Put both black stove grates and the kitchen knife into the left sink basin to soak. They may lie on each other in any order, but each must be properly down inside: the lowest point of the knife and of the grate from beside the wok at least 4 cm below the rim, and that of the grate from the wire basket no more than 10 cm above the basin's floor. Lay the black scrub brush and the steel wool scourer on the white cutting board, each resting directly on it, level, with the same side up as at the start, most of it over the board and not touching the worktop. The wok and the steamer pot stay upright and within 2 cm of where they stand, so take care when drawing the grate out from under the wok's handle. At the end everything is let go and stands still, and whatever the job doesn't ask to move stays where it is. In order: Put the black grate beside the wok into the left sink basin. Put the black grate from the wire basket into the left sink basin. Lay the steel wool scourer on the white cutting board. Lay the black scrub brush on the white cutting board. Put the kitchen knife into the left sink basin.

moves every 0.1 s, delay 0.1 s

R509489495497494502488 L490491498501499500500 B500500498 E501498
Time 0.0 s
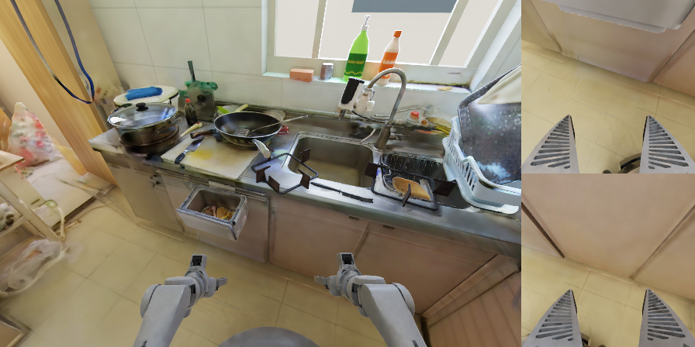C538 R569713350504586551600497498118e554609231 L449715349501586550600498501119e438609231 E500539

R517478489494489503488 L481482496502498500500
R532466485492485503475 L468473492502497501489
R534459484491482504482 L462467490502497500489
R536454486491481502476 L458463490503497500488
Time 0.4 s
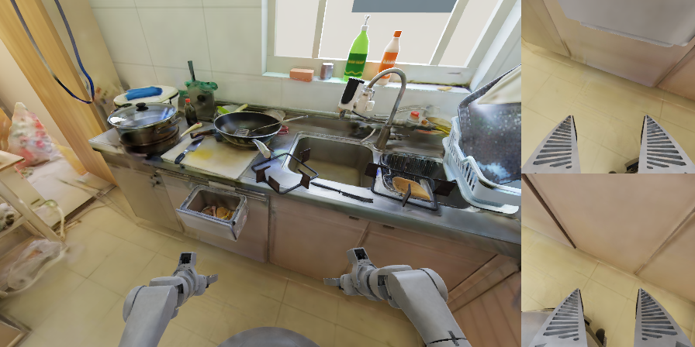C538 R573704345489590543599505516091e570608233 L439706349499585553600499505110e435607226 E500539

R531453488491482502485 L457462489504497501493
R523461493494486501486 L458462488503497501488
R517469497496490500494 L458462488503497501492
R508472496496491500489 L459461490503497501489
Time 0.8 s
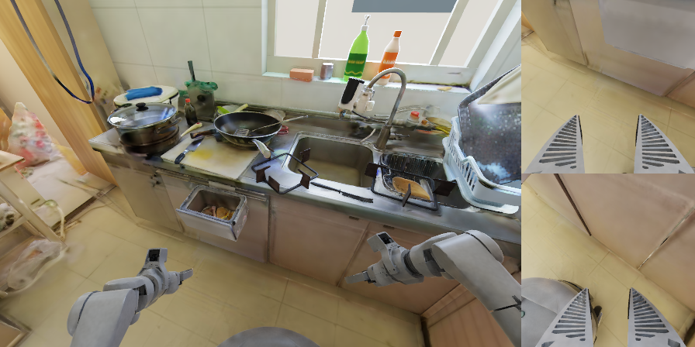C538 R582688340477593529592512536066e596601239 L421690345495582557600500510093e430604217 E500539

R504470497496491500492 L460460490503497500493
R500465499496491501489 L462458491503498500490
R497461499496491501493 L463456491503498500494
R500459503497492498491 L469459493503499500492
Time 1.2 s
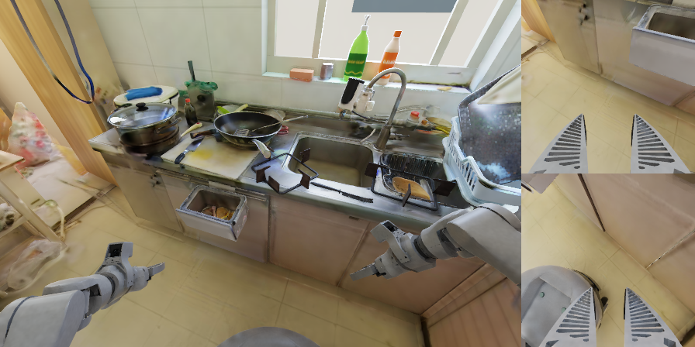C538 R579676337469593519586519547050e609591246 L403673342491579561599500515078e424601212 E500539

R498459506498492497494 L475462494502499501495
R494459510499493497494 L483471496501500501495
R489460512499495498500 L489478498
R489461515501496498500 L492482499501500499500
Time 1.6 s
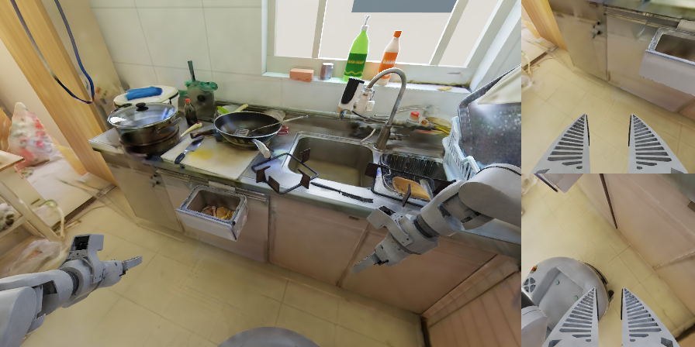C538 R573662335468594509580522555041e622575258 L393659339490577563599500516070e419598210 E500539

R490462517502497498500 L494484499
R488466513501497499500 L494483499501500500500
R489466516502497499500 L492481499
R488468515502497499494 L489477498501500500494
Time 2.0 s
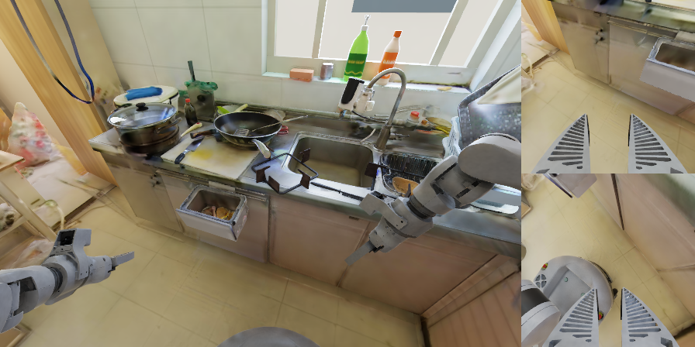C538 R567651336468595505578523559040e625563268 L390652339490576565599499516069e415595209 E500539

R487469513502497499494 L485475496500500501494
R486469513502496498500 L483472495499500502495
R484470512502496498500 L483470495500501502500
R479464516503495498500 L482466495
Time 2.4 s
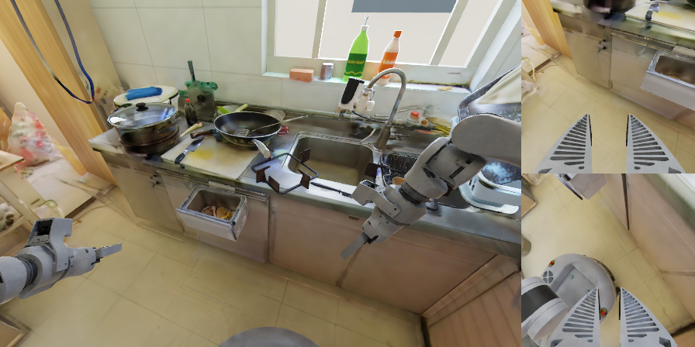C538 R561643336469595502575523562034e625554276 L385640339490574566599499516061e404585206 E500539

R476466512502494497500 L485463495e472464493
R469461513504492495495 L481457495500501501493
R463459510504491494495 L479451495501502502493
R458461508504489492500 L480448495501502501493e477453493
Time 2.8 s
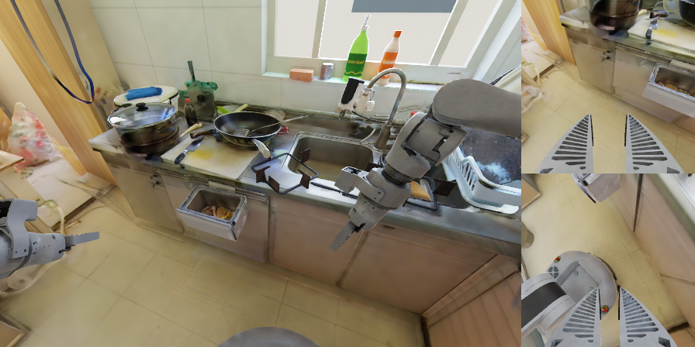C538 R550632336474597498570520568031e621543288 L378622337490573568599499515055e393572204 E500539

R456467503503488491500 L480449495500502501500e479450494
R453471499504487489500e455446546 L480450496501502501494
R450473498505486488500e444438543 L482451497
R453473502506487489500 L487461496500501500500e491461497
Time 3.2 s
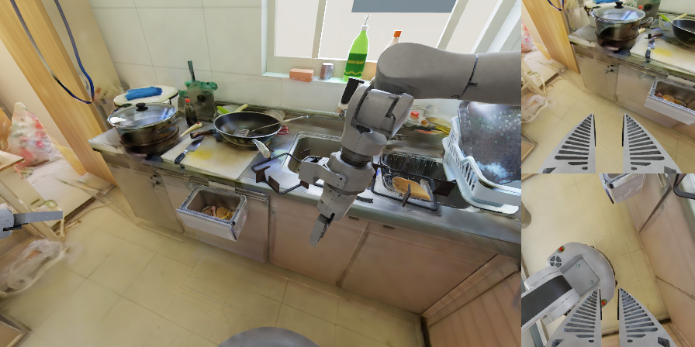C538 R533621333488599496561510579029e607528305 L369600336491571570599499514046e386555201 E500539

R460481498505488490500 L490471497e494466496
R478491499503493494500 L497487498
R492496502502498497500e485485504 L501498500
R499499502e496491500 L502500501
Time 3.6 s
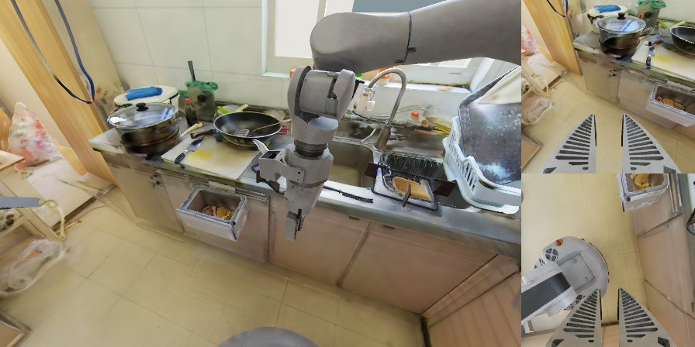C538 R520615333500600500551500586029e589514314 L365590335491571570599500513045e384544201 E500539

R498498502
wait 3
B504502497
B509504493
B514506490
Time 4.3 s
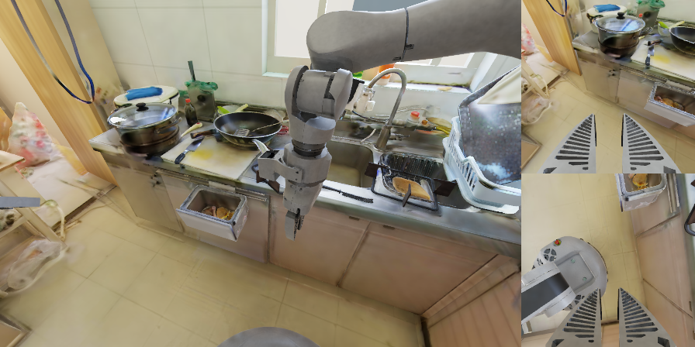C538 R520615333500600501551499586029e588512315 L366590335491571570599499513045e384544202 E500539

B517508487
B519509486
B520509486
B520509486
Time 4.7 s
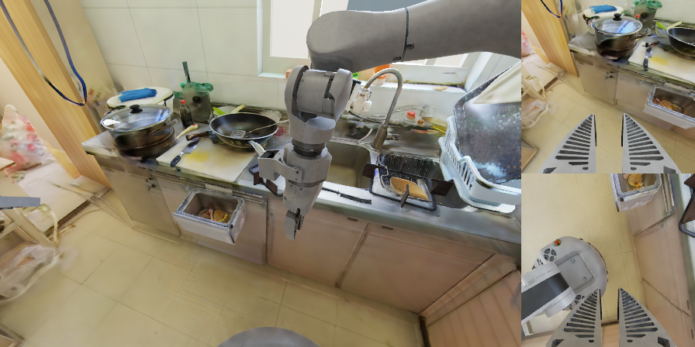C538 R520610330500600501551499586029e588507311 L365585332492571570599499512045e383539198 E500539

B520509487
B520509487
B520509487
B521509486
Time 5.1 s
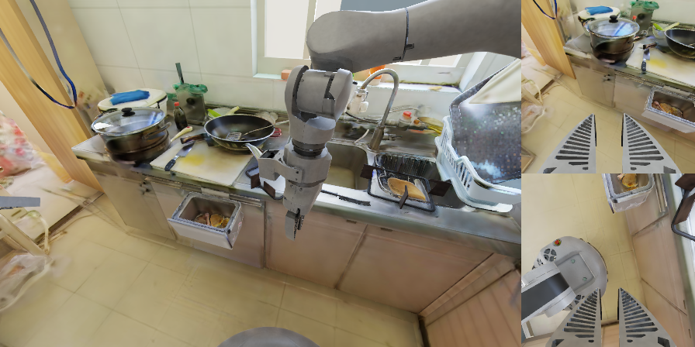C538 R520613331500600501551499586029e588510313 L366588333491571570599499513045e384542199 E500539

B521509486
B521510486
B520510486
B520510486
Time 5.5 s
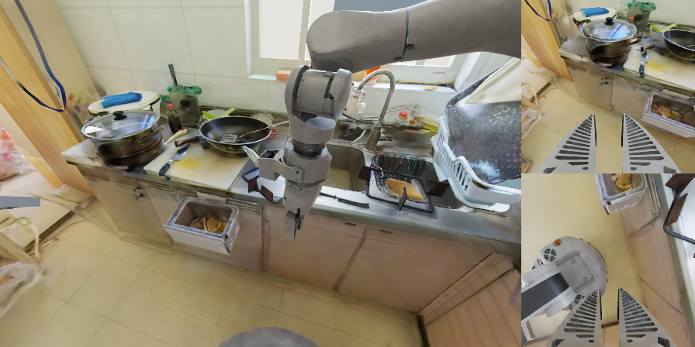C539 R521608328500600501552499586029e589505309 L367583331492571570599499512045e384537197 E500539

B520510486
B520509486
B520509486
B520509487
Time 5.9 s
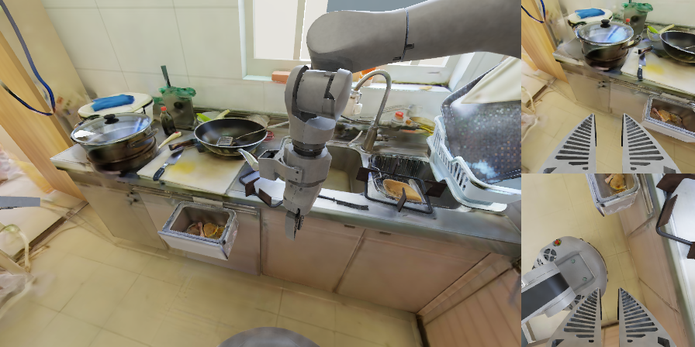C538 R526615336500600501552499586029e593512316 L371590339492571570599499512045e388544205 E500539

B520509487
B520510487
B520510486
B520510486
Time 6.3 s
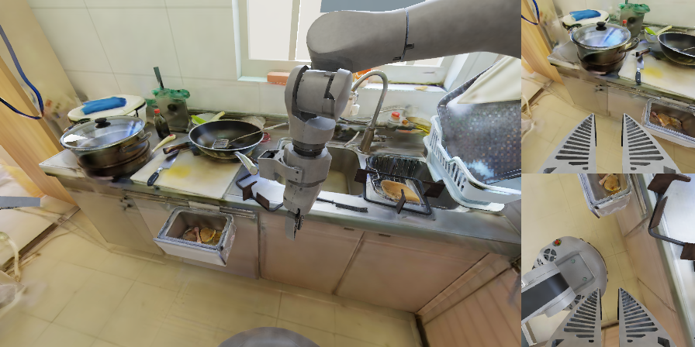C538 R522613331500600501552499586029e590510311 L367587333492571570599499512045e385542199 E500539

B520510486
B520509486
B520509486
B520509486
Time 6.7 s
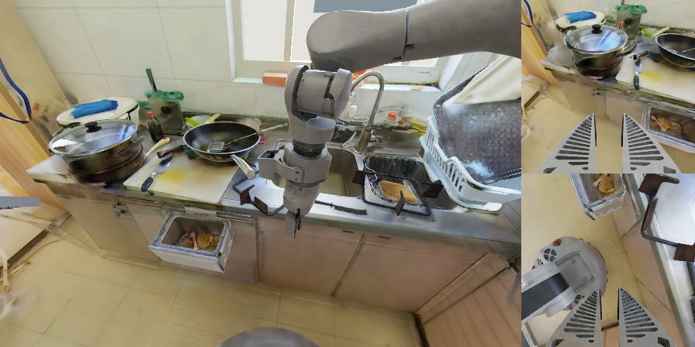C539 R525616334500600501552499585029e592513315 L370591338492571570599499512045e386545204 E500539

B520510487
B520510487
B521510487
B521510486
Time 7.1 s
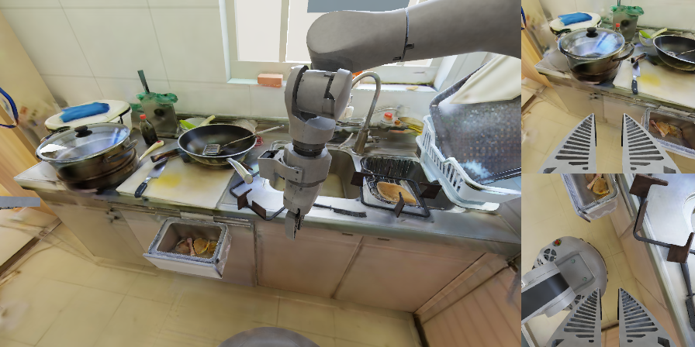C538 R523613333500600501551499586029e591510314 L368588335492571570599499513045e386542201 E500539

B521510486
B520509486
B520509486
B520509486
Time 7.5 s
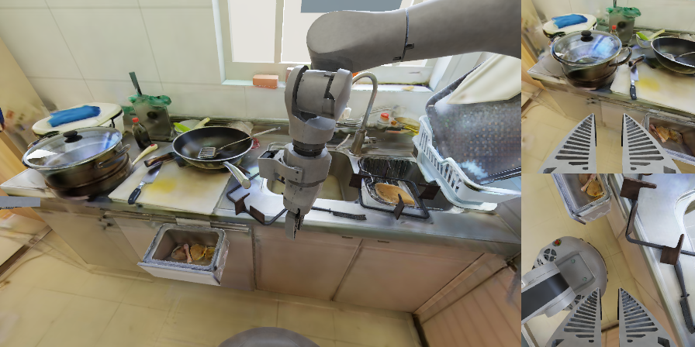C538 R519608330500600501552499585029e587505310 L365583333492571570599499512045e381537199 E500539

B520510486
B520510487
B520510487
B520510487
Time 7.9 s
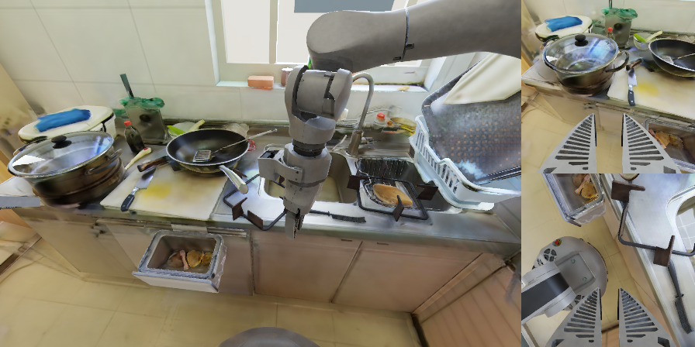C538 R523613333500600501551499586029e591510315 L368588335491571570599499513045e387542201 E500539

B520510486
B520510486
B520510486
B520509486
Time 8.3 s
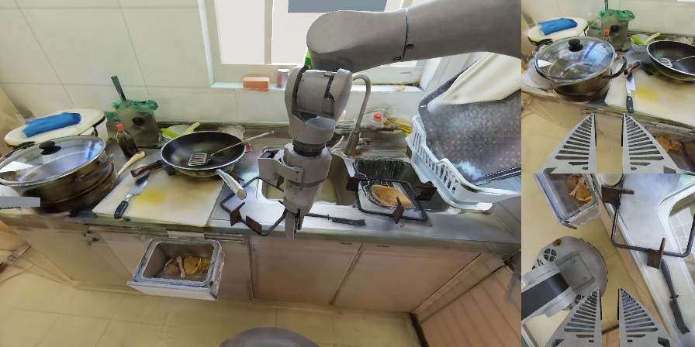C538 R524613333500600501551499586029e592510314 L369588334491571570599499513045e388542200 E500539

B520509487
B520509487
B520510487
B520510486
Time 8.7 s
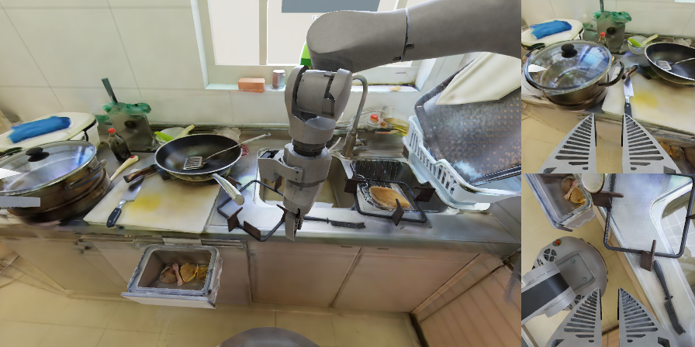C539 R522614331500600501551499586029e590511312 L367588334492571570599499512045e385543200 E500539

B520510486
B520510486
B520510486
B519510486
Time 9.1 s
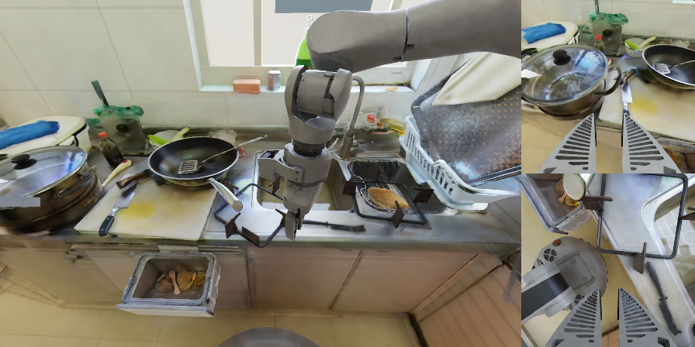C538 R524610331500600501551499586029e592507313 L369585333491571570599499513045e387539199 E500539

B519510487
B519510487
B520509487
B520509486
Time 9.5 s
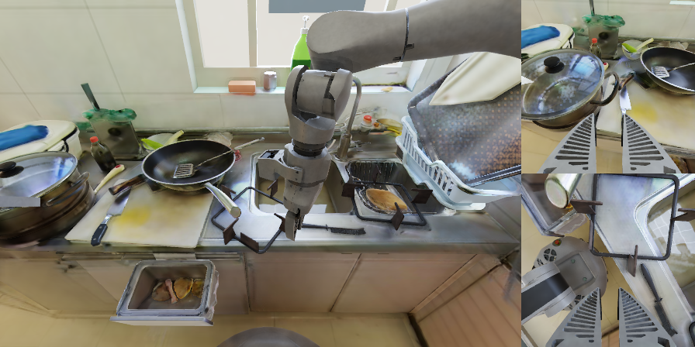C538 R519612329500600501552499586029e587509310 L365587332492571570599499512045e382541198 E500539

B520510486
B520510486
B520510486
B520510486
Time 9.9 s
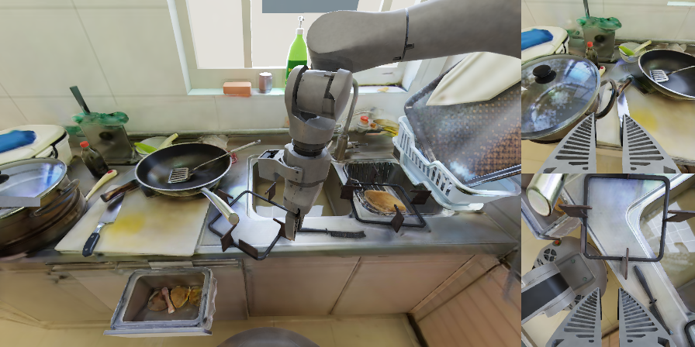C539 R525615327500600501551499586029e593513308 L370590330492571570599499512045e388545196 E500539

B520510486
B520510487
B520510487
B520510487
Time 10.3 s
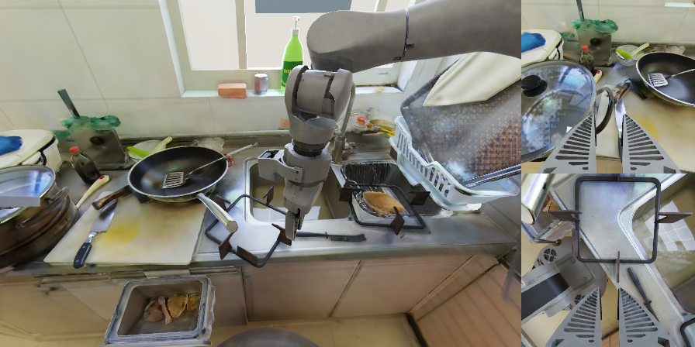C538 R525611334500600501551499586029e593508316 L370585336492571570599499513045e388540202 E500539

B519510486
B519510486
B519510486
B515508490
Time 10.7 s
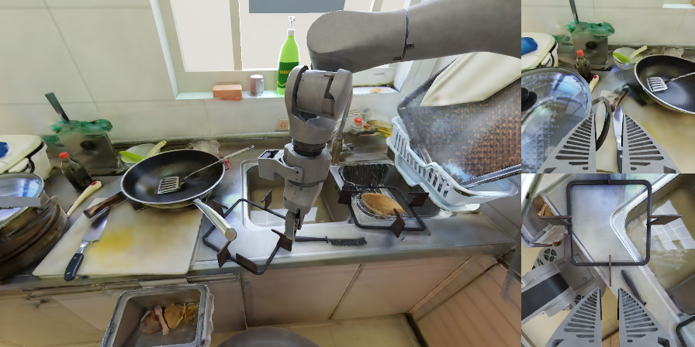C539 R524614331500600501551499586029e592511312 L369589333492571570599499513045e387543199 E500539

B510506494
B506504497
hold
hold
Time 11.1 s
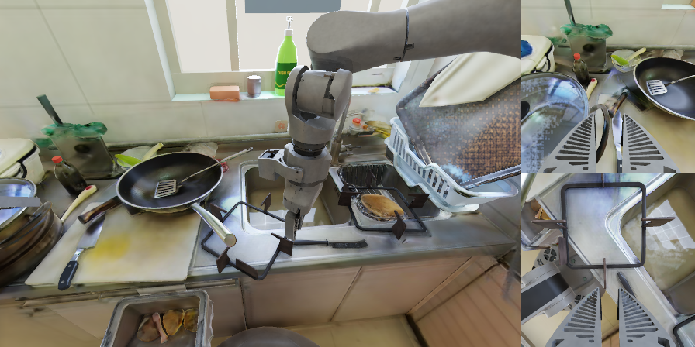C538 R522613335500600501552499586029e590511316 L368588338492571570599499512045e385542204 E500539

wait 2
R499515496499499501500
R497529491499498501500
R496541491499498501488
R496546496499499500488e496523505
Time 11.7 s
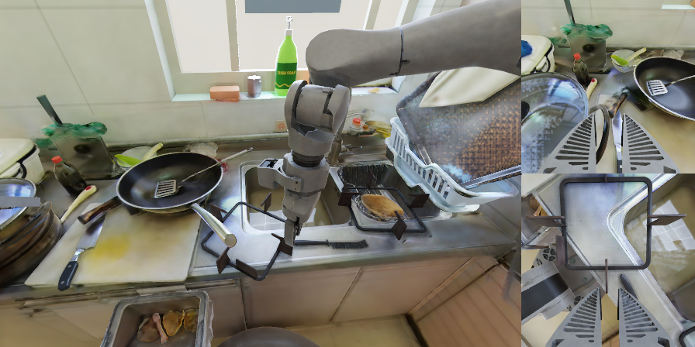C538 R522620334500600501550500587026e590515317 L368588338492571570599499512045e385542204 E500539

R496539497499500500492e494516504
R496528499
R497516499
R499510497
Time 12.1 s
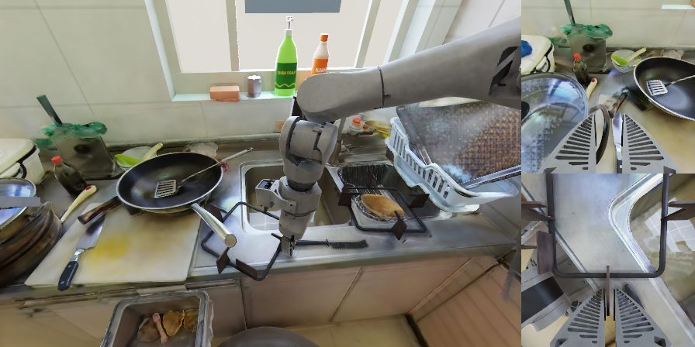C538 R521633334500600501550500587015e589521318 L368588338492571570599499512045e385542204 E500539

R496505500
R493503503e490493503
R491502504e488491503
R490498508
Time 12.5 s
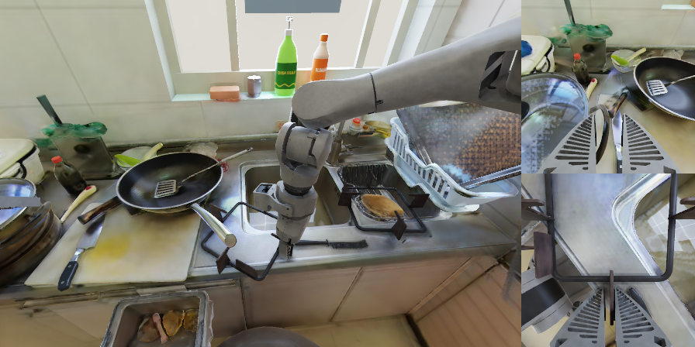C538 R519635334499600499550501587015e587522319 L368588338492571570599499512045e385542204 E500539

R495499506
R499500502
R500500501500500500485
R500500501500500500485
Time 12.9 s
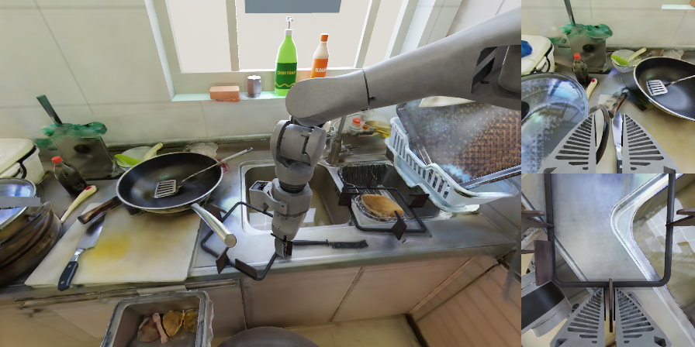C538 R517635335499600500550500587011e585521319 L368588338492571570599499512045e385542204 E500539

R500500501500500500494
R500500500500500500494
R500500500500500500494
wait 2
R500493500
R500486500
R500481501
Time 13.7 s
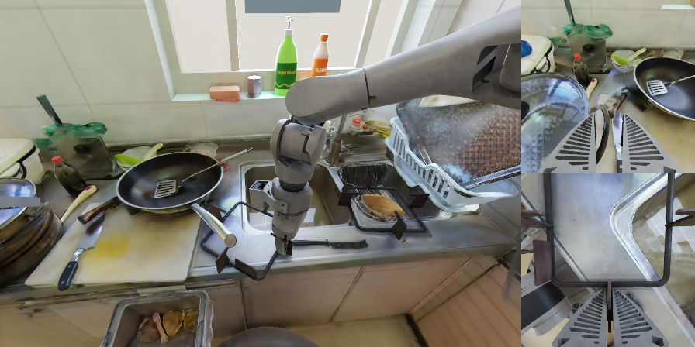C538 R517634335500600499550501586007e585519319 L368588338492571570599499512045e385542204 E500539

R499480502e498478498
R499487502e498482498
R498494503
R498498501
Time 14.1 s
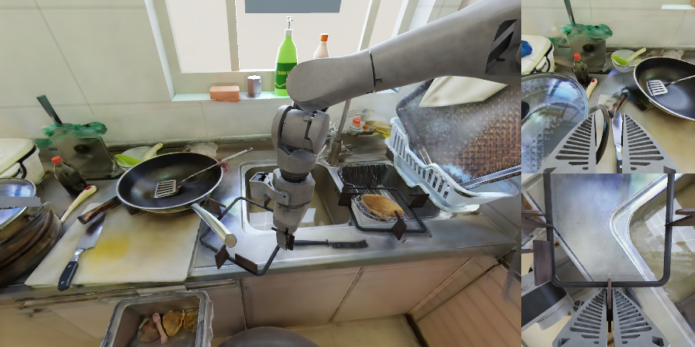C538 R517629335500600500550500587007e584514319 L368588338492571570599499512045e385542204 E500539

hold
hold
hold
hold
hold
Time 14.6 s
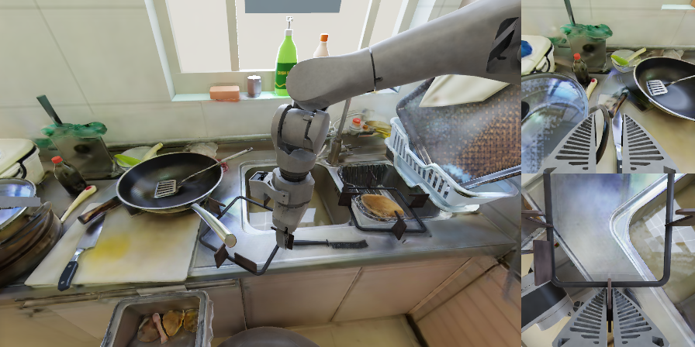C538 R517628336500600500550500587007e585514318 L368588338492571570599499512045e385542204 E500539

hold
R514500504
R528499508
R541499513
R544498514
R541499520500498500494e523500489
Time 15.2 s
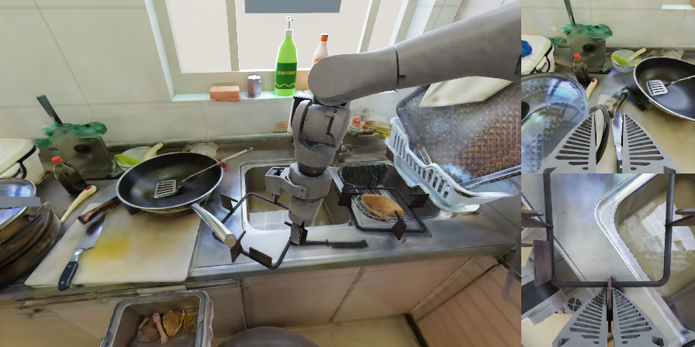C538 R528627340499600501550500587007e592515316 L368588338492571570599499512045e385542204 E500539

R535499525e514498492
R524496530501497499494
R516496532501497499494
R512499528500497499494
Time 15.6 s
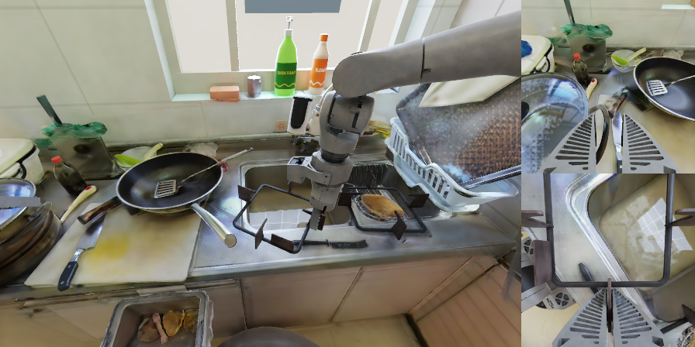C538 R541627351500600502546498589007e598515313 L368588338492571570599499512045e385542204 E500539

R512500527501497499494e493490502
R511499531501497499494e491484502
R509494540503496499494
R510493548504495500494
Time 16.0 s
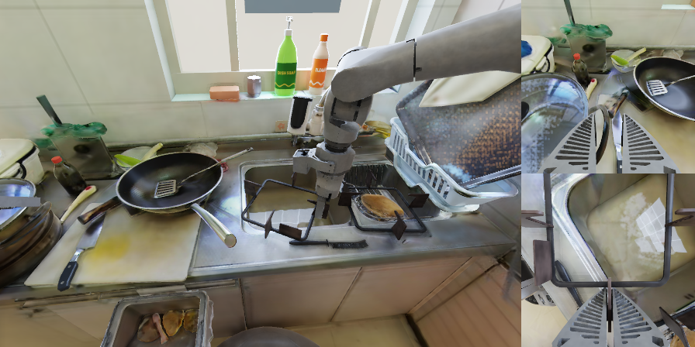C538 R546627363501600502542498591007e596514314 L368588338492571570599499512045e385542204 E500539

R515496549503495499494
R517495558503494499494
R517495562503493499494
R511517546503495497494
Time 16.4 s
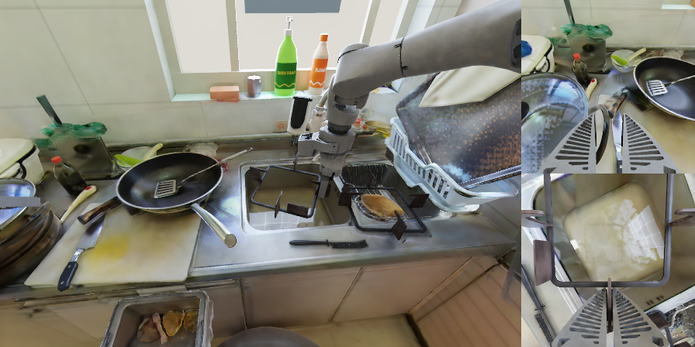C538 R553625384502600506534493594007e591514316 L368588338492571570599499512045e385542204 E500539

R506540527502497495494
R502557507500498494494
R500561500501500494494
R499560494500501493494e480548504
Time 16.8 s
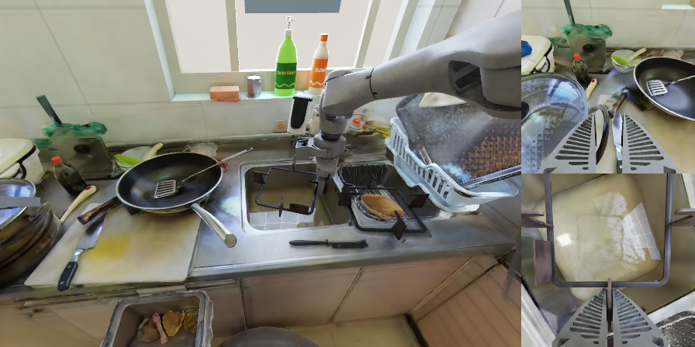C538 R556639396508599510530488595007e582524320 L368588338492571570599499512045e385542204 E500539

R501556492500502491494e474550502
R504556489500503490494
R503553488500503489494
R500542492500502493494
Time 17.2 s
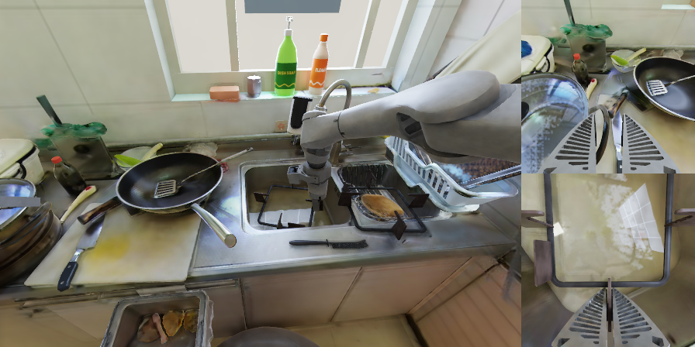C538 R557659394520597511531483593007e572541321 L368588338492571570599499512045e385542204 E500539

R500535494500501497494
R502521497
R501512498
R501505500500500499518
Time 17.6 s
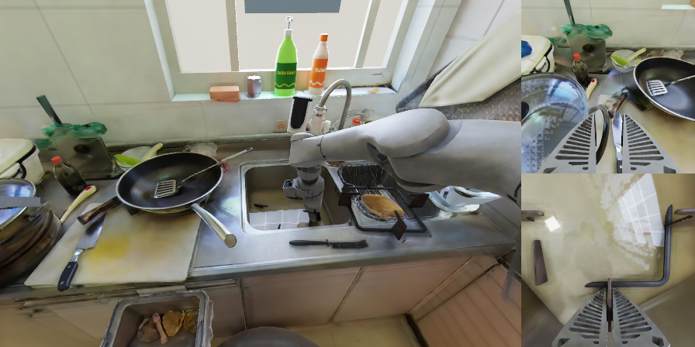C538 R556670392524596511532481593007e565552319 L368588338492571570599499512045e385542204 E500539

R502503499500500499518
R502502499500499499514
R502502498
R503501499
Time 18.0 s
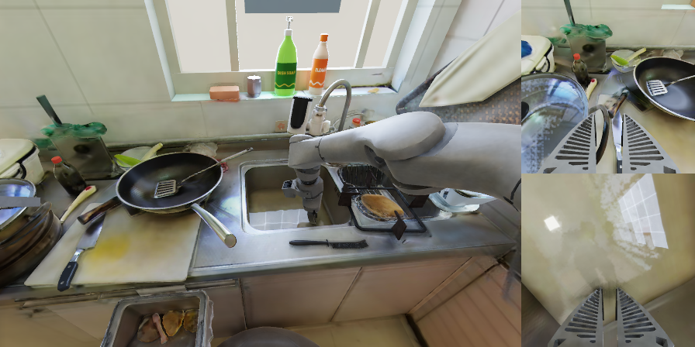C538 R556671392525596511531481593022e564552318 L368588338492571570599499512045e385542204 E500539

R503501500
R502501500
R502501499
R500501498
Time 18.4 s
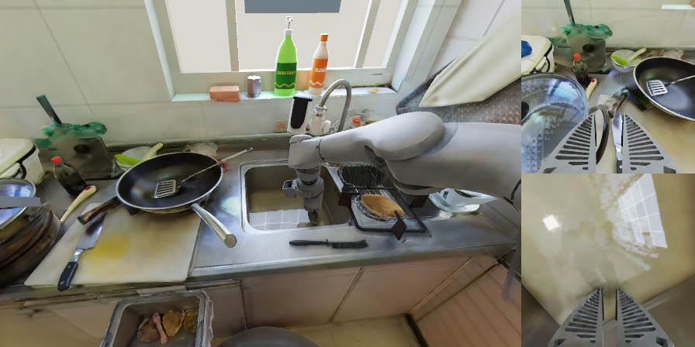C538 R557671393525596511531481593022e564552318 L368588338492571570599499512045e385542204 E500539

hold
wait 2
R500486498499502504500
R500471497498503509500
R502447502499505513500
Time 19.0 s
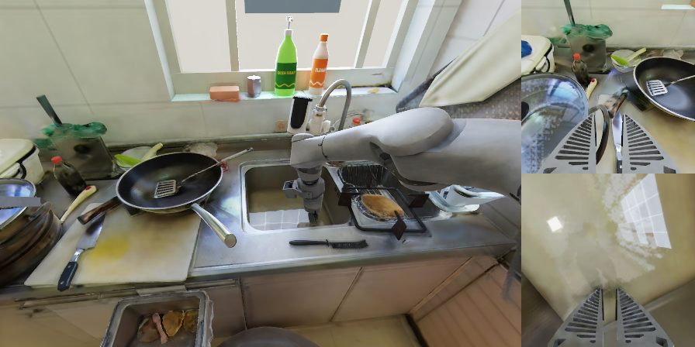C538 R556669390522597509533484593022e568549319 L368588338492571570599499512045e385542204 E500539

R502435502499508515500
R501428501500512513500
R500428499501515510500
R499428499502517508500e524469494
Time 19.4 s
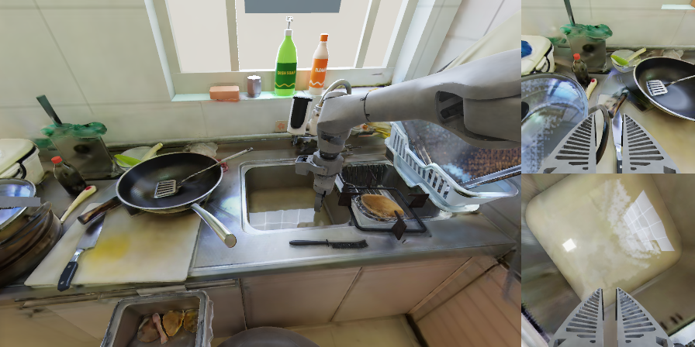C538 R555646388504600505547494588022e584532319 L368588338492571570599499512045e385542204 E500539

R500430498501518507500e519472493
R505443494501517506505
R506451495502515505505
R510466491501513503500
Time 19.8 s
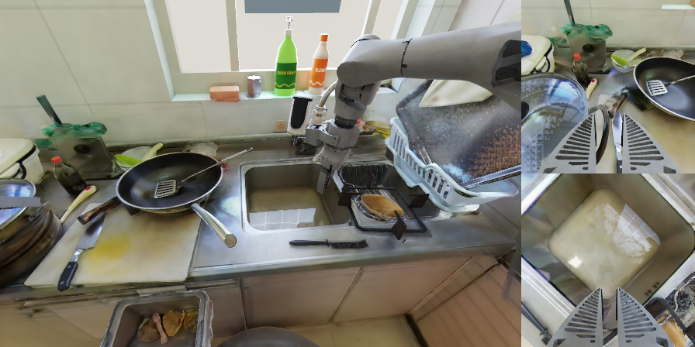C538 R554622386496600506567498574024e592522317 L368588338492571570599499512045e385542204 E500539

R512476490500511502500e515482491
R514482489501510502500
R515482492502510501500
R519488487501511501500e523485484
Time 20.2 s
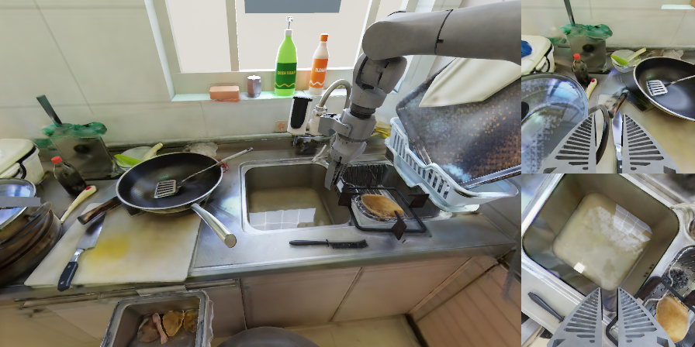C538 R559614380494600507578500563025e599517313 L368588338492571570599499512045e385542204 E500539

R521491486502512500500
R524492485503513501500
R528495481502514501500
R535496475502517501500e535482462
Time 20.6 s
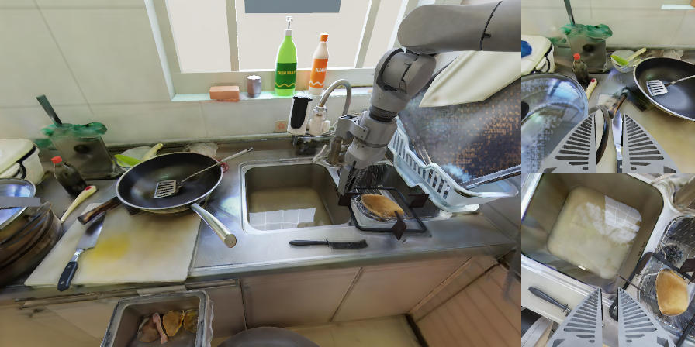C538 R568613371495600508588500548025e610513304 L368588338492571570599499512045e385542204 E500539

R539496471503520500500e538484454
R541491470504523501500
R543493466504524501500
R538494469504522501500
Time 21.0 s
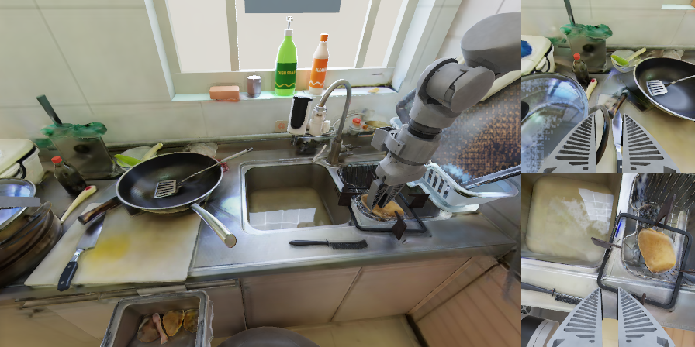C538 R586615355499600509598499521025e624511286 L368588338492571570599499512045e385542204 E500539

R532493474503520502500
R524493482503515502500e514510460
R517494488503511502500e508506469
R507489502504506501500
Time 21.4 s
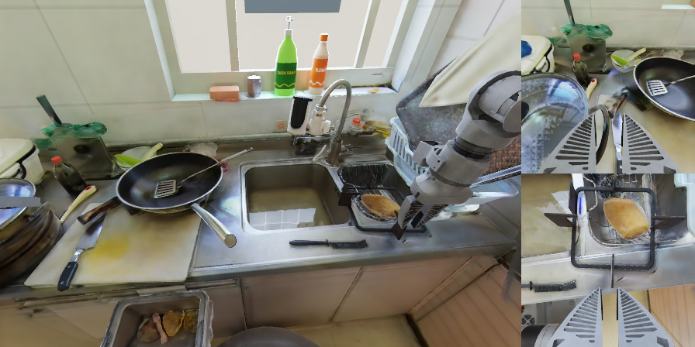C538 R600616341502600509600499496025e632516268 L368588338492571570599499512045e385542204 E500539

R499491507503502501500
R498496504
R498498503
R498497503
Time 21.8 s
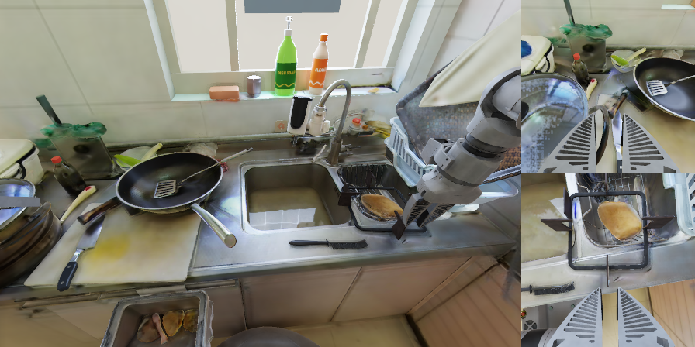C538 R601614341501599511600500493025e633517264 L368588338492571570599499512045e385542204 E500539

R499498503
R499498502
R499498502
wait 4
R500515502497500500500
R501529504494499501500
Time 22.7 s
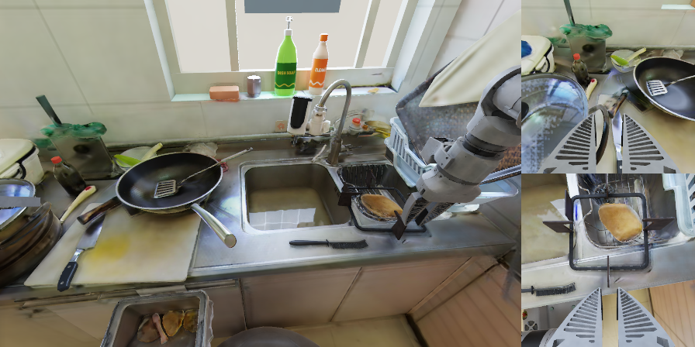C538 R600614343500599512600500493025e633516266 L368588338492571570599499512045e385542204 E500539

R505544500490499500492
R505550496488499499492e485496542
R505543494490499498492e487501534
R505532495493499498500
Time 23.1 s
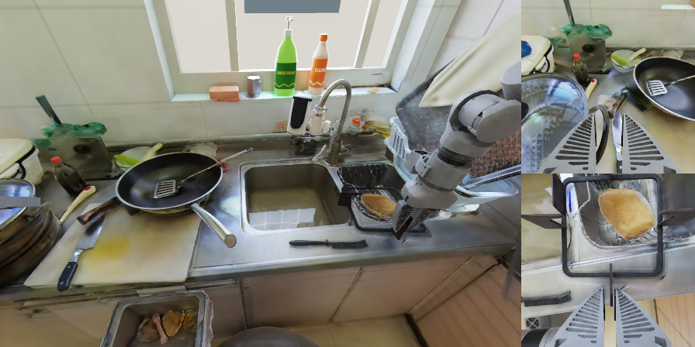C538 R600628345499600501600501493017e629514278 L368588338492571570599499512045e385542204 E500539

R503520496496500499500
R503512496
R502505502
R503503507
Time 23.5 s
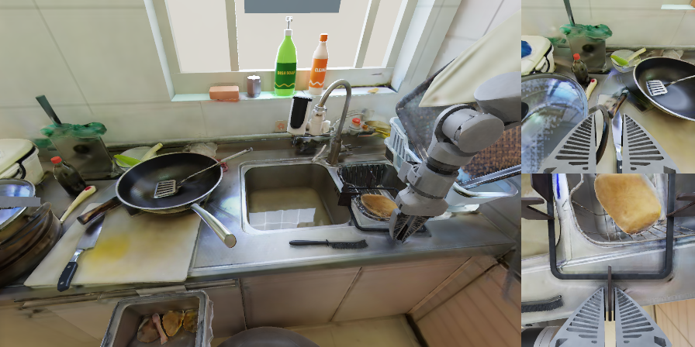C538 R600634345500600497600500493015e627515284 L368588338492571570599499512045e385542204 E500539

R503502508
R503503506
R502503502
R502503499
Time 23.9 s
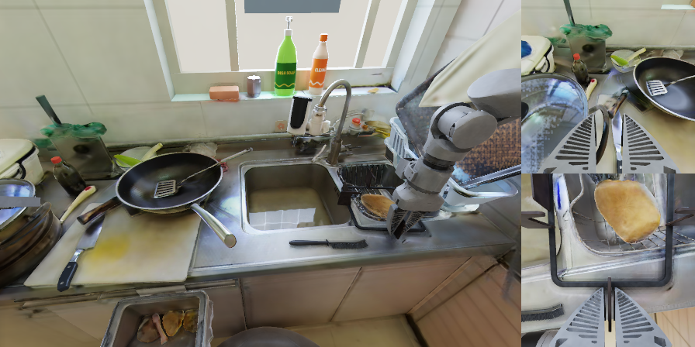C538 R600634349500600497600500493015e625515286 L368588338492571570599499512045e385542204 E500539

R502502497500499500485
R502501497500499500485
R501501497499500500494
R501501498499500500493
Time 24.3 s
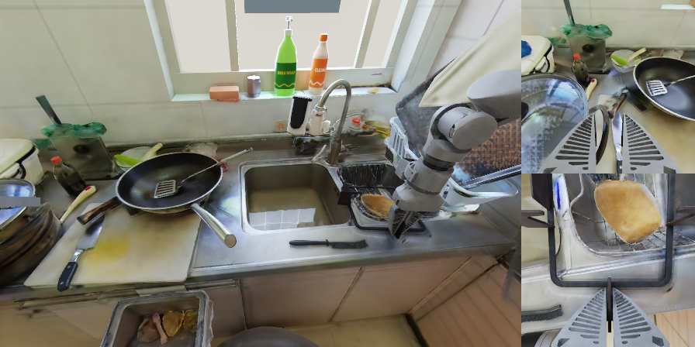C538 R601634349500600497600500494007e625515286 L368588338492571570599499512045e385542204 E500539

R502501498500500500494
R501501499
hold
R501490499501500500493
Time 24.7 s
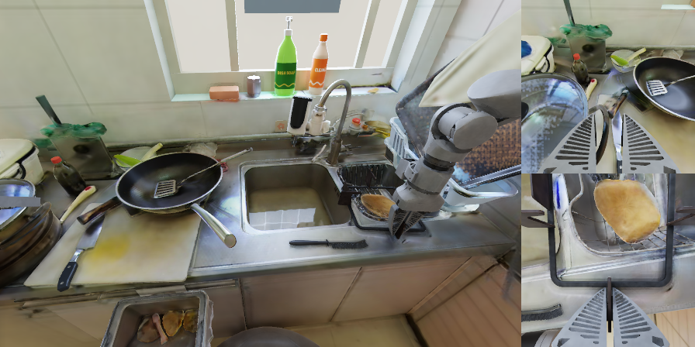C538 R601634349500600497600500494007e625515286 L368588338492571570599499512045e385542204 E500539

R501480500504500500493
R499472503506500500493
R498470505506501500493
R498480506504501500493
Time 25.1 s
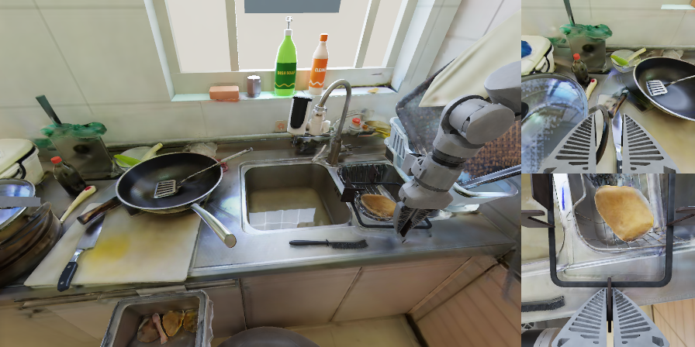C538 R601628347500600501600500494007e627513281 L368588338492571570599499512045e385542204 E500539

R499491506
R500497503
R500498503
R500498503
R499499502
R500499502
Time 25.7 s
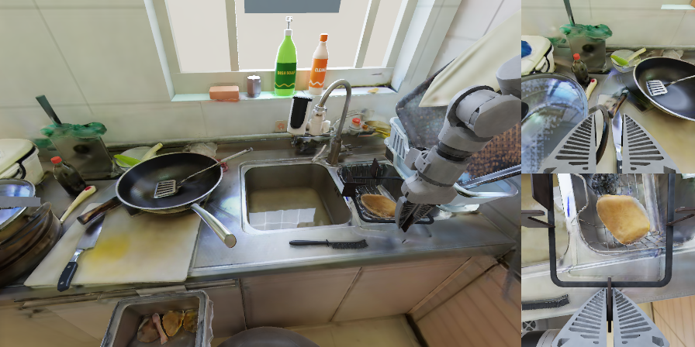C538 R601625348500600503600500494007e628512279 L368588338492571570599499512045e385542204 E500539

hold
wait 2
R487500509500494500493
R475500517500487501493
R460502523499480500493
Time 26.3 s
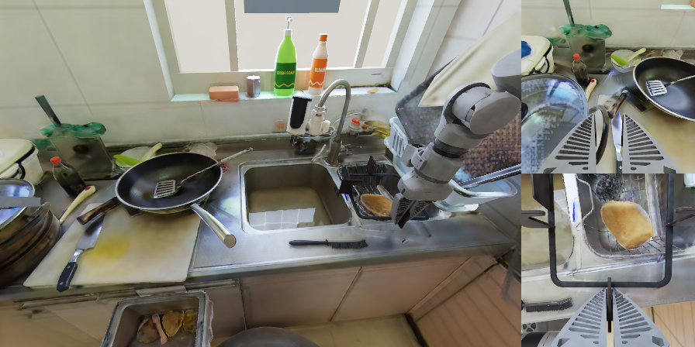C538 R598623352499600505600501499007e626511283 L368588338492571570599499512045e385542204 E500539

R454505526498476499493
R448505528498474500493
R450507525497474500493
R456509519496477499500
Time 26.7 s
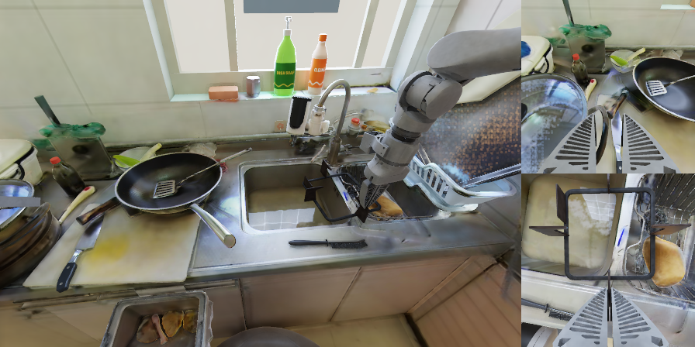C538 R579622367497600506595501532002e614511299 L368588338492571570599499512045e385542204 E500539

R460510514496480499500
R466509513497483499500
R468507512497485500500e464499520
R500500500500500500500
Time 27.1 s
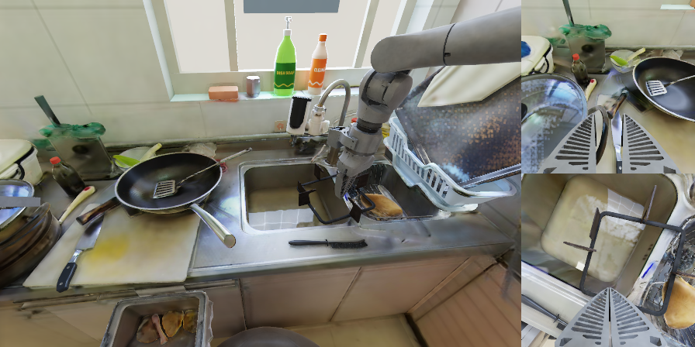C538 R564623376496600502583502556000e600514312 L368588338492571570599499512045e385542204 E500539

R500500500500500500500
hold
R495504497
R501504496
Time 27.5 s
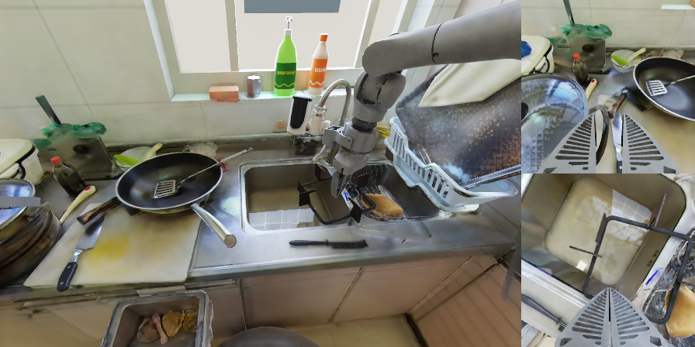C538 R562623377495600502582503557000e598513313 L368588338492571570599499512045e385542204 E500539

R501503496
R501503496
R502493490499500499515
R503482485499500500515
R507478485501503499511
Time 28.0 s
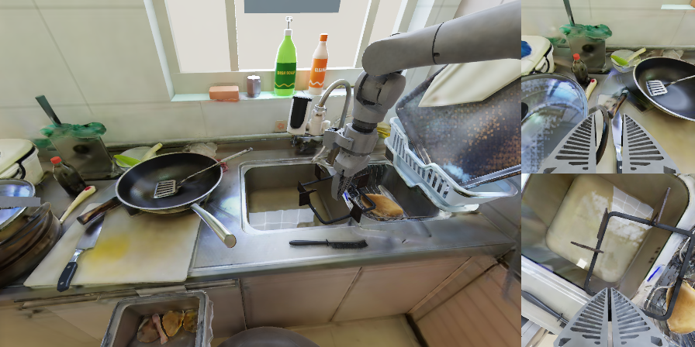C538 R563622374496600501582503558007e598512312 L368588338492571570599499512045e385542204 E500539

R512482486503506498500e514472483
R517490486503508498505e515471482
R514489494505509498505
R517492492505512497509
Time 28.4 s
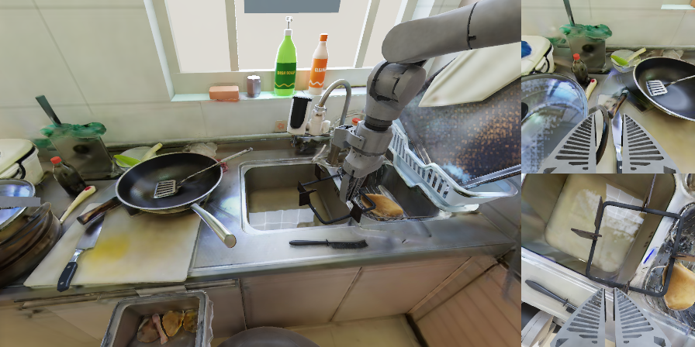C538 R567617367499600503587500550015e604503306 L368588338492571570599499512045e385542204 E500539

R519495488505513497507
R519495489505512497509
R517494489505512497507
R509495495503507499500
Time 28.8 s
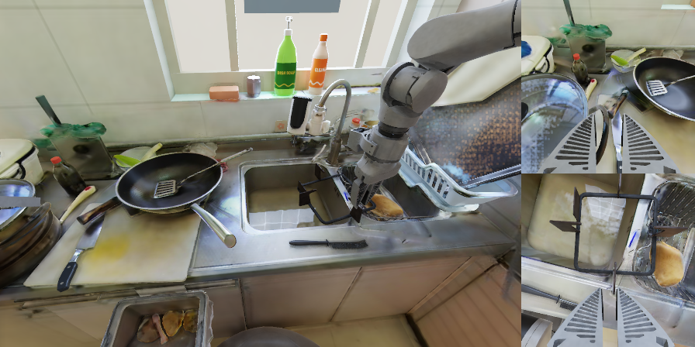C538 R575617361505600508594493534024e610498299 L368588338492571570599499512045e385542204 E500539

R501496501
R500499502
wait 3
R501513505500500499500
R502528508498501498500
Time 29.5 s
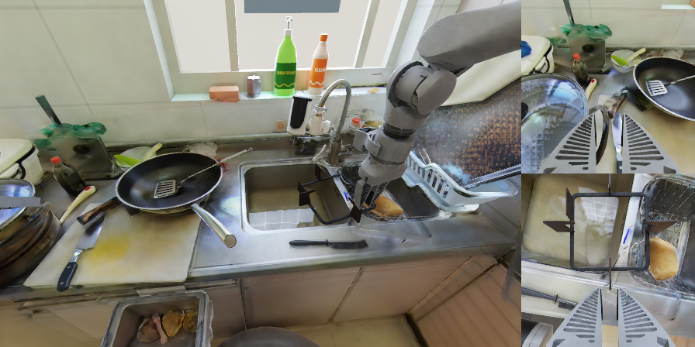C538 R577616361506599510595491530026e611497297 L368588338492571570599499512045e385542204 E500539

R501540505493501498492
R501545504490500497492
R502539500492500497492
R501531498494500498500
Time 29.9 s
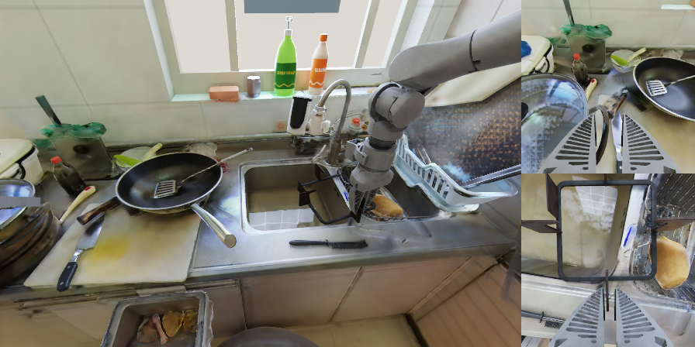C538 R578629365509600503595491529018e605504306 L368588338492571570599499512045e385542204 E500539

R500518498497499499500
R500511497
R498507499
R496506503
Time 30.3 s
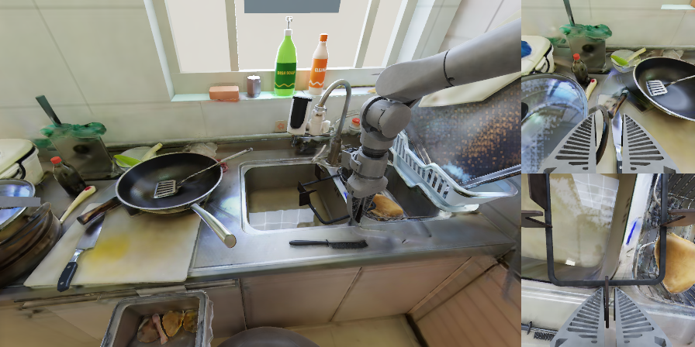C538 R578635365510599500595490529016e602509309 L368588338492571570599499512045e385542204 E500539

R497504502
R499503499
R499503497499500500484
R499503497499500500484
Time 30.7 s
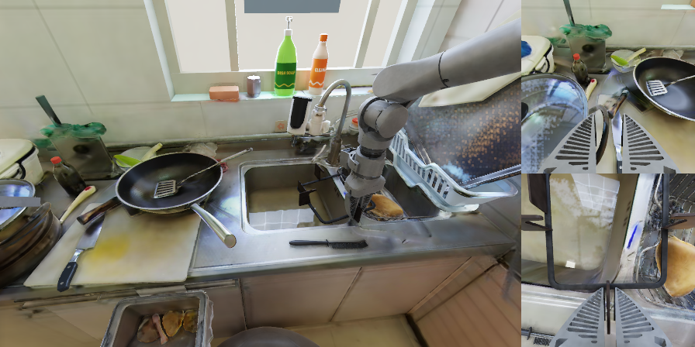C538 R578636367510600500595491529011e601510310 L368588338492571570599499512045e385542204 E500539

R500502497499500500494
R500502497499500500494
R499489496500499501494
R499476496500499503494
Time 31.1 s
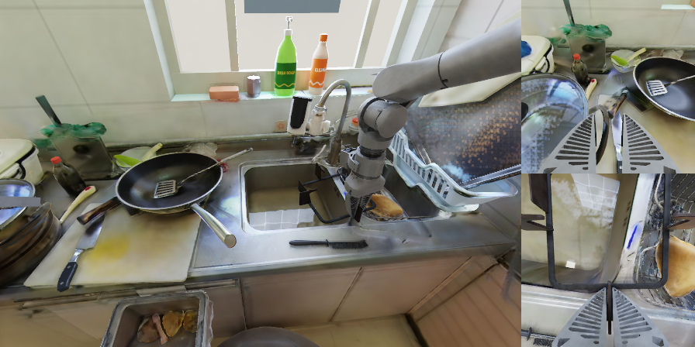C538 R577636366510600500595491529007e602510310 L368588338492571570599499512045e385542204 E500539

R500469500503498507494
R499469499504496510494
R499480501503498507493
R498491501501500503494
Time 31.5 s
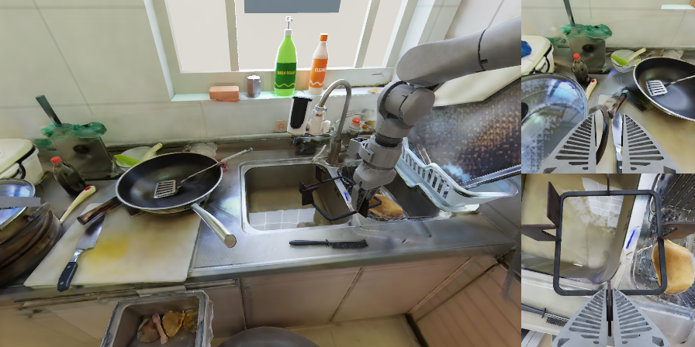C538 R578626366501600503594498533007e608506304 L368588338492571570599499512045e385542204 E500539

R499498500
R499498500
R499498500
R499498500
hold
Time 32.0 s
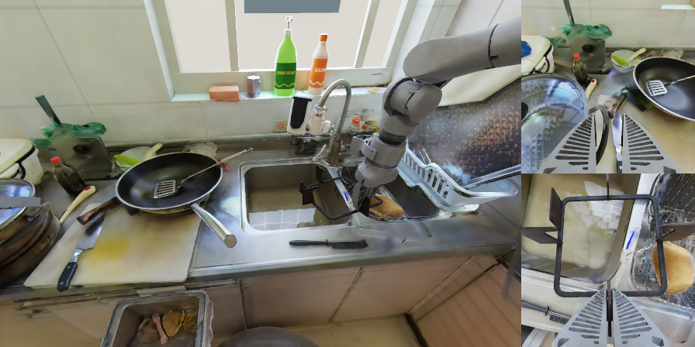C538 R577625366499600504595499533007e610506302 L368588338492571570599499512045e385542204 E500539

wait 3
R502507495504500502494
R504515489508500503494
R506518486510501504494
R505517485510501505494
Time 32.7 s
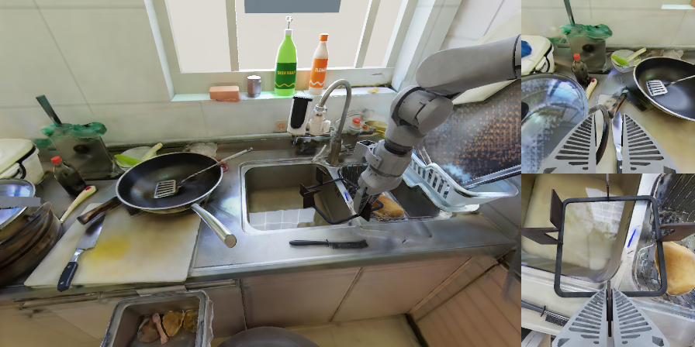C538 R578629363497599511594499534007e616507296 L368588338492571570599499512045e385542204 E500539

R502510491507501504494
R499504497503501502494
R500502501
R502504501502500500494
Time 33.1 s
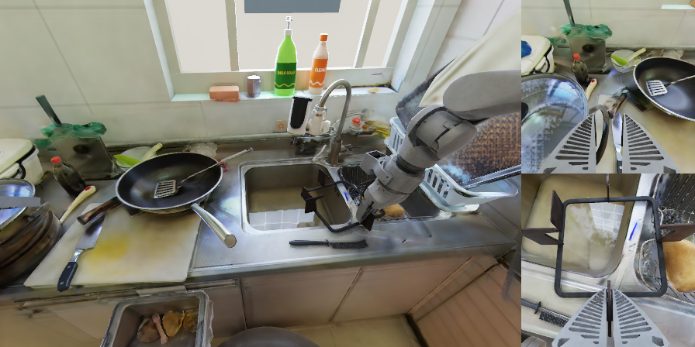C538 R579632360493598518594500533007e624511286 L368588338492571570599499512045e385542204 E500539

R502503500501500500514e504506495
R502502499500501500508
R502503499500501500506
R502504497
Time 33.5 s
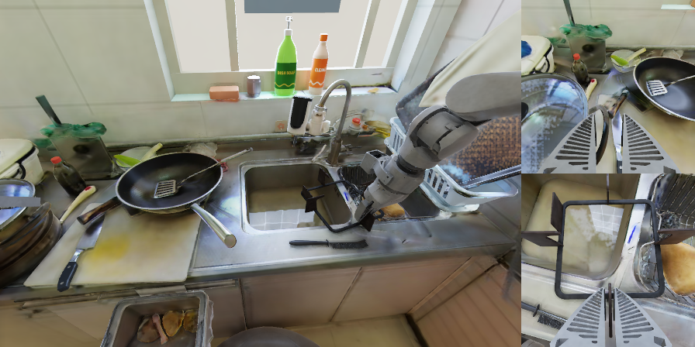C538 R579632361493598520594500533014e625512285 L368588338492571570599499512045e385542204 E500539

R502504497
R502504498
R501503498
R501502499
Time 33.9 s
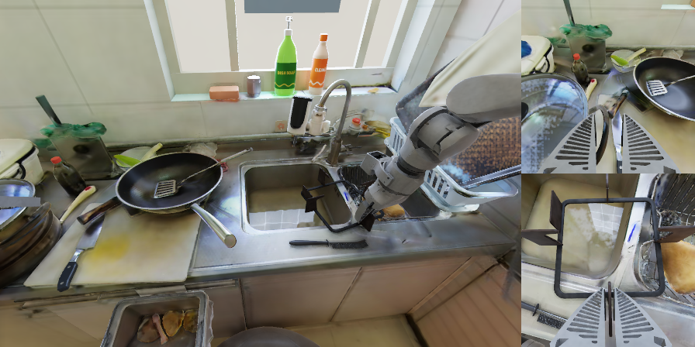C538 R579633360493598520594500533014e625513285 L368588338492571570599499512045e385542204 E500539

R502501494495500498500
R504500490491499497500
R504500489489499495500
R504501488489499495500
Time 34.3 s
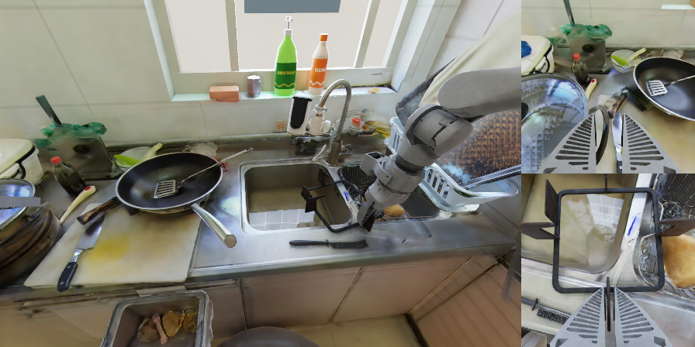C538 R580633358496599512594500533014e622511290 L368588338492571570599499512045e385542204 E500539

R504502490490499494500
R503502490491499495500
R502501494495499497500
R499500497
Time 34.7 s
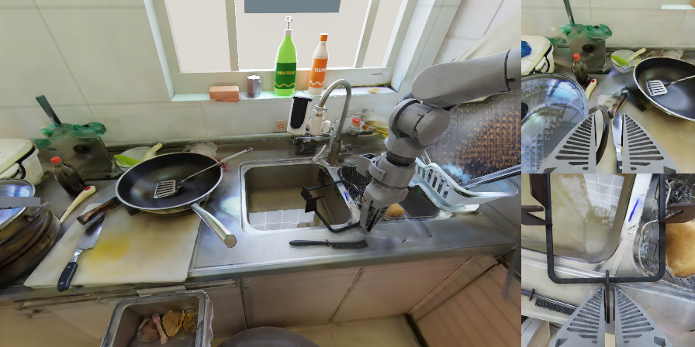C538 R582634354502600500594498534014e615509298 L368588338492571570599499512045e385542204 E500539

R498499499
hold
hold
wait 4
R499501500
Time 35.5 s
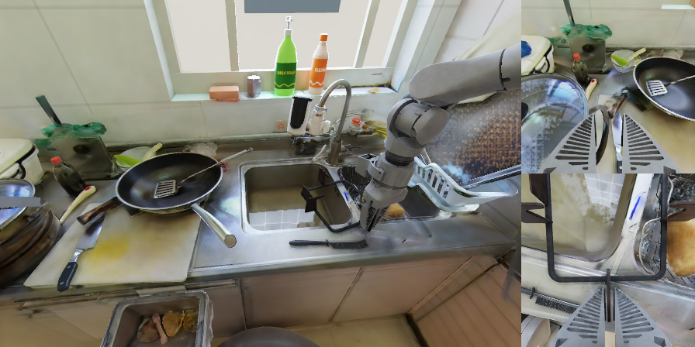C538 R582634353503600499594498534014e614509299 L368588338492571570599499512045e385542204 E500539

R499503500
R499504500501500501500
R499503501
R499503502501500502500
R500503502
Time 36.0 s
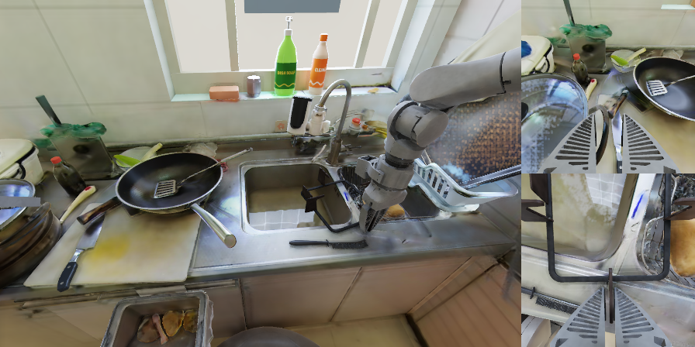C538 R582635353502600499594499534014e615509299 L368588338492571570599499512045e385542204 E500539

R498503506
R497501512
R498501509
R501501503
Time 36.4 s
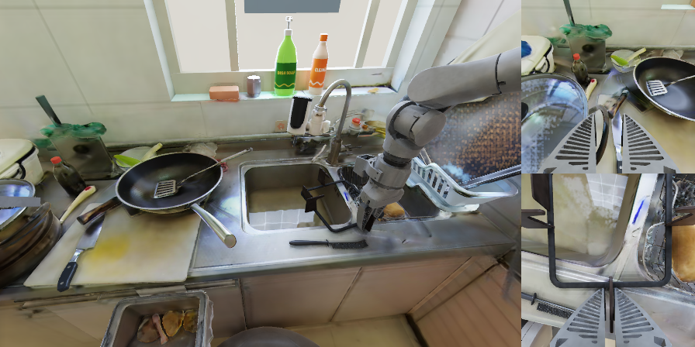C538 R580635356500600500594500534014e614510300 L368588338492571570599499512045e385542204 E500539

R501501501500499500486
R501500501501499500486
R501500500500500500494
R501500500500500500493
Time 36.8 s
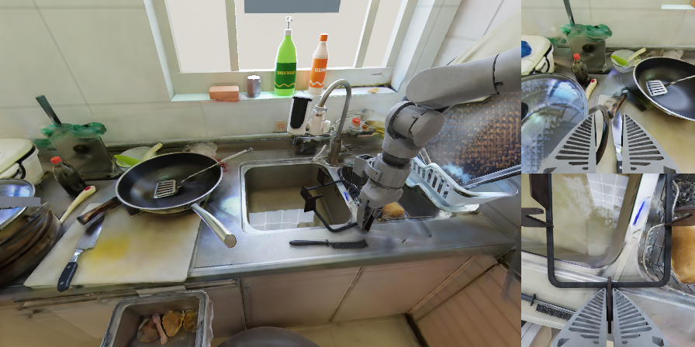C538 R580636356500600500594500534007e614510300 L368588338492571570599499512045e385542204 E500539

R501500501500500500493
hold
hold
R501488500502500500493
R500477500503500501493
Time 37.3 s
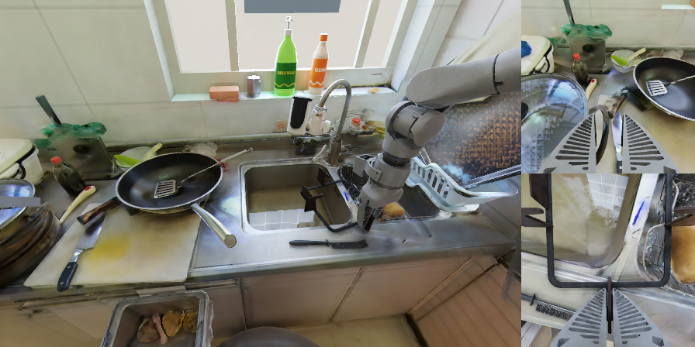C538 R581635356500600500594500534007e614510299 L368588338492571570599499512045e385542204 E500539

R499469503504500502493
R499468504504500502493
R500480502503500501493
R500491502
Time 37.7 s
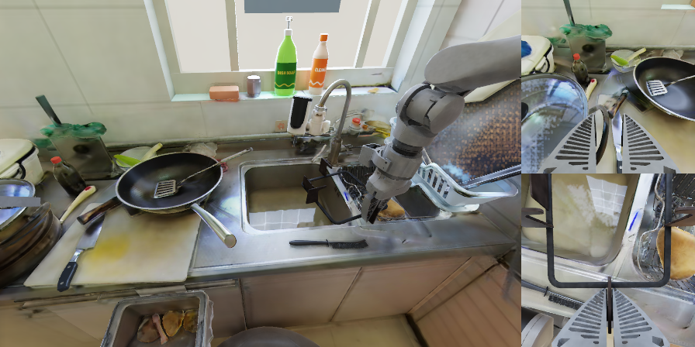C538 R581625356498600504594500535007e617506295 L368588338492571570599499512045e385542204 E500539

R500498501
R500498502
R500498502
R500498501
hold
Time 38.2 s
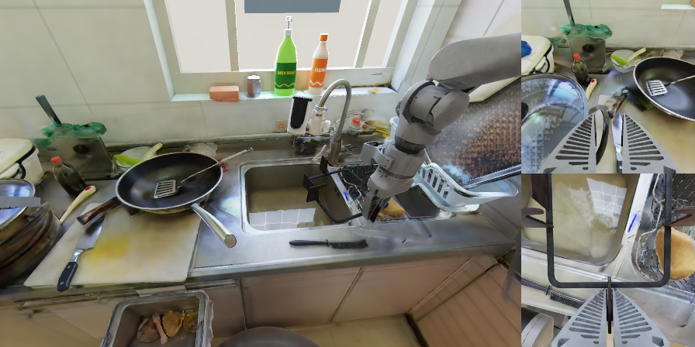C538 R581624356498600504594500535007e618505294 L368588338492571570599499512045e385542204 E500539

hold
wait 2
R489500510500496500493
R479500520500492500493
R468502529500486499493
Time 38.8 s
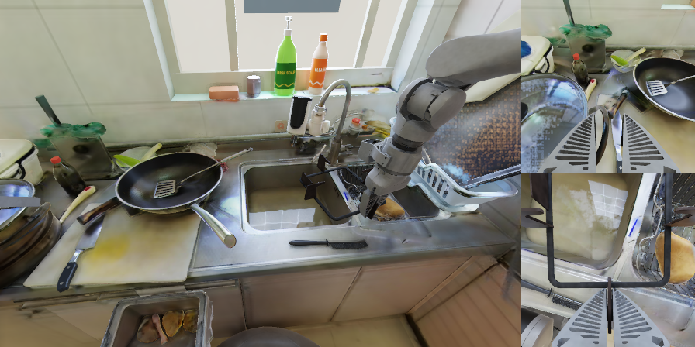C538 R578623359498600506593500538007e615505297 L368588338492571570599499512045e385542204 E500539

R463505532499482499493
R460506531498482499493
R463507528498484499493
R465512526499485499493
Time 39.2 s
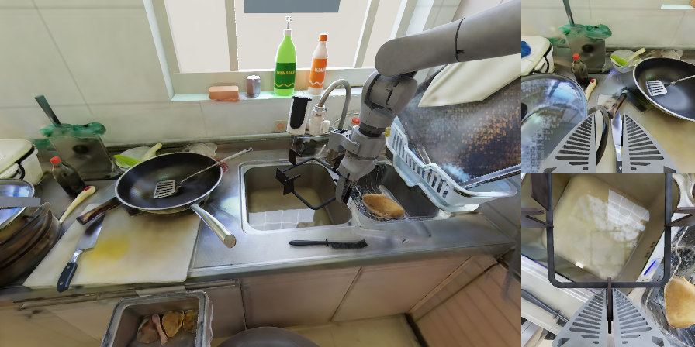C538 R564623374497600506581499558007e601508309 L368588338492571570599499512045e385542204 E500539

R466516525499486499493
R477534515499491500493
R486550506499496500493
R496558499
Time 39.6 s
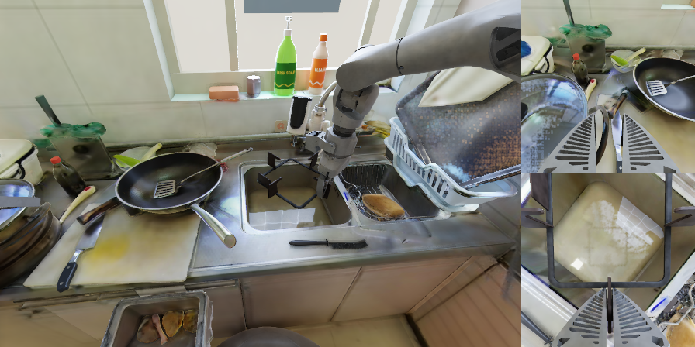C538 R553631383496600505572499570007e588516317 L368588338492571570599499512045e385542204 E500539

R499559498
R500559497
R500559496
R499552496
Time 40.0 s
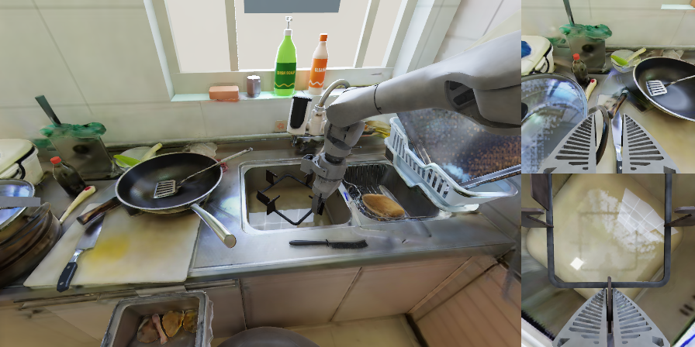C538 R553653384497600504571499570007e585529319 L368588338492571570599499512045e385542204 E500539

R499545496
R499534497e495529497
R499527496e497525497
R499516494499500501517
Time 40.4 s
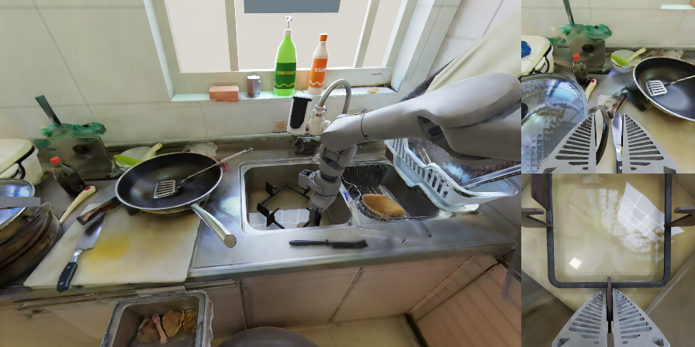C538 R553668384497600505571499571007e582540319 L368588338492571570599499512045e385542204 E500539

R501508495499500500517
R498502499500500500515
R500502498
R499503497
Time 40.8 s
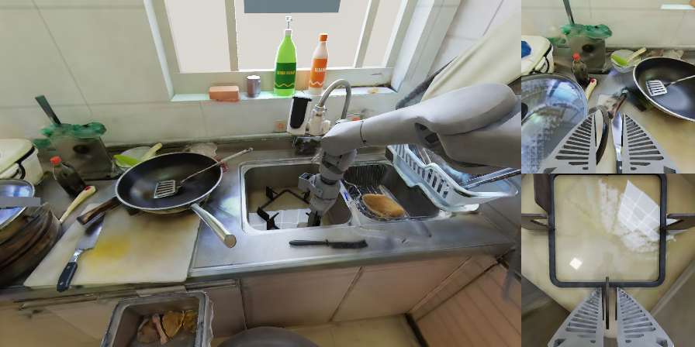C538 R553670384497600505571499570022e582543319 L368588338492571570599499512045e385542204 E500539

R499503496
R499502497
R500501498
hold
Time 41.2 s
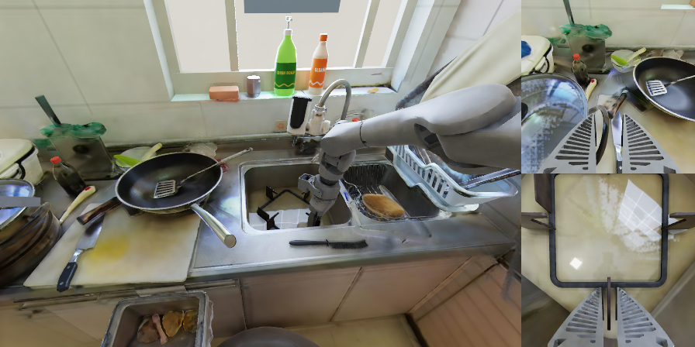C538 R553671384497600504571499570022e582543319 L368588338492571570599499512045e385542204 E500539

hold
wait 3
R500484499501500501500
R500469498502499503500
R502447501504501504500
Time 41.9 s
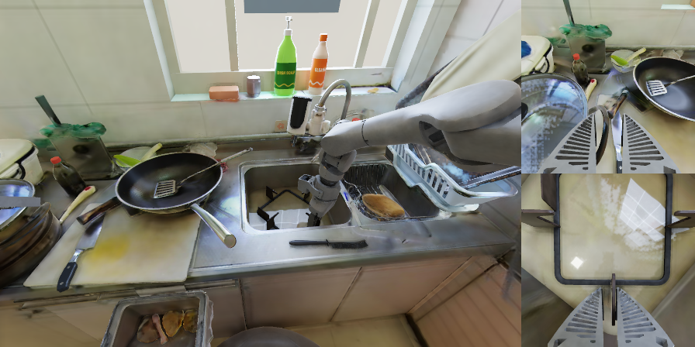C538 R552668381496600504570500571022e585540318 L368588338492571570599499512045e385542204 E500539

R503435502505502505500
R506428504506508505508
R508426505507513505508e539472480
R513431506507517504513e536480477
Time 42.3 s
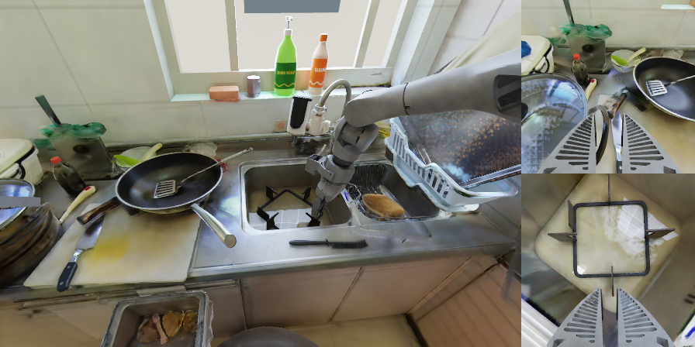C538 R552644381490599511575500566026e598526313 L368588338492571570599499512045e385542204 E500539

R519440503506519503510
R528456512508522503518
R536468520509524503514
R546489524509526502521
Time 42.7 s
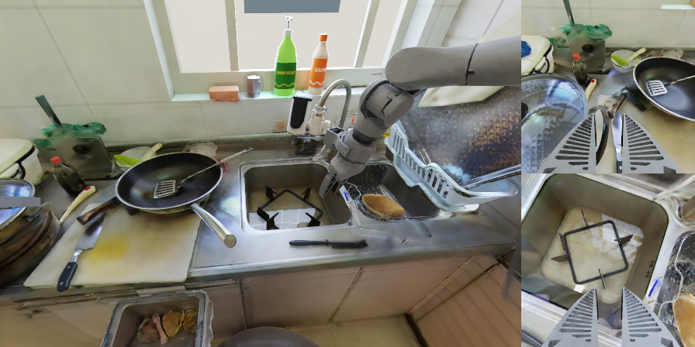C538 R560624383491597523591499542045e611520305 L368588338492571570599499512045e385542204 E500539

R550502527509527501515
R551510527508527501521
R552513526508527501515
R552515524507526501520e510521488
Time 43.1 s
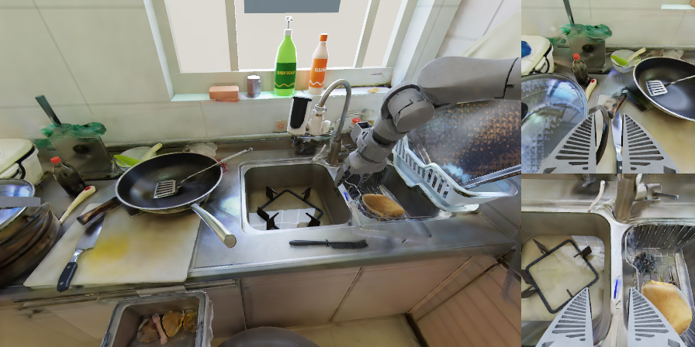C538 R579624393501593536600497506070e619523297 L368588338492571570599499512045e385542204 E500539

R551515523507526501515e507521491
R543515518506522501516
R535512514505518501510
R519506508502510501505
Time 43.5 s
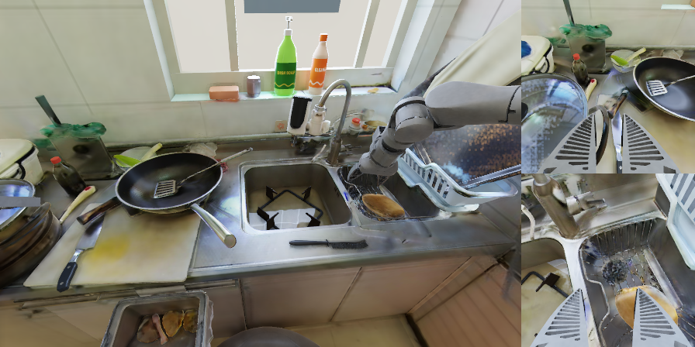C538 R597630402513590543596499474091e621529294 L368588338492571570599499512045e385542204 E500539

R507502503501503500500
R502499502
hold
R502499501
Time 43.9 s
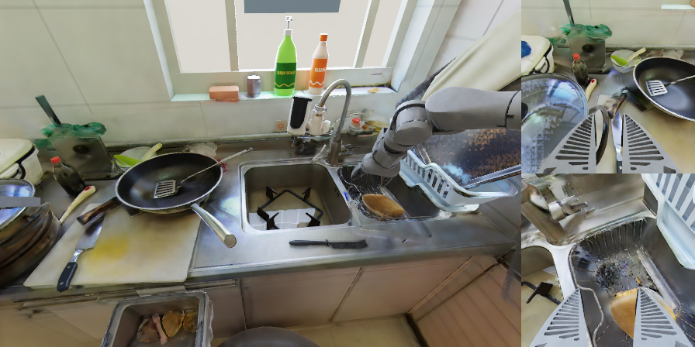C538 R600631403515589543595500469093e621530294 L368588338492571570599499512045e385542204 E500539

hold
hold
hold
hold
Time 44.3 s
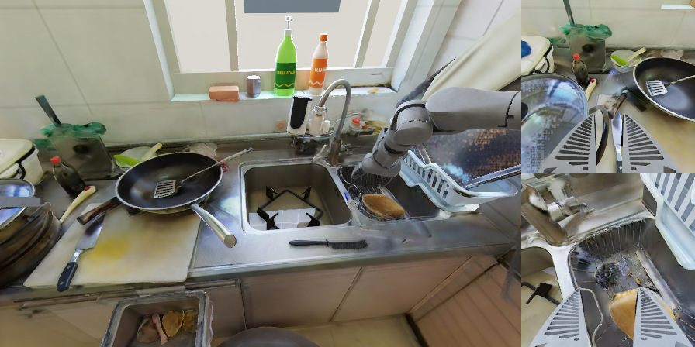C538 R601631403515589543595500468093e621531294 L368588338492571570599499512045e385542204 E500539

hold
R502514507
R504528514
R506542516499501500500
R507547517
R507549517
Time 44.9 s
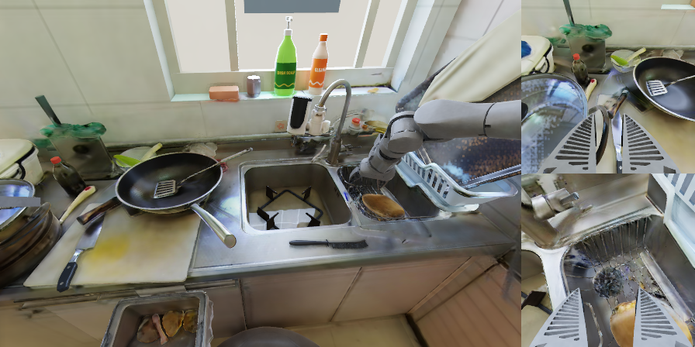C538 R603641410514589544595501467093e617535299 L368588338492571570599499512045e385542204 E500539

R506548516
R505540512
R504532508
R501520503e486519505
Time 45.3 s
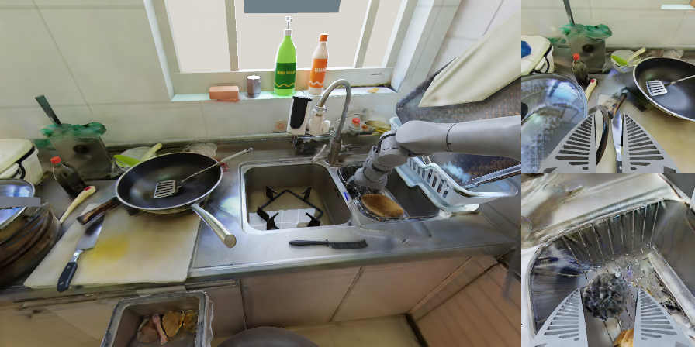C538 R606656417515589544594500467093e608544305 L368588338492571570599499512045e385542204 E500539

R499512498e493512501
R499509495
R500505496
R499503497
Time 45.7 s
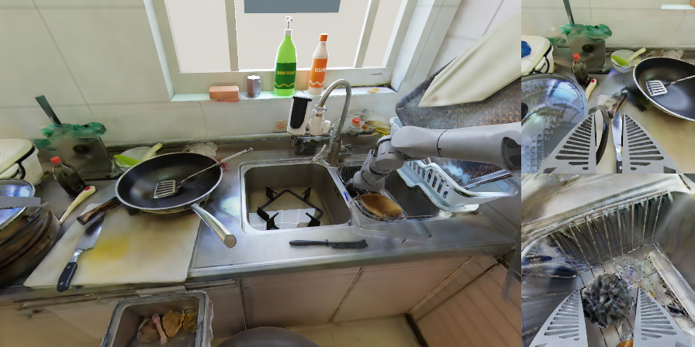C538 R606660418515589544594500467093e605548306 L368588338492571570599499512045e385542204 E500539

R499502497
R499502497
R499502497
R500502498
R500502498499500500474
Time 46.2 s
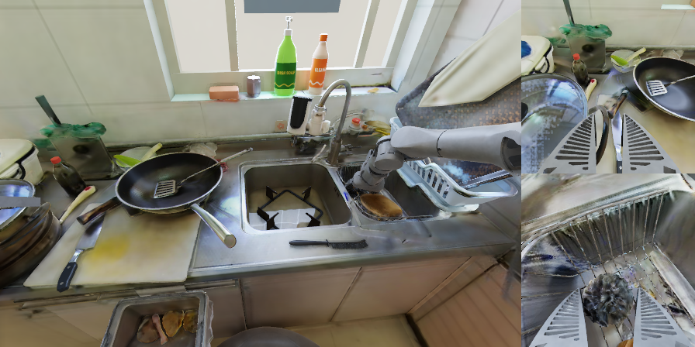C538 R606660418515589543595500467093e605548306 L368588338492571570599499512045e385542204 E500539

R500501499499500500474
R499500500500500500489
R499500500500500500490
R501500501500500500490
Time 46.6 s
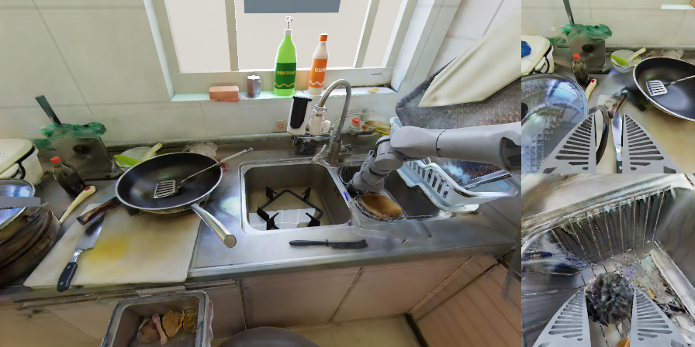C538 R605661417515589543595500468079e605548306 L368588338492571570599499512045e385542204 E500539

R502499501500500500490
hold
hold
R499484500
R500469500
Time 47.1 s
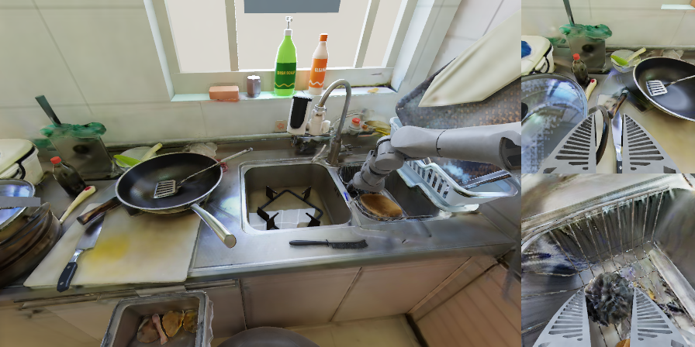C538 R606660417515589542595499468079e605548306 L368588338492571570599499512045e385542204 E500539

R501453503
R501446504
R499442499502498501490
R499441492502496501490e523479483
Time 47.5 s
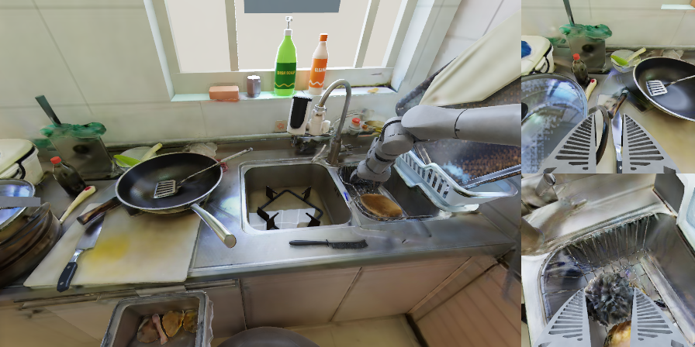C538 R606645415515590542595499468079e611540304 L368588338492571570599499512045e385542204 E500539

R498442478501492501490e531481471
R499448463500488500490
R500456465501488500490
R500460474502490500490
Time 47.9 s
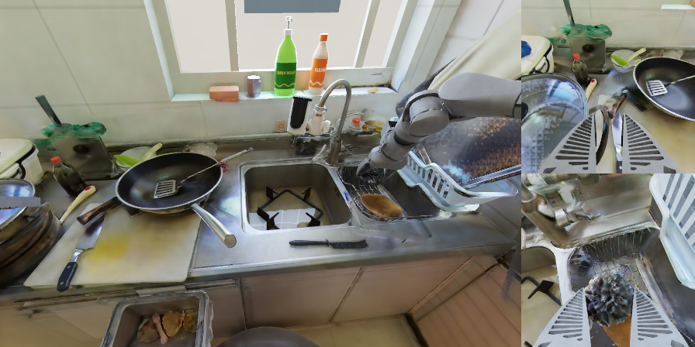C538 R604625404509590543598499481079e621532294 L368588338492571570599499512045e385542204 E500539

R500475487502495500490
R500487499
R502494503
R502495503
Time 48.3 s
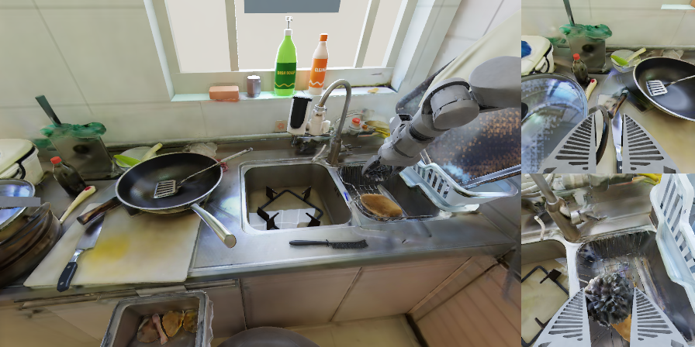C538 R603618399506590544599500488079e626530287 L368588338492571570599499512045e385542204 E500539

R501495503
R501495504
R501496503
R501498502
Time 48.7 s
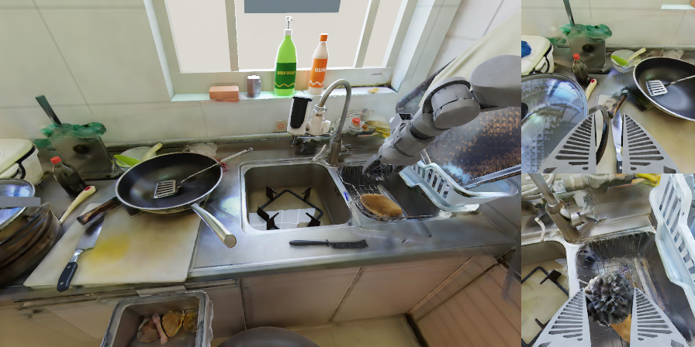C538 R603617399506589545599500488079e626529287 L368588338492571570599499512045e385542204 E500539

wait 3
B496503503
B492506506
B488508508
B484510509
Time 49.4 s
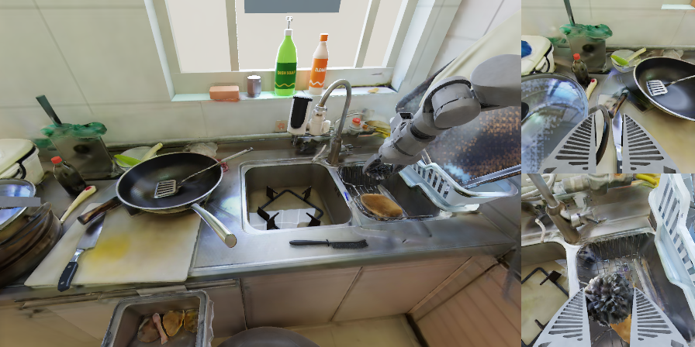C538 R603617399506589545599500488079e625529287 L367588338492571570599499512045e385542203 E500539

B482510511
B481510511
B481510511
B481510511
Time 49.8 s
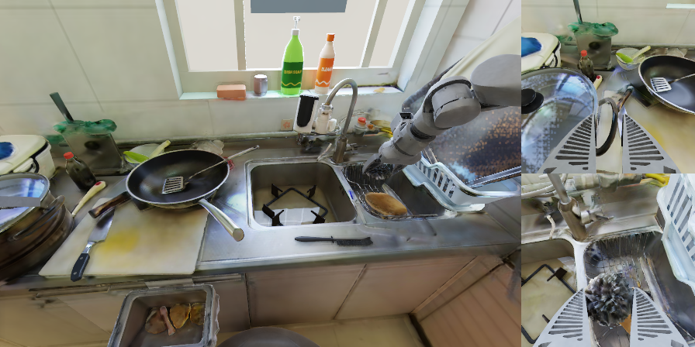C538 R601615398505589545599500489079e625528286 L366586333491571570599499514045e385541199 E500539

B481511511
B481511511
B481511511
B481511510
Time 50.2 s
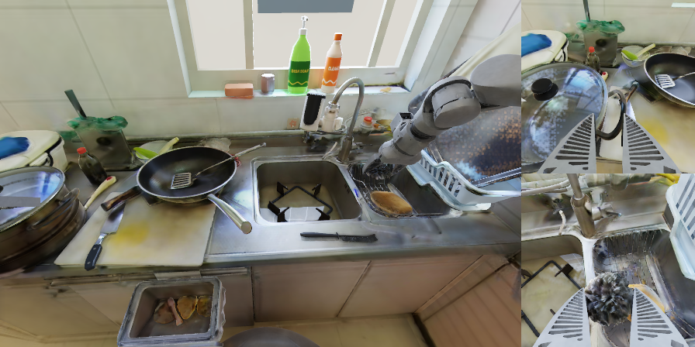C539 R602617394505589545599500490079e626530282 L367588329491571570599499514045e387543195 E500539

B481510510
B481510510
B481510511
B481510511
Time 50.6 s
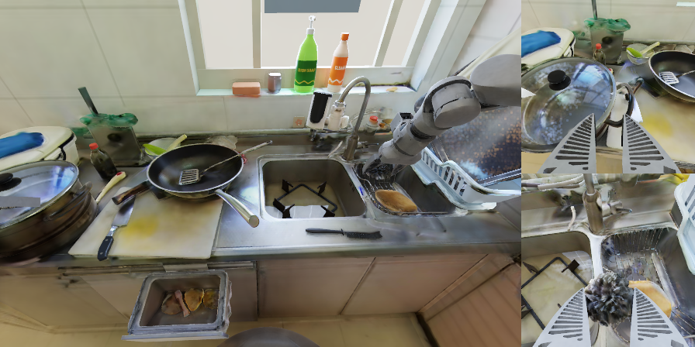C539 R599617395505589545599500489079e622530283 L364588331491571570599499514045e383543197 E500539

B481510511
B481511511
B481511511
B485508508
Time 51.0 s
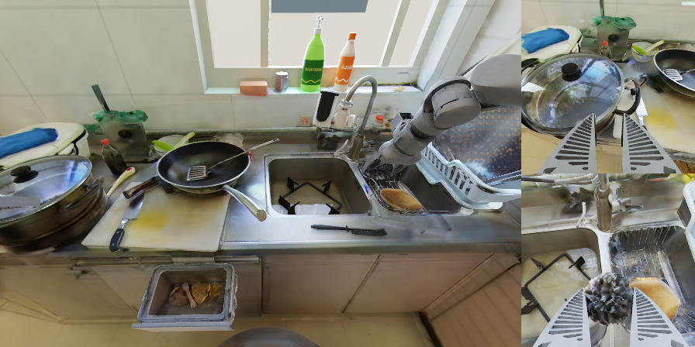C538 R602617396505589545599500489079e626529284 L367588331491571570599499514045e386542198 E500539

B489506505
B493503502
hold
hold
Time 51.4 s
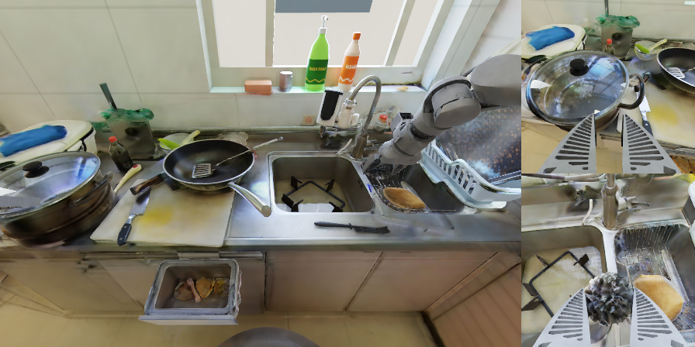C538 R601617397506589545599500488078e623530285 L365589335492571570599499513045e383543201 E500539

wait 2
R486494495500497501490
R473489491501495501490
R457482486502492500490
R447478483502490500490
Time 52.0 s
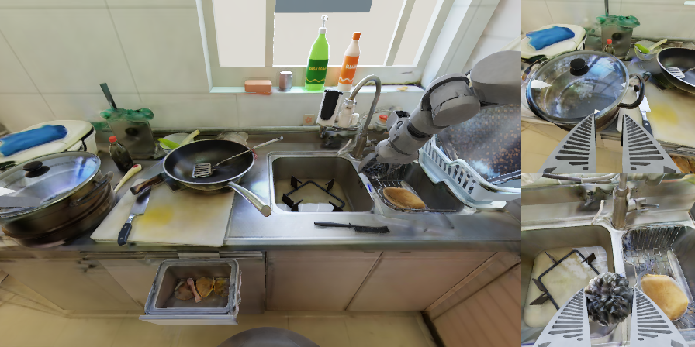C538 R593614395503589546600500493078e624529284 L365589335492571570599499513045e383543201 E500539

R441475481503488501490
R440475481503488501490
R441476481502488501490
R441475481503488500490
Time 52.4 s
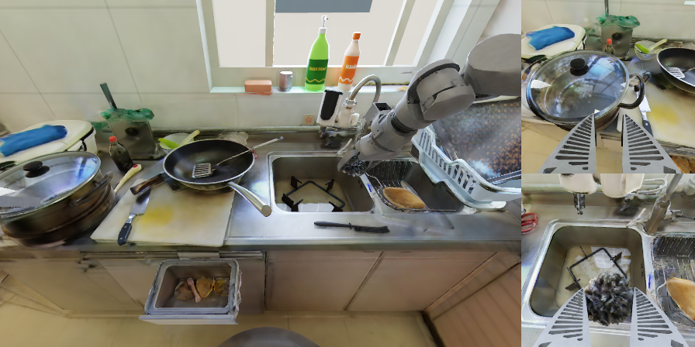C538 R570605388494587549600501509078e624526284 L365589335492571570599499513045e383543201 E500539

R440475481503488500490
R439475480503488500490
R439476481503488500490
R438476480503488500490
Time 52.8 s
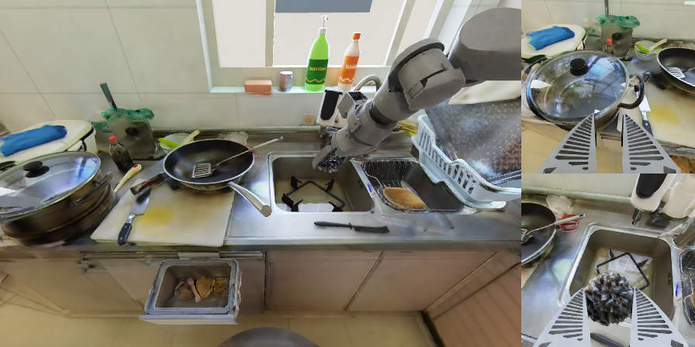C538 R546595381486585551597501525078e621521288 L365589335492571570599499513045e383543201 E500539

R438480481502488500490
R437483481502488500490e479474520
R436488482502489500490e475473522
R435489483503490500490
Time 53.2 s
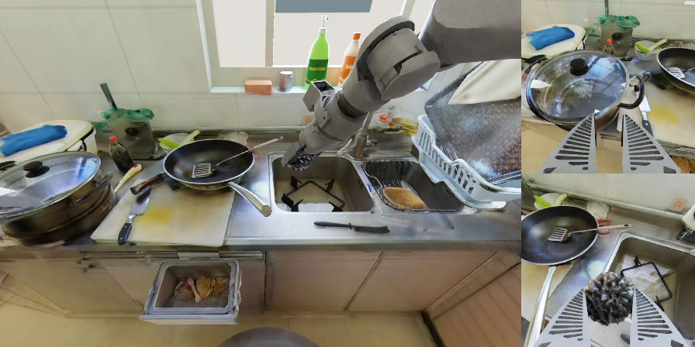C538 R521587374477583551592501540078e614514296 L365589335492571570599499513045e383543201 E500539

R434495483502490501490
R433499482501491501490
R434503482500491500490e458482524
R434504482500491500490e454481522
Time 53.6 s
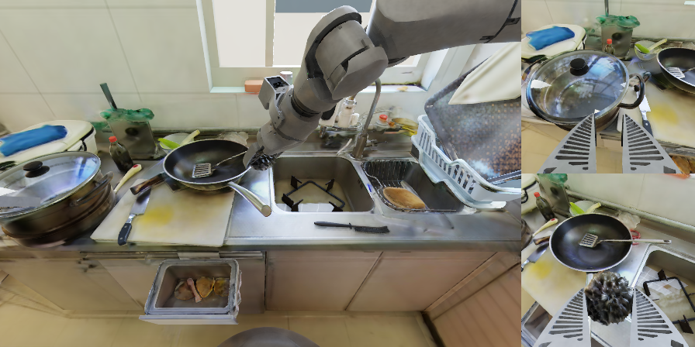C538 R494584369469581550586501552078e600508306 L365589335492571570599499513045e383543201 E500539

R435506485501492499490
R435512486500493499490
R436524486497495498490
R439532487496496497490e435503514
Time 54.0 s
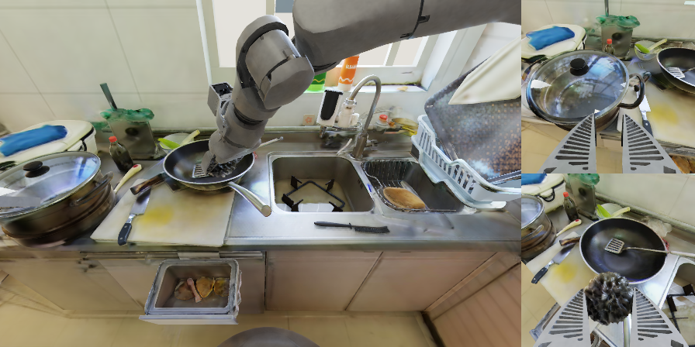C538 R468586364465581547580500560078e580504314 L365589335492571570599499513045e383543201 E500539

R441538488495497497490e433507509
R443540491495498496490
R447541492495499496490
R452544490495499495490
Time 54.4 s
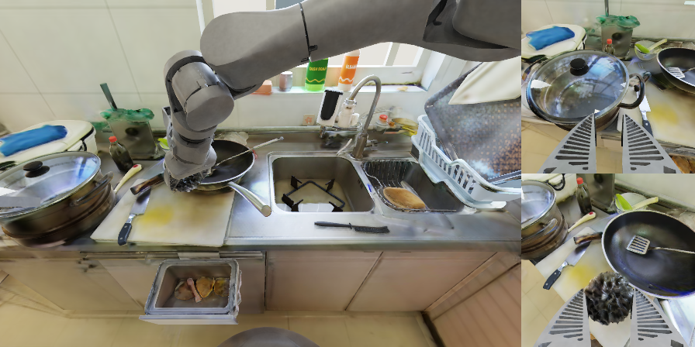C538 R445599363466584542579501562078e555508317 L365589335492571570599499513045e383543201 E500539

R462548495495499496490
R469551498496498496490
R480551504497499497490
R485549505497499497490e469549486
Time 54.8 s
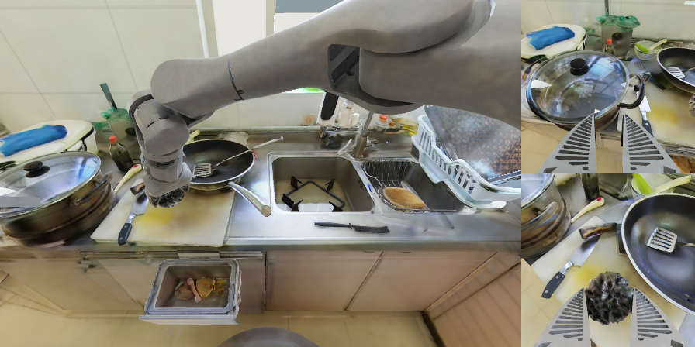C538 R430615364470587538578500562078e535521315 L365589335492571570599499513045e383543201 E500539

R492543503497499498490e479545488
R496541495496500499490
R499526494
R501514495
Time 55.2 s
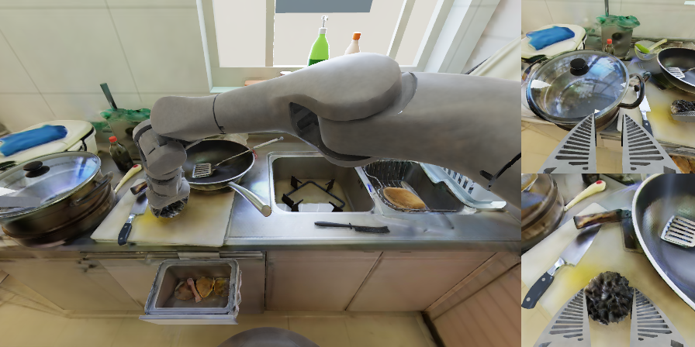C538 R427629367471589536578501562078e527535311 L365589335492571570599499513045e383543201 E500539

R501507496500499499517
R502505498500499499517e500508499
R502504497499500499512e500508499
R503506496
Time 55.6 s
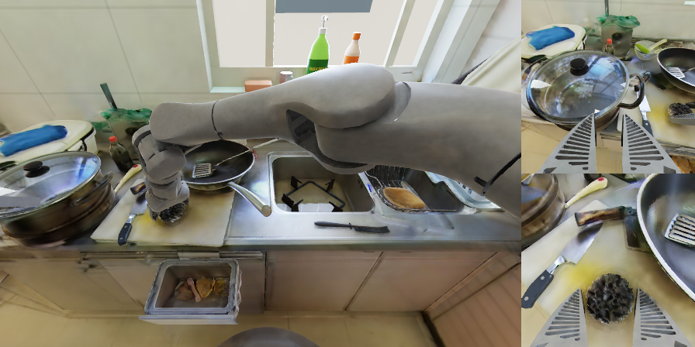C538 R426631367471589536578500563091e526537310 L365589335492571570599499513045e383543201 E500539

R502504497
R501503498
R501502498
hold
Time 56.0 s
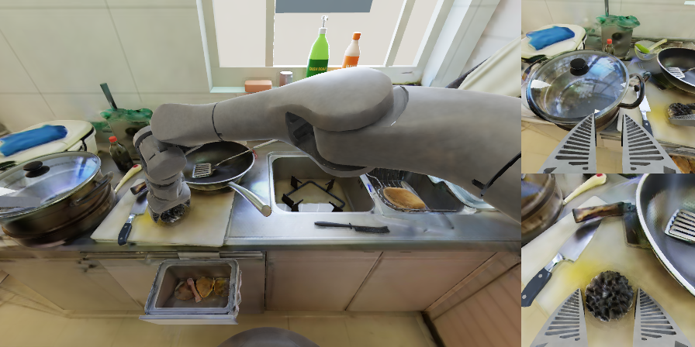C538 R427632366472589535578500562092e526538310 L365589335492571570599499513045e383543201 E500539

hold
hold
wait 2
R504485496
R507471492501499500500
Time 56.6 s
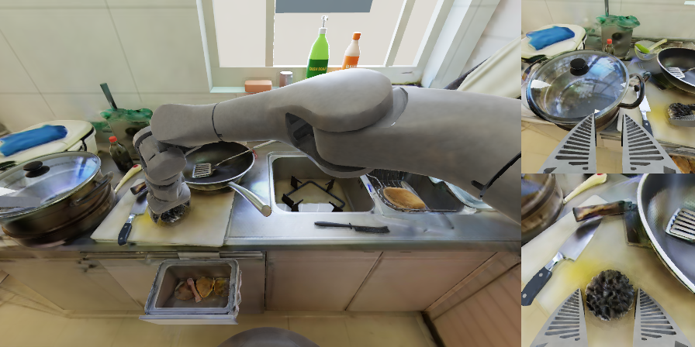C538 R427632365472589535578500563092e527537310 L365589335492571570599499513045e383543201 E500539

R512456492
R518449492502499501500
R529450494502495502489e546465517
R540453496502492502489
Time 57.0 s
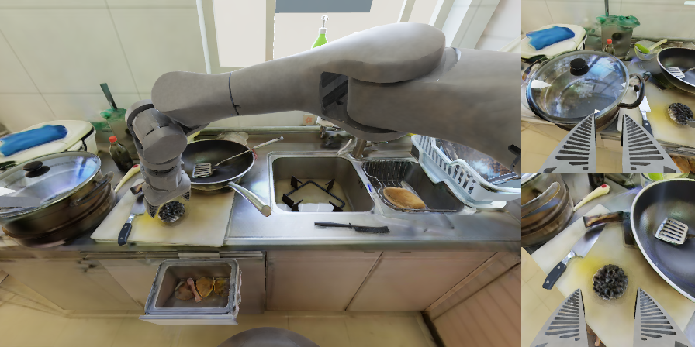C538 R432616359470589534576500565090e538527316 L365589335492571570599499513045e383543201 E500539

R550455498503490502480
R554455498503488502487
R558458498502487501482
R561461498501487500488
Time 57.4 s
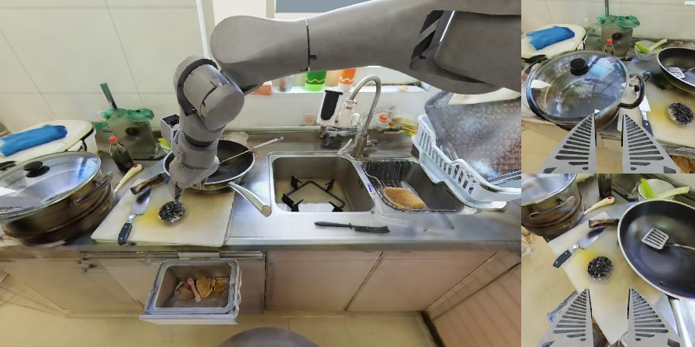C538 R451600356462587531564500577063e562516319 L365589335492571570599499513045e383543201 E500539

R564470499501488499486
R567477500500489499492
R569486501499490498491
R569492502499490496495
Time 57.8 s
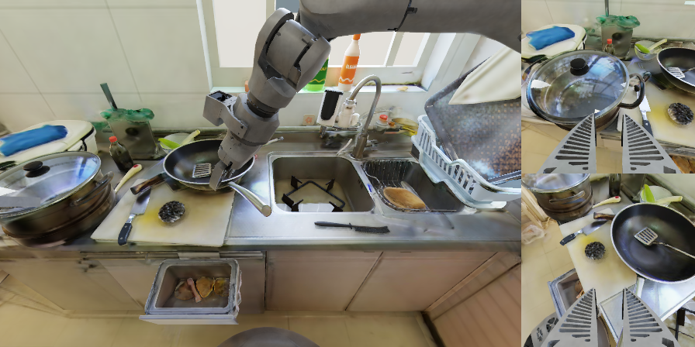C538 R476589355458588524549499587044e585511315 L365589335492571570599499513045e383543201 E500539

R561497500498492496494
R555500498497493497500
R546501498498494498500
R540502497498495498500
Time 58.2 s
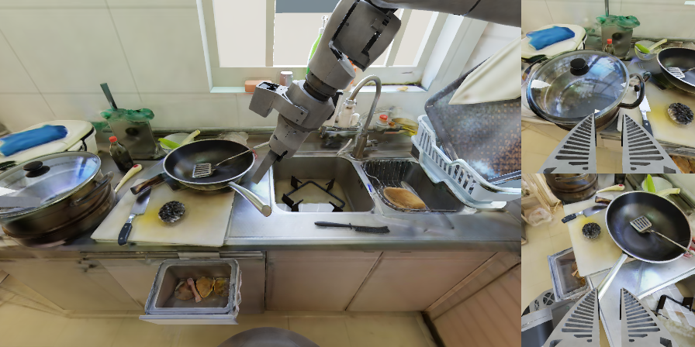C538 R499586356460590518537498593037e599514309 L365589335492571570599499513045e383543201 E500539

R535501496498495498495e521492483
R533501497498495498495e521487481
R531494502500495499500
R532496501500495499500
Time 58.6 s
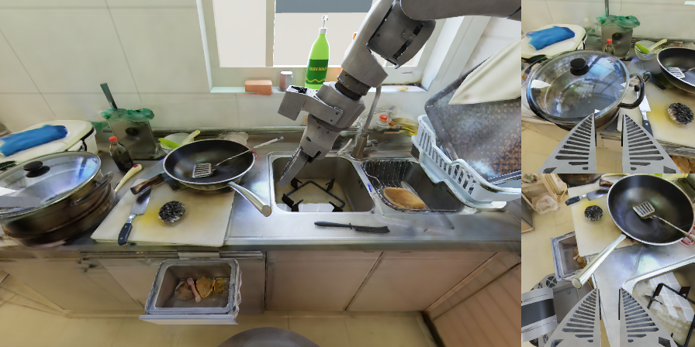C538 R514588355462592512530499595032e608514302 L365589335492571570599499513045e383543201 E500539

R539505500500494499500
R544509500500494500500
R548518500500494500495
R552526501500494501495
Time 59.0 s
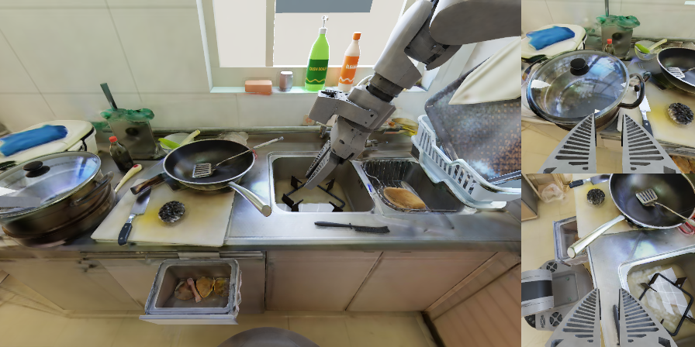C538 R532592356464593509522499598031e617516293 L365589335492571570599499513045e383543201 E500539

R552533500500494501500
R551535501500495501500
R550538500499495501500
R549539500499496502500
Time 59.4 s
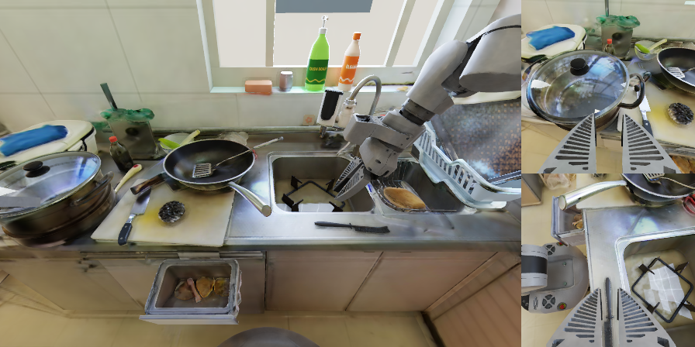C538 R553606357464593507514498599028e625525281 L365589335492571570599499513045e383543201 E500539

R541533499499496502500
R533527498499497501500
R517515498
R505506497
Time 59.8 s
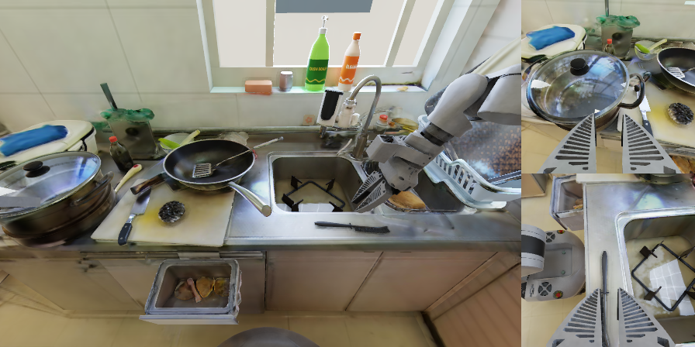C538 R569617358462593505509499600028e628531274 L365589335492571570599499513045e383543201 E500539

R499501497
R499501497
R499501498
R499501498
hold
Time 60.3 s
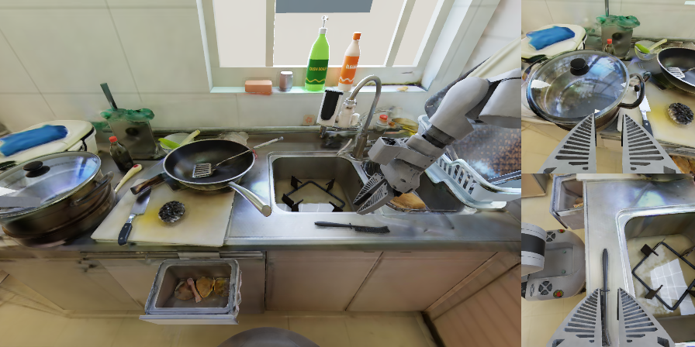C538 R569618357462592504509499600028e628531274 L365589335492571570599499513045e383543201 E500539

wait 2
R494510498
R489521497
R484530495
R482533494
R485528495
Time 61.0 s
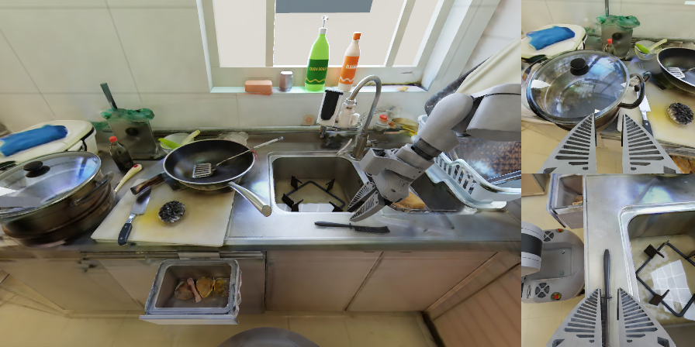C538 R565627356462592505509499600028e628533275 L365589335492571570599499513045e383543201 E500539

R489522498
R495514499499501499494
R499508499499501499494
R500504501500501500493
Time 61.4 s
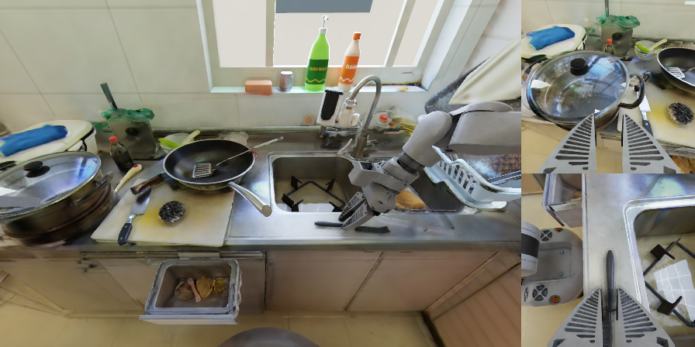C538 R561635355462593504509500600023e627535277 L365589335492571570599499513045e383543201 E500539

R500502501
hold
hold
hold
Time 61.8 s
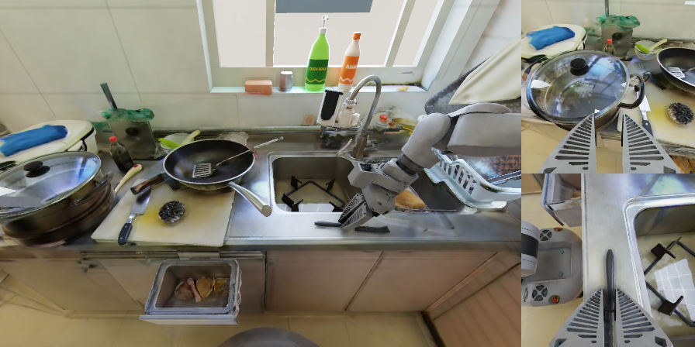C538 R561635355463593504509500600018e626535277 L365589335492571570599499513045e383543201 E500539

hold
R500500500500500500482
R500500500500500500482
R500500500500500500491
R500500500500500500491
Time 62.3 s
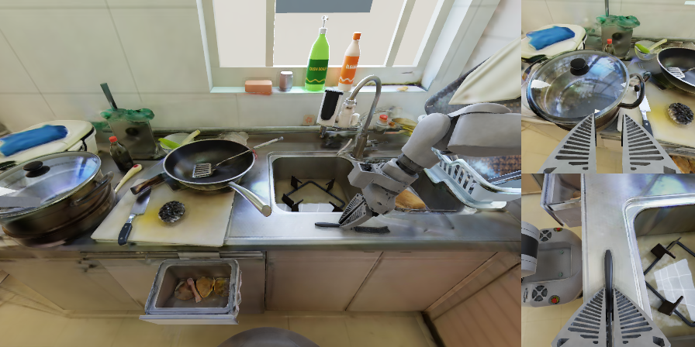C538 R561635355462593504509500600010e626535277 L365589335492571570599499513045e383543201 E500539

R500500500500500500491
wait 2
R499487500
R498475500
R497459503
R496449504
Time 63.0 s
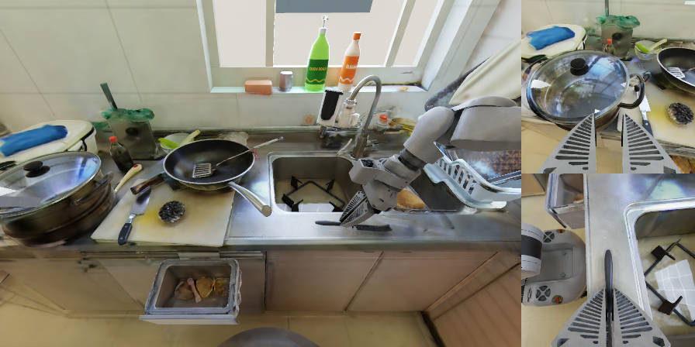C538 R560630354462593503509501600010e627533277 L365589335492571570599499513045e383543201 E500539

R497453504
R498461504
R499477503
R499490503
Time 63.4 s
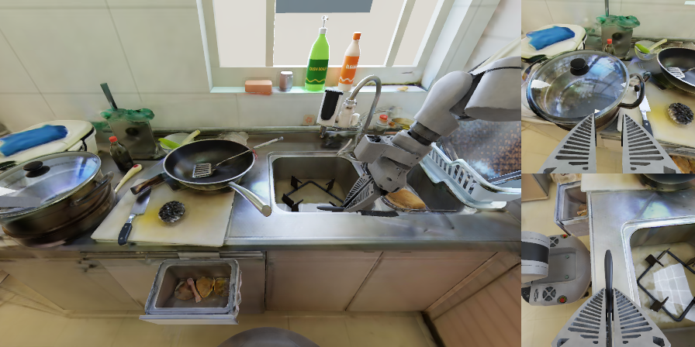C538 R559615355462593503509500600010e627529277 L365589335492571570599499513045e383543201 E500539

R500496502
R500497502
R500497502
R500497502
R500497501
hold
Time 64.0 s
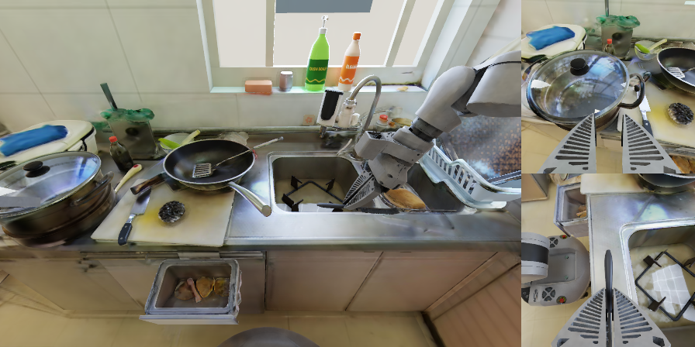C538 R559613355462593504509500600009e627528277 L365589335492571570599499513045e383543201 E500539

hold
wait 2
R490489500500499501491
R479478500500498503491
R467466501500496505491
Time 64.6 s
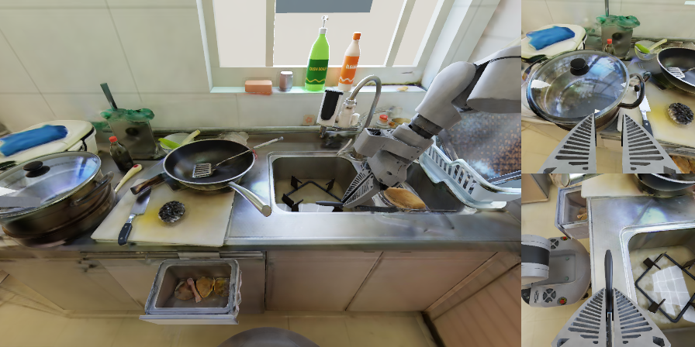C538 R556610355461592503509500600009e626527278 L365589335492571570599499513045e383543201 E500539

R461459501501495506491
R455458501501496505491
R451461500500496505491
R446470499501497503491
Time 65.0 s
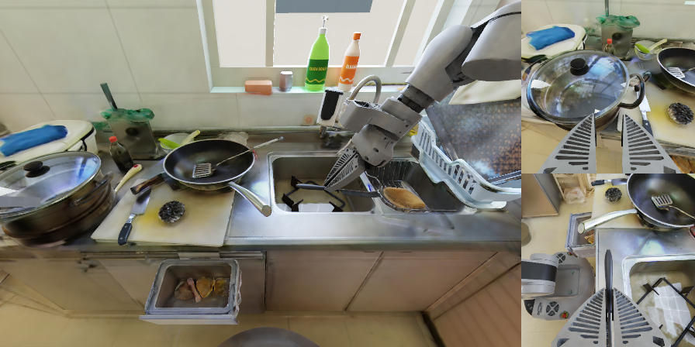C538 R539594355453588501503501600009e623522285 L365589335492571570599499513045e383543201 E500539

R442478499501498502491
R438488496
R437496496500500499491
R437502494
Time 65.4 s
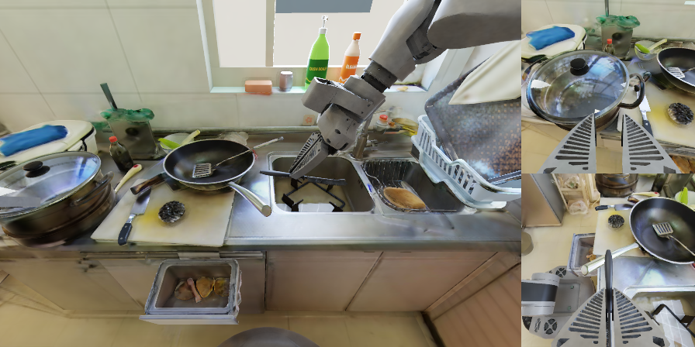C538 R515584355450586501501499600009e613515296 L365589335492571570599499513045e383543201 E500539

R437503493
R436503493499500498491e451503535
R436503493e445505533
R436508491498501498491
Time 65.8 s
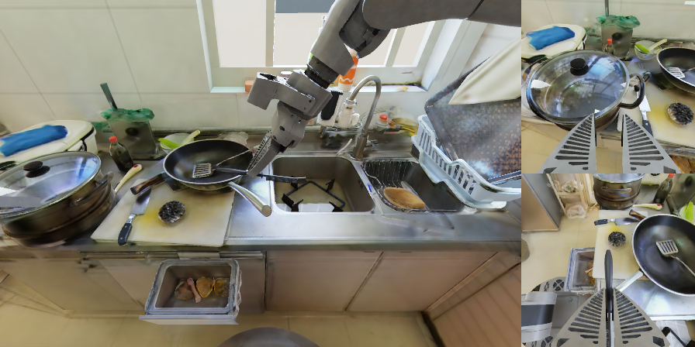C538 R489582354451587502502499600009e596512309 L365589335492571570599499513045e383543201 E500539

R435505492
R435507492500500498491
R435511492500500497491
R440526491499500496491
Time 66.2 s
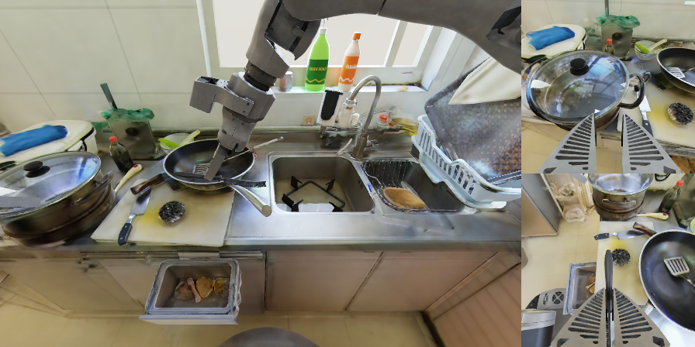C538 R463583352453588503504499600009e573514318 L365589335492571570599499513045e383543201 E500539

R444538490499501496491
R452549490499502495491
R456553489499501494491e441518491
R462558490499501494491e448522488
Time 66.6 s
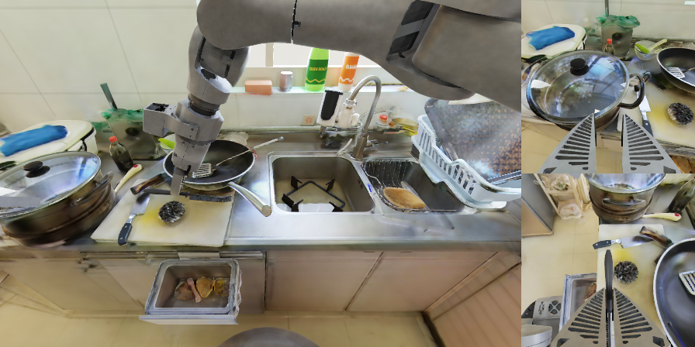C538 R442598350458591503506499600009e549520319 L365589335492571570599499513045e383543201 E500539

R464556493500501497491
R480560495
R493561497
R499549499
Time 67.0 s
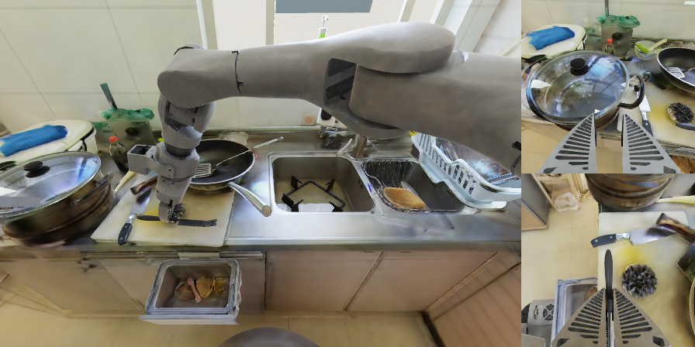C538 R432620348462593504508499600009e535530315 L365589335492571570599499513045e383543201 E500539

R499537498
R498522499
R499512499e496511497
R499505501500500500514
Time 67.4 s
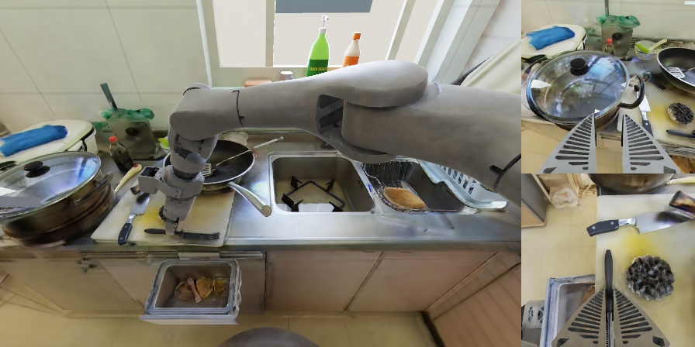C538 R432632348462593503508500600009e534537314 L365589335492571570599499513045e383543201 E500539

R501504499499500499513
R501503500500500499511
R501503501
R502503502
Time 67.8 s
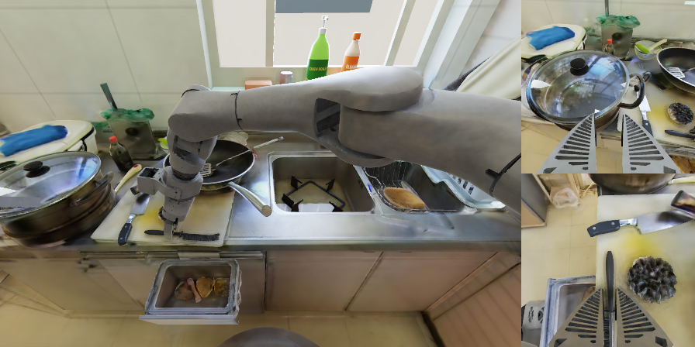C538 R432633348462593503507500600020e533539314 L365589335492571570599499513045e383543201 E500539

R502503500
R501502500
hold
hold
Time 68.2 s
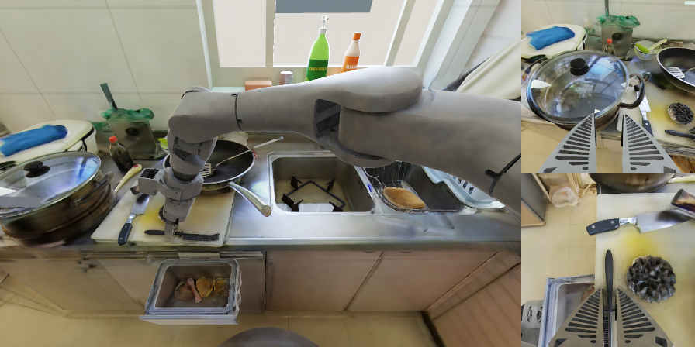C538 R432633348463593503507500600020e534538314 L365589335492571570599499513045e383543201 E500539

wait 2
R504484499 L502502500
R507469498 L504504501
R513450501501501501500 L507505501e501485493
R519440502501502501500 L508505502e501479492
R527446508502506502500 L509509500498500500500
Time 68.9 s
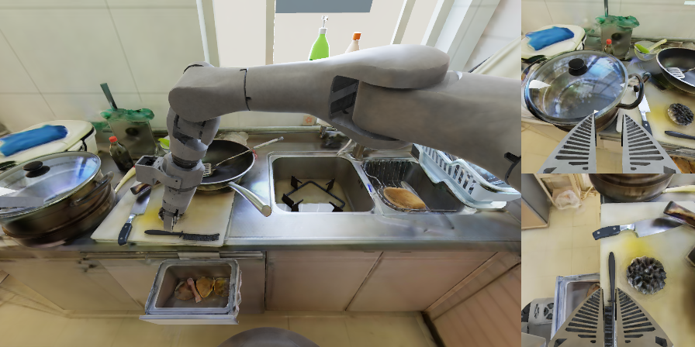C538 R435620346462593502508501600020e539533316 L366590336491571570599500513045e383541200 E500539

R531456512502510504500 L509509500
R534465512502512504500 L511507502
R534470511501512504500e545484505 L512508503e499479497
R537471511501512504500e549477502 L512509503499500499500e499475498
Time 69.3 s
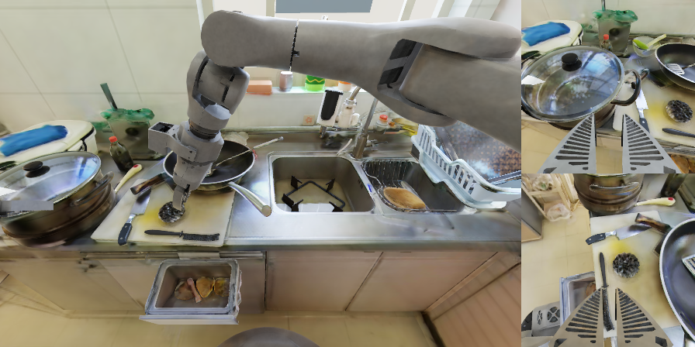C538 R447604348458591509521500598020e554527320 L370592336491572569599500513045e382537199 E500539

R537462519503514505500 L513513500
R546463521503516505500 L514512502498500500500
R554466523503518505500 L515511503
R560474526503519503500 L516510504499500500500e497489505
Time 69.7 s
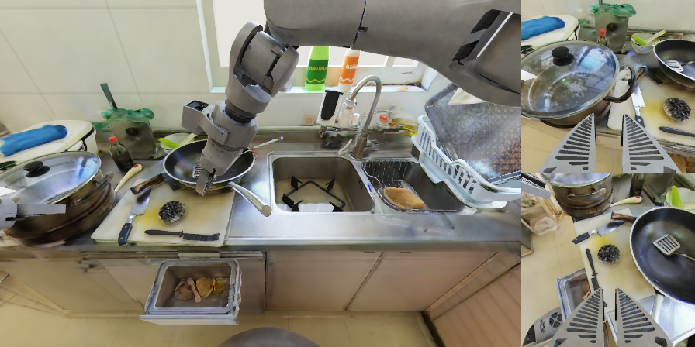C538 R464592353456588519541501591020e574520319 L374597337491573568599500513045e382531199 E500539

R564482527502520502500 L516510504498500499500e497488507
R564487526501519501500 L515512503
R565490526501519501500 L515512503
R565491526501519501500 L516511504499500500500
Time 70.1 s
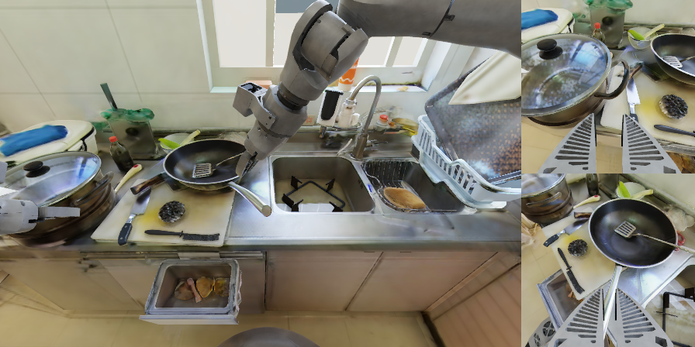C538 R490587362462587531563500577020e594518312 L379601338491575566599500514045e381528201 E500539

R565491525501519501500 L516510504
R565494525501518500500 L516510504498500499500
R565496524501517500500 L515510504
R565501521500515500500 L515511504
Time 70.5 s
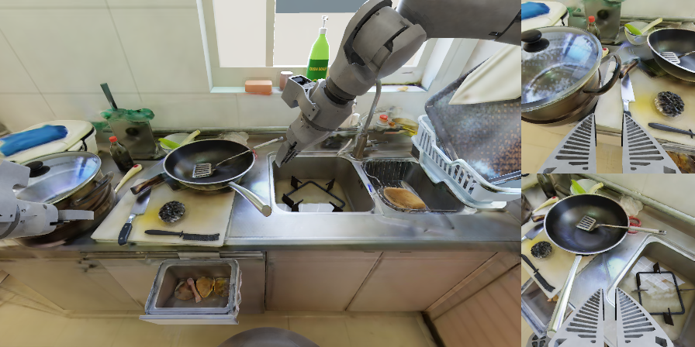C538 R516586371471587540581500559020e608518302 L385606339491576564599500514045e380528205 E500539

R565506519499513500500e525503473 L515511503499500500500
R567513518499511500500e523506474 L514509503
R564512517500509500500 L515509504499500499500
R565517514498508499500 L514509503
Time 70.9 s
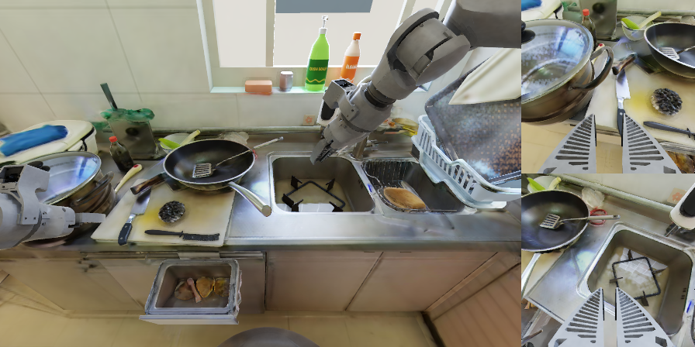C538 R542590379478588543589500545020e618521293 L390610340490577563599500515045e378528208 E500539

R564522512497507499500 L513508503499500500500
R564523512497507500500 L511507503
R564522512498508500500 L512507503499500499500
R562522512498508499500 L510506502
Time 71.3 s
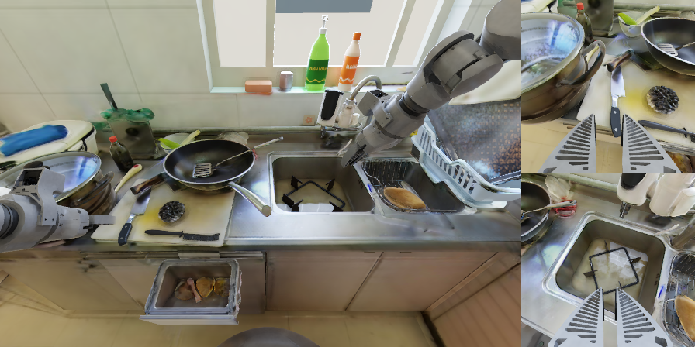C538 R568599385484589543593500536020e623526286 L394613342490578562599500515045e377528212 E500539

R561522512497507500500 L509506502
R550517509498506500500 L508505501499500500500
R540514506498505500500 L507504501
R520506504 L506503501
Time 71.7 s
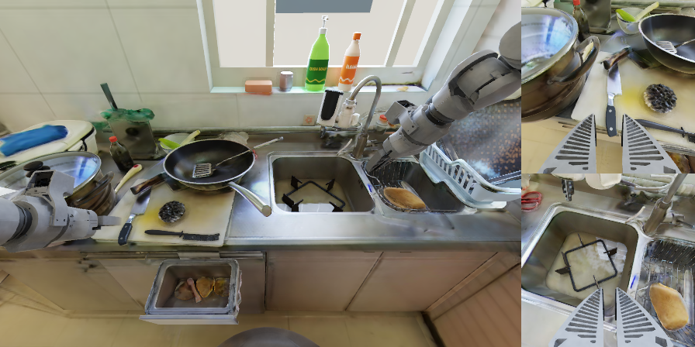C538 R591607389489590541596500527020e624529283 L397615342490578561599500515045e377527214 E500539

R506501501 L503501500
R498498501
R499498501
R499498501
R499498501
hold
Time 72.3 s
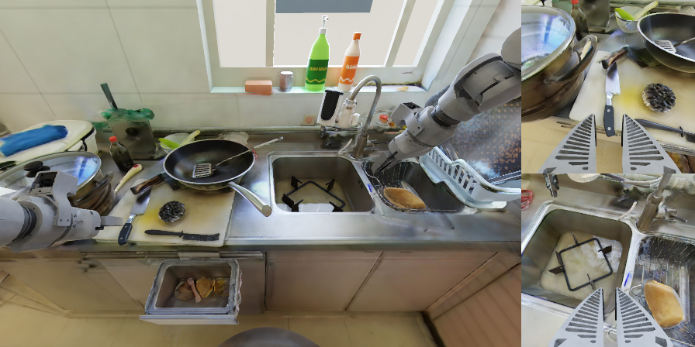C538 R594608389489591541597500526020e624530283 L398616342490579561599500515045e377527215 E500539

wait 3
L499510508
L498520516500501499500
L495526524500502500500
L494529529500502501500
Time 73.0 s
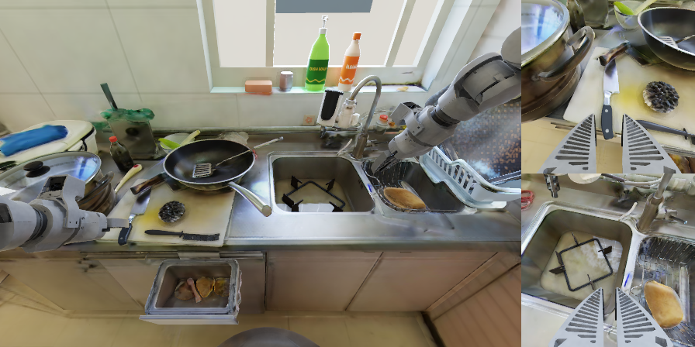C538 R594608390489591541597500526020e624530284 L398622345492579560599499514045e376528220 E500539

L495523526500502501496
L496516523
L497510513501501501494
L498505506e500507503
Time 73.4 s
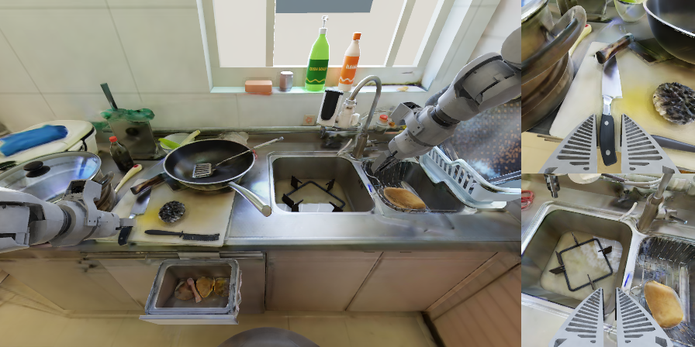C538 R594608390489591541597500526020e624530284 L397632354493580560599499512040e375528230 E500539

L498502502501500500462e500507499
L497496504501500500464
L500494505501501500477
L499495503501500501477
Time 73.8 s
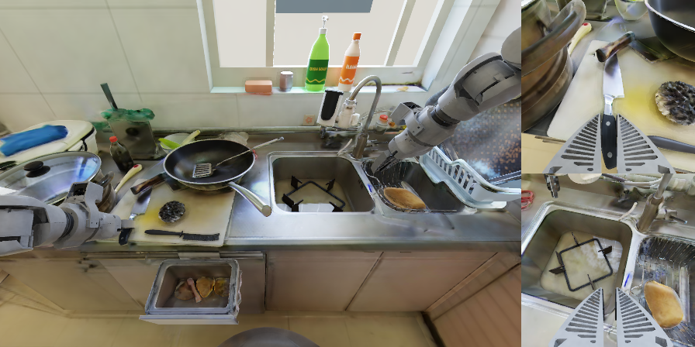C538 R594608390489591541597500526020e624530284 L396633354493579561599499512024e375529231 E500539

L499498500500500501477
hold
hold
hold
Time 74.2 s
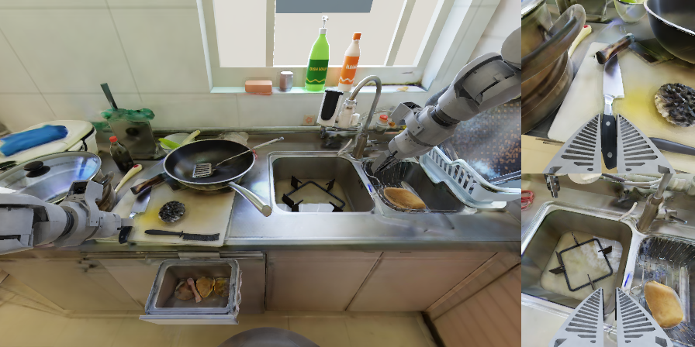C538 R594608390489591541597500526020e624530284 L396632355493579561599499512024e375529230 E500539

hold
L500498491500503500490
L502497482500506500490
L501498475500507500490
L501497473500507500490e504510465
L499484478499505500490e504507470
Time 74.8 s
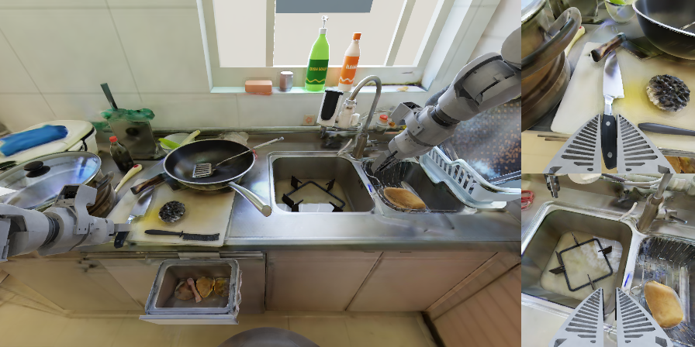C538 R594608390489591541597500526020e624530284 L398630348499579562600499504024e376530222 E500539

L499468487500504500490
L500467492500503500490
L501475492499502500490
L501487496
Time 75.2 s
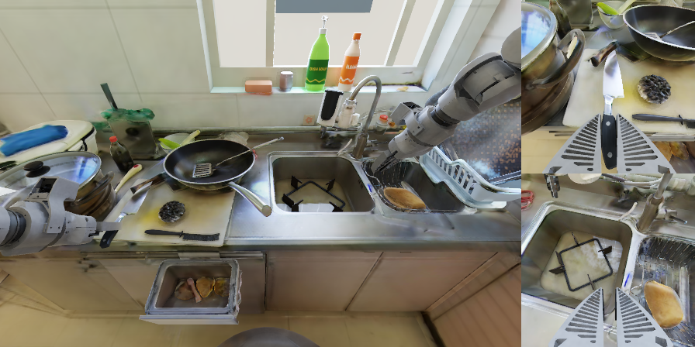C538 R594608390489591541597500526020e624530284 L397619343502579561600499498024e377530214 E500539

L500497498
hold
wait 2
L506486505503500500490
L513473510505499500490
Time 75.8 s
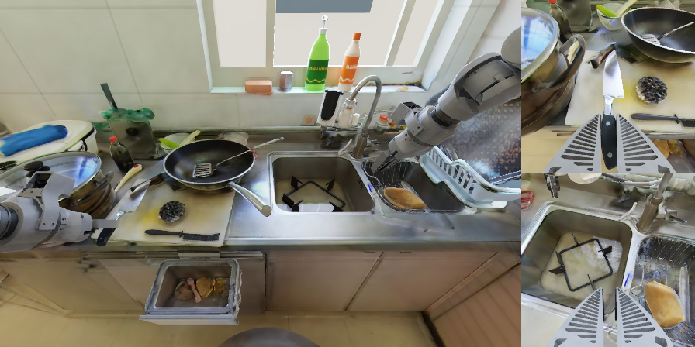C538 R594608390489591541597500526020e624530284 L398616343502579562600499498024e377530213 E500539

L521458518508499500490
L526448525511499500490
L536450531510501500490
L543456534508503500490
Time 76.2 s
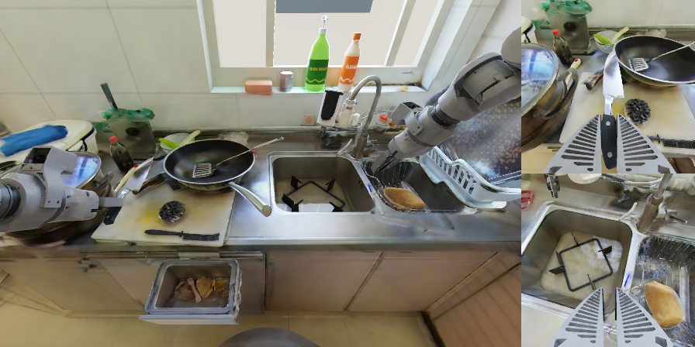C538 R594608390489591541597500526020e624530284 L406600350501572570600499499024e377529215 E500539

L550468537506506500490
L554477539505508500490
L546486533503507500490
L538491526501506500490
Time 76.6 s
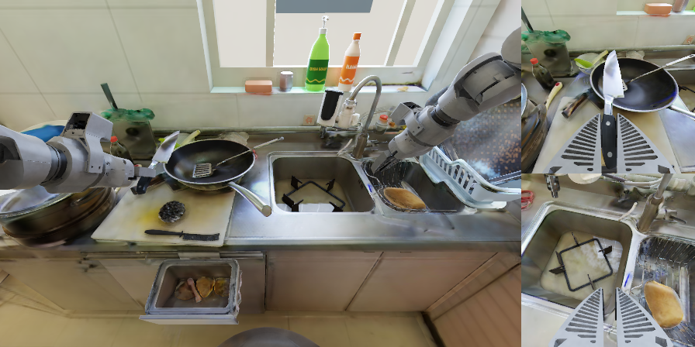C538 R594608390489591541597500526020e624530284 L425588364507566575600499491024e376524229 E500539

L524496517500504500490
L515497511
L509498508501501500490
L508499507
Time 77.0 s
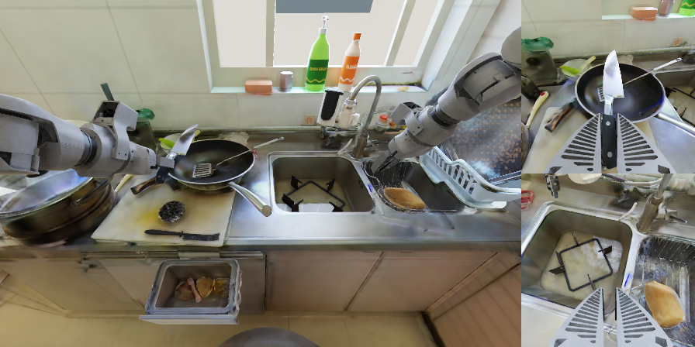C538 R594608390489591541597500526020e624530284 L435586369510566574599500486024e377520239 E500539

L507498507501501500490
L507498508
L509498509501502500490
L510492512
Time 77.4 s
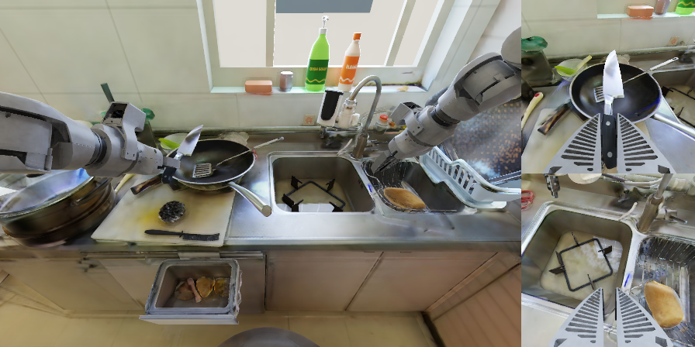C538 R594608390489591541597500526020e624530284 L438589370512567573599499485024e377520242 E500539

L511481517503502500490
L513474520504502501490e500511520
L516472522505503501490e500507522
L518472523505503501490e500506523
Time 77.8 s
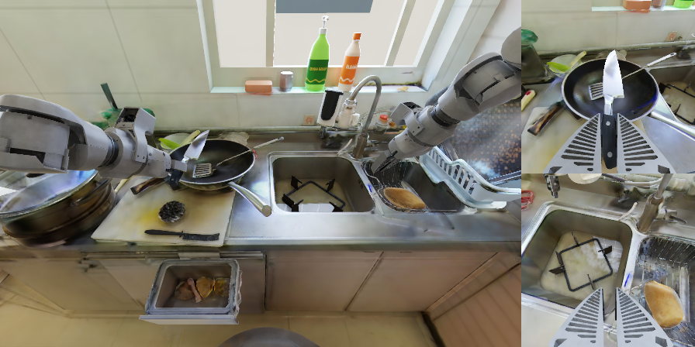C538 R594608390489591541597500526020e624530284 L442591372514569572598498483024e377525247 E500539

L519471523506503500490e500504524
L520471523506503500490e500500523
L524472523505504500490
L527471524506504500490
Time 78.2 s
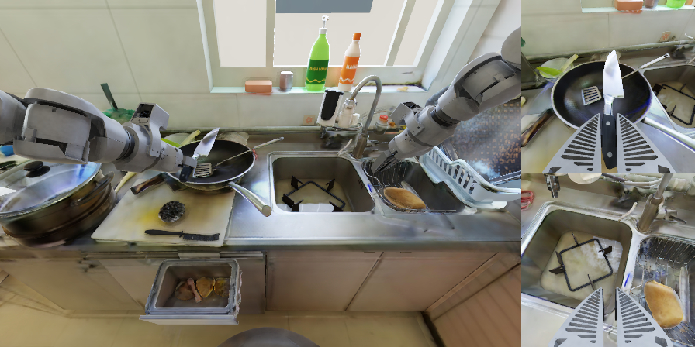C538 R594608390489591541597500526020e624530284 L448591376516569571598499479024e377528257 E500539

L533472523505504500490e505532540
L537483518503505499490
L535488514502504499490
L530494511501503500490
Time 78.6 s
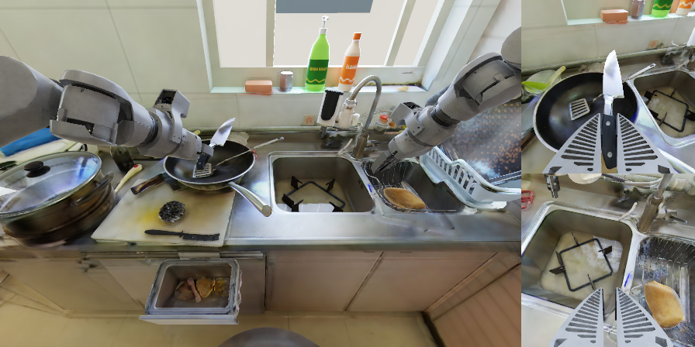C538 R594608390489591541597500526020e624530284 L460586382520567572596500473024e380535270 E500539

L528492511501502500490
L525490512501502499490
L524487512
L527496507501501500490e510475522
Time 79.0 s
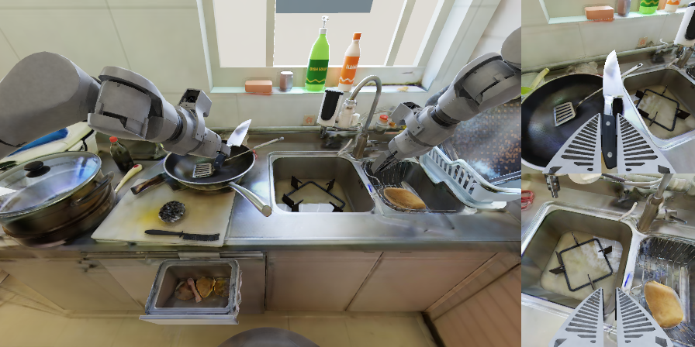C538 R594608390489591541597500526020e624530284 L472588384523568569595499469024e383532281 E500539

L530491509501502501490e513469525
L534485512
L546489512501502500490
L556493512500503500490
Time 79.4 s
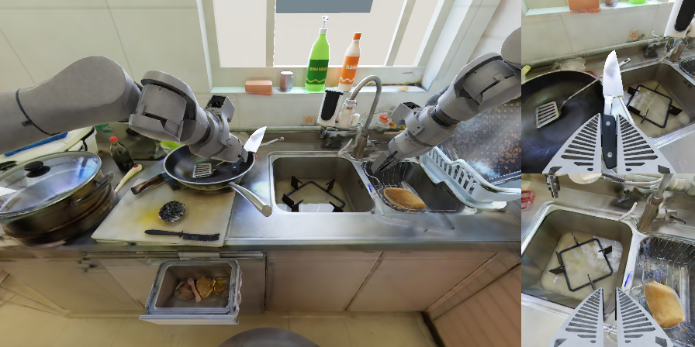C538 R594608390489591541597500526020e624530284 L485592384524571566594500467024e391522292 E500539

L562500515500500500490
L563512515499498500490
L559515520499494500490
L554529519498491500490e581477533
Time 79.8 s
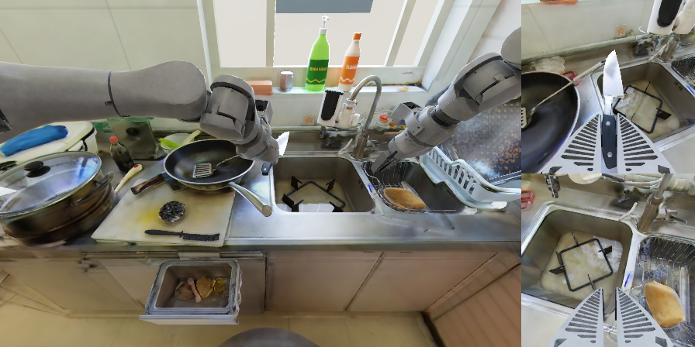C538 R594608390489591541597500526020e624530284 L507599388522574563595499468024e411511309 E500539

L551531521499489500490
L549535521498489501490
L542546517497489501490e579518511
L537552515497490501490e572528504
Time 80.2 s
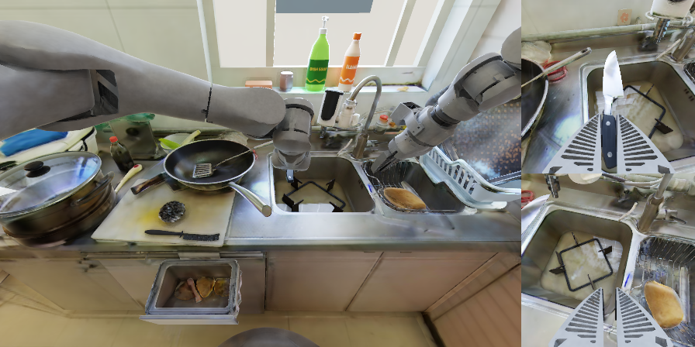C538 R594608390489591541597500526020e624530284 L525613396511577563599500484024e442509318 E500539

L528558513498494500490
L519566510
L510564508
L507557506e530536493
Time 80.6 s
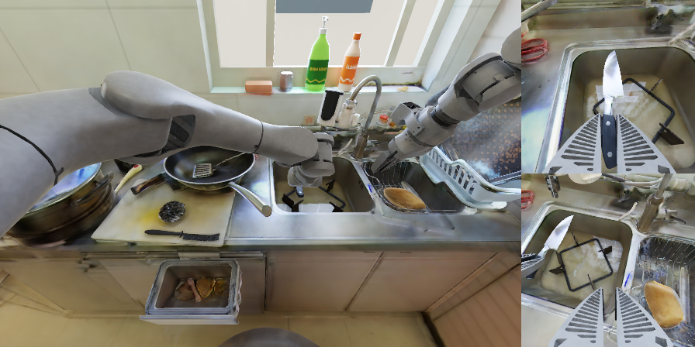C538 R594608390489591541597500526020e624530284 L534636402506579561600500491024e463522319 E500539

L504543503e523526492
L504529501
L501517500
L499510501
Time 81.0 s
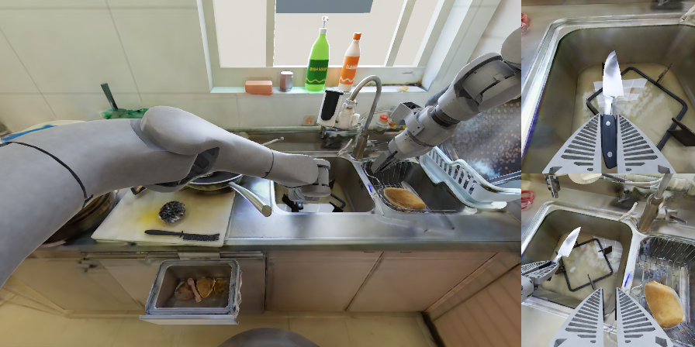C538 R594608390489591541597500526020e624530284 L536652402506579561600500491024e471532317 E500539

L500503503501499500515
L499500503501499500515
L499500502501500500514
L499500503
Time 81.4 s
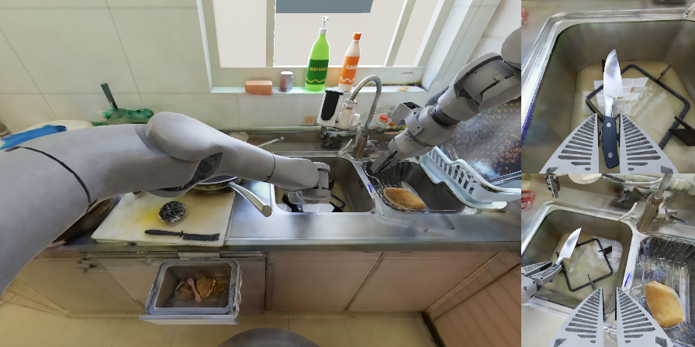C538 R594608390489591541597500526020e624530284 L536654402506579560600499492036e472534316 E500539

L498499503
L498499503
L499500502
hold
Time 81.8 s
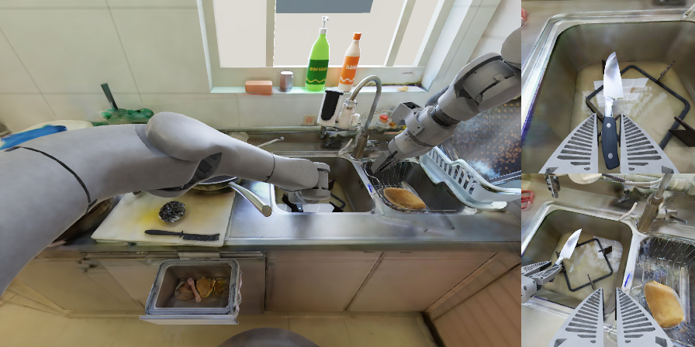C538 R594608390489591541597500526020e624530284 L536654403506579561600499492037e471534316 E500539

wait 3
L499486497
L498473493
L498457490
L497450486
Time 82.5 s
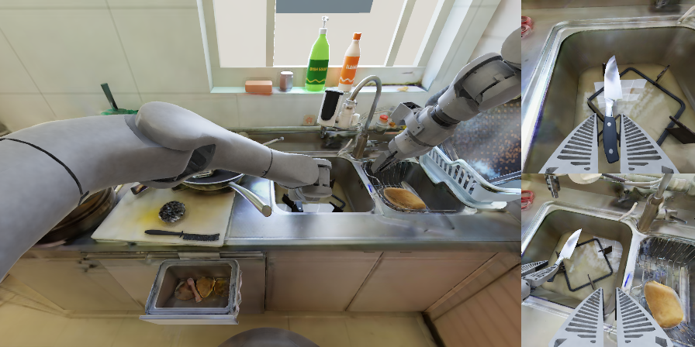C538 R594608390489591541597500526020e624530284 L536647401506579561600500491037e468529317 E500539

L497443484e485453501
L496441482e487450497
L497446487
L498457489
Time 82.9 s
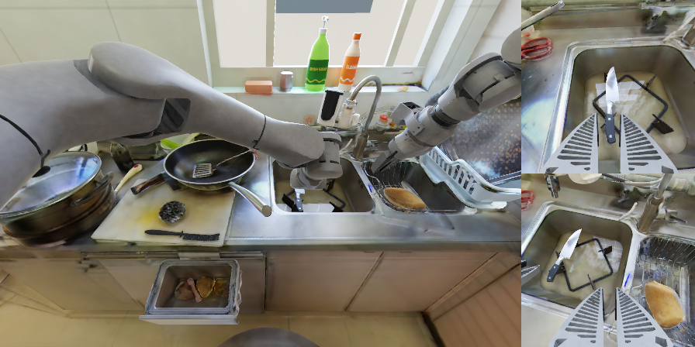C538 R594608390489591541597500526020e624530284 L535627393506579561600500491037e462513318 E500539

L498478493
L499491498e503489496
L499499499e506494497
L502498499
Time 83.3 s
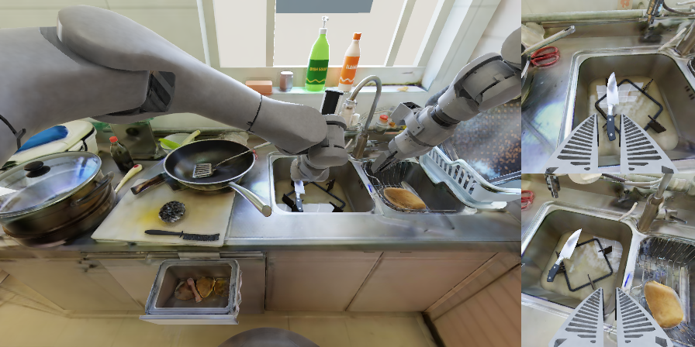C538 R594608390489591541597500526020e624530284 L534619392505579561600500492037e460506317 E500539

L501499498
L500500498
L500500498
hold
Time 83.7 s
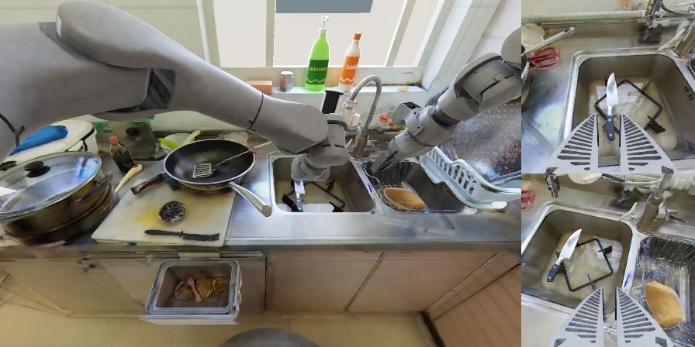C538 R594608390489591541597500526020e624530284 L534619392506579561600499492037e460505317 E500539

hold
hold
hold
hold
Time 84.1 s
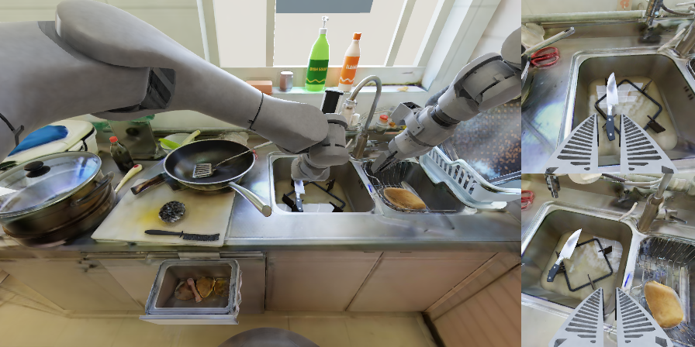C538 R594608390489591541597500526020e624530284 L534619391506579561600499492037e460505317 E500539

hold
hold
hold
hold
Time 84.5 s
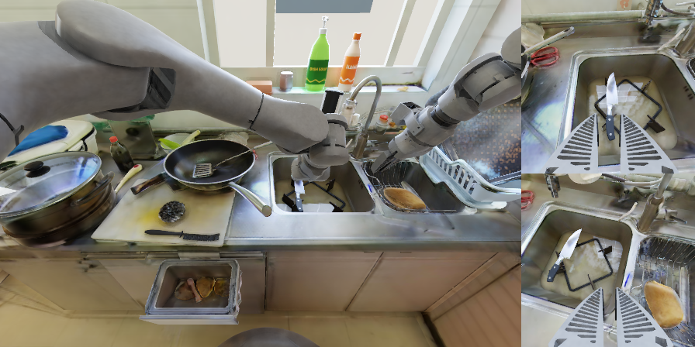C538 R594608390489591541597500526020e624530284 L534619391506579561600499492037e460505317 E500539

hold
hold
hold
hold
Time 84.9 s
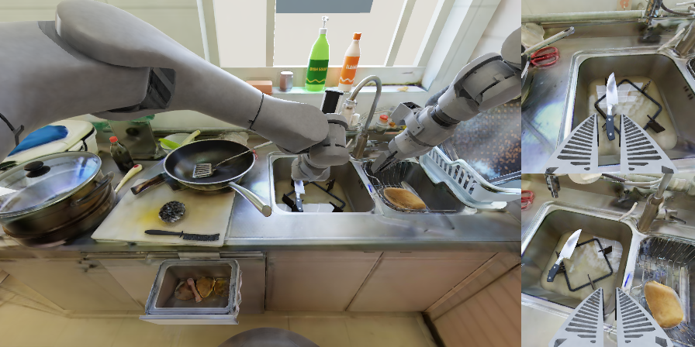C538 R594608390489591541597500526020e624530284 L534619391506579561600499492037e460505317 E500539

done
